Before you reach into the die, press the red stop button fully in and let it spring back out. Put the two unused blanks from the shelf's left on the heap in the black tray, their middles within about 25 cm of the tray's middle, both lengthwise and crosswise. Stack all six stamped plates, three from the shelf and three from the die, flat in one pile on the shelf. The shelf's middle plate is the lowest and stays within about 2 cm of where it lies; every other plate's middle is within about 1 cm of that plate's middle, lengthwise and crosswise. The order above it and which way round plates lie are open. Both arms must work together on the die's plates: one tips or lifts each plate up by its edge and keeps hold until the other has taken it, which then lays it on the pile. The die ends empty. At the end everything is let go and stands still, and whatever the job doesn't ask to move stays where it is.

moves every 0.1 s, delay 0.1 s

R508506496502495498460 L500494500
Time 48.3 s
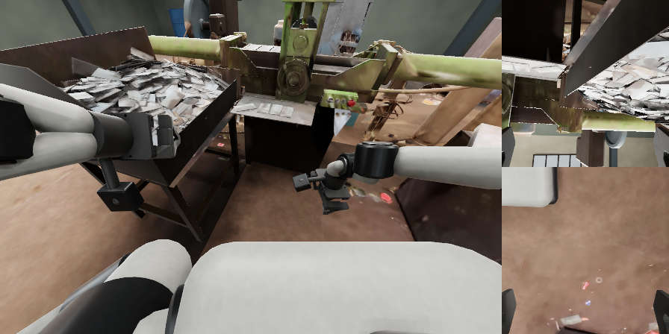C547 R557615318499600500496500600089e615528266 L453550314503564577400504500089e415564222

R515513493504490495460 L499488500
R530524485506483491460 L498483500
R539529485509478488460 L498483500e495497514
R550536480509476485460e500485480 L499483501e495497515
R551537481510474485476e498489485 L499481501
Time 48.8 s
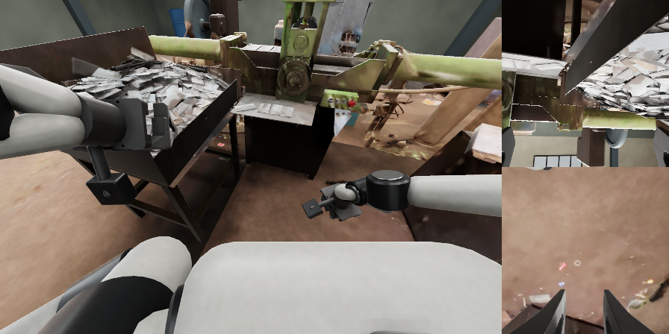C547 R569627310511599509468495595013e616525259 L453544314503565576400504500089e413561226

R549535483511472485500 L499482500
R547534485512471485500 L498482500
R548539478510471485500 L498482500
R547542474509472486500 L498482501
R537537478507475488500 L499484501
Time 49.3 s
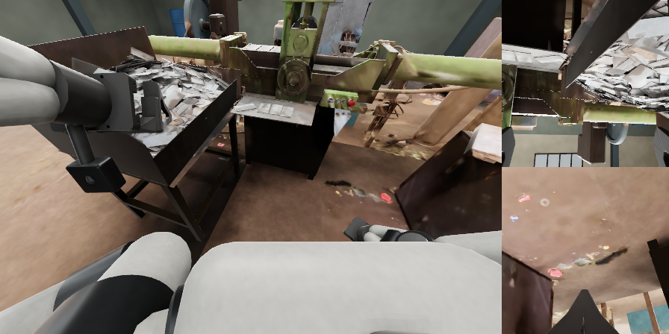C547 R598648298526588539422495563000e616527256 L453536314503564576400503500089e411557231

R529531482506478490500 L499486500
R516521490505484494500e503521500 L499491500
R509514492503490496500e503516496 L498496501
R503506495501496499500 L498498500
R504502497 L498498500
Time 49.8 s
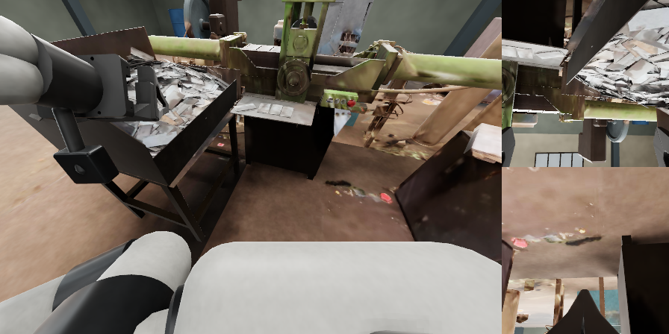C547 R606658293524582551409501542000e616536257 L453533314503564577400503501089e411555233

L498498500
L498498500
L498498500
hold
R501499502
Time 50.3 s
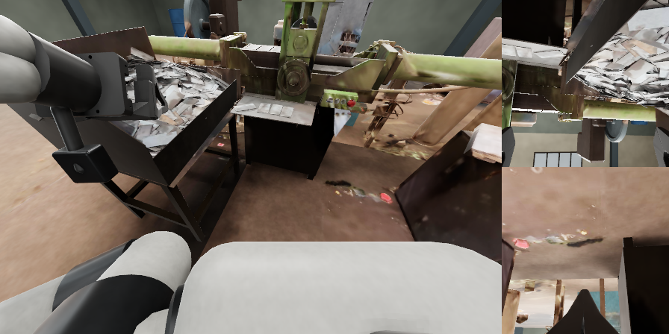C547 R607658292525583551409501542000e616536257 L453533314503564577400504500089e411555233

R501499502
hold
hold
R500493500e500493500 L500493500e500493500
R500486500e500486500 L500486500e500486500
R500481501e500481500 L501486501e500482501
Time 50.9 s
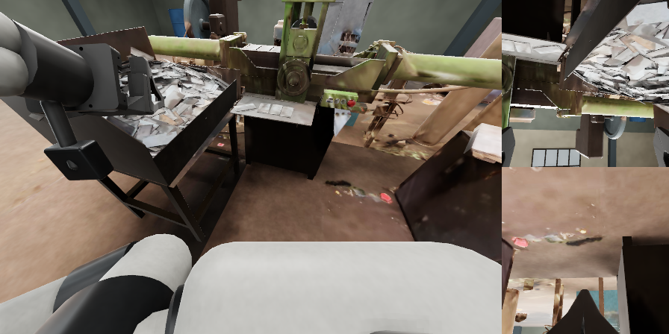C547 R607657292525582551409501542000e616535257 L452529314502562578400504499089e411553233

R498479506e501481501 L502491503497501500500e500482501
R498479506e502482502 L502489502e500481499
R497485503e502486502 L501489501e501484498
R497485498e502485501 L500486501e501484498
R498484498e502484501 L500484500e500483499
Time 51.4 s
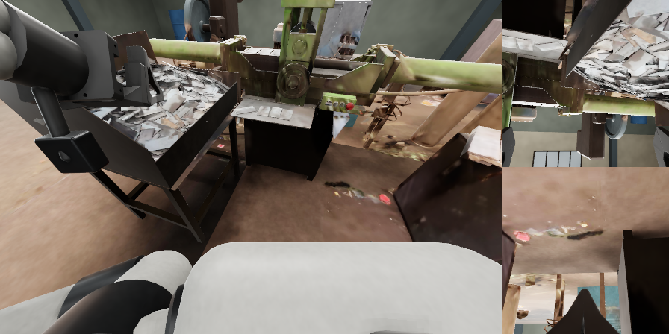C546 R610652293525582551410501543000e617530257 L454526316503564577400505500089e412549236

R498488501e502488502 L501489500e501486498
R497485503e503486502 L501488500e501483497
R497484500e503484502 L501486500e501481497
R497487499e502487501 L501488500e501485498
R499485498e502485501 L500485501e500484500
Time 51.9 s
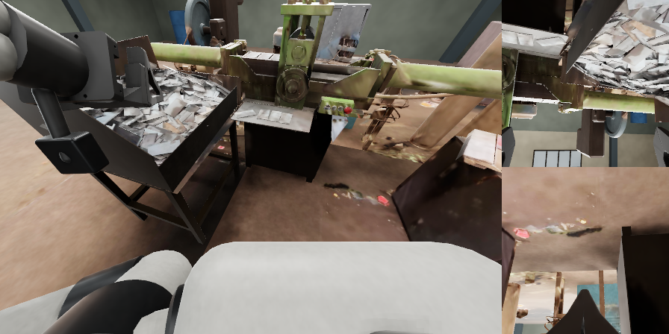C547 R606655295524582552409500541000e615533258 L451529314502564577400504499089e409552233

R500484498e502483501 L501484500e500483500
R499481500e502481501 L501483500e501480499
R497485503e502486502 L501489500e501484498
R498485497e502485501 L501486500e500484499
R499484497e502483501 L501484501e500483500
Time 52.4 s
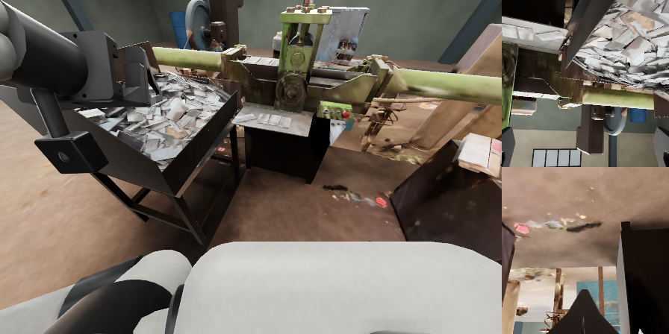C546 R608654295524582552409501541000e616531259 L453528316502564577400504499089e411550234

R498488501e502488502 L501489501e501486499
R497485504e502486502 L501488500e501483497
R498483499e502484501 L501485500e501481498
R498487498e502487501 L502488501e500485499
R499485498e502485501 L500485501e500485500
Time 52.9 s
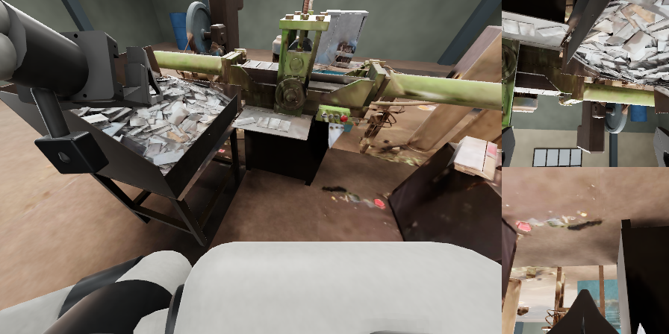C547 R608653295524582552409501542000e616531259 L453527316502564577400504500089e411550235

R499483500e502484501 L500484500e500483499
R499480502e502481502 L501483500e501480498
R497485503e502487502 L501489501e501484497
R497486497e502486501 L501486501e500484499
R498485497e502484501 L500485501e500483499
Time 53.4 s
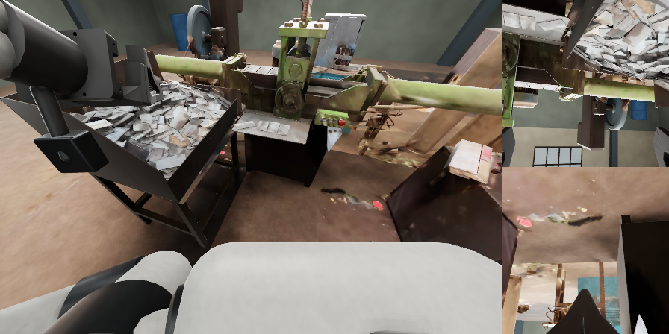C546 R607654296524582552409501541000e615531260 L451527316502564577400505499089e410550235

R498488500e502489502 L501489500e501486498
R497485502e502486502 L501487500e501483497
R497483500e502484502 L501485500e501481497
R497487500e502487502 L501488500e501485498
R499485499e502485501 L500485500e500485499
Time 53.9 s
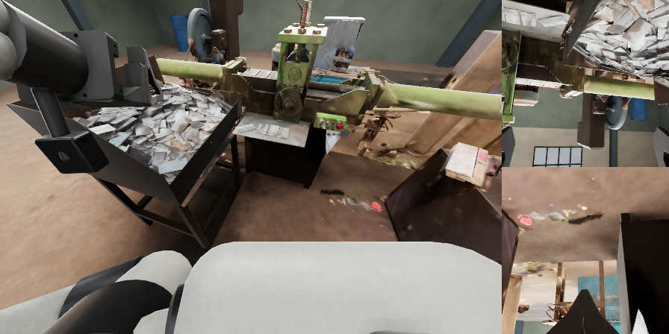C547 R605653294524582552409501542000e613530258 L450527316503564577400504500089e408549235

R500484499e502484501 L500484500e500483500
R499480501e502481501 L501483501e501480499
R498485503e502486502 L501489501e501484498
R498485498e502485501 L501486501e500484499
R499484497e502484501 L500483500e500483499
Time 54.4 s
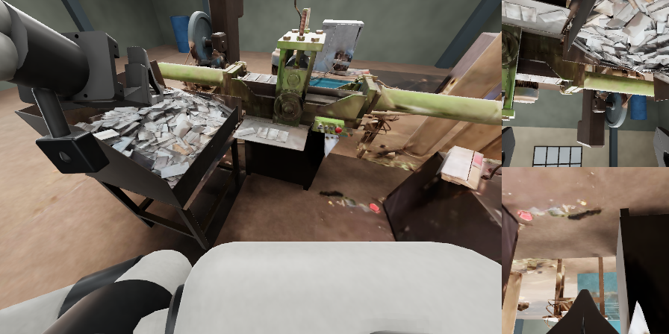C547 R606653293525582552409501542000e614531257 L451527316503564577400505500089e409550235

R499488501e502488502 L501489500e501486498
R497485503e502486502 L501488500e501484497
R497484500e502484502 L501486500e501481497
R498487498e502487501 L501488500e501485498
R499485499e502485501 L500486501e500485500
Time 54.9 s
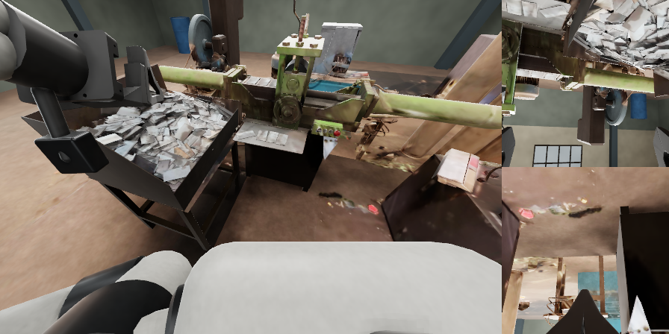C546 R608652294524582552409501541000e616530258 L453526314502564577400504499089e411548233

R499483499e502484501 L500484501e500483500
R499481501e502481501 L501483501e501480499
R497486502e502487502 L501488500e501484498
R498485498e502485501 L501486500e500484499
R499484497e502483501 L500484500e500483499
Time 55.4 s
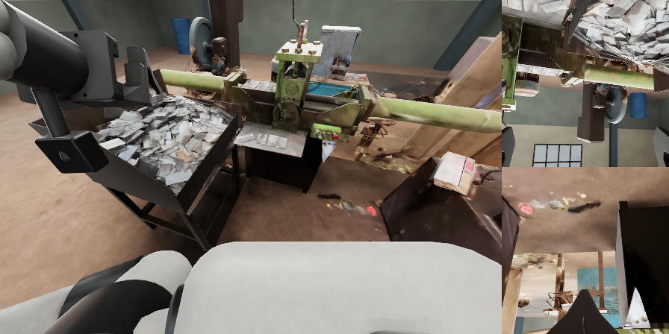C546 R608654295524582552409501541000e616531259 L453527316502564577400505499089e411550235

R498487501e502488502 L501489500e501486498
R497485503e502486502 L501488500e501484497
R497483500e502484501 L501486500e501481497
R498487499e502487501 L501489501e501485498
R499485498e502485501 L500486501e500485500
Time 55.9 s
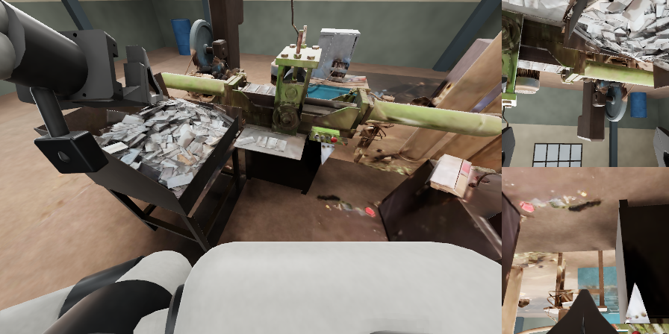C546 R610653294524582552409500541000e619531258 L455527313502564577400504498089e414550231

R500484497e502484501 L501484500e500483500
R499481500e502481501 L501482500e501480499
R497485503e502486502 L501489500e501484497
R498485498e502485501 L501487500e501484498
R499484498e502483501 L500484501e500483500
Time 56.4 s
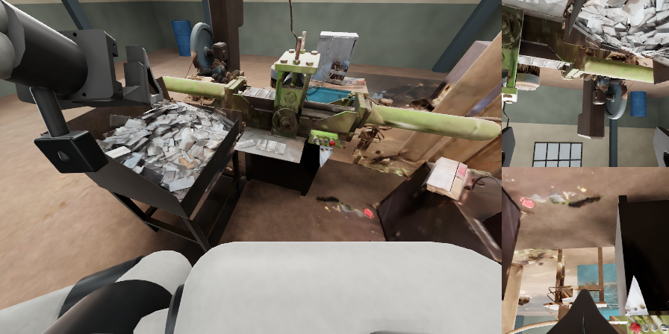C547 R608648292525582552409501542000e616526256 L453522314503564577400505500089e411545233

R498488501e502488502 L500489501e501486498
R497485503e502486502 L501487500e501483497
R498484499e502484502 L501485500e501481497
R498486499e502487501 L501488500e501485498
R498490499e502490501 L500491500e500490500
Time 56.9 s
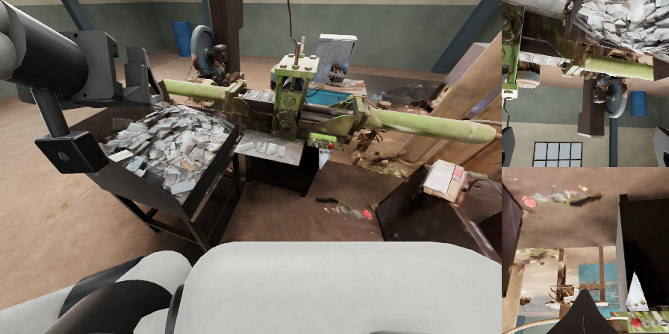C546 R607651295524582552409501541000e616530259 L452525315502564577400504499089e411549233

R498496499e502496501 L501496501e500495500
R499498500e502498501 L501499501e500497500
Re502499501 Le500499500
Re502499501 Le500499500
Re502499501 Le500499500
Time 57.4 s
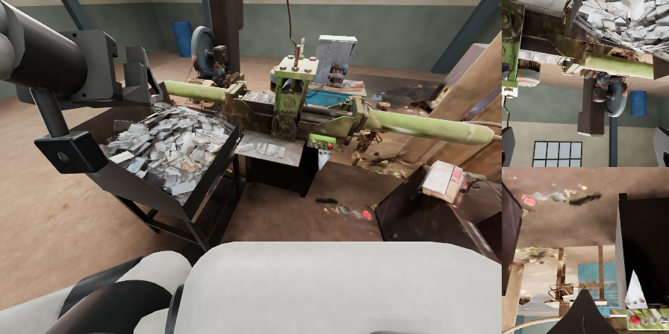C547 R605654294524582552409501542000e613532258 L450527315502564577400505499089e408550234

hold
hold
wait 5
L500500500e500499500
L499500502e500499500
L497502504499499499500e500499501
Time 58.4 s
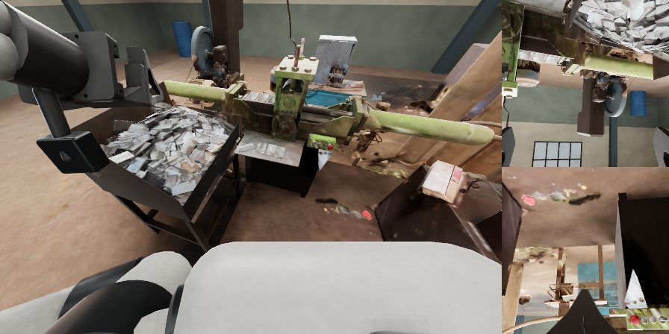C547 R605654295524582552409501541000e613531258 L450528316502564577400504499089e408550234

L495504506498498499500e499499502
L494505508497497499500e499499503
L493505510498497498500e499499504
L492507512497497498500e498499505
L492508513497496498500e498499505
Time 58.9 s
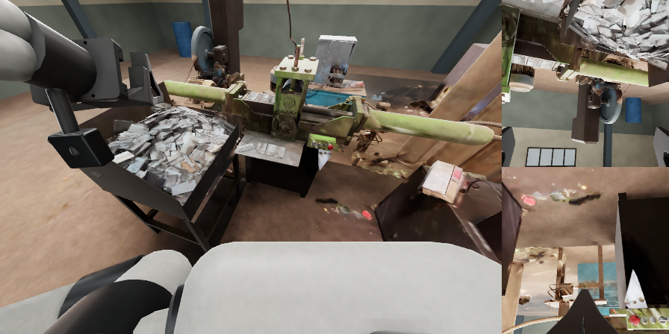C547 R605654295524582552409501541000e613531258 L447531320501568574400507496089e407550236

L491508514497495498500e498499505
L490511515496495497500e498500505
L489513516496495497500e498500506
L490514517496495497500e498500506
L489515517496495497500e498499507
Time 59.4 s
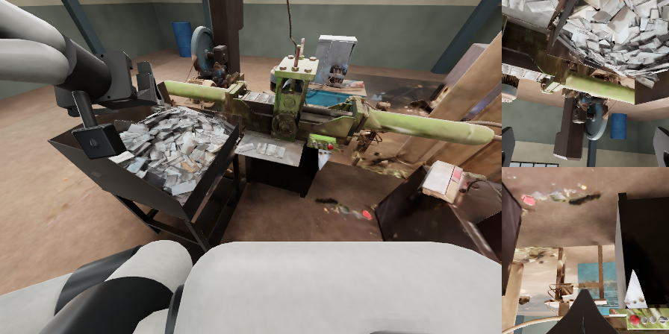C547 R605654295524582552409501541000e613531258 L441538329498573568402510486089e406550239

L489516518495495497500e498499507
L489518518495495496500e498499508
L490519518495495496500e498499508
L491520518495495497500e498499509
L492521518494494497500e498498510
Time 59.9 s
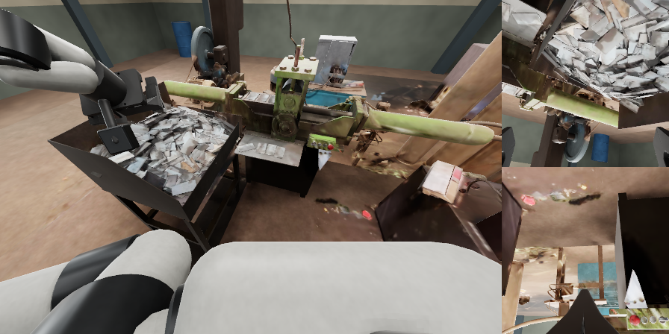C547 R605654295524582552409501541000e613531258 L435548337497579561404514477089e405550242

L493522517495495497500e498498510
L494522516495495497500e498499509
L495525515494495497500e498499510
L497525514494496498500e498498510
L499525514495497498500e498497510
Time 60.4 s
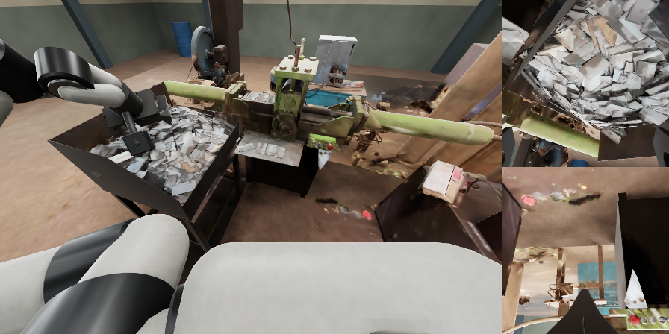C547 R605654295524582552409501541000e613531258 L431564346496587549407515465089e404549248

L501526513495497498500e499497510
L502527511495497498500e499498510
L505526509495497499500e499498510
L507526507495498499500e500497510
L510526506495499499500e500496510
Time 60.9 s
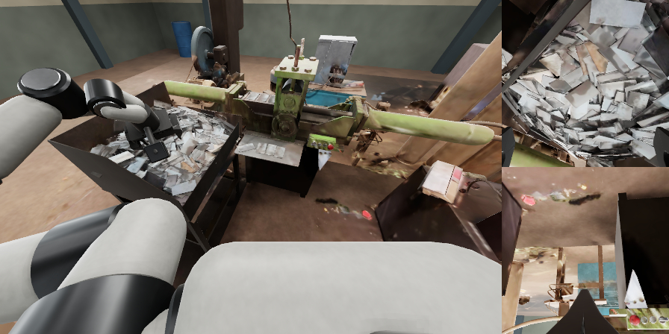C547 R605654295524582552409501541000e613531258 L431580351495592539410513459089e404548252

L511527504495499499500e500496510
L514526502496500500500e501496509
L516525501496501500500e501495509
L518524498496502500500e501495509
L519522497497502500500e502495508
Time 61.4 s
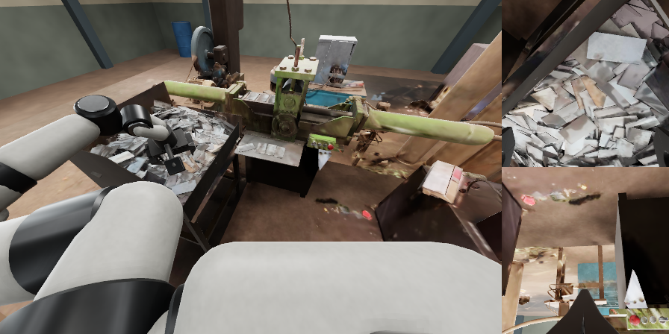C547 R605654295524582552409501541000e613531258 L437599350495596526410507457089e404546257

L521521495497502500500e502495508
L522522491497503500500e502494507
L523520490497504501500e502494507
L523519488497504501500e503493507
L525516487498504500500e503493506
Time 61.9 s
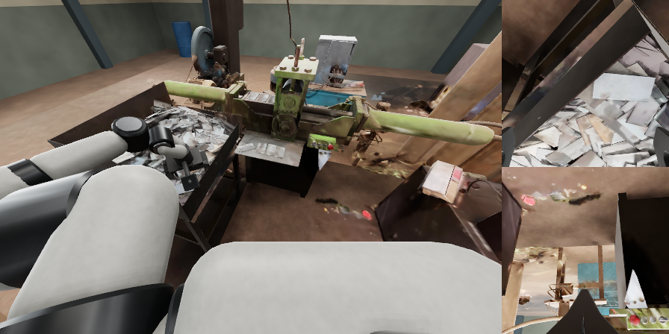C547 R605654295524582552409501541000e613531258 L445612344495598519408503460089e405544260

L525514486499505500500e503492505
L525514483499506501500e503493505
L525513481499506501500e503493504
L526511480499506500500e503492504
L525510478499506500500e504491503
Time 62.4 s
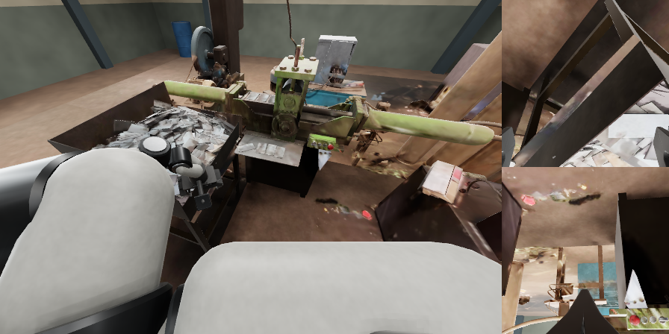C547 R605654295524582552409501541000e613531258 L457624332494599514405499469089e406541262

L523508477500507500500e503491502
L523506476500507500500e503491502
L522506474500507500500e504491502
L521505474500507500500e504491501
L520503475500507500500e503492501
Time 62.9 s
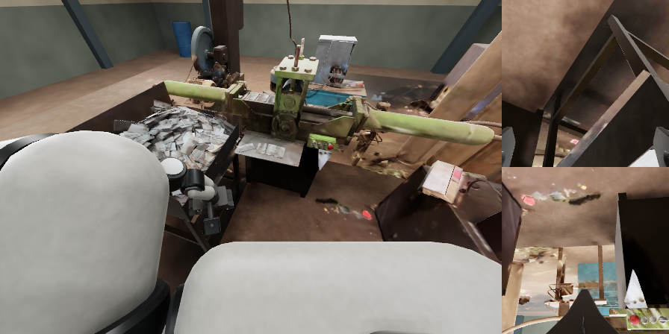C547 R605654295524582552409501541000e613531258 L467631317495599511402497480089e408537262

L518502475500506499500e503492501
L518501474500506499500e503491500
L516501473500506499500e503491500
L516500474501506499500e503491499
L514499475501506499500e503492499
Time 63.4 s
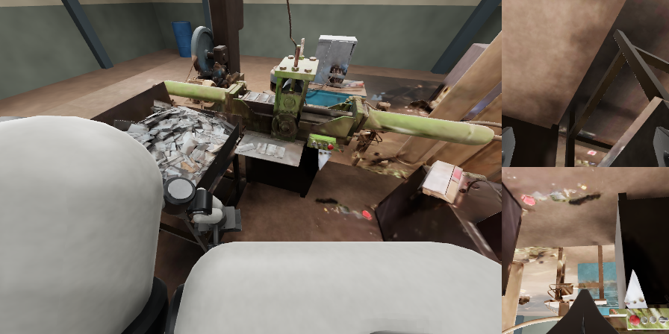C547 R605654295524582552409501541000e613531258 L473634302496599509401497490089e409533262

L512498476500506499500e503492499
L511498477500505499500e502492499
L511497477500505499500e502493499
L511497478500505498500e502493499
L509496481500504498500e502493499
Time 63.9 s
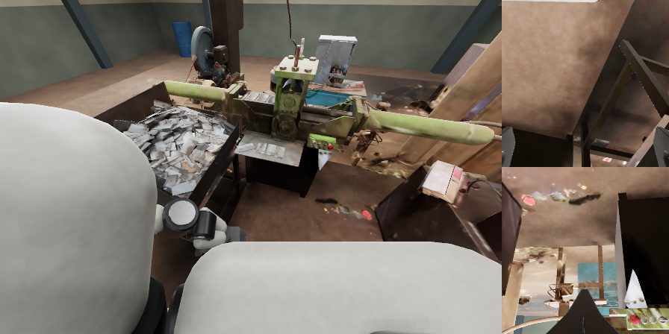C547 R605654295524582552409501541000e613531258 L477635289497600507400497499089e410531261

L507496483501504499500e502493499
L507496485501504499500e502494499
L507497485500503498500e501495499
L507496488e501496499
L506496490500502499500e501496500
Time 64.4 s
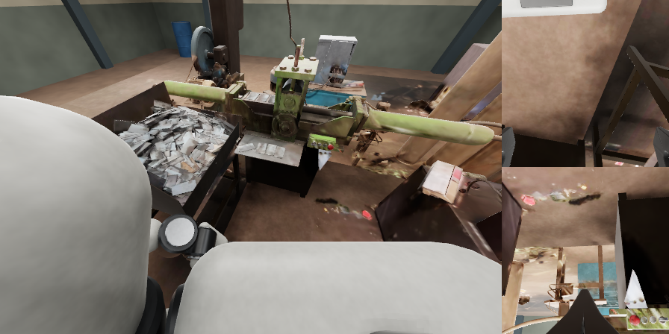C547 R605654295524582552409501541000e613531258 L479635280499600507400499504089e411528260

L505496493e501497500
L504497495e501498500
L504497496e501498500
L504497499e500498501
L504497501
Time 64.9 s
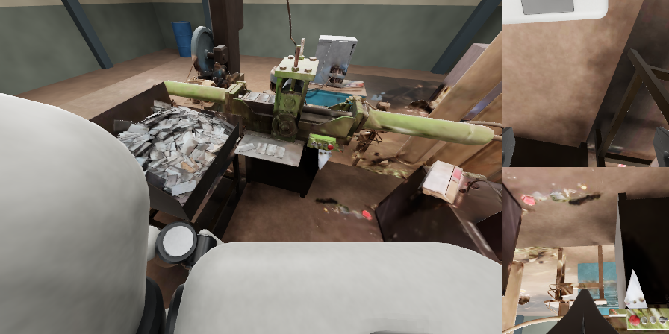C547 R605654295524582552409501541000e613531258 L480635276499600506400499506089e411527260

L504497500
L504497500
L504497500
L503498500
hold
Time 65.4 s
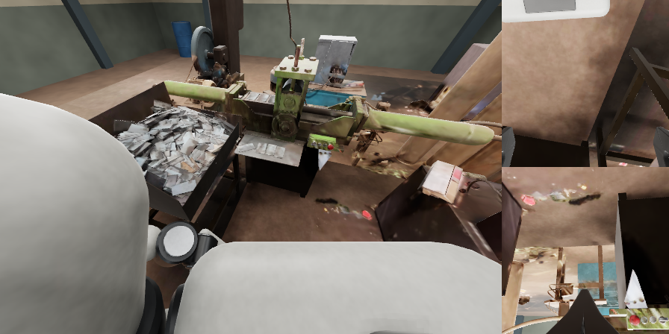C547 R605654295524582552409501541000e613531259 L480634277500600507400499506089e412527260

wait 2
B505501498
B510501497
B515502497
B518503497
B519503496
B519503496
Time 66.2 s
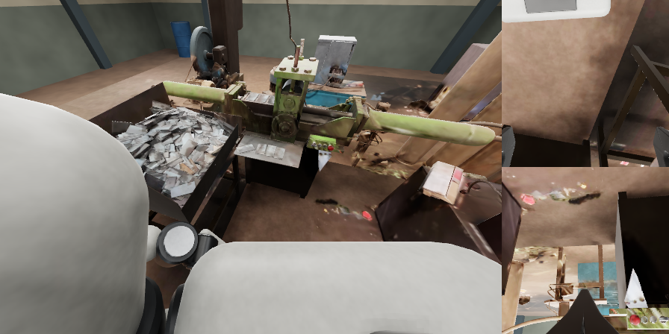C547 R612656298524582552409501542000e620534262 L488636280500600507400500506089e419530264

B519503496
B519503496
B519503496
B519503497
B519503497
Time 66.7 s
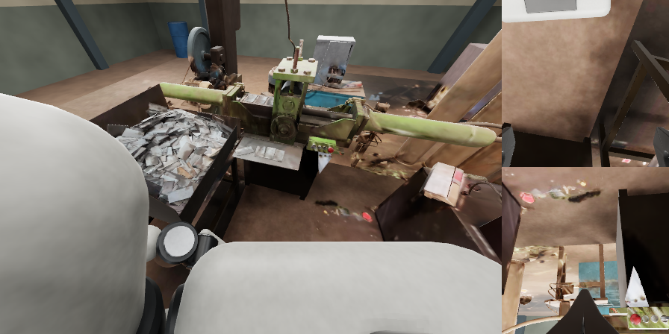C547 R608655295524582552409501542000e616533258 L484635277500600507400500507089e414528261

B519504496
B519504496
B519504496
B519503496
B519503496
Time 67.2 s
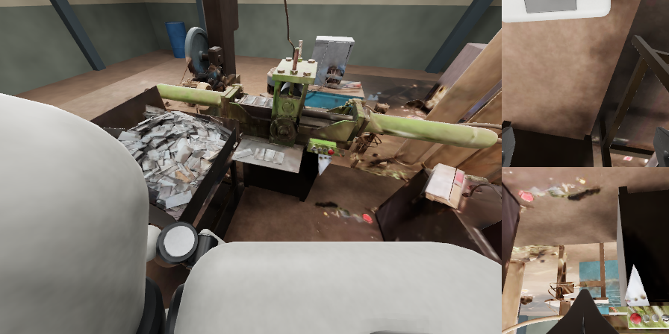C546 R606656295525582552409501542000e614534259 L482636278500600507400500507089e413529262

B519503496
B519503496
B519503496
B519503497
B519503497
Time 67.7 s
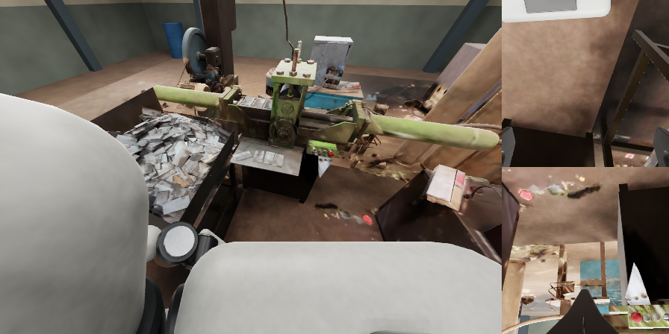C547 R604655295525582552410501543000e613533259 L480636279500600507400500507089e411529263

B519504496
B519504496
B519504496
B519503496
B519503496
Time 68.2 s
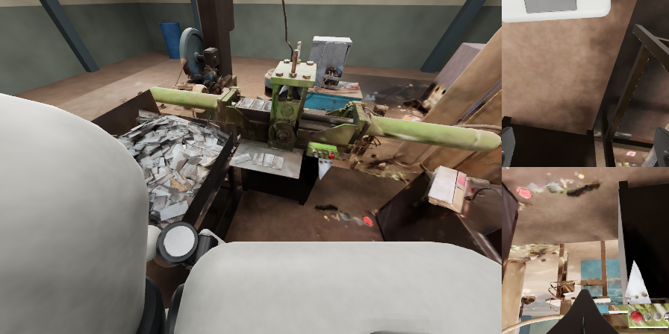C546 R604652297524582552409501542000e613530260 L480633279500600507400500506089e411526262

B519503496
B519503496
B519503496
B519503496
B519503497
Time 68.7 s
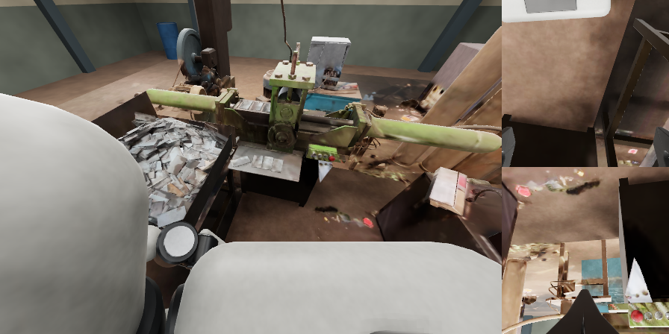C546 R605653296525582552410501543000e613531259 L481633279500600507400500508089e411526264

B519504497
B519504496
B519504496
B520503496
B519503496
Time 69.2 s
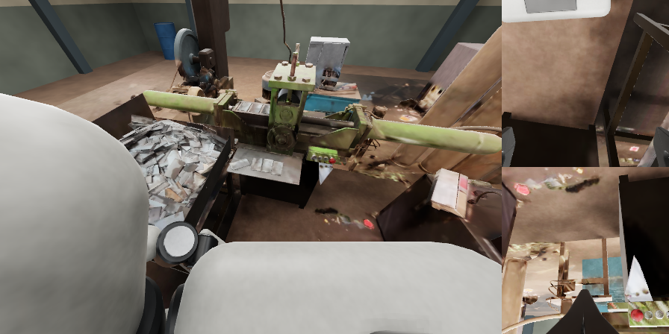C546 R607654297524582552408501540000e616532261 L484635277500600507400500505089e415528260

B519503496
B519503496
B519503496
B519503496
B519504496
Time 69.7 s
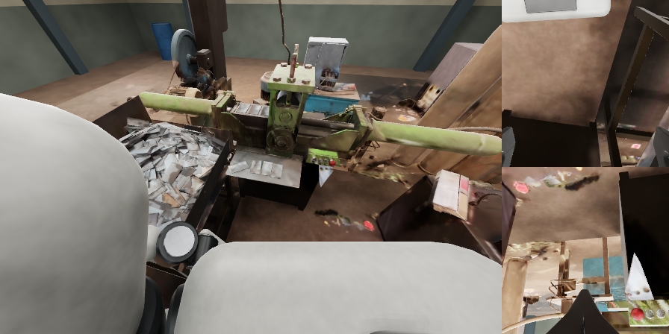C546 R608654297524582552409501542000e616532261 L484635279500600507400500506089e415528263

B519504497
B519504497
B519503496
B519503496
B519503496
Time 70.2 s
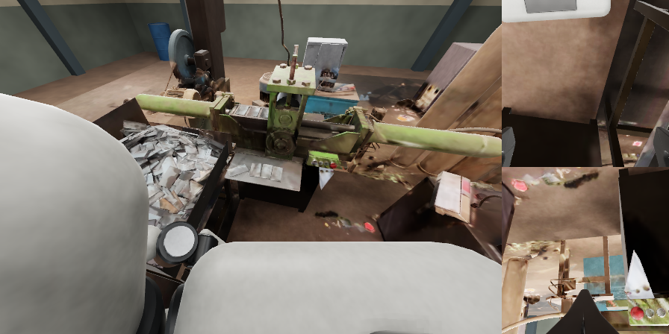C547 R609654296525582552409501542000e617532260 L485635279500600507400500507089e415528263

B519503496
B519503496
B519503497
B519504496
B519504496
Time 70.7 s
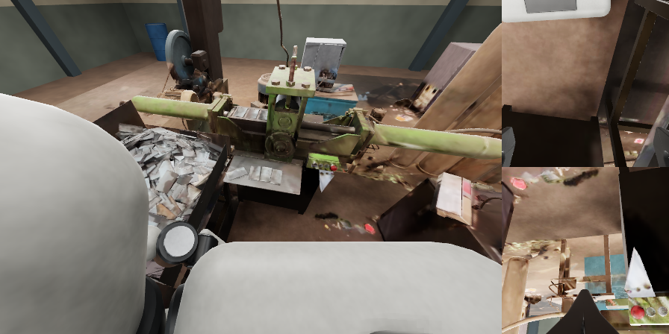C546 R607655297524582552409501541000e616532260 L483635278500600507400500506089e414528262

B519504496
B519503496
B519503496
B519503497
B519503497
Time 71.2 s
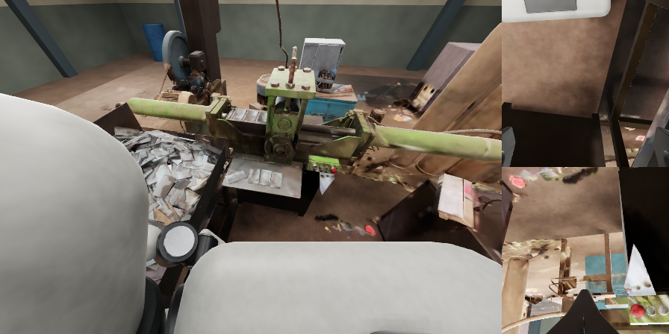C546 R606653295525582552409501542000e615531259 L483633278500600507400500507089e413526262

B519503496
B519503496
B519503496
B519503496
B519503496
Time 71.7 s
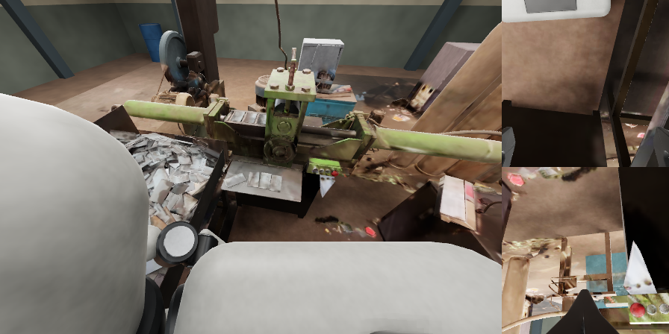C546 R606653296524582552409501542000e615531260 L482634279500600507400500507089e413527262

B519504496
B519504497
B519504497
B519503496
B519503496
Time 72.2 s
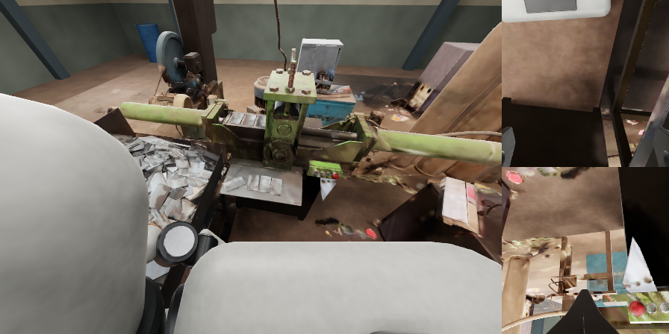C546 R610658293525582552409501542000e619536257 L487639276500600507400500507089e417532260

B519503496
B519503496
B519503496
B519503496
B519503496
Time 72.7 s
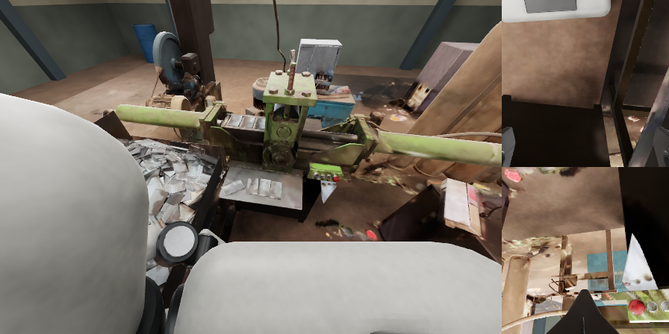C547 R602657299524582552409501541000e611535263 L478637281500600507400500506089e409530264

B519503496
B519503496
B519503497
B519502497
B519502496
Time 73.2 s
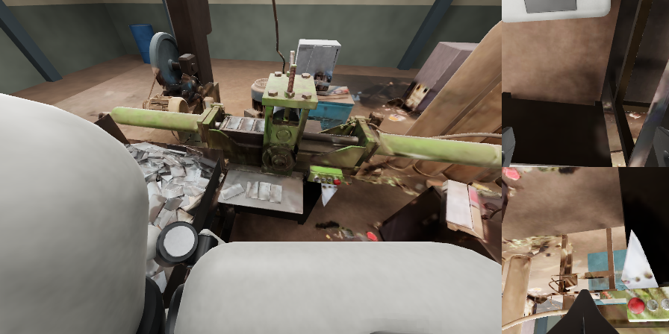C547 R604656294524582552409501542000e613534257 L480637276500600507400500506089e411530260

B519502496
B519502496
B519502496
B519502496
B519502496
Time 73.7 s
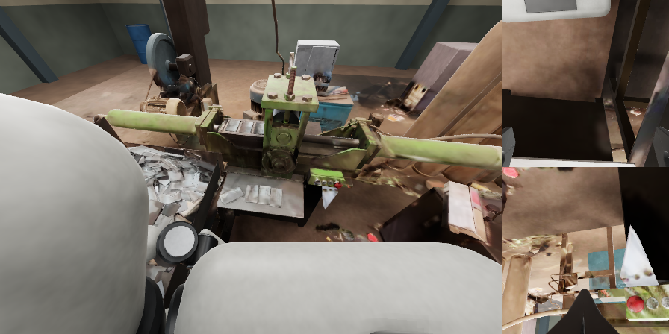C547 R608654297524582552409501541000e617532261 L484634278500600507400500505089e415527261

B520502497
B520502497
B520501496
B519501496
B519501496
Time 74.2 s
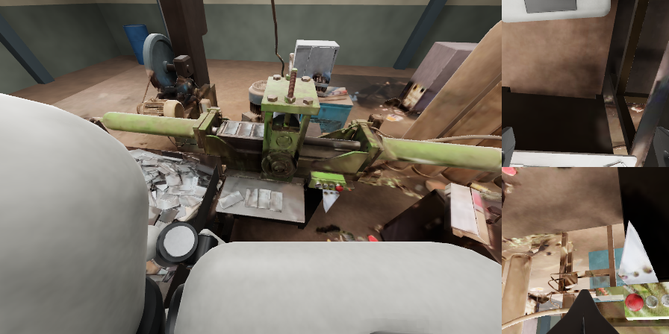C546 R606653296525582552410501543000e614531259 L482634279500600507400500507089e413527264

B519501496
B519502496
B519502496
B519502496
B519501497
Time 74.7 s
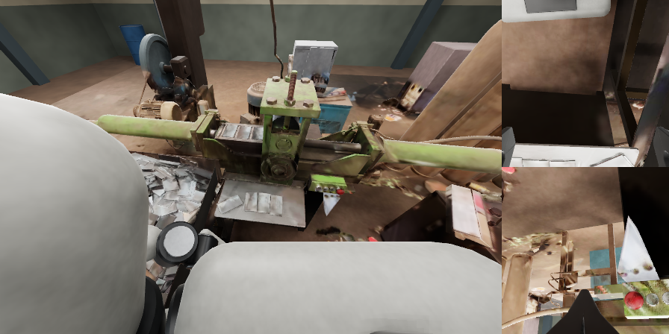C547 R610656297524582552409501542000e619534261 L486637279500600507400500506089e417530263

B519501497
B520501496
B520501496
B520502496
B519502496
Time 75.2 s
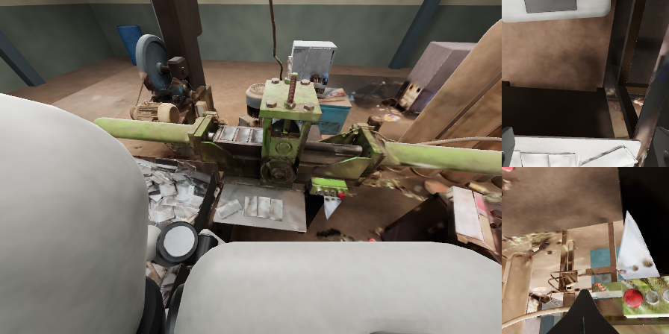C547 R609653293525582552409501542000e617531257 L485634276500600507400500507089e416527260

B519502496
B519502496
B519501496
B519501496
B519501496
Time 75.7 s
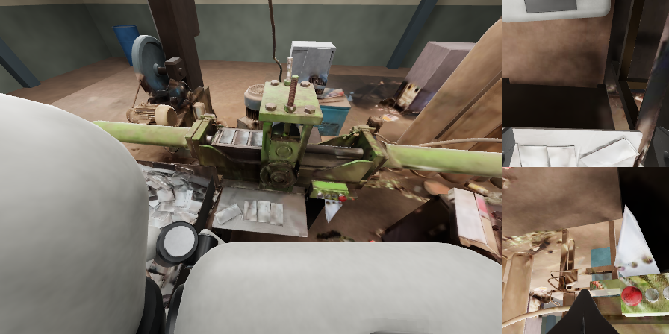C546 R607655295525582552409501542000e616533259 L483636278500600507400500507089e414529262

B519501497
B520502497
B520502496
B520502496
B519502496
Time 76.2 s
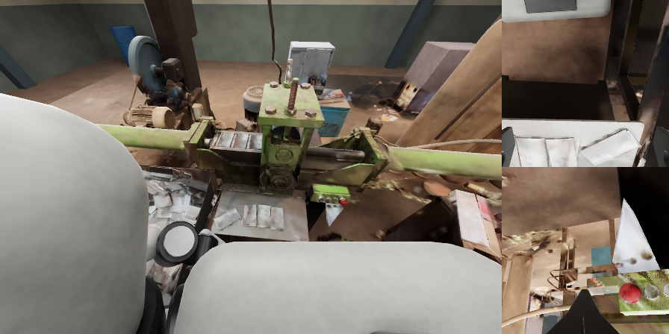C546 R607650296524582552409501542000e615528259 L483631278500600507400500506089e414524262

B519501496
B519501496
B519501496
B519501497
B519502496
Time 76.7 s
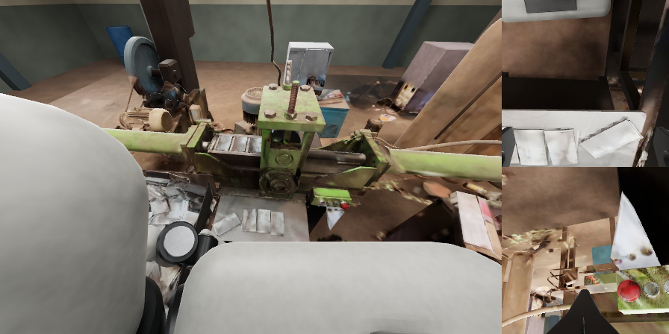C547 R606655295524582552409501542000e614533259 L482635278500600507400500506089e413528261

B519502496
B520502496
B520502496
B520501496
B519501496
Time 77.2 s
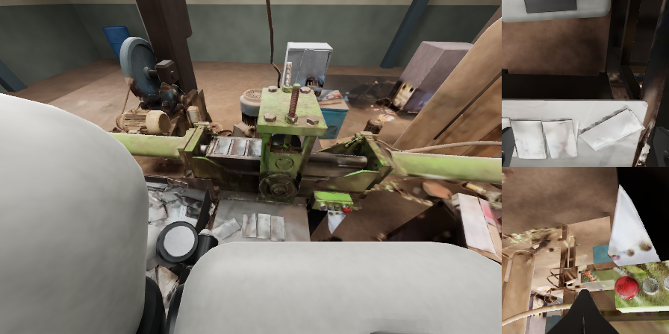C547 R608654295524582552409501541000e617532259 L485635277500600507400500506089e416528260

B519501497
B519501496
B519502496
B519502496
B519502496
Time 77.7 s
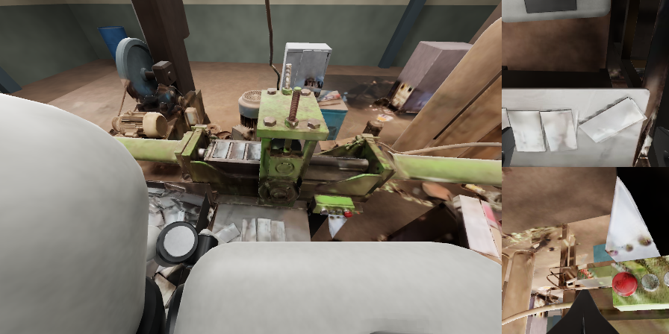C546 R610656292524582552409501541000e618533256 L486636274500600507400500506089e417529257

B519502497
B520501497
B520501496
B520501496
B520502496
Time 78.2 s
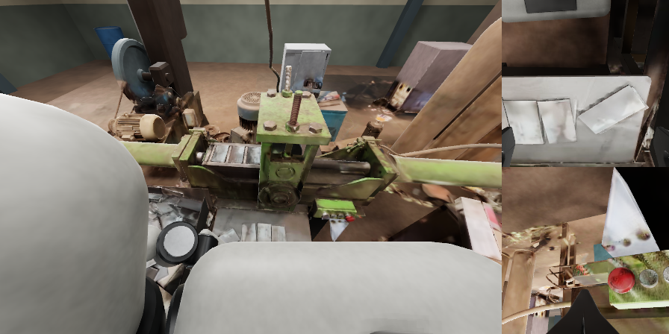C546 R604656297524582552409501542000e612534260 L480636279500600507400500507089e410530263

B519502496
B519502497
B519501496
B519501496
B519501496
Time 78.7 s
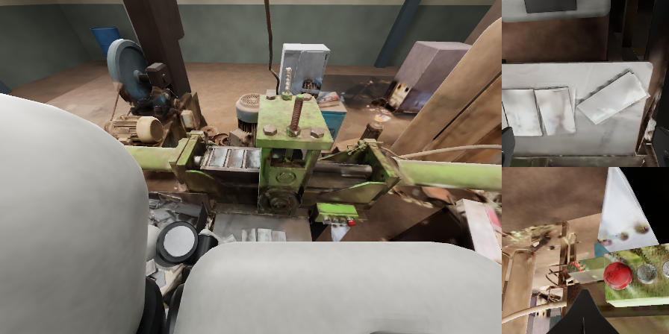C546 R607653291525582552409501542000e615531255 L483634274500600507400500507089e414527258

B519502496
B519502496
B520502496
B520502496
B520501496
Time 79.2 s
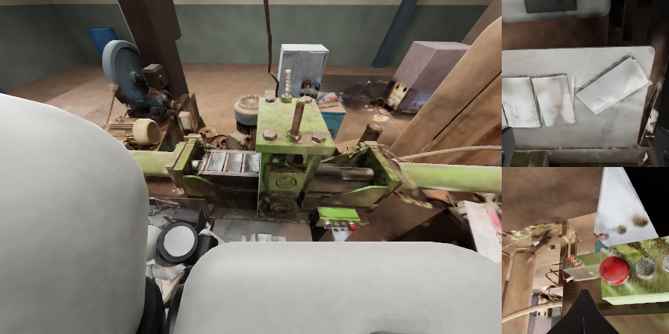C547 R606655293524582552409501542000e614533257 L482636276500600507400500507089e413529260

B519501497
B519501497
B519502496
B519502496
B520502496
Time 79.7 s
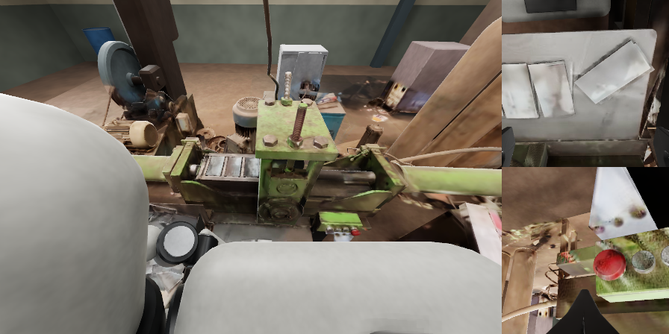C546 R606655297525582552409501542000e614533261 L482635280500600507400500507089e413529264

B515501497
B510500499
hold
hold
hold
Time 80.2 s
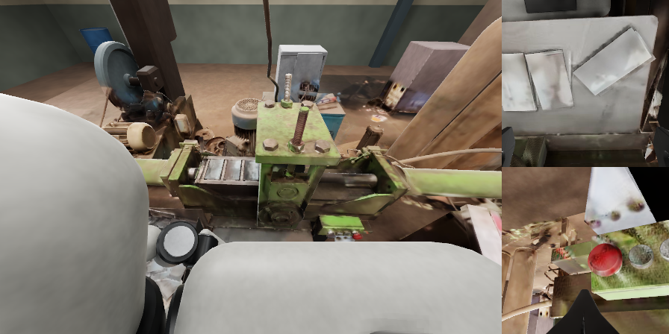C546 R604654295524582552409501542000e613532259 L480634277500600507400500506089e411527261

hold
R500501501
R500503502
R500504503
R501505504
R501505504500501500500e503506496
R501506502e503506495 Le503494504
R502506497 Le503494505
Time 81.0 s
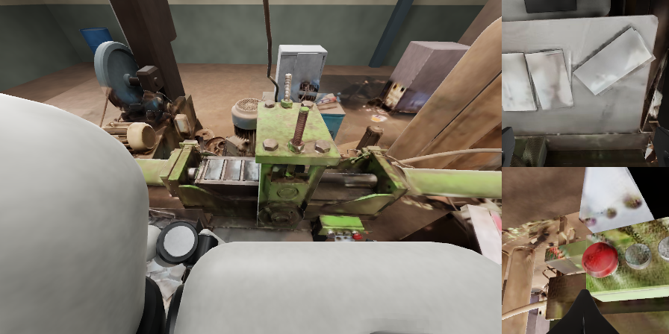C546 R604655299524581553409499542000e613534259 L481634277500600507400500506089e411527261

R503507492497501499500 L499500502
R502506498 L499500502
R503506502
R501506503
R500505501
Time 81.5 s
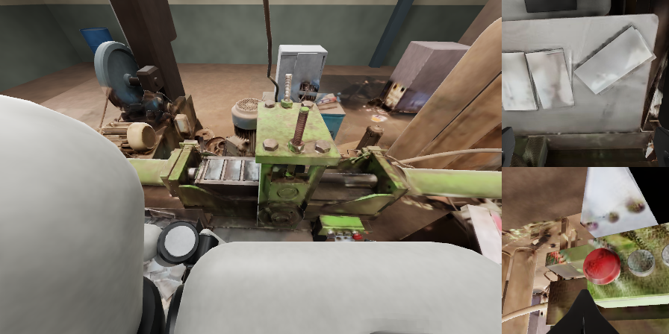C546 R604657299525582552409500542000e613535259 L481634278500600507400500507089e412526262

R500505500
R501506501
R501506503
R501506502500501500500
R500506502
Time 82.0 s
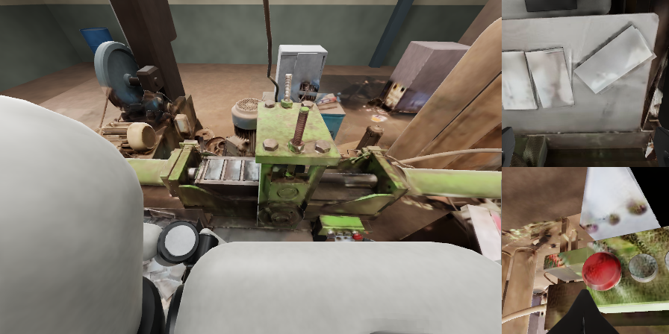C546 R605659300525582552410501543000e613537260 L481634278500600507400500507089e412526262

R500506502
R501506504
R501506503
R501506502
R500506502
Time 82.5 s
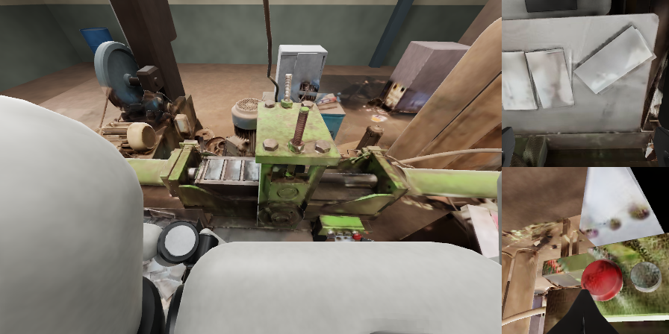C546 R605662301526582551410501543000e613540262 L481634278500600507400500507089e412526262

R500505504500501500500
R499504503
R500504503
R501504503
R501505503
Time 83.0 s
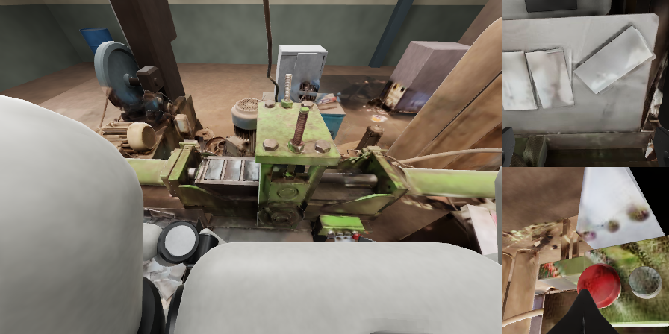C546 R605663303526582552410501544000e612541263 L481634278500600507400500507089e412526262

R500505503
R500506503
R500506503
R500505503
R499505503499501501500 Le502496503
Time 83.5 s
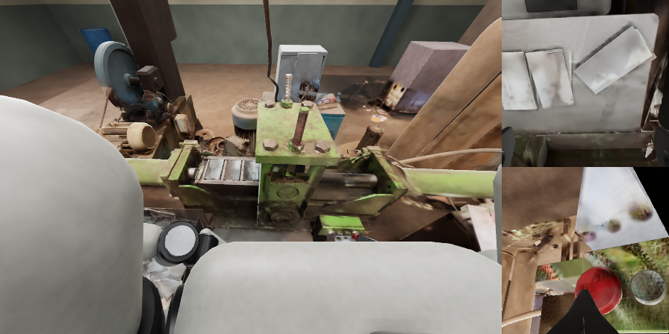C546 R605665305527581552410501544000e612543264 L481634278500600507400500507089e412526262

R499506503 Le502496503
R499505504 L500499502
R500505502
R500504503
R499503504
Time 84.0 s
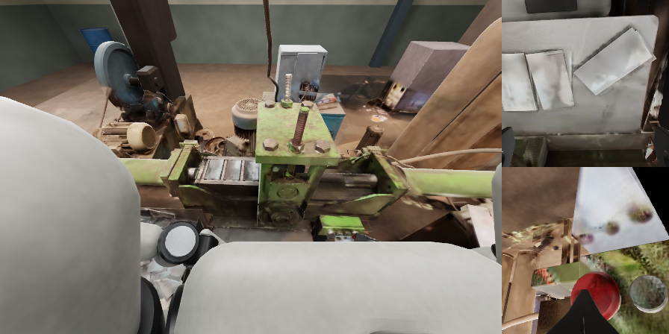C546 R606667307527582551411501545000e611545265 L481634277500600507400500507089e412525263

R499502505
R500502506
R500501506
R499501506
R499501507
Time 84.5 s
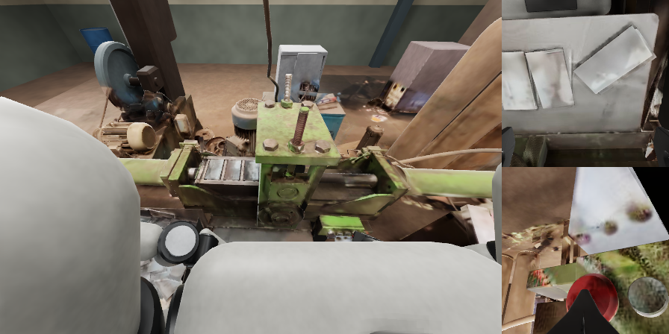C546 R606667308527582550411501545000e611545265 L480634278500600507400500507089e412525263

R500500508
R500500508
R500499510
R500499512
R501498512
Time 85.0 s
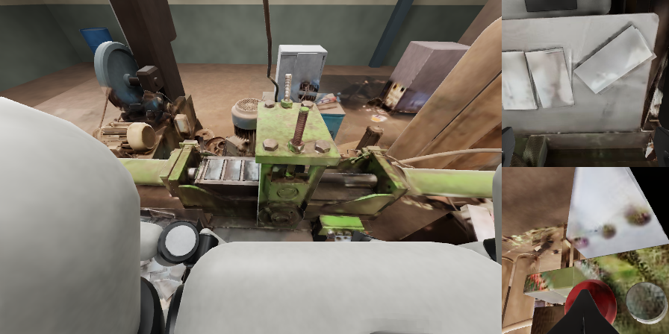C546 R605668309526583549411502545000e611546266 L481634278500600507400500507089e413525263

R500500500500500500500 L500500500
R500500500
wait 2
R497498491 L497505502500506500500
R495495482 L495511504499512500500
R478492475496497502540 L490519508499520501500
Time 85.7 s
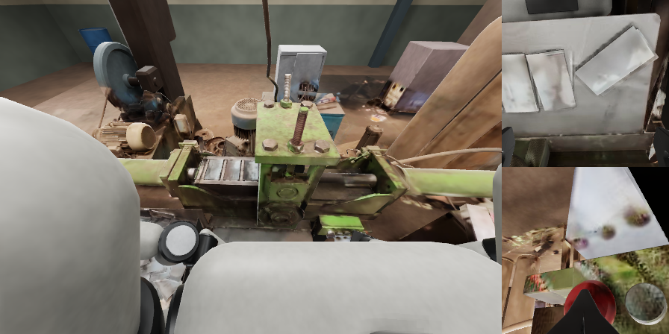C546 R603668307525583550410500544000e611545266 L479637277501600505401500513089e413527266

R468492472491496502540 L490522513500525501500
R451491483489494503540 L489525513499527502500
R442491492488493504540 L490524512499527501500
R436492495487491505536 L490524513499527501500
R433492494486491505521 L489524511498526501500
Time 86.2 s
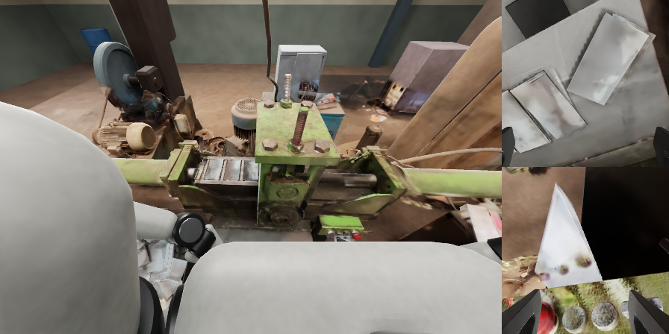C546 R583665297517592536407503536063e610541267 L474648282501600503414499550089e417531274

R436493491485492504507 L491524511499525501500
R435493491486492505500 L491523510499525501500
R434493493486491505500 L494517506498518501500
R433492494486491505500 L495511502498512501500e503510505
R439493494488492505500 L498504500500506501500e499507499
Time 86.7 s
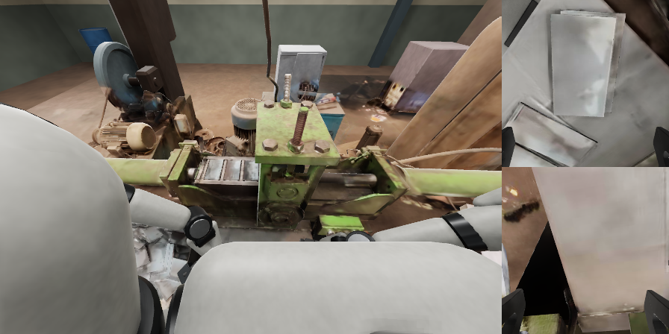C546 R548662292506599509402504520077e605545276 L470659287501600500440500580089e423537283

R445494493489493505500 L498501498
R464496493492495503500 L497500499
R476498494495497502500
R492500495497499500500
R497500498
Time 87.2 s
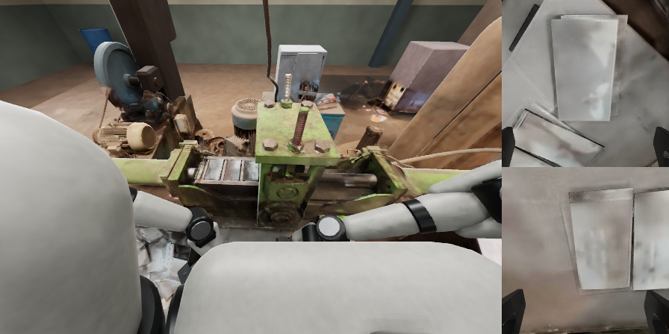C546 R532660290500600499401500513077e600550283 L470659287501600500440501580089e423538283

hold
hold
hold
R492513502499496500460
R484527505499492500460
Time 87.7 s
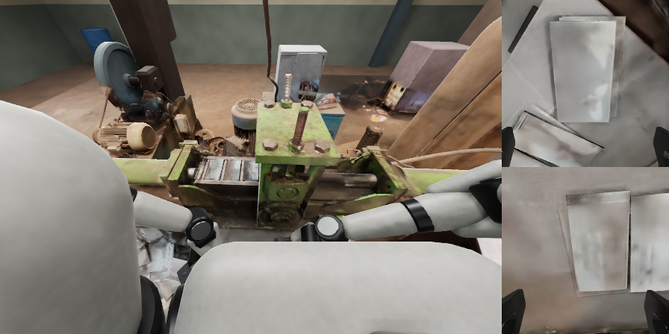C546 R531661290500600498401501512070e599552284 L470659287500600500441500581089e422538283

R480528505500492500460
R485523501500495501480
R493523499
R499520500
R499514499
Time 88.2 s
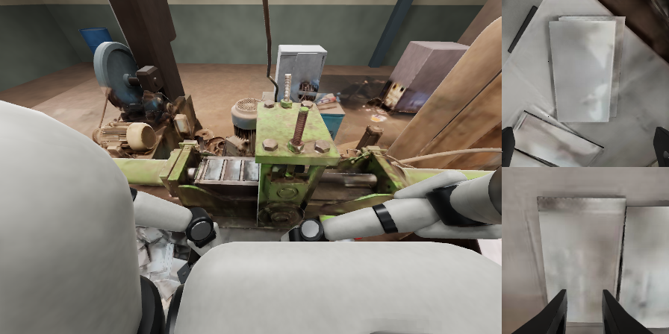C546 R527675291503600497400503504022e591562287 L470659287500600500441500581089e422538283

R497509500
R499508501
R501506500
R501504500
R503503501
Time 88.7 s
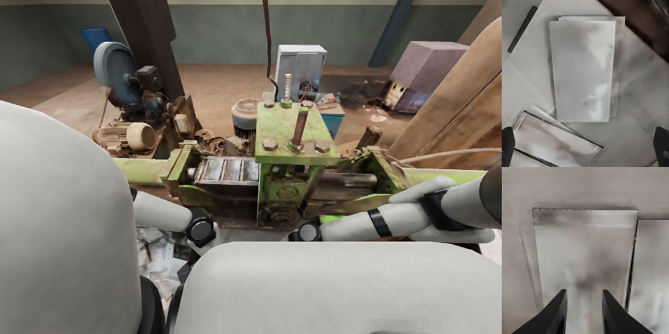C546 R528679291502600497400502504022e590565287 L470659287500600500441500581089e422538283

R505504501
R508504500
R510504500
R513504499
R516505499
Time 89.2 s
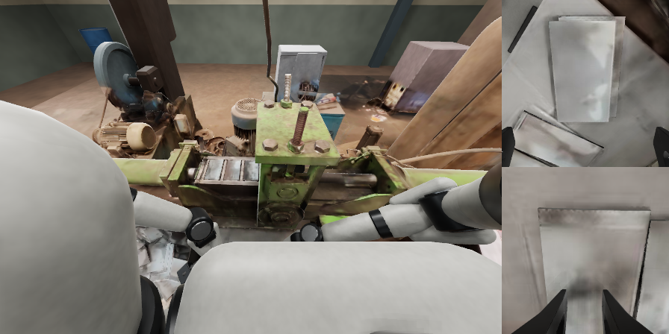C546 R530680292501600497400501504022e591565286 L470659287500600500441500581089e422538283

R515504499
R514504499
R512503498
R514503498
R514496498
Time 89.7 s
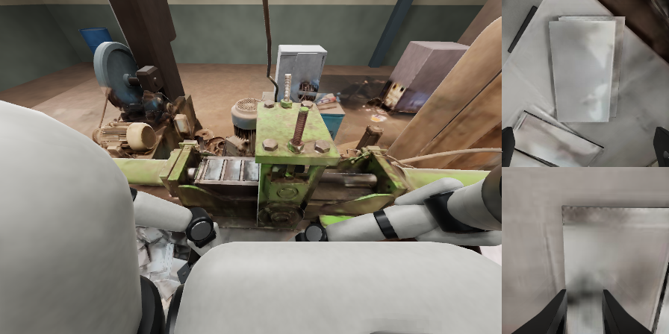C546 R532681292498600498400499504022e593563285 L470659287500600500441500581089e422538283

R514490498
R509477499
R499468502
R496465500501500500540
R497466497501501499540
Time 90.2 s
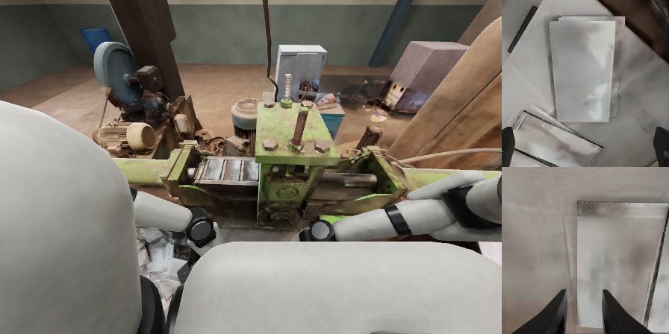C546 R533671291500600497400500503036e596557285 L470659287500600500441500581089e422538283

R497472498501501499540
R496476503501501499522
R499483503501501499510
R500488502
R503495501
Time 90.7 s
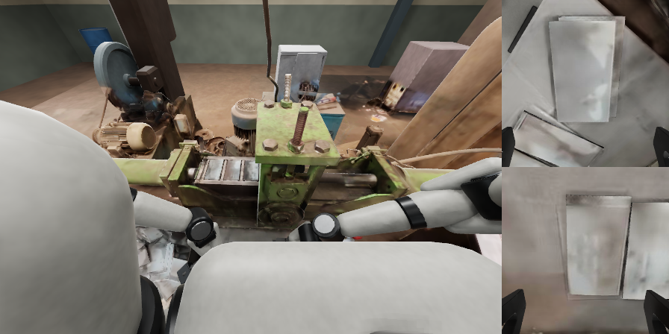C546 R530661290500600498400500503076e598551285 L470659287500600500441500581089e422538283

R504498501
R504500500
R503502500
R500500500500500500500
R500500500
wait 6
R493513501501501500460
R485527505502501499460
R483524503501501500461
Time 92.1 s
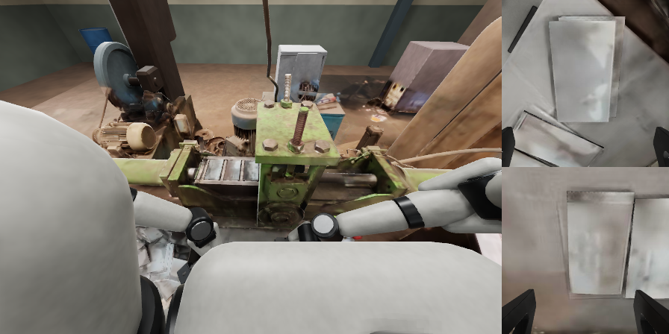C546 R530664291501600498400501504053e597552286 L470659287500600500441500581089e422538283

R487519502501500501481
R495521502
R500520503
R497514501
R496509503
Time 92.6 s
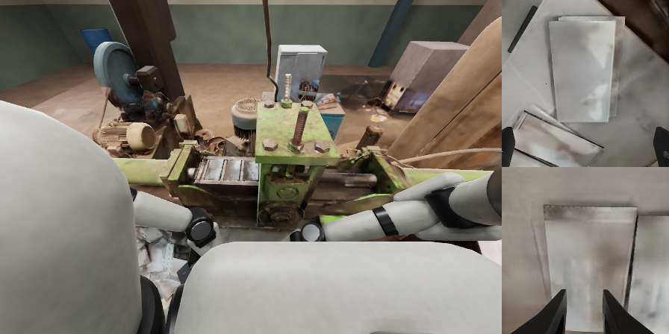C546 R528676291502600499400502504023e591562287 L470659287500600500441500581089e422538283

R497508502
R499505501
R500503502
R502503503
R505503502
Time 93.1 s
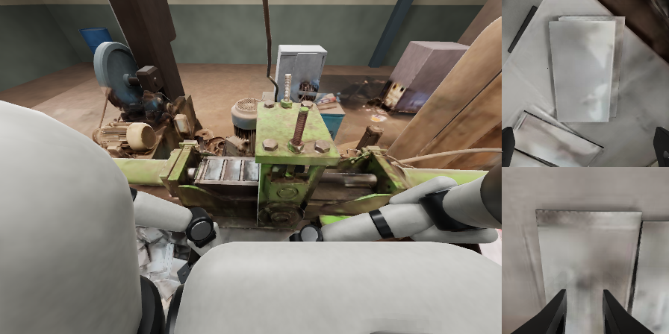C546 R528679291502600499400502505023e591564286 L470659287500600500441500581089e422538283

R508503501
R509503501
R513505500
R514504499
R513504499
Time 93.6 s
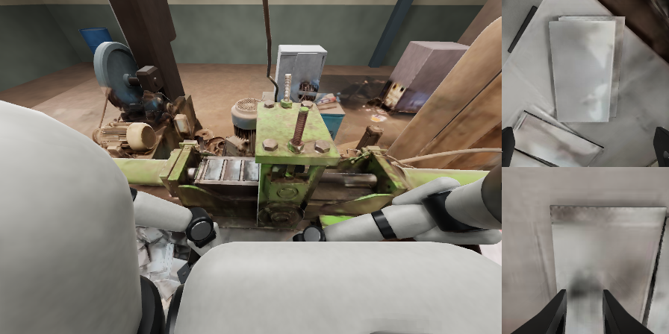C546 R531680292501600500400501505023e591564286 L470659287500600500441500581089e422538283

R513504499
R511504499
R510504498
R510498498
R510491498
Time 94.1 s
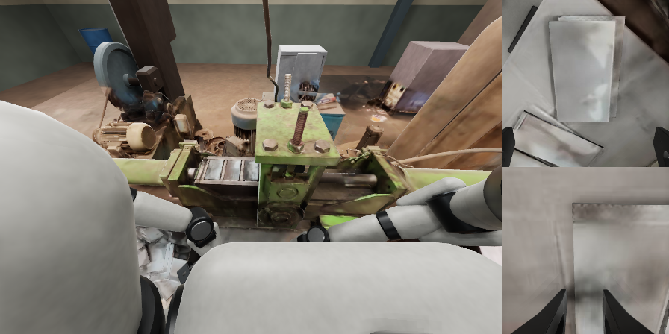C546 R534681292499600500400499505023e593562285 L470659287500600500441500581089e422538283

R506477497
R500468500
R495465501500500500540
R496466499500500500540
R495471498500500500540
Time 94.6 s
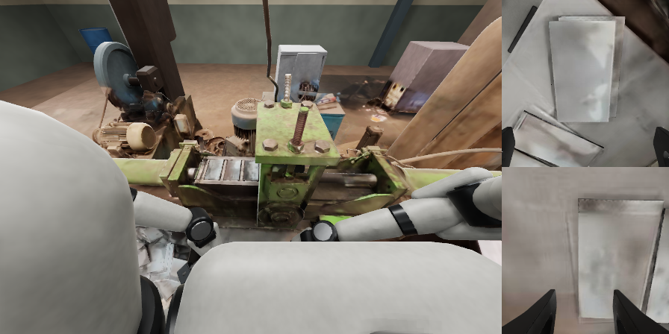C546 R533668290500600499400500504056e596555285 L470659287500600500441500581089e422538283

R495475501501501499521
R498483503501501499510
R499488502
R502494501
R502497500
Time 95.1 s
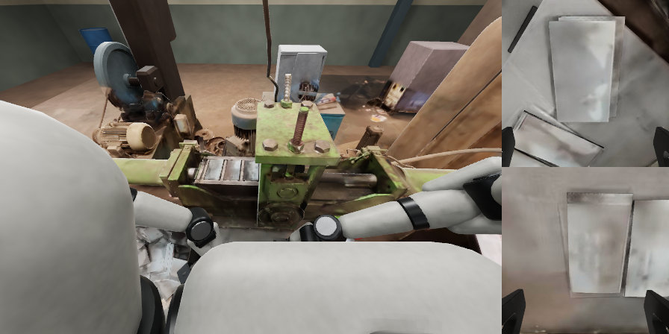C546 R531661290500600499400500504076e598550285 L470659287500600500441500581089e422538283

R502500500
R502501500
R500500500
R500500500
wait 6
R496510502500500500460
R492520503500500500460
R488527502500500501460
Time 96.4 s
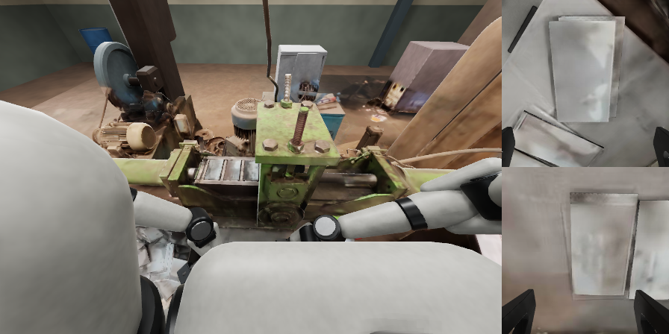C546 R532664290501600499400501504053e597552285 L470659287500600500441500581089e422538283

R485524502501500502481
R487521503
R489514502
R492511503
R494510502
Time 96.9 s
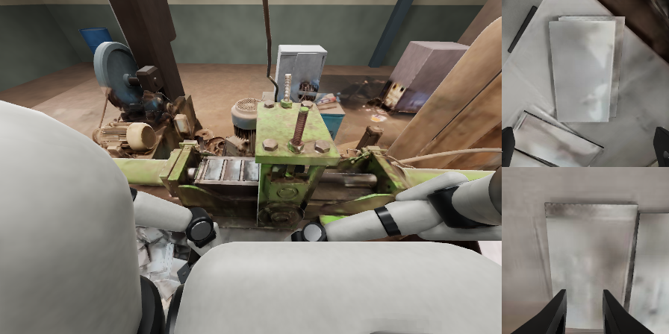C546 R528675291502600499400502505023e592562286 L470659287500600500441500581089e422538283

R495509502
R495507501
R495505502
R495504502
R495503501
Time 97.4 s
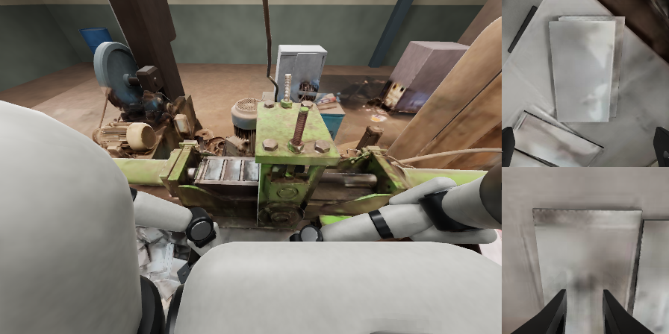C546 R528679291502600499400502505023e590565286 L470659287500600500441500581089e422538283

R495503501
R496503502
R497503502
R496501502
R496500501
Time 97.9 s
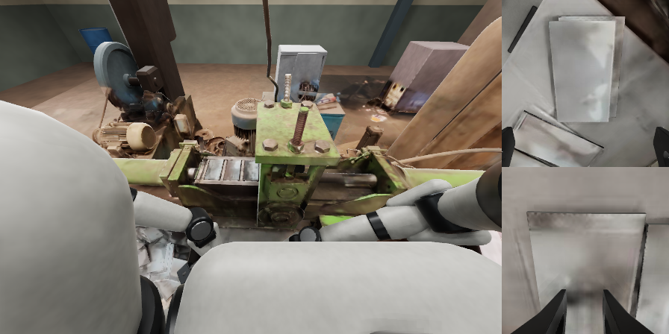C546 R528681291502600499400502505023e590566286 L470659287500600500441500581089e422538283

R496500501
R496500501
R496500501
R496500501
R497500501
R497500501
R497500501
R497500501
R498500501
R499501501
R502501500
R504501500
R507501500
R510502499
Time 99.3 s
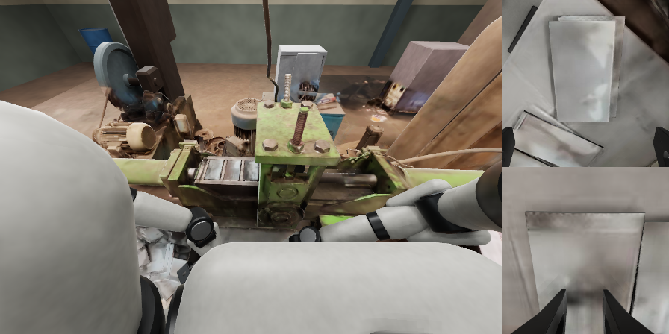C546 R527681292500600500400500505023e590566286 L470659287500600500441500581089e422538283

R513502500
R515502500
R515502500
R516501500
R516502499
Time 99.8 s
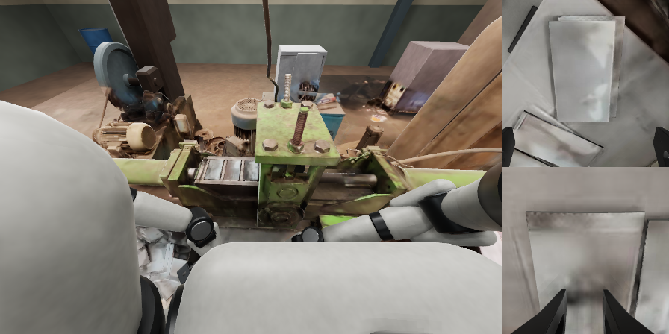C546 R528681292498600500400498505023e591565286 L470659287500600500441500581089e422538283

R515503498
R513503498
R514503498
R514503498
R514503498
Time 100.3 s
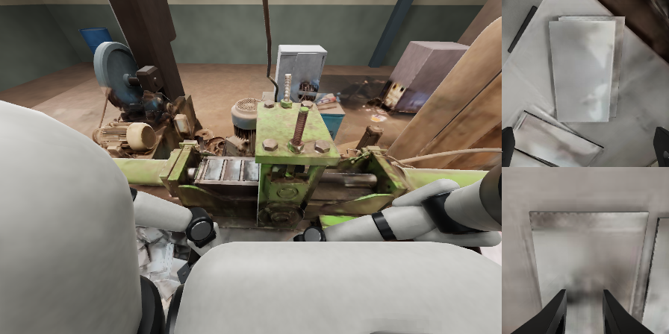C546 R529681292497600500400497505023e591565285 L470659287500600500441500581089e422538283

R514503498
R513503498
R500500500500500500500
hold
hold
R502500501
R502500501
R502500501
R502500501
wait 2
R503500500500500498500
R505501500500500497500
R509501500499500497500
R511502499
R514502499
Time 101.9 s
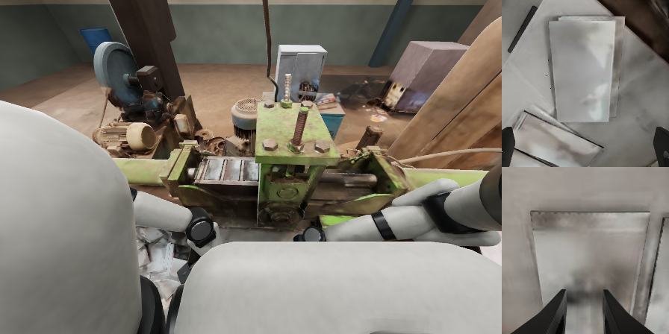C546 R530681292498600500400498505023e591565286 L470659287500600500441500581089e422538283

R517502499
R519503499
R518501497
R516502496
R515503496
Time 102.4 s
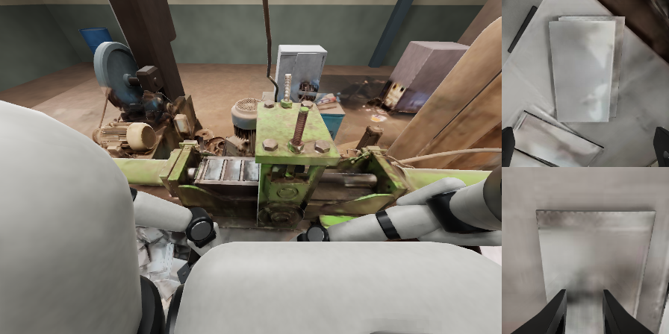C546 R533681293498600500400498505023e593563285 L470659287500600500441500581089e422538283

R511497496
R510491496
R506477496
R495466498
R490461498500500501540
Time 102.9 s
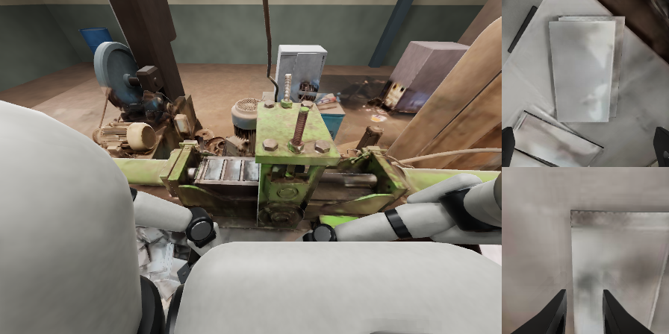C546 R537675292500600499400500505023e596558284 L470659287500600500441500581089e422538283

R492462496500500500540
R491468496500500500540
R491472500501500501521
R494480500501501501510
R496485498
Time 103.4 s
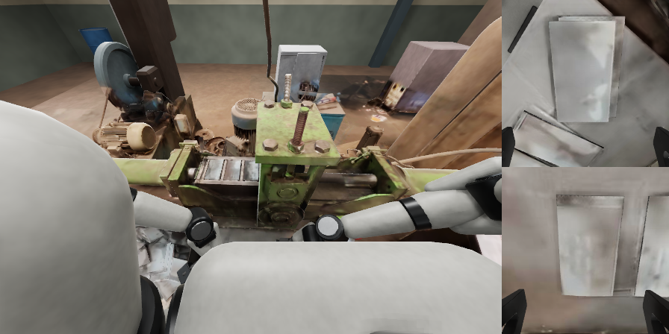C546 R533662291500600500400500504076e598550284 L470659287500600500441500581089e422538283

R498492498
R498495498
R498499498
R498500498
R500500500
R500500500
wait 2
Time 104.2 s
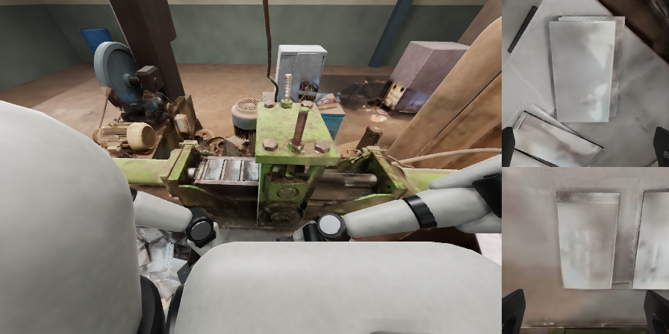C546 R533660291501600500400501505076e599549284 L470659287500600500441500581089e423539283

hold
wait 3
R498514502 L504513503
R496529504 L508527506
R494535503 L509534506
R489528501499498501500 L512530504
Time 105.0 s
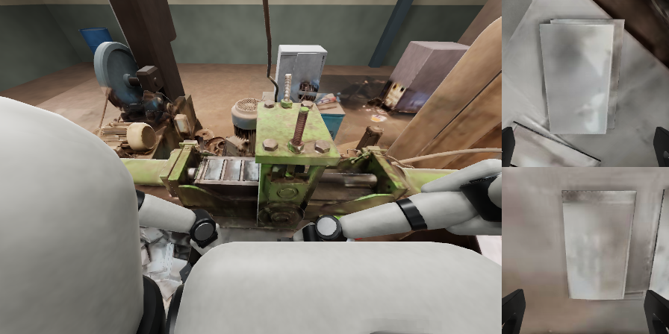C546 R535667292502600500400502507076e597552285 L470666288499600500440500580089e424543285

R490520501 L509521503
R492516501 L506517502
R493514500 L504515502
R495513500 L503514501
R495510500 L505511500
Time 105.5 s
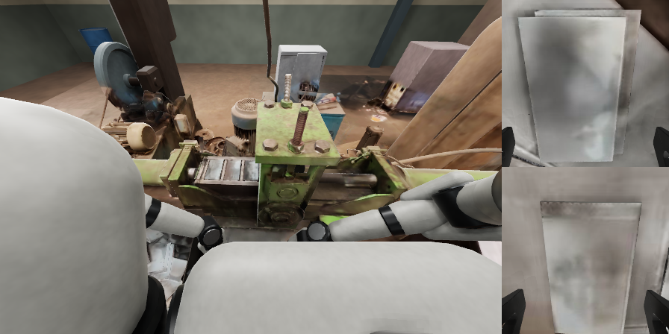C546 R534678293502600499400502506076e593561286 L471677289498600500441499580089e428553287

R494507500 L505509502
R495506500 L503507502
R495505501 L503505501
R495505501 L503505501
R495503501 L503503502
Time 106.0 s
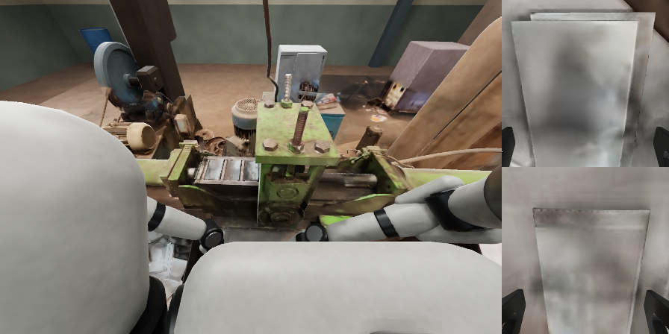C546 R534681293502600499400502506076e592563286 L472680289498600500441499580089e429556287

R495502501 L503503502
R495503501 L503503502
R495502501 L503503502
R495501500 L503502502
R496501500 L503502502
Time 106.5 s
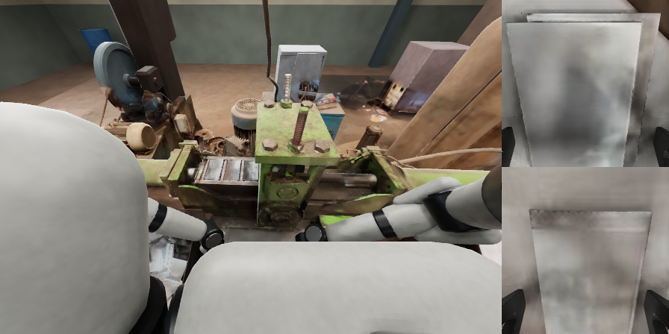C546 R534682293502600499400502505076e591564286 L471681289498600500441499580089e430557287

R496501500 L504501502
R496501500 L503501502
R496501500 L504501502
R495501500 L504501502
R495501500 L504501502
R495501500 L504501502
R496501500 L504501502
R496501500 L504500502
R495501500501499502500 L504499502500500498500
R495500500501499502468 L504499501499500498460
R495500500501499502468 L503499502500500499460
R497500500500499500480 L501499503500500500470
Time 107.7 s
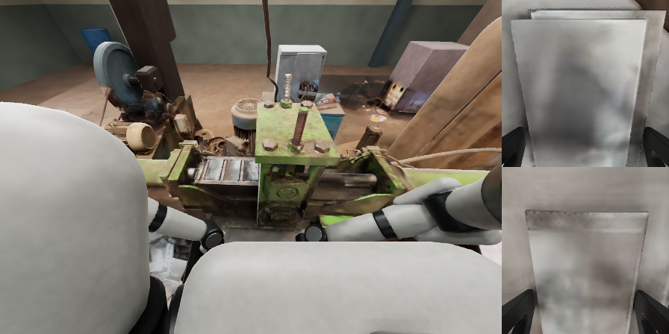C546 R533682293500600499400500505060e591564286 L472681289500600499441500580060e430557287

R498500500500499500485 L502500502500500500485
R498500501501499501485 L502500502500500499485
R498500500500500500485 L501500502501500500485
hold
hold
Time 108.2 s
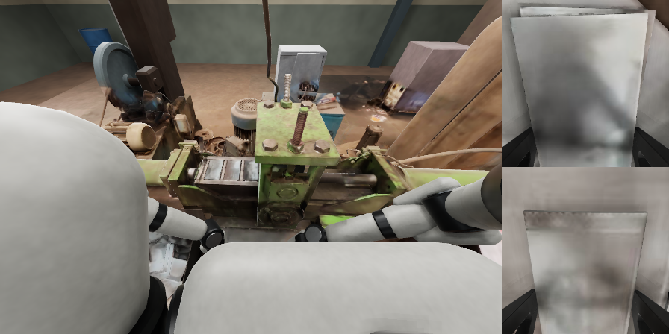C546 R533682293500600500400500504060e591564286 L472681289500600499441501580061e430556287

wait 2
R499492500 L501489500
R498483500 L500478500
R488477500 L497464501
R483477503501499499490 L488458502
R468487503 L482451499
R453494502500498500490 L482446498
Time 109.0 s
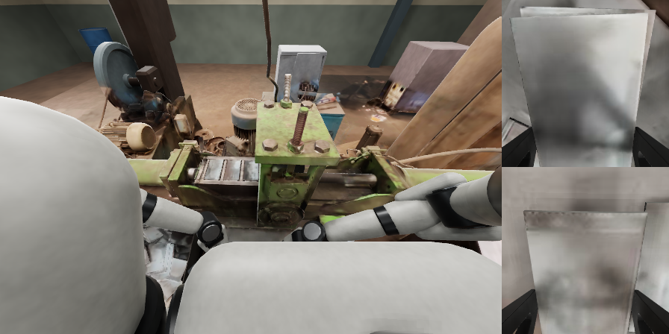C546 R526675293501600500400501503060e590563287 L473665289502600500441501581061e425543284

R453501501 L474441497500498501490
R462505501 L467438496500497501490
R481510500 L453451492500491502490
R492513500 L444466490501485503490
R496509501 L436484487501480504490
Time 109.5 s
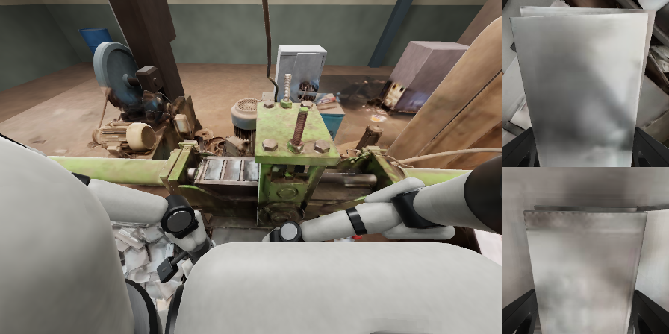C546 R512678293501600499400501501060e582570290 L458642286500600500435500576061e417522270

R498505501 L438493485502478502490e487484448
R497502502 L436498486502477502490e490489454
R496501502 L434500482501476503490
R497500502 L436500480500477503490
R497499502 L439500482501477502490
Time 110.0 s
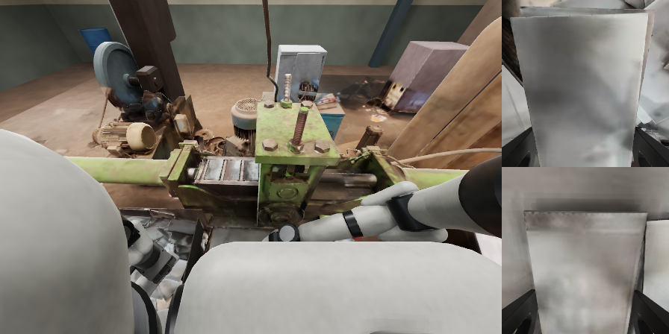C546 R512681293502600499400502502060e580572290 L427640280495600502412495548061e412514250

R497499502501499501514 L438500482501477502490
R497499502501499500512 L438500482501477502490
R499488501500500500510 L445499483501480502490
R502478500 L452499485501482502490
R495467499500498500507 L469499489500488501490
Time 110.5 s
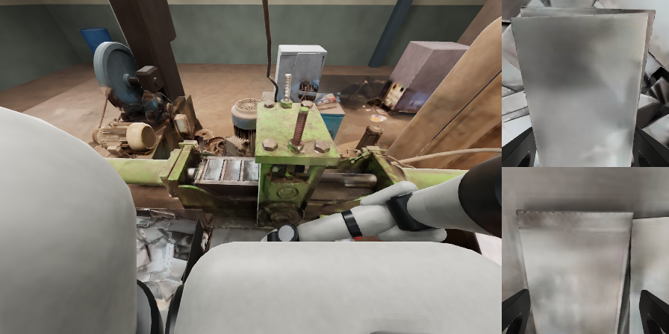C546 R510678293500600499400500501070e580571290 L398641272490600501401490513061e412513244

R490464501501496498507 L480499493500492500490
R478465497500494499500 L493499496500496499490
R470469495500493499500 L496499499
R474477496500494500500
R481484497500495500500
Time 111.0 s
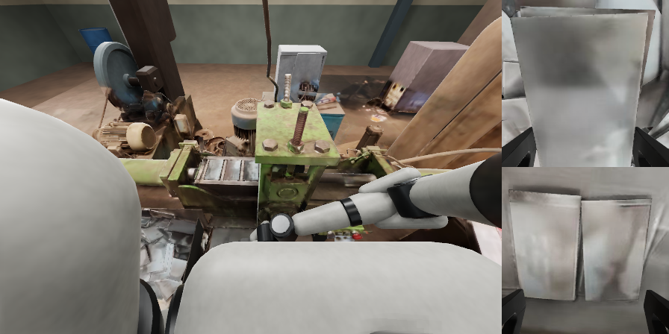C546 R498662291500600499400500492076e579566294 L391641270490599500401490504061e412513244

R494493500
R500497500
R502499500
R503499500
R503499500
R502499500
R502500500
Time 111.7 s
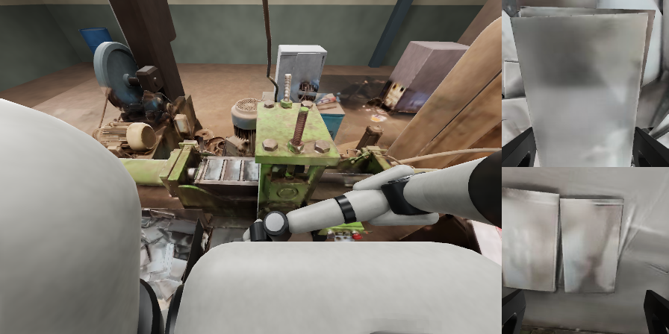C546 R497660291500600500400500491076e577566295 L391641270490599500401490504061e412513244

hold
hold
R500513505500500500460
R499529510500500500460
R498531510500500501460
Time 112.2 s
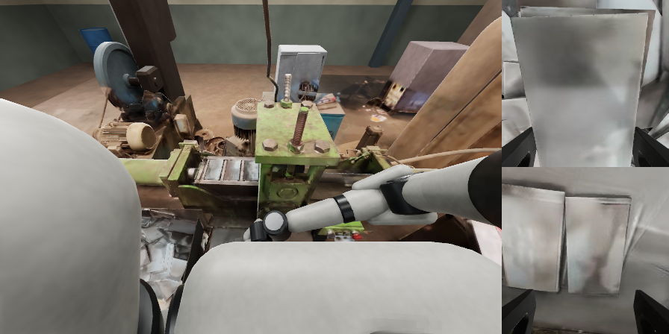C546 R499666294503600500400503491042e575567295 L390641270490599500401490504061e412513244

R494525501500500501481
R492523498
R494520498
R496515499
R495510499
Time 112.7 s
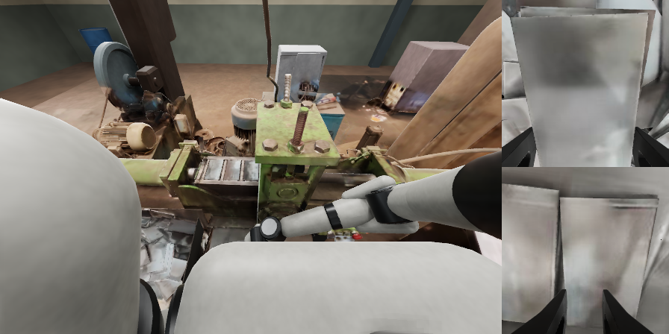C546 R499677295503600500400503491022e571573294 L390641270490599500401490504061e412513244

R494508499
R493506499
R492505499
R490504499
R489504498
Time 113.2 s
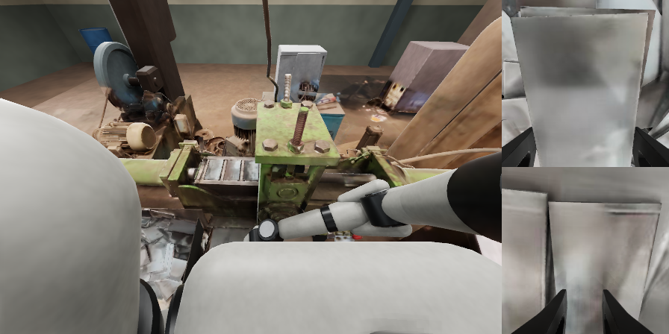C546 R497680294503600500400503491022e569576293 L390641270490599500401490504061e412513244

R487504499
R486504499
R485504498
R485504497
R485503498
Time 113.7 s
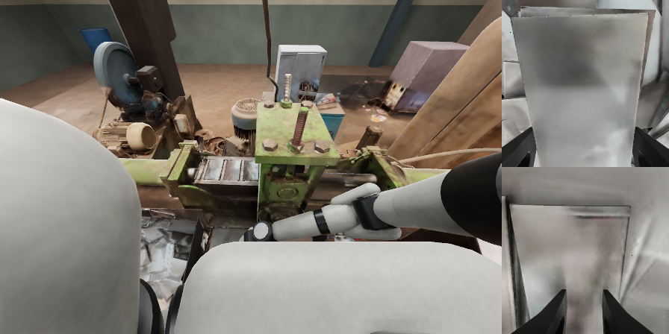C546 R492681294502600500400502491022e565578292 L390641270490599500401490504061e412513244

R487504497
R491505497
R494505497
R498501497
R500496497
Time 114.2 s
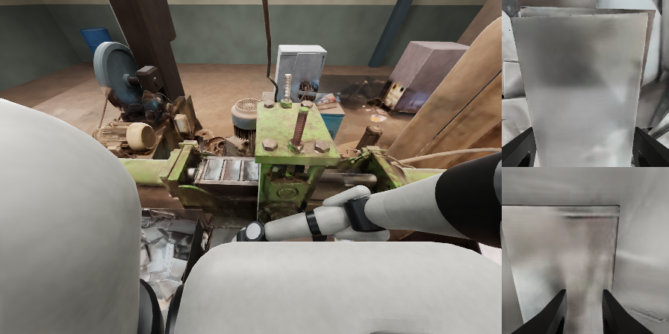C546 R486681294500600500400500490022e562579292 L390641270490599500401490504061e412513244

R502482497
R503472499
R508467501501500500540
R514469499501501500540
R515476498500501499540
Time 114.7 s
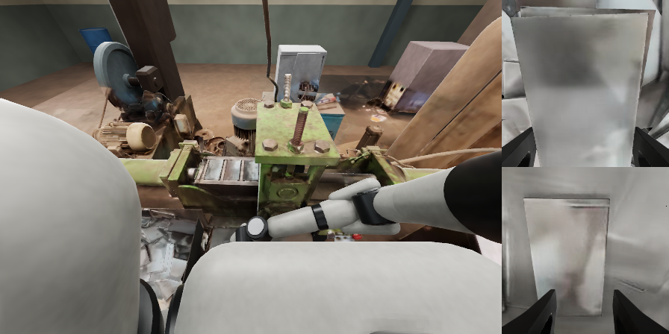C546 R487670293500600500401500489046e566575294 L390641270490599500401490504061e412513244

R513480501500501499521
R509486503500501499510
R506490502
R504496501
R502499501
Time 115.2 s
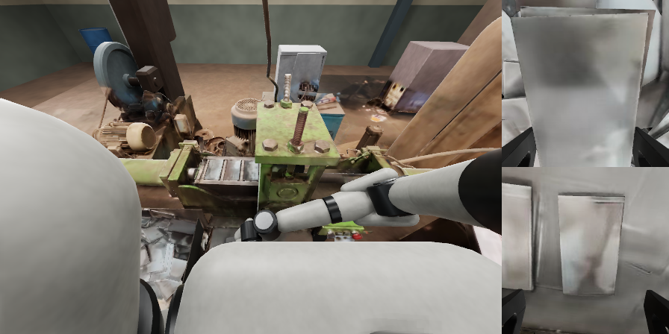C546 R491662292501600499401500489076e571570296 L390641270490599500401490504061e412514244

R501501501
R501503501
R500500500500500500500
R500500500
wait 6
R498513502 L501510500500500498490
R496526504 L501521500500500496490
R494531502500501501500 L502524499499501495490
R491525498 L505519500499501495490
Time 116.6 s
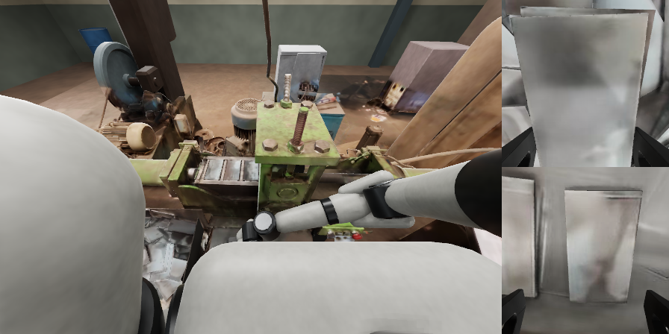C546 R492670295502600500400502491076e569572295 L390646269494600500400494503061e411517248

R491517498 L503512500
R494513499 L502508501
R494511500 L502506501500500499490
R495511499 L501505501
R496506499 L502504501
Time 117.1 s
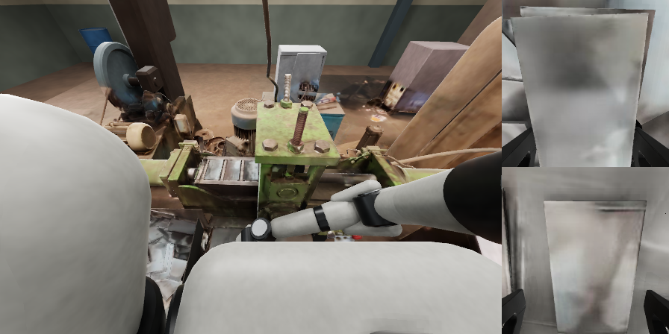C546 R491677294502600500400502491076e566576293 L390650269496600500400496503061e410521252

R495504499 L502502501
R496505500 L502501501
R497506499 L502501501
R497505499 L502501501
R495502499 L502501501
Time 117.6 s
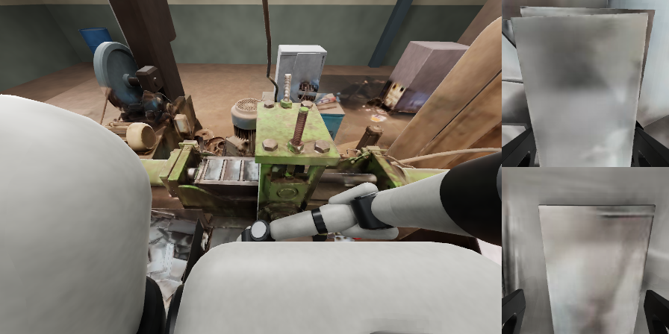C546 R491681294502600499400502491076e564578293 L390650269496600500400496502061e410521252

R496503499 L502501501500501499520
R496504499 L501501501500501499520
R497504499 L501500500500500499516
R496502499
R496501499
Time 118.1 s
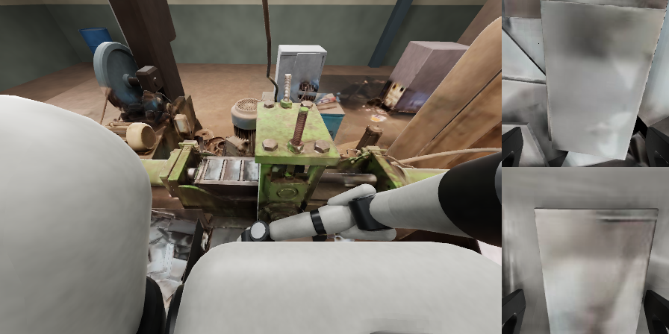C546 R491682294502600499400502490076e564579292 L390651270497600500400497503079e410522252

R496501499
R496501499
R496501499
R496501499
R496501499
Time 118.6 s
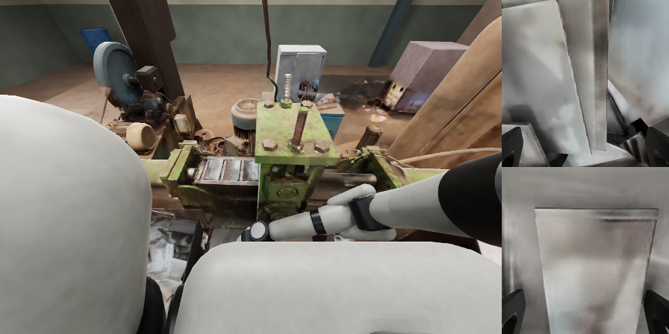C546 R491682294502600499400502490076e564579292 L390651270497600500400497503079e410522252

R496501499
R497502499
R496501499
R496501499
R496501499
R496501499500500502468
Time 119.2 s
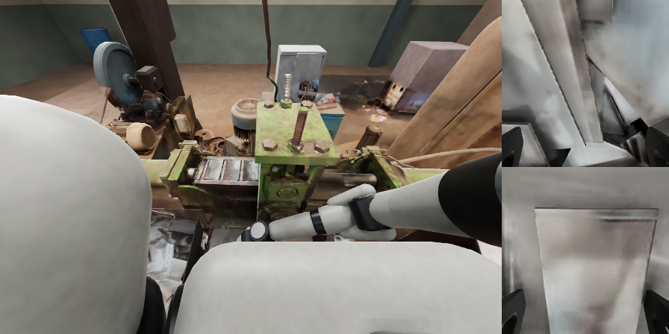C546 R491682294502600499400502490076e564579292 L390651270497600500400497503079e410522252

R496501499500500502468
R499501500500500501480
R500501500500500500485
R500501500500500500485
R500501500500500500485
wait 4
R501492499 L500489500500499502500
R501483499 L500478500500498503500
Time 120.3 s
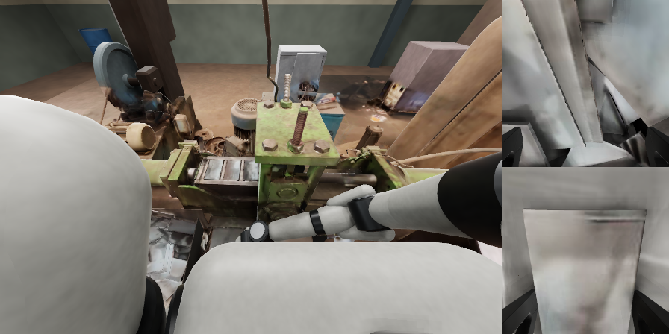C546 R489682294500600499400500490060e564578292 L391650270497600500400497503079e410520251

R509476499500501500490 L501462503501496504500
R519474503501503500490 L501453502500495506500
R540486501501506498490 L516454517503497503477
R553497499500508498490 L530460530505500499477
R551505499500507498490 L543467540506501495487
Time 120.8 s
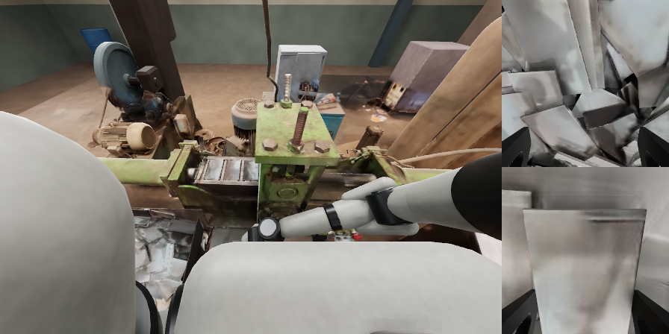C546 R497673294499600500400499495060e573573293 L396633274494600502400494497061e413509238

R540506501500506499490 L548469547507502494500
R520507501500504500490 L551471547507502493500
R507509500 L552472545506503493500
R501508500 L551473547506503494500
R499506499 L552474549506503494500
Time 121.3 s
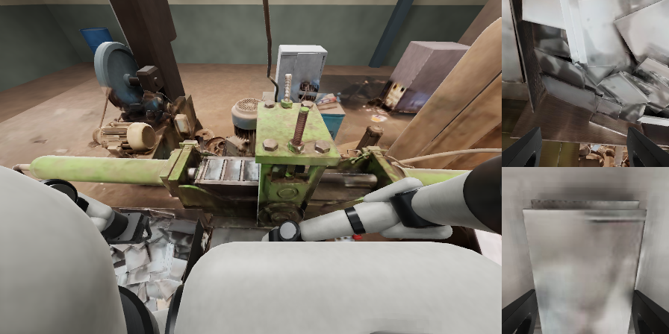C546 R512678294502600499400502502060e581570290 L420618297507599514400507499055e414506236

R495502499 L545480551505503496500
R494501499 L539486553503503497500
R496500499 L531494556
R497499500 L524500556499502502500
R496499500500500501514 L522504556499502503500
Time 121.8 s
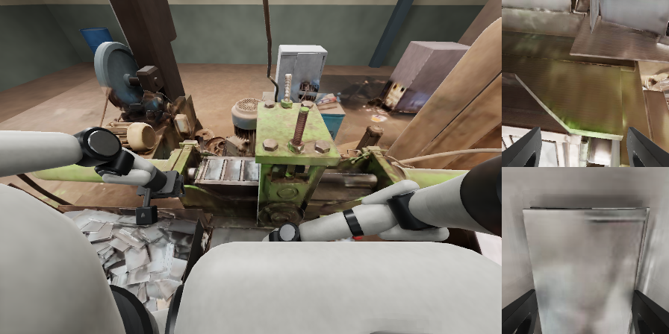C546 R512680293502600499400502503060e581571290 L439609326513597522401513502055e414508253

R496498500501500501512 L522504557499502503500
R497486499501500501510 L520505557498501503500
R499475498 L521505556498502503500
R503461499 L521507548498502503500
R511456502 L520508539498502504500
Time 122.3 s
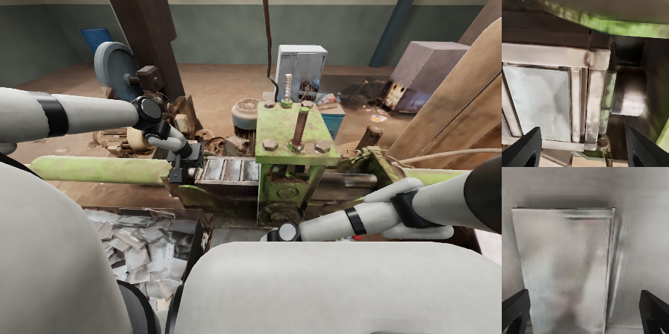C546 R509671292499600500400499502070e583568290 L447609359508597523400508502055e421517279

R509465502 L517511524498501506500
R508478502 L515513516499501508500
R508491500 L513512510499501507500
R506496499 L510511508499501506500
R504499499 L506505504500501504500
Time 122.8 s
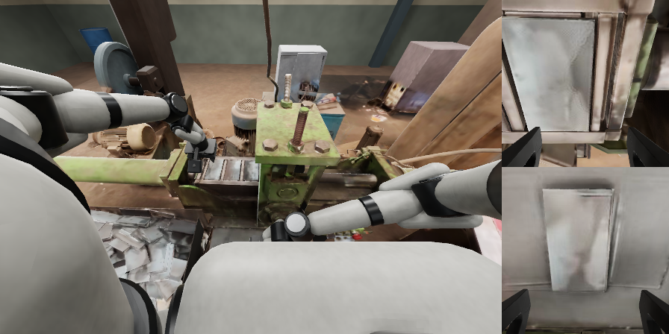C546 R511661293499600500400499502070e587560291 L453614368499598521400498503055e429523290

R504499499 L502501501
R505499499
R503499500
hold
hold
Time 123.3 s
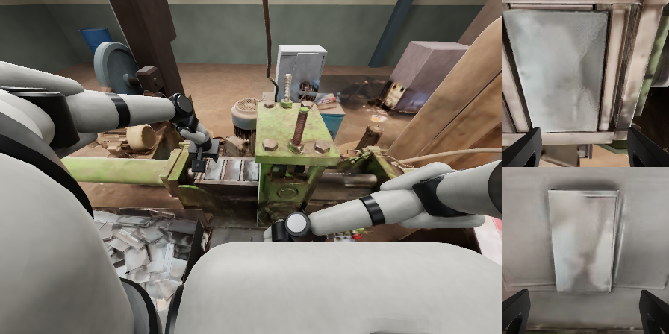C546 R512661293500600500400500502070e587560291 L455615369498598521400497503055e430524292

hold
hold
hold
L497506504
L493513509499502500500
L495517511
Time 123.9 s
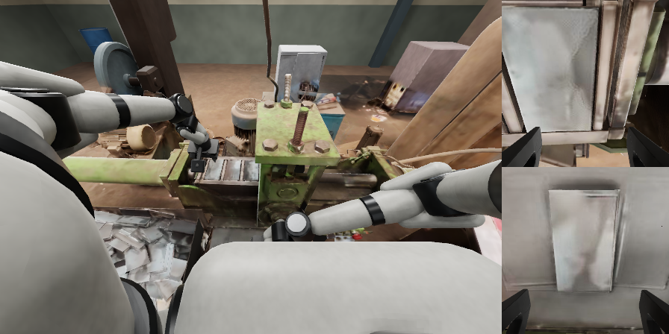C546 R512661293500600500400500502070e587560291 L452617371495597522400494504055e431525293

L504518508
L508515505
L506512502
L505508501
L506506501
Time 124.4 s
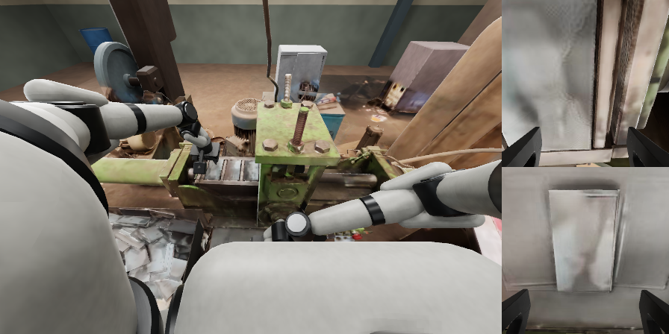C546 R512661293500600500400500502070e587560291 L453623373496598521400495505055e434530296

L507505500
L507504499
L507503499
L509502499
L508503498
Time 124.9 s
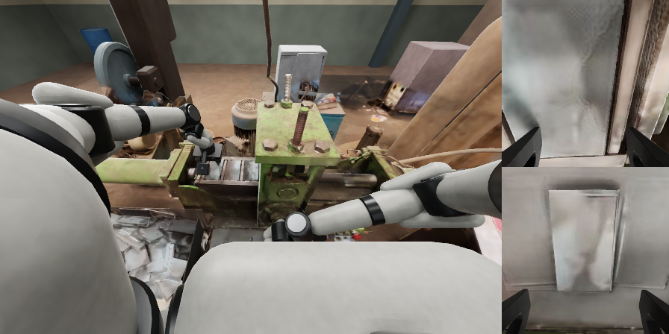C546 R512661293500600500400500502070e587560291 L456624374496598521400495505055e435531297

L507504496
L503504494500500495500
L499505492499500490500
L495505488499499489500
L491505487499499490500
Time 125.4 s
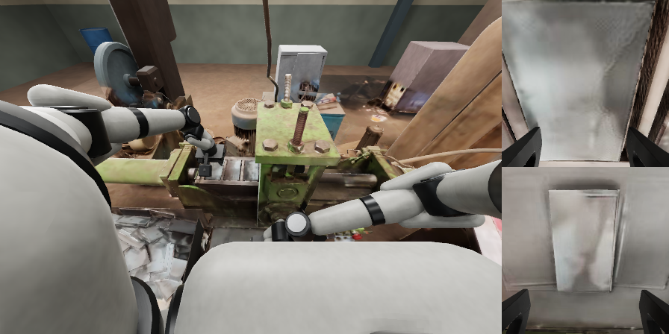C546 R512661293500600500400500502070e587560291 L459625372505598522400504506055e433531296

L494506486499499494500
L496508486
L497509484
L498508484
L499509482
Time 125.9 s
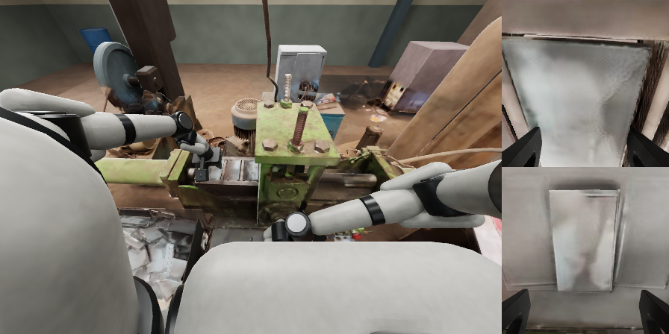C546 R512661293500600500400500502070e587560291 L459625368513596523401512505055e428531292

L500509480
L501510479497501501500
L501510480496501501500
L501511481496500500500
L501511483496500500500
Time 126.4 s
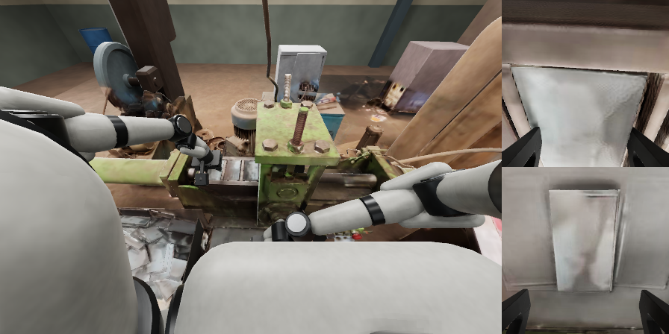C546 R512661293500600500400500502070e587560291 L459625364512596524401511505055e426529289

L502511483496501500500
L501510482497501501500
L503511480496501500500
L503511480496501500500
L501511483496501500500
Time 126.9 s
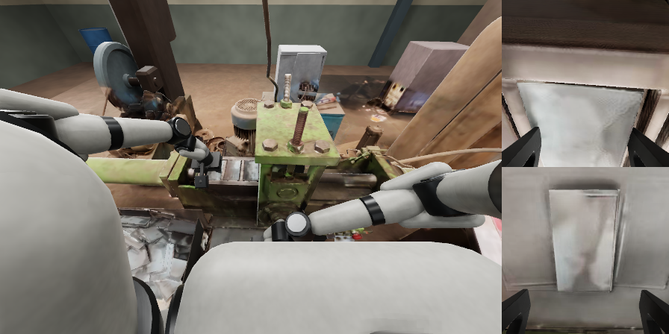C546 R512661293500600500400500502070e587560291 L459625362511596525401510504055e425528287

L501512485496501500500
L500512486495501500500
L500512486495501500500
L500500500500500500500
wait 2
L499502498
L499502498
L500502498
L500501498
L500501498
hold
L501501498497501492500
L501500498494501484500
L502497498495501480500
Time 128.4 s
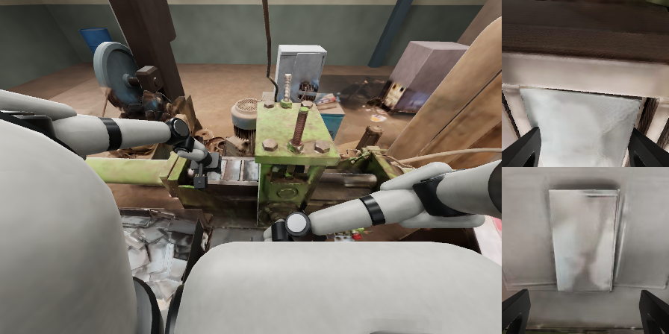C546 R512661293500600500400500502070e587560291 L459625361518596523402517504055e424529287

L503495500498500480500
L503493499499500480500
L504492498498500480500
L504490497498500481500
L506488497499501481500
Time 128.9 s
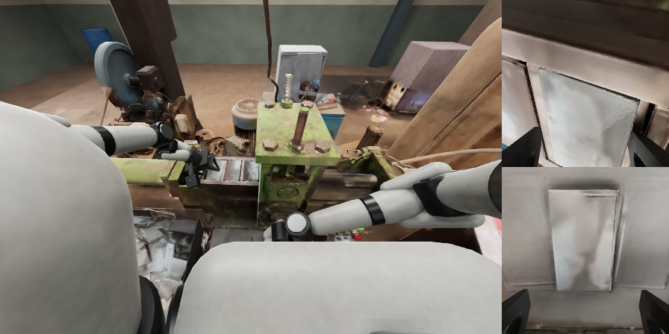C546 R512661293500600500400500502070e587560291 L459623361548585519413548503056e422533287

L508488496499501487500e492512494
L510488497499501493500e491509493
L509491497500501497486
L508492499500501498486
L506494501500501498474
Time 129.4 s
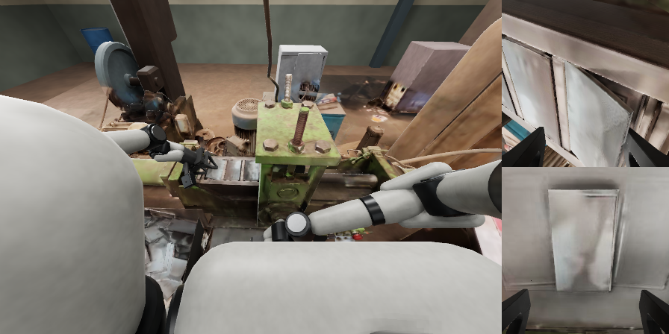C546 R512661293500600500400500502070e587560291 L459619359559579519420559503041e419538284

L504495502500501498483e496508497
L502496503501501498475e495511496
L497500501501500500485
L494502499500500501485
L496499501
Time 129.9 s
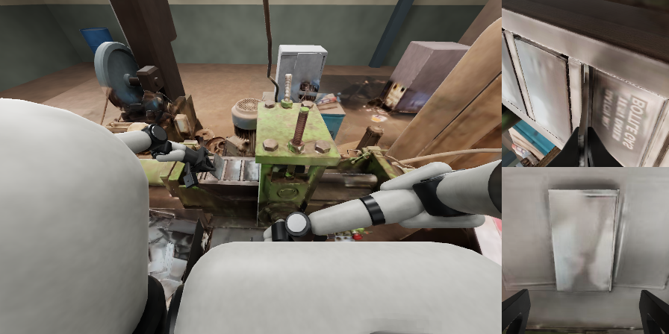C546 R512661293500600500400500502070e587560291 L461619360562576518422562504003e419540284

L498498502e497506497
L498498502e497506497
R499491502500500506505 L496492500
R497481505500500512505 L493482501
R497469509500500520500 L494476490
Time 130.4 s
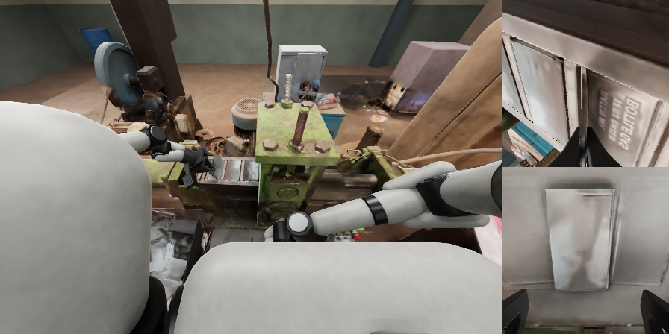C546 R511658293493600500400493502074e590557290 L460618359561577518421562504003e416539280

R496463512501500524500 L499472478
R498459514502501525500 L506481458e478475462
R498460513501501524500 L509487448e479472455
R498459513501500525500 L513496438
R497459514502500525500 L513501437
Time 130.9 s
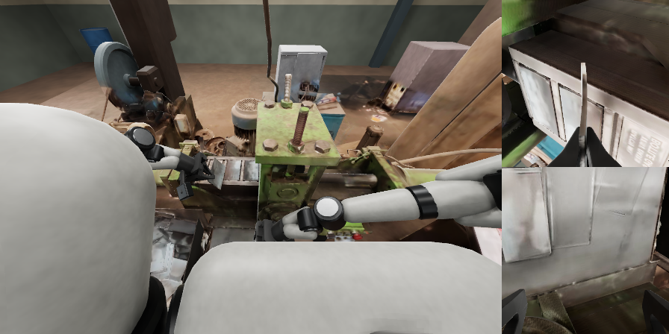C546 R507640298454589501411454503074e601545283 L465611339562577517422562505003e410530268

R497459511501501525500 L518506445
R496459511501501525500 L521511451
R489474509501500519500 L524521456
R483491506501500513500 L529527457501500502498
R481503501500499507500 L526526465
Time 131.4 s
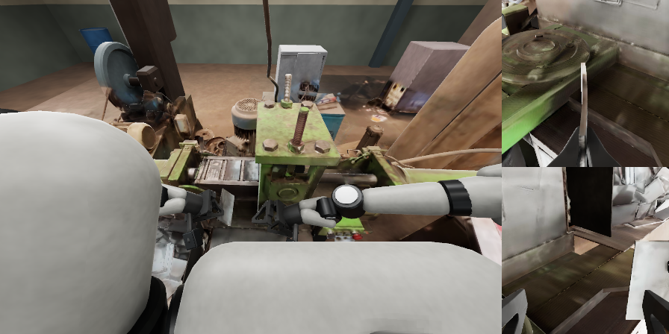C546 R503622304423564504436423503074e606540278 L476620310561577517421562503003e408523255

R484508499499499503500 L525522470
R491505501 L517515482
R496502501 L512508491
L507501500
L503497505
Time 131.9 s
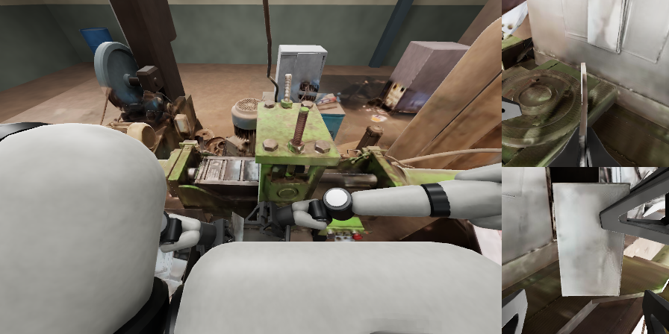C546 R499624303420561503439420503074e604545280 L484630296560578517420561502003e407528255

L502496507
L502496507
L502497506
L502497506
L501497505
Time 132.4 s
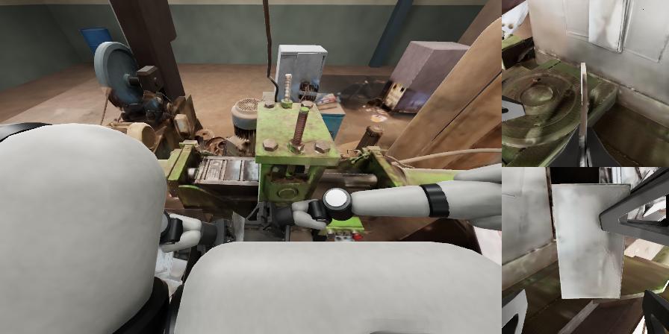C546 R498624304420561503440420503074e604545280 L485630297560578517420561503003e407529255

L501498503
hold
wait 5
R493504503501500500500
R485507505
R480509504501499501500
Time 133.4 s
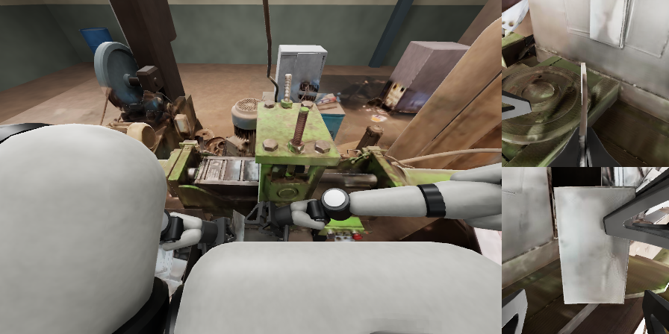C546 R496626305421561504439421502074e603547281 L485629298560578518420560504003e407529255

R481507503
R485507503
R490504501
R492504500
R493504500
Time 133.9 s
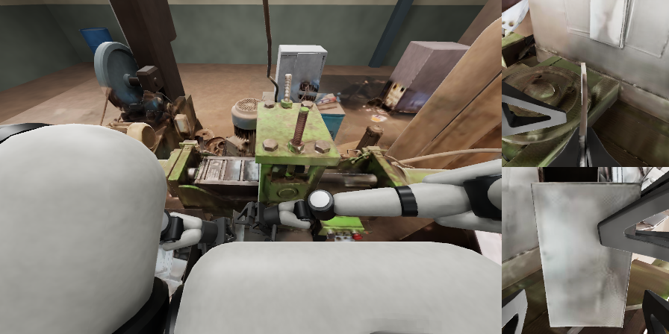C546 R490629306420560503440420501074e598553285 L485629298560578518420560504003e407529255

R493504500
R493503499
R496502500
R497501500
R497502500
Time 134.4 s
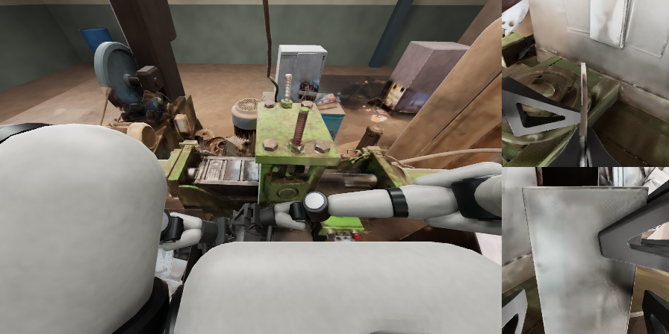C546 R487631307420560503440420501074e597555286 L485629298560578518420560504003e407529255

R496503500
R495502500
R497501500500499500470
R499500499500499500470
R500499499500499500482
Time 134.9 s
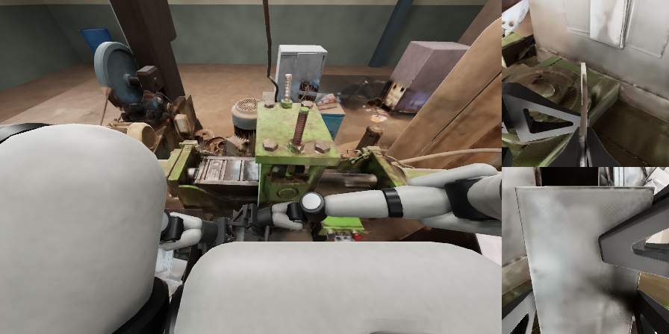C546 R486632307420560503440420501061e596557286 L485629298560578518420560504003e407529255

R500499499500500500485
R500499499500500500485
R500499498500499500485
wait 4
L500500500500500500528
L500500500500500500528
L500500500500500500521
hold
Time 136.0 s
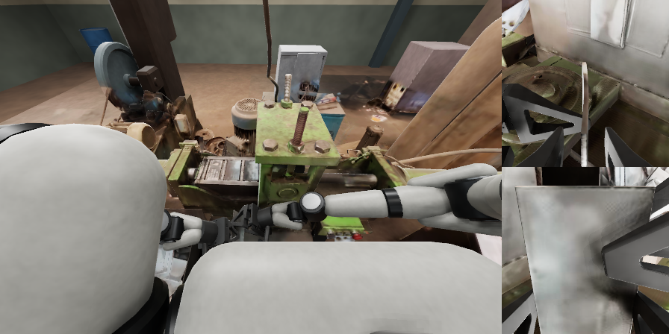C546 R486632307420561503439420500060e596557286 L485629298560578518420560504029e407528255

hold
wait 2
R507509500500500499490 L493492498
R513518500500500498490 L487484496
R520530496500501488490 L478474501500500503527
R522536489498500480490 L473469505499500506527
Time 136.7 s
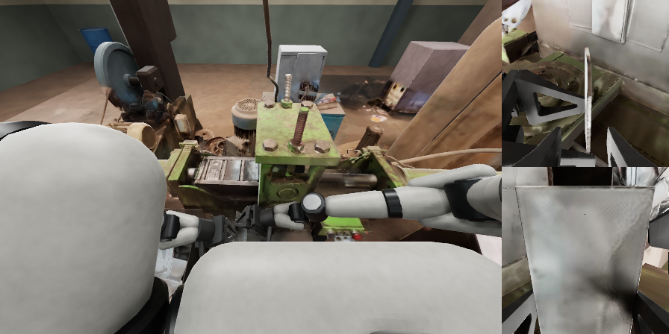C546 R489637307423564503436423500060e595557286 L483625298560578518420560504034e408525253

R522538488499500475490 L476467528500500512516
R520534495500501475490 L477470548501500518500
R518533496500501474490 L483473558502500520500
R518534492499500474490 L485477555500500519500
R518534491500500474490 L489485556500501517500e507506535
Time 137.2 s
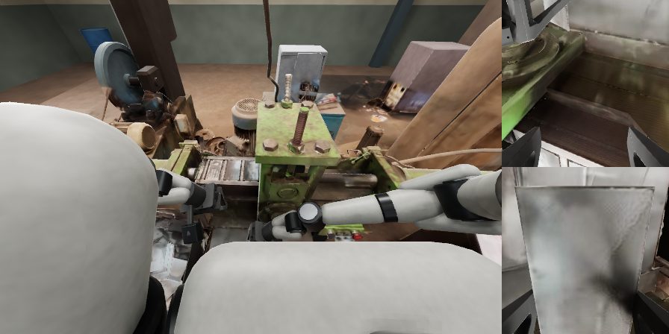C546 R502657301459591501409459502060e592559288 L471611316537591519407537504055e409517254

R517533492500501474490 L493490558501501514500e510510542
R514532491499501478490 L498497558501502511500
R510531489498500481490 L502500559500501508500
R505526492499500489490 L502507555499501508500
R499520496500501496490 L504508554499501508500
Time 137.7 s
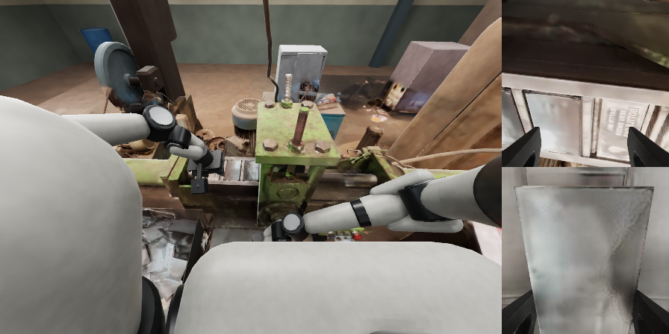C546 R512673298499600500400499502060e583566291 L466609347515597521401515504055e414524273

R497513498 L507509543499501507500
R497509500 L507510533499501507500
R496504501 L509512521499502507500
R496503501 L510512515500501508500
R497502500 L510511508499501507500
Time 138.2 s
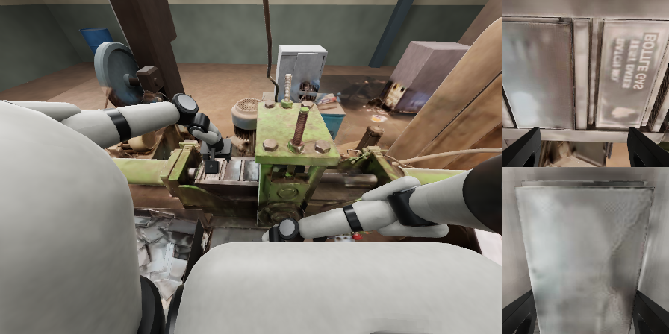C546 R512679296502600499400502502060e580570291 L469613366503598521400502504055e424533289

R497501500 L507508507499500505500
R497500501500500501514 L502505504500500503500
R497500501500500501512 L499502500
R497500501500500500510 L498501498
L498501498
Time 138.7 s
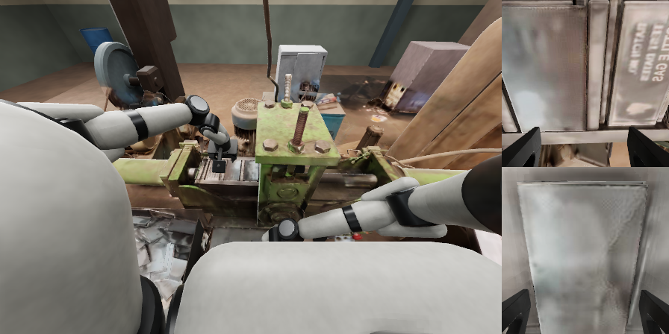C546 R511679296501600499400501502070e580570291 L472615368498598521400497505055e428536293

L498501499
L498501499
R501492499 L498501499
R501484497 L498501499
R502472494
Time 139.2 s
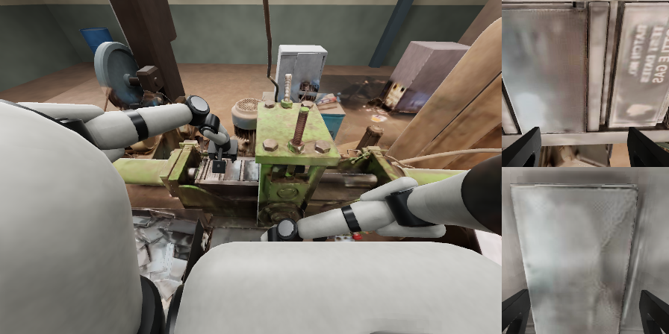C546 R509677295499600499400499501070e581569291 L472616368498598521400497505055e428536293

R507466496
R509466495
R508469496
R508479497
R507487498
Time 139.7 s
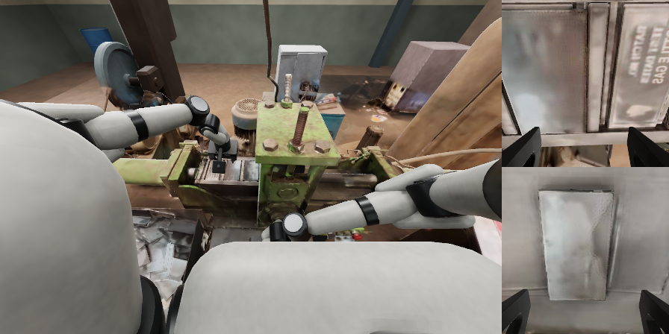C546 R510662293499600499400499501070e586561292 L472616368498598521400496505055e428536293

R505494500
R504497499
R504499499
R504499499
R503499499
R503499499
R503499500
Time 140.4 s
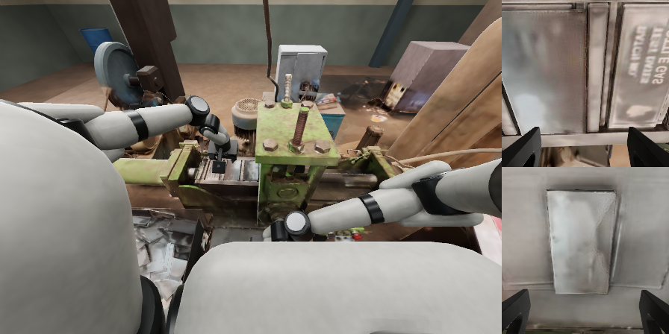C546 R511661293500600499400500502070e587560292 L472616368498598521400496505055e428536293

R502499500
hold
hold
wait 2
L502505504
L503512507
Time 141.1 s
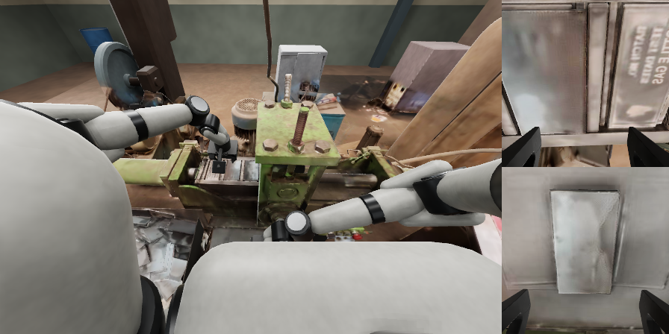C546 R512660293501600499400501502070e587559292 L471616369496598521400495505055e429537294

L505516509
L507513510
L508510508
L508508504
L509506501
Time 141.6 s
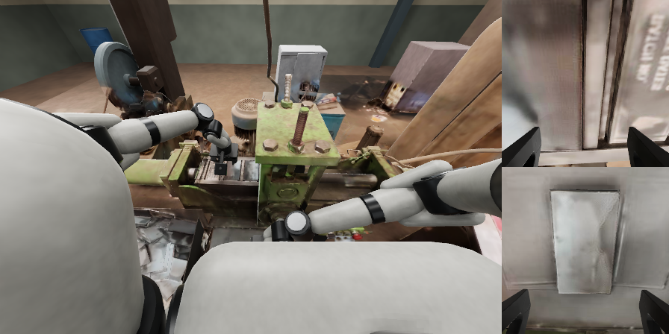C546 R512660293501600499400501502070e587559292 L471623372495598521400494504055e432541297

L509503501
L509502500
L509502498
L510503498
L511503498
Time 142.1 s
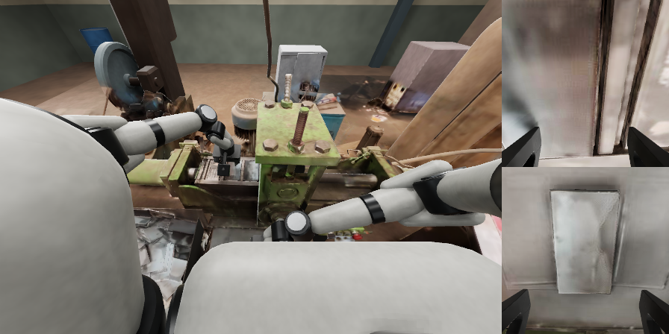C546 R512660293501600499400501502070e587559292 L474624373496598521400495505055e433542297

L511503497
L512503496
L507504492498501494500
L503505490498501489500
L502504488498501487500
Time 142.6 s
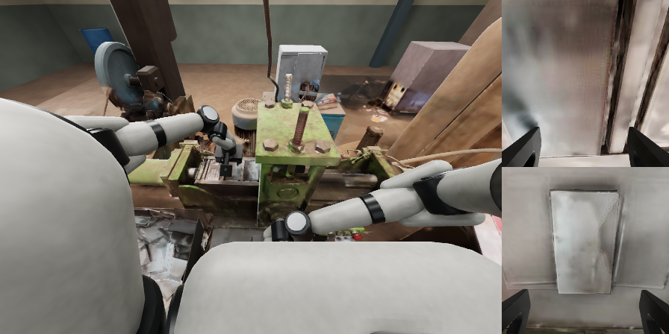C546 R512660293501600499400501502070e587559292 L476624372499598522400498505055e433542297

L497503486498500489500
L498506484498500494500
L500507483
L502508482
L504509480
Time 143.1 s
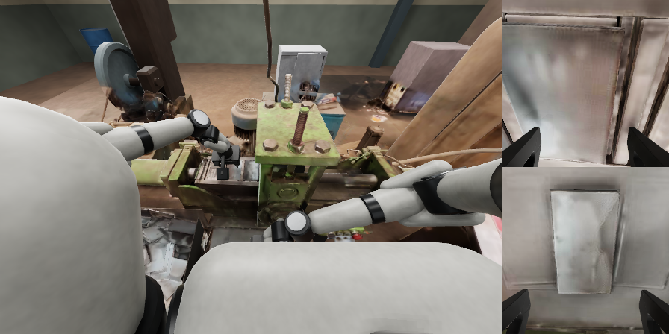C546 R512660293501600499400501502070e587559292 L477624368511597523401510506055e427542293

L504510480497500499500
L505510479497500499500
L505512478496500499500
L505513477496500499500
L505515476496501499500
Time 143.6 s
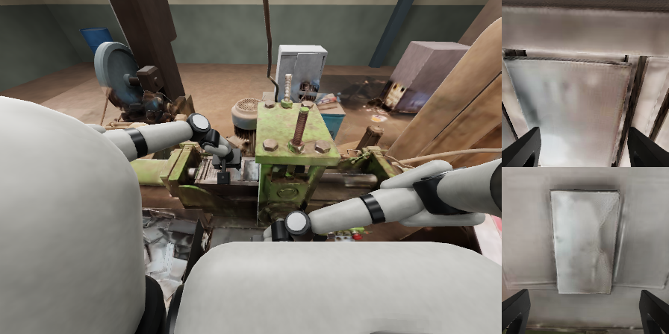C546 R512660293501600499400501502070e587559292 L478624364510596525401509505056e425541290

L505515476495501499500
L504515477495501499500
L501511483497500499500
L502511482497500500500
L503511482496500500500
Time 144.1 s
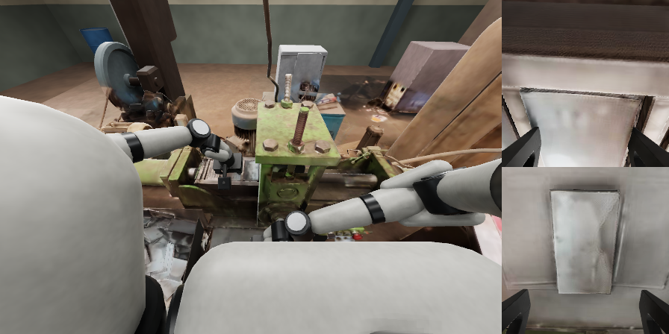C546 R512660293501600499400501502070e587559292 L479625360511596524401510505056e423541288

L503512482496501500500
L503512483496501499500
L503512483495501499500
L503512484495501499500
L503512484495501499500
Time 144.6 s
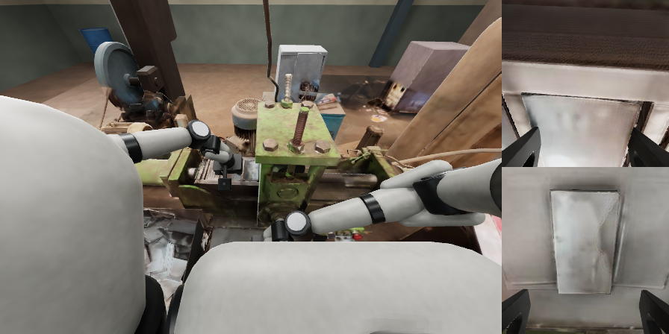C546 R512660293501600499400501502070e587559292 L479625359511596525401510504056e422541287

L500500500500500500500
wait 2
L501501498
L501501498
L501501498
L500501498
L501501498
L501501498
L501501498
L500501498
L500501498
L501501497497501491500
L502500497494502483500
L502498496494501479500
L502496497497500480500
L503494497498500479500
L503493495498500479500
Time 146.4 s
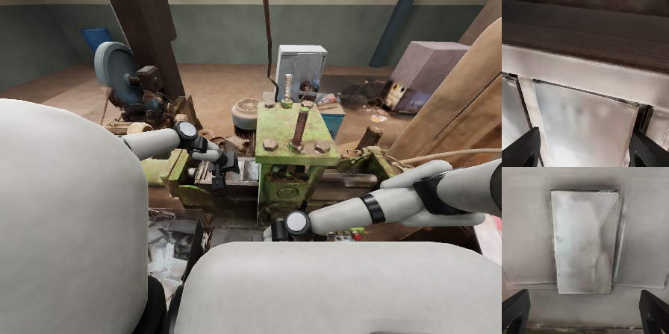C546 R512660293501600499400501502070e587559292 L479623359540590520408540505056e420543285

L504492494498500480500
L505490494498501481500
L507490494498501487500
L510490494498501493500
L510490497499501496486
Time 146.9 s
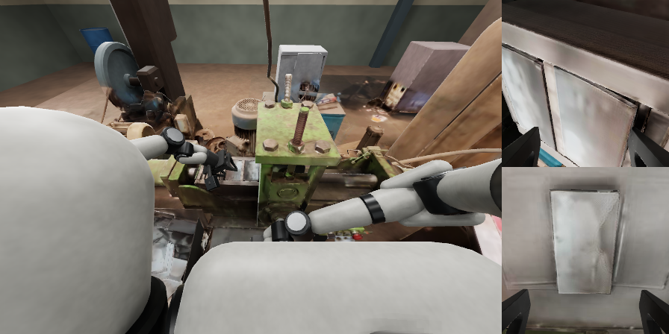C546 R512660293501600499400501502070e587559292 L478621358558579519419559503056e418545283

L510492497500501497485
L510493497500502496473
L512493498500502495482
L509494499500502496475
L503498499500501498486
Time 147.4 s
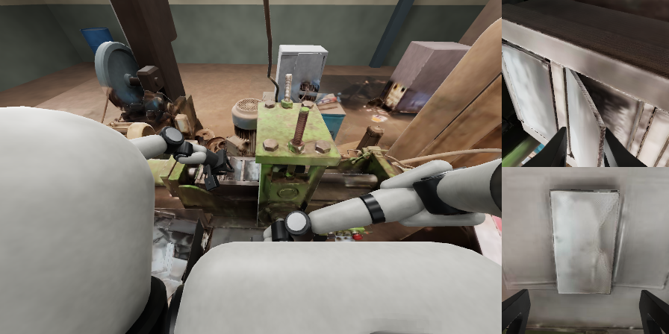C546 R512660293501600499400501502070e587559292 L478620358559578519420560503018e418545282

L502499499499501498485
L501500499500501499494
hold
L499502499
R498491502501500507505 L497495499
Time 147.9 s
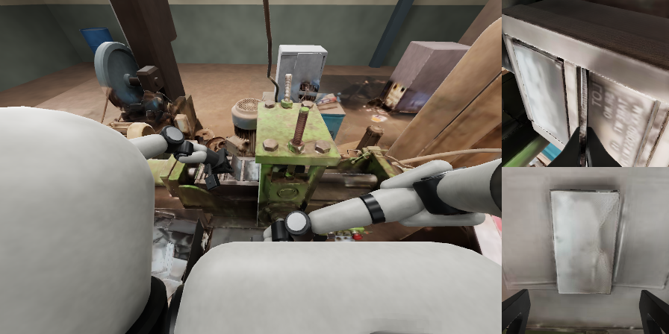C546 R512660293501600499400501502070e589558291 L480618358562577518422562505003e417544282

R497482505501500513505 L495488499
R497470509501501519500 L494479490
R498464512501500523500 L493473481
R496460515502501525500 L496480457
R498461515502501525500 L497490444
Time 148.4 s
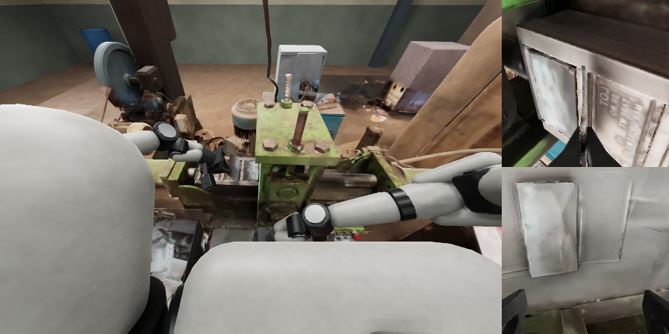C546 R509648295471596500404471503074e596550287 L478613351561577517421561505003e414539277

R497460513502500525500 L497495438
R497460514502500525500 L498497441
R497460513502501525500 L502505443
R496460511501501525500 L506513445
R489475508501500520500 L510521450
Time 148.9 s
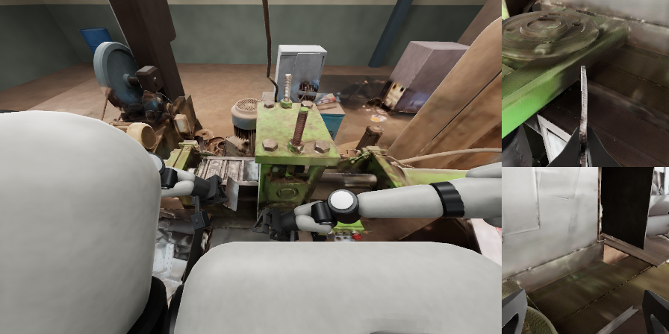C546 R506628301432573503427432504074e605541279 L479615320560578517420560505003e408526260

R482491507501500514500 L514525453500499499498
R482505501500499507500 L514524461
R484508500 L513521466
R491504502 L508514480501499500498
R496501502 L506507489
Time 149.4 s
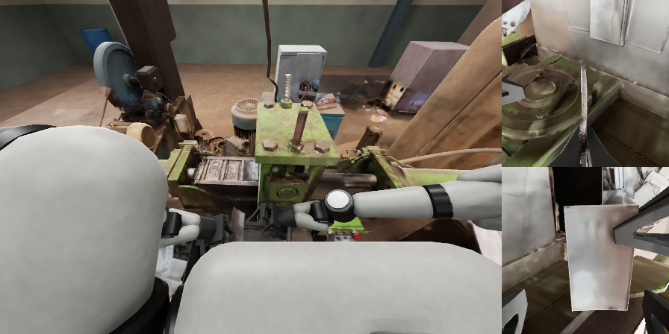C546 R499624303421561503439421503074e604544280 L484629298560578516421561504003e407528255

L504500497
R499501501 L502497502e503496503
R499501501 L501496504e503496503
L500496509
L503494510
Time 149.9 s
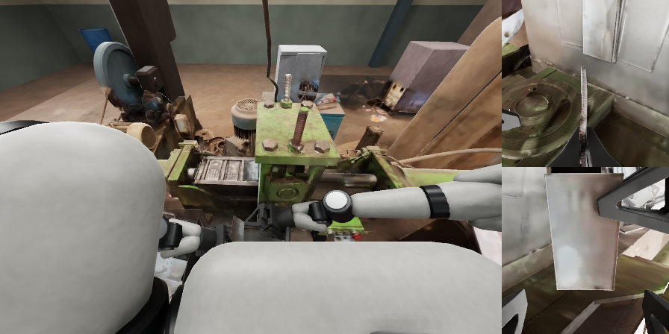C546 R499625303420560503440420503074e604545280 L484631294559579516419559503003e408528255

L503495505
L503496502
L502497501
L501498501
hold
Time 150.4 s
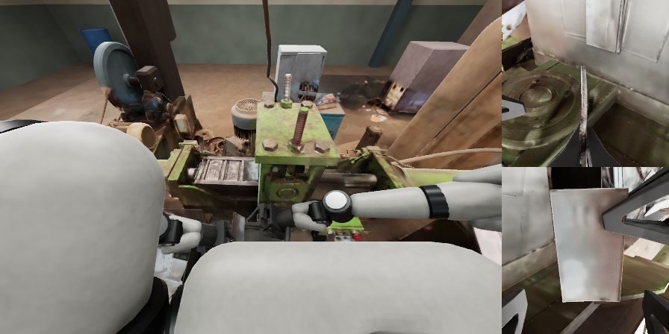C546 R499625303420560503440420503074e603546281 L485630296559578518420560504003e408528255

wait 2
R492504503
R485508506501499500500
R481510505502498500500
R482509503
R485508503501499500500
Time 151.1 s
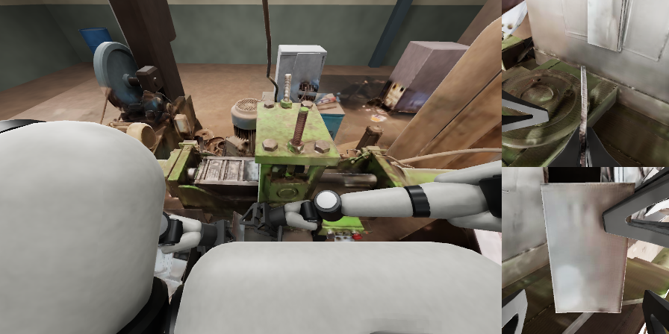C546 R493628305420560504440420500074e601550283 L485630296560578518420560504003e408528255

R490505502
R492504500
R493505500
R494505500
R495504500
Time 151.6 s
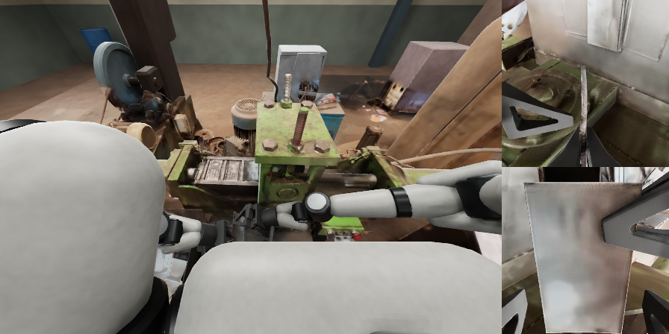C546 R488631306420560504440420499074e597554285 L485630296560578518420560504003e408528255

R497502500
R497502500
R497503500
R496504500
R496503500
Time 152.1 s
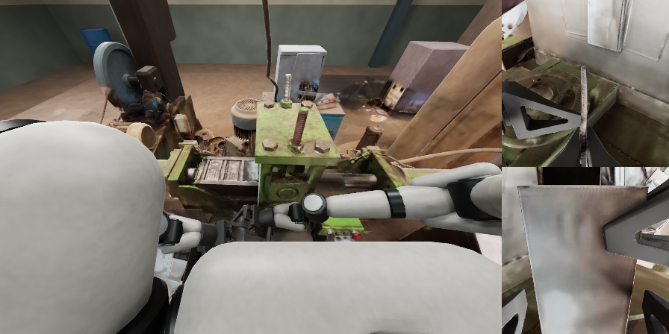C546 R487632306420560504440420499074e596556286 L485630296560578518420560504003e408528255

R498501500500499499470
R499500499500499499470
R500500500500500500482
R500499499500500500485
R500499499500499500485
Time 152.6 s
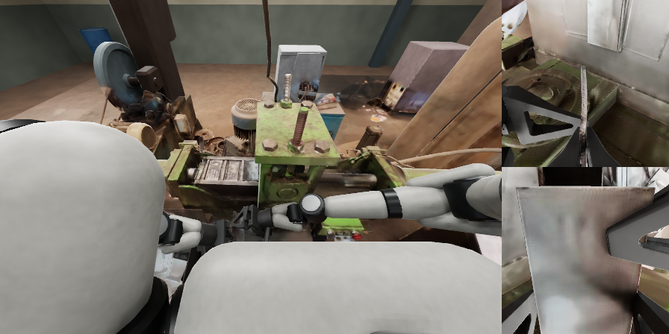C546 R486633307420560504440420499060e595557287 L485630296560578518420560504003e408528255

R500499499500499500485
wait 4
L500500500500500500528
L501500500500500500528
L500500500500500500521
hold
hold
hold
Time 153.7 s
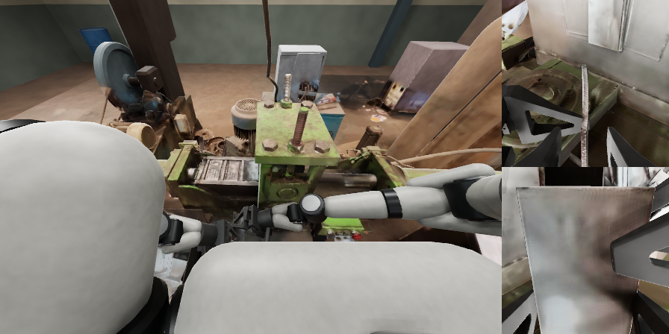C546 R486633306420561503439420499060e595557286 L485630296560578518420560504029e408526254

hold
R506508500500500499490 L494492498
R513517499500500498490 L488483497
R520530496499501488490 L479473503500500504527
R523536490498501480490 L473468509500500507527
R524538487498501474490 L475468532501501513516
R521533492499501474490 L477471551501501519500
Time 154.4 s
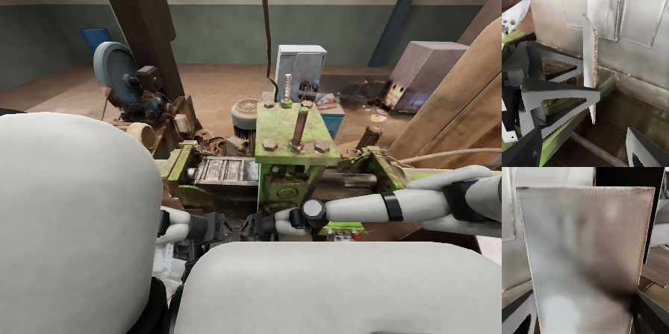C546 R496648302438579502421438500060e594558287 L476618300553583517416554503055e409519251

R519531495500501474490 L486474561502501521500
R520533493499501474490 L490478559501501520500
R522534490498501474490 L501486559501502517500e508510543
R520534490499502474490 L510492560501502515500e513514551
R517532490499502477490 L523499557501503512500
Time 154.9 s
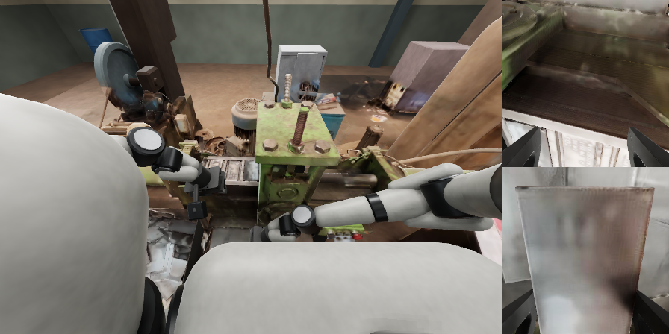C546 R506663300477597501403477501060e589561290 L471609328526595519403526503055e411519262

R513531487498501480490 L529502556501502509500
R508526491498501488490 L530507551500502508500
R502521495499501495490 L530508551500502507500
R500514496 L528508542500502507500
R499509497 L524509531499502507500
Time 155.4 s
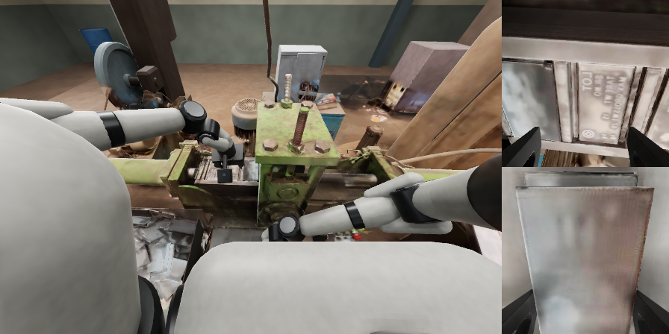C546 R512676297501600500400501502060e581568292 L482611357511597521401510504055e422530286

R499505499 L518510520499502507500
R500504499 L514511515500501508500
R501503499 L510511510500501508500
R500502499 L508509508500501507500
R499502499500500501514 L503505504500501504500
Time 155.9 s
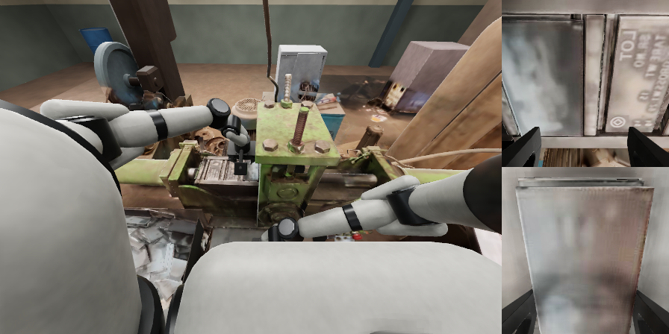C546 R512678297502600499400502502060e580570291 L490616366500598521400499504055e434537297

R500501499500500501512 L500502501
R500501499500500500510 L497502500
L496502500
L496502499
L498500500
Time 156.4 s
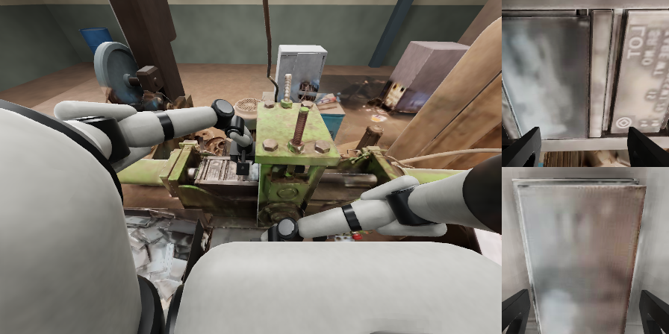C546 R511678297501600499400501502070e580569291 L491617367498598520400497505055e436538299

R502493498
R502485497
R502472494
R507466496
R508466496
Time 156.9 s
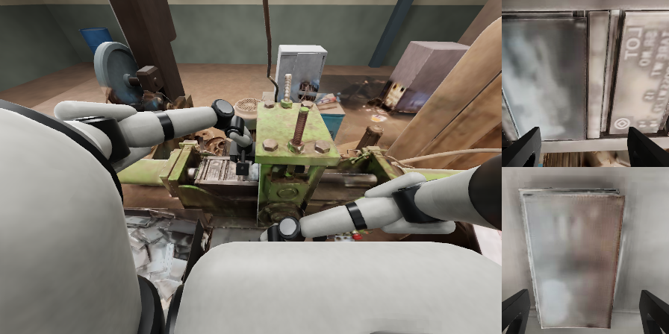C546 R510671294499600499400499501070e582567292 L491617367498598520400496505055e436538299

R508469497
R507478497
R506486498
R505494500
R504497500
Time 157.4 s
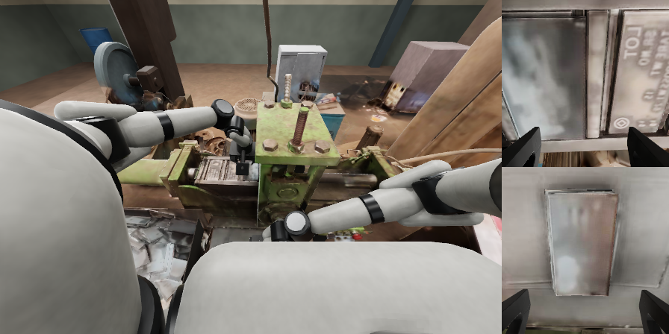C546 R511660293500600500400500501070e587559292 L491617367497598520400496505055e436538299

R504499500
R504499500
R504499500
R502499500
hold
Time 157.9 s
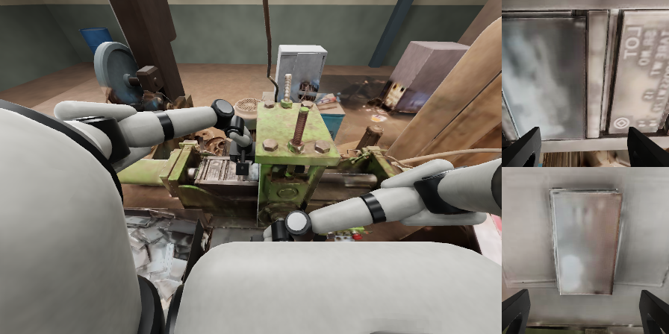C546 R512660293500600500400500502070e587559292 L491617367497598520400496505055e436538299

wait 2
L501504505
L503508509
L506512510
L509513509
L509511506
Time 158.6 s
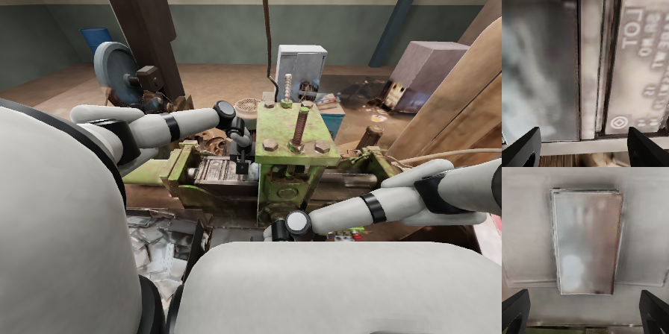C546 R512660293500600500400500502070e587559292 L490620371495598521400494504055e438540301

L509509502
L510507500
L509505499
L511503498
L511503499
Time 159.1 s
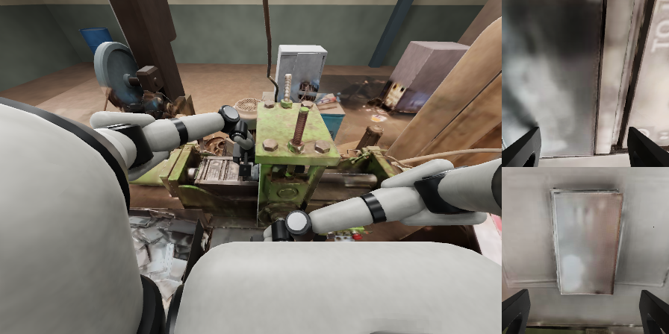C546 R512660293500600500400500502070e587559292 L493624372496598520400495505055e442543302

L510503499
L509504498
L507504497
L508504497
L505505494500500495500
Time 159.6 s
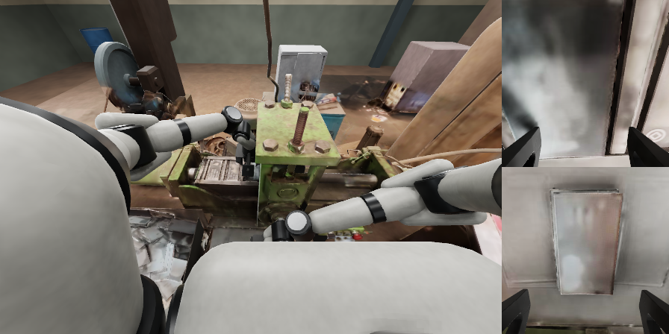C546 R512660293500600500400500502070e587559292 L495624372497598521400496505055e442544302

L502505492499500490500
L501505488498500488500
L497505486498499489500
L499508484499499493500
L500511484498500497500
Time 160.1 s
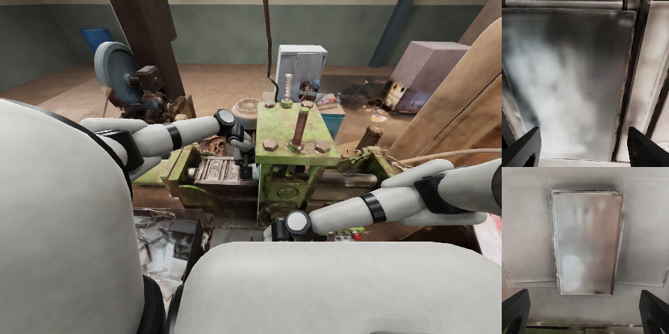C546 R512660293500600500400500502070e587559292 L496624369511597522401510505055e437545299

L502512481
L503512479
L504512477497500500500
L506512476497500499500e494502495
L506514473496500499500
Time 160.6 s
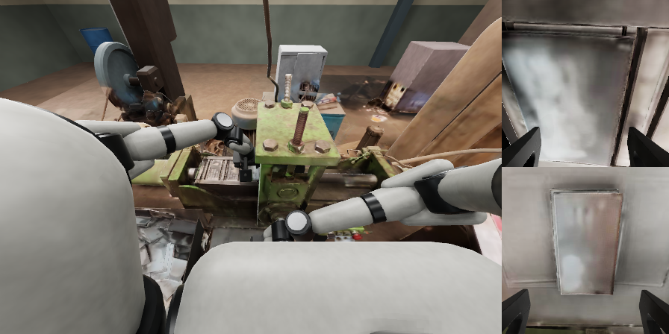C546 R512660293500600500400500502070e587559292 L496623367511596524401510505055e434544297

L507520465495500499500e492503492
L508519467495501499500
L500500500500500500500
L500500500
L497500502
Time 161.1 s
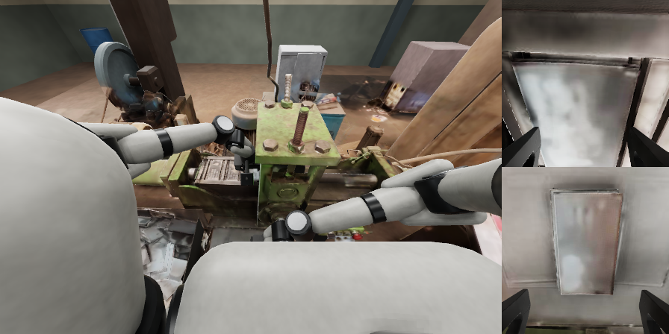C546 R512660293500600500400500502070e587559292 L497623364510596525401509506056e432544296

L502501497
L502500499
L502500499
L502500497497499498500
L502502495494500497500
L503504493495500497500
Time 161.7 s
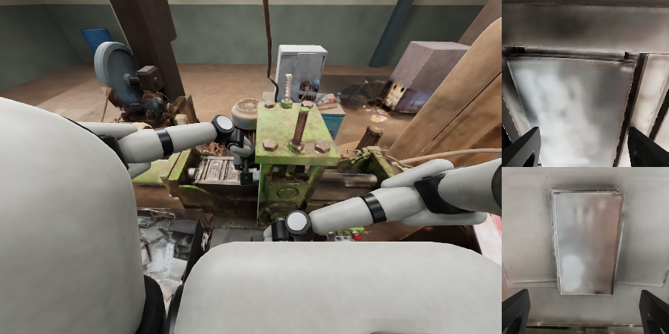C546 R512660293500600500400500502070e587559292 L496624364511597523401510505056e433544296

L503505491
L504506488
L506506485
L506508484
L506509483
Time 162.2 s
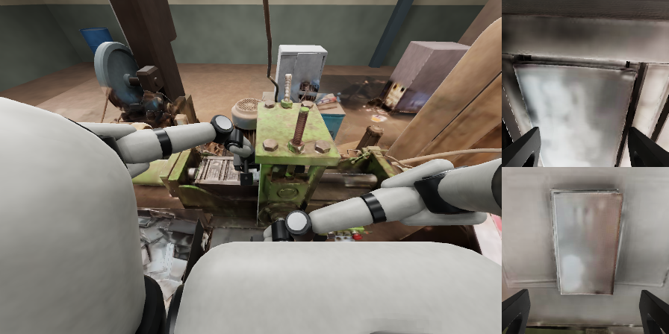C546 R512660293500600500400500502070e587559292 L497624363512597523401511504056e432544296

L507509482
L506507483
L506506482
L507508481497501499500
L507508483497502499500
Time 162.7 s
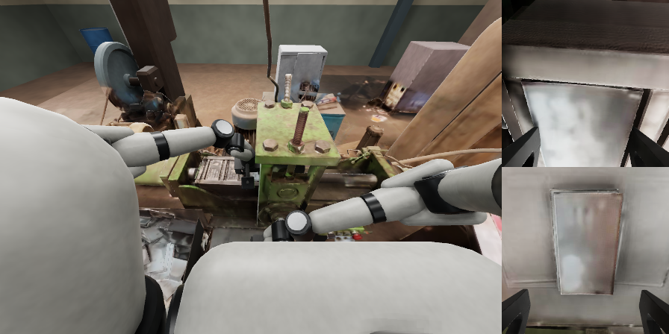C546 R512660293500600500400500502070e587559292 L498624360511596524401511503056e430544295

L508510481496502499500
L508512479496502499500
L508512478496502499500
L507514479495502500500
L508516480494503502500
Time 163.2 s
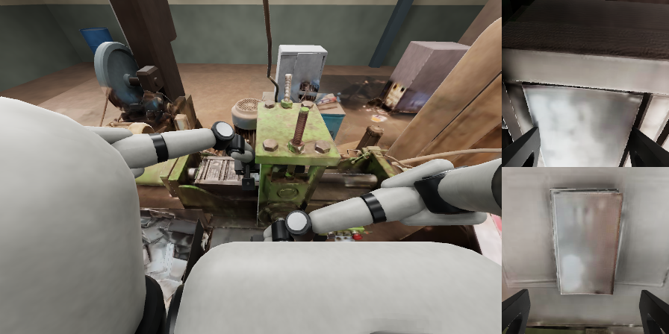C546 R512660293500600500400500502070e587559292 L498624359511596526401510502056e430544294

L508517480494503503500
L508517481495503503500
L507517481495502501500
L507515481495502500500
L507513481495502500500
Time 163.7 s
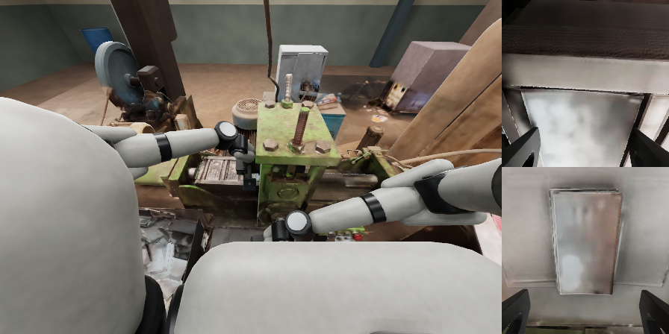C546 R512660293500600500400500502070e587559292 L498625359506596526400506503056e431544295

L507511481494502500500
L500500500500500500500
L500500500
hold
L500501498
L500501498
L501501498
L501502498
L501502498
L500502498
L500502498
L500502498
L500501498
L500504497496501499500
L500506496494503497500
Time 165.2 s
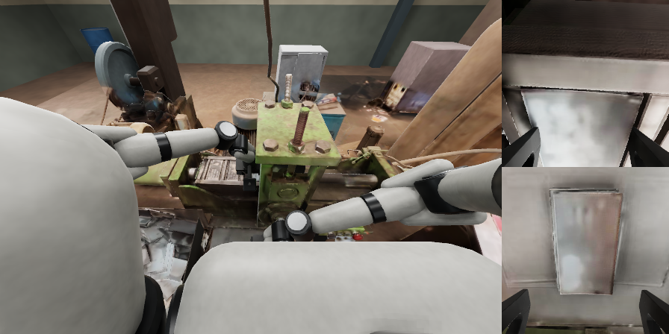C546 R512660293500600500400500502070e587559292 L498625359506597525400506503056e431544295

L499504497495502491500
L499502496496500485500
L502500496497500480500
L501499496498500479500
L501499496498500479500
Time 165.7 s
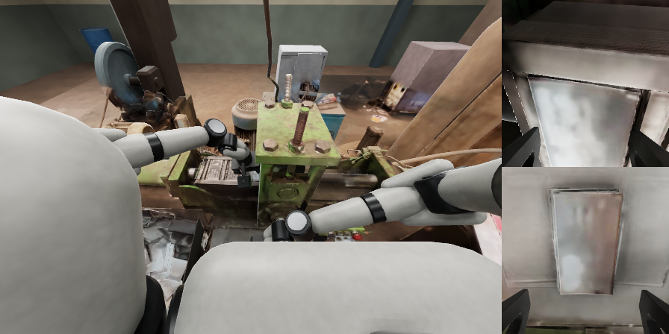C546 R512660293500600500400500502070e587559292 L498623359527594520404526506056e428545293

L501499496497499479500
L501499495497499480500
L503498495498500481500
L506497494498500486500
L508496494498500490500
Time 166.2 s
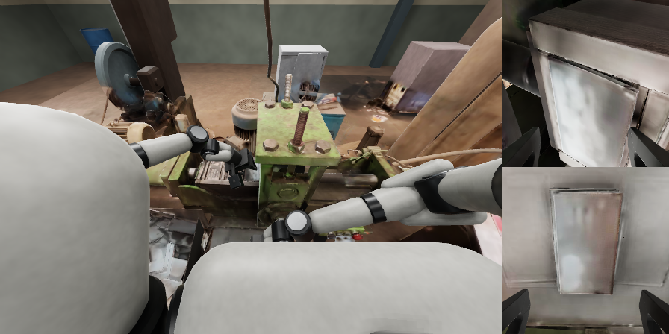C546 R512660293500600500400500502070e587559292 L497621360555581519417555504056e423548288

L510494493499501494500
L512492492499501496500
L513492493499501497486
L514493494499502497486
L514493494499502496473
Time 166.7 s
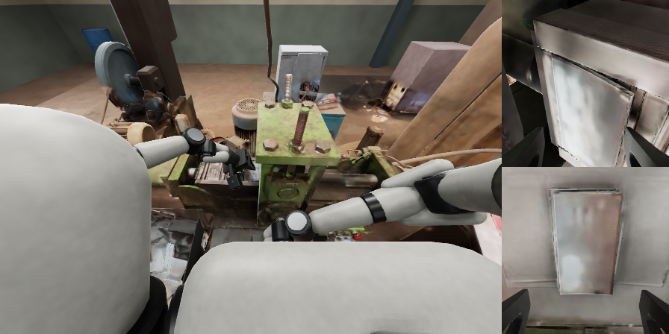C546 R512660293500600500400500502070e587559292 L495621359556580520418557502043e422549287

L516492494499503495481
L516493494499503495473
L517492493499504494485e502501502
L516493493499503494485
L510497495499502496492
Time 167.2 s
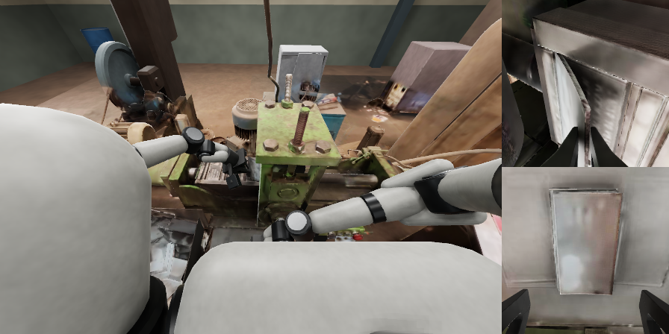C546 R512660293500600500400500502070e587558292 L496619359558579520419559504006e422548287

L508500495499501498494
L507501495499501498495
R499491502500500506505 L502494495499501498495
R497482504500500512505 L496489495
R497470509501500520500 L488480491
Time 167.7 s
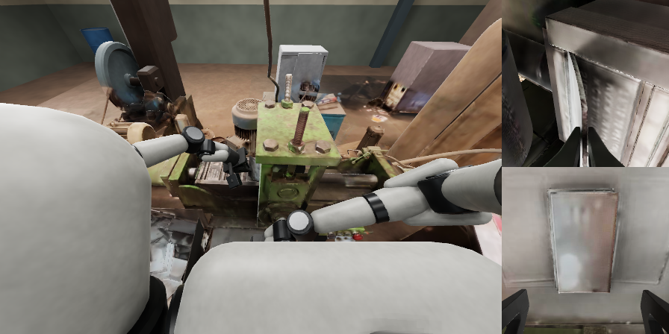C546 R511657292493600499400493502074e591555290 L497617358560577519421561504003e420546285

R497463513502501524500 L478476487
R498460516502501525500 L472483466
R498461515502501525500 L474491447
R497460514502501525500 L474496438
R497460513502500525500 L470497440
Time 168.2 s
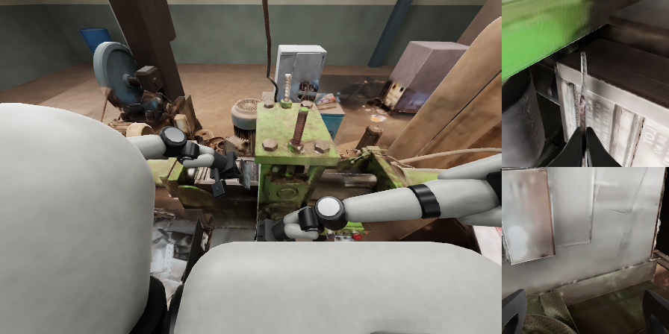C546 R508640297454589501411454504074e601544283 L487611342561577517421561505003e413536274

R496460513502500525500 L478505439
R496460512501500525500 L487512440
R489475509501500519500 L500523443499499500498
R482491507501500513500 L510528447
R481504502500500507500 L514528456500500500498
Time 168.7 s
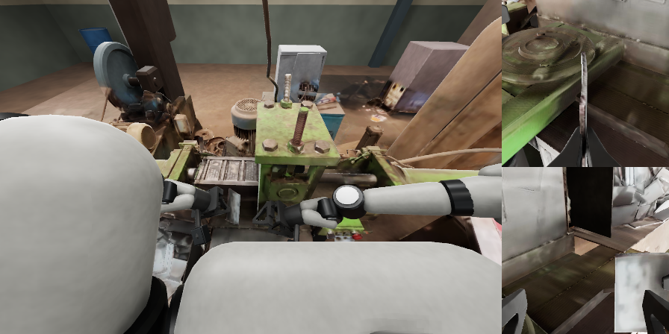C546 R504623303423564504436423503074e606539277 L480619312559579517420560504003e408525257

R483506501500500503500 L515525461
R491504501 L510517475
R496501502 L507509485
R499501502 L504502495
R499501502 L503498500e503496502
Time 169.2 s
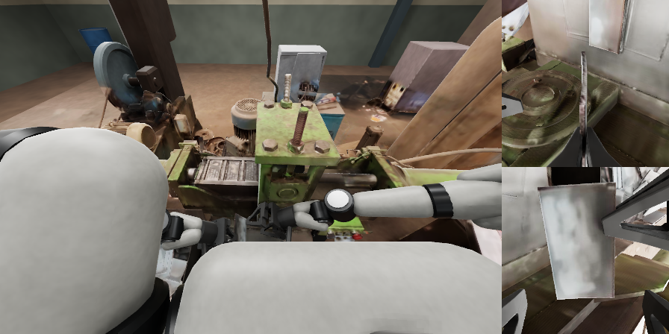C546 R499624303421561503439420503074e604544280 L485629297560578516420560504003e407529255

R499501502 L502497501e503496503
R499501502 L501496506
L503495509
L503496504
L504497500
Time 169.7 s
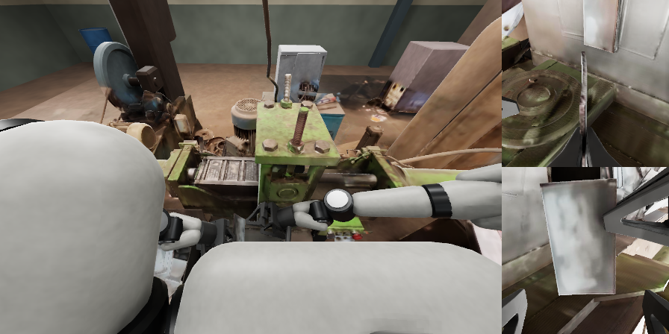C546 R499624303421561504439420503074e604544280 L484630297558579517419559504003e408528255

L503498500
L502498500
hold
hold
hold
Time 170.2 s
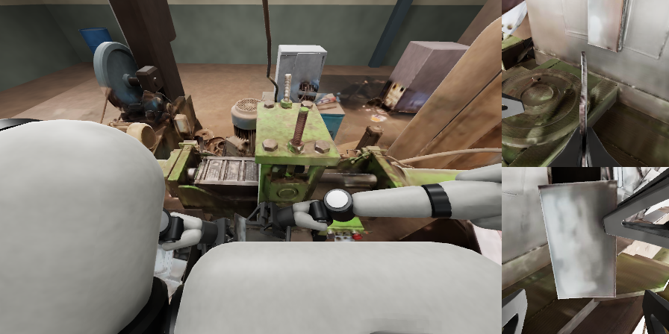C546 R499624303421561504439421503074e604545280 L485629297559579517420560504003e408528256

R493506502501499500500
R487511503503498500500
R482513502503497501500
R482511501502497501500
R485510502502498500500
R490505501
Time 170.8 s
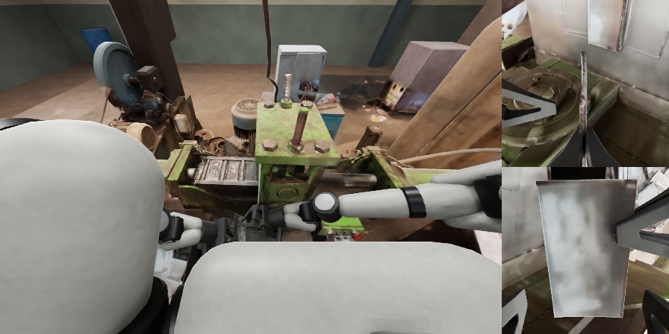C546 R493630305421561504439421498074e600551284 L485629297559579517420560504003e408528256

R492504499
R494504500
R494505500
R494503500
R496501500
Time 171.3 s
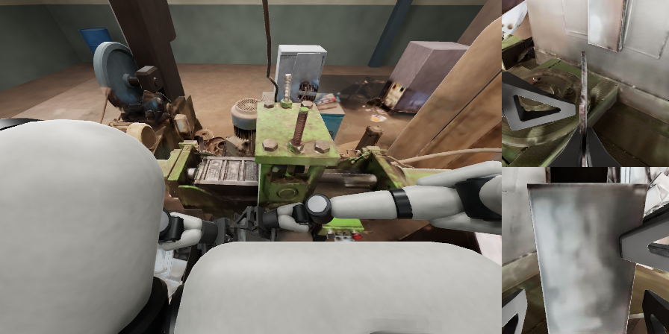C546 R489633305421561504439421497074e597555285 L485629297559579517420560504003e408528256

R497501499
R497502500
R496503500
R495503500
R497501500500499500470
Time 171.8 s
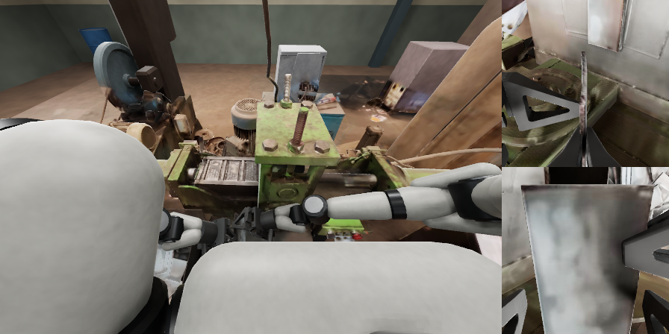C546 R488634306421561504439421497074e596556286 L485629297559579517420560504003e408528256

R499500499500499500470
R500499499500500500482
R501500500500500500485
R501500499500500500485
R501500499500500500485
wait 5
L500500500500500500528
L500500500500500500528
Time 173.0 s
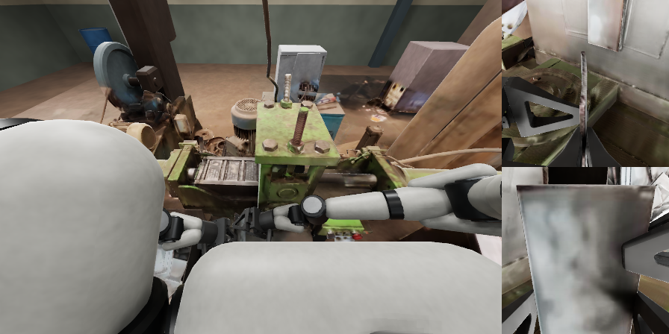C546 R487634306420561504439421496060e596557286 L485629297559579517420560504006e408528255

L500500500500500501521
hold
hold
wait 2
R506508500 L493493498
R513517500500500498490 L487485496
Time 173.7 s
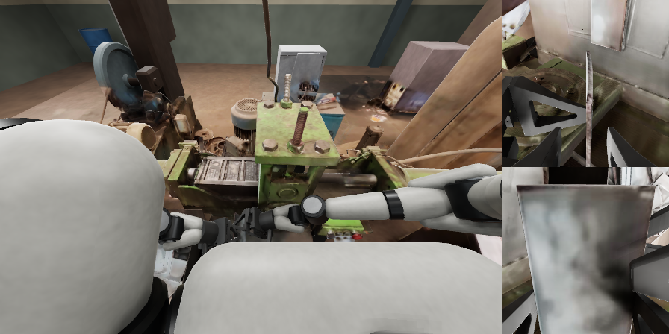C546 R487634306421561504439421496060e596557286 L485628297560578517420560505029e408527255

R520528497499500488490 L476479492500500505540
R521533491498500480490 L470478488500500509540
R520533488498500475490 L469492486501500517527
R517529493499501475490 L470506486502500523508
R515527493499501475490 L474511484501501524500
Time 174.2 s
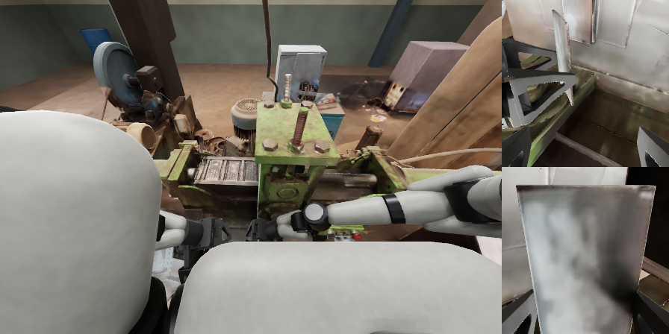C546 R499651303443582503418443499060e595557286 L474622293546587519411546504069e410515246

R515528491498500475490 L477509486501501523500
R516530490498500474490 L481507491501501517500
R516530492498501474490 L489504494501500511500
R511528491498501478490 L493502498501500506500
R509528489498500481490 L498500499
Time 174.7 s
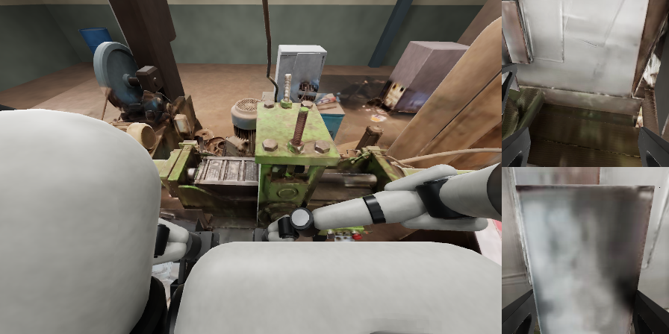C546 R510668299490599502401490502060e587562290 L466626287519596519402518505069e411513242

R504524491498499489490 L498500501
R498520494498499496490 L498500501
R496512497 L498500501
R495507497
R494503498
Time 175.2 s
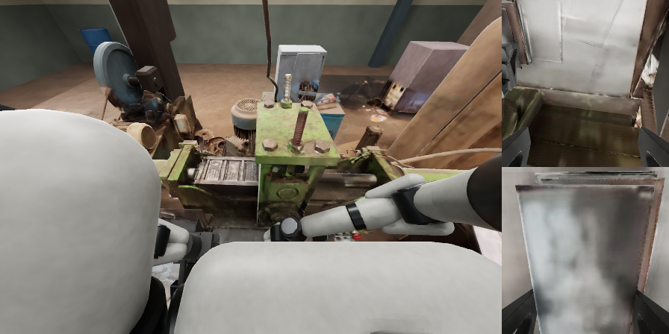C546 R513677297502600500400502503060e582568291 L466626287519596519402518505069e411513242

R494502499 Le505496499
R495501500 Le505496500
R495500500 L500498505
R495499500500499501514 L501495510
R495498500500499501512
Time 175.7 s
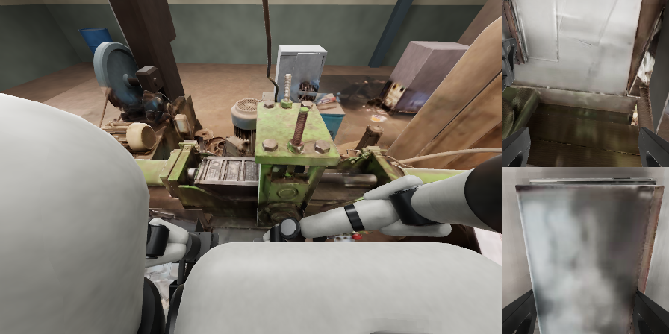C546 R513678296502600499400502503061e581569291 L465625289517596522402517506069e412512241

R495498500500499501510 L499504492
R496499500 L498503495
hold
hold
R501490498
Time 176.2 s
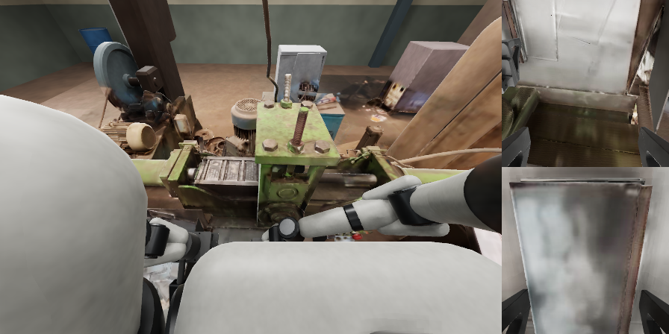C546 R512678296501600499400501502070e581569291 L465626287517597520401516505069e412512242

R501480497
R502466495
R509460496
R510459495
R509460496
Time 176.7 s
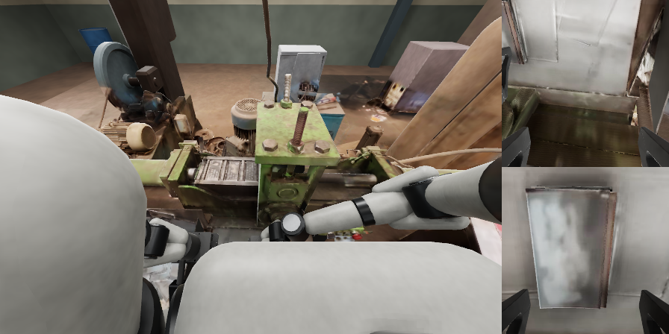C546 R509662293498600499400498501070e585562292 L465626287517597520401516505069e412512242

R509472497
R508483498
R508494499
R507498500
R505499499
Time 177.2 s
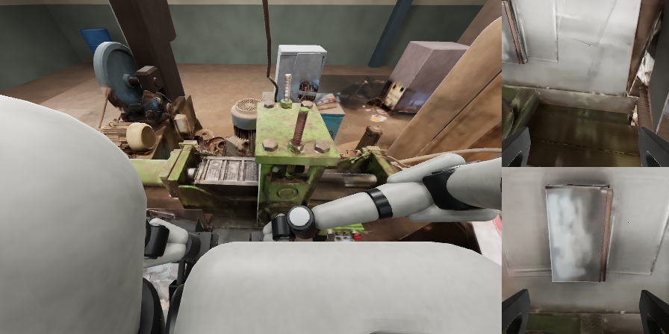C546 R510654293499600499400499501070e589555292 L465626287517597520401516505069e412512242

R505500499
R505500499
R505500499
R504499500
R502499500
hold
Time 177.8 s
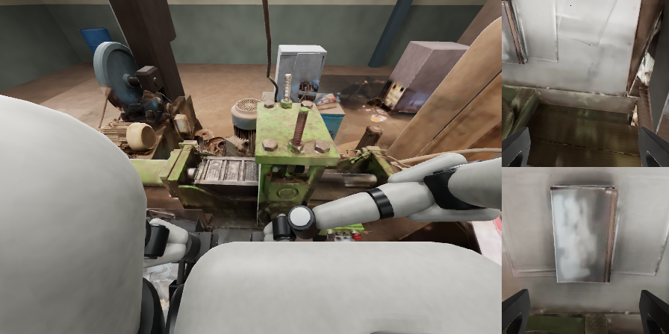C546 R511654293500600499400500502070e589555292 L465626287517597520401516505069e412512242

hold
hold
hold
hold
hold
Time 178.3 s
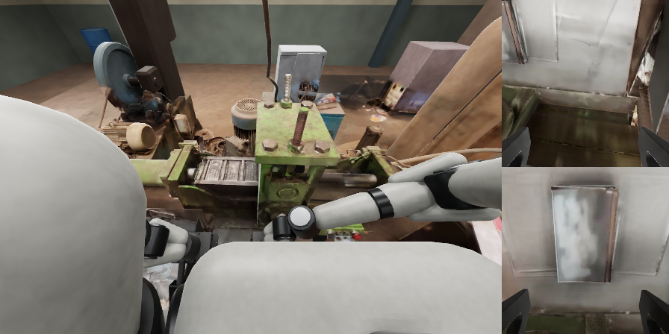C546 R512654293500600499400500502070e589555292 L465626287517597520401516505069e412512242

hold
hold
hold
hold
hold
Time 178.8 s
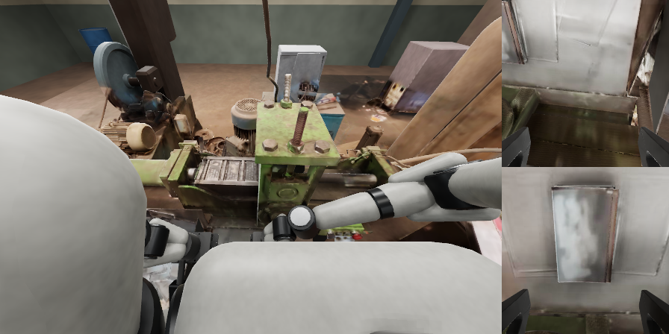C546 R512654293500600499400500502070e589555292 L465626287517597520401516505069e412512242

hold
hold
hold
hold
hold
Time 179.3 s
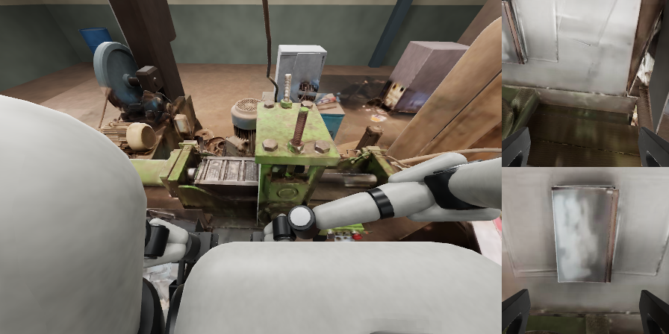C546 R512654293500600499400500502070e589555292 L465626287517597520401516505069e412512242

done
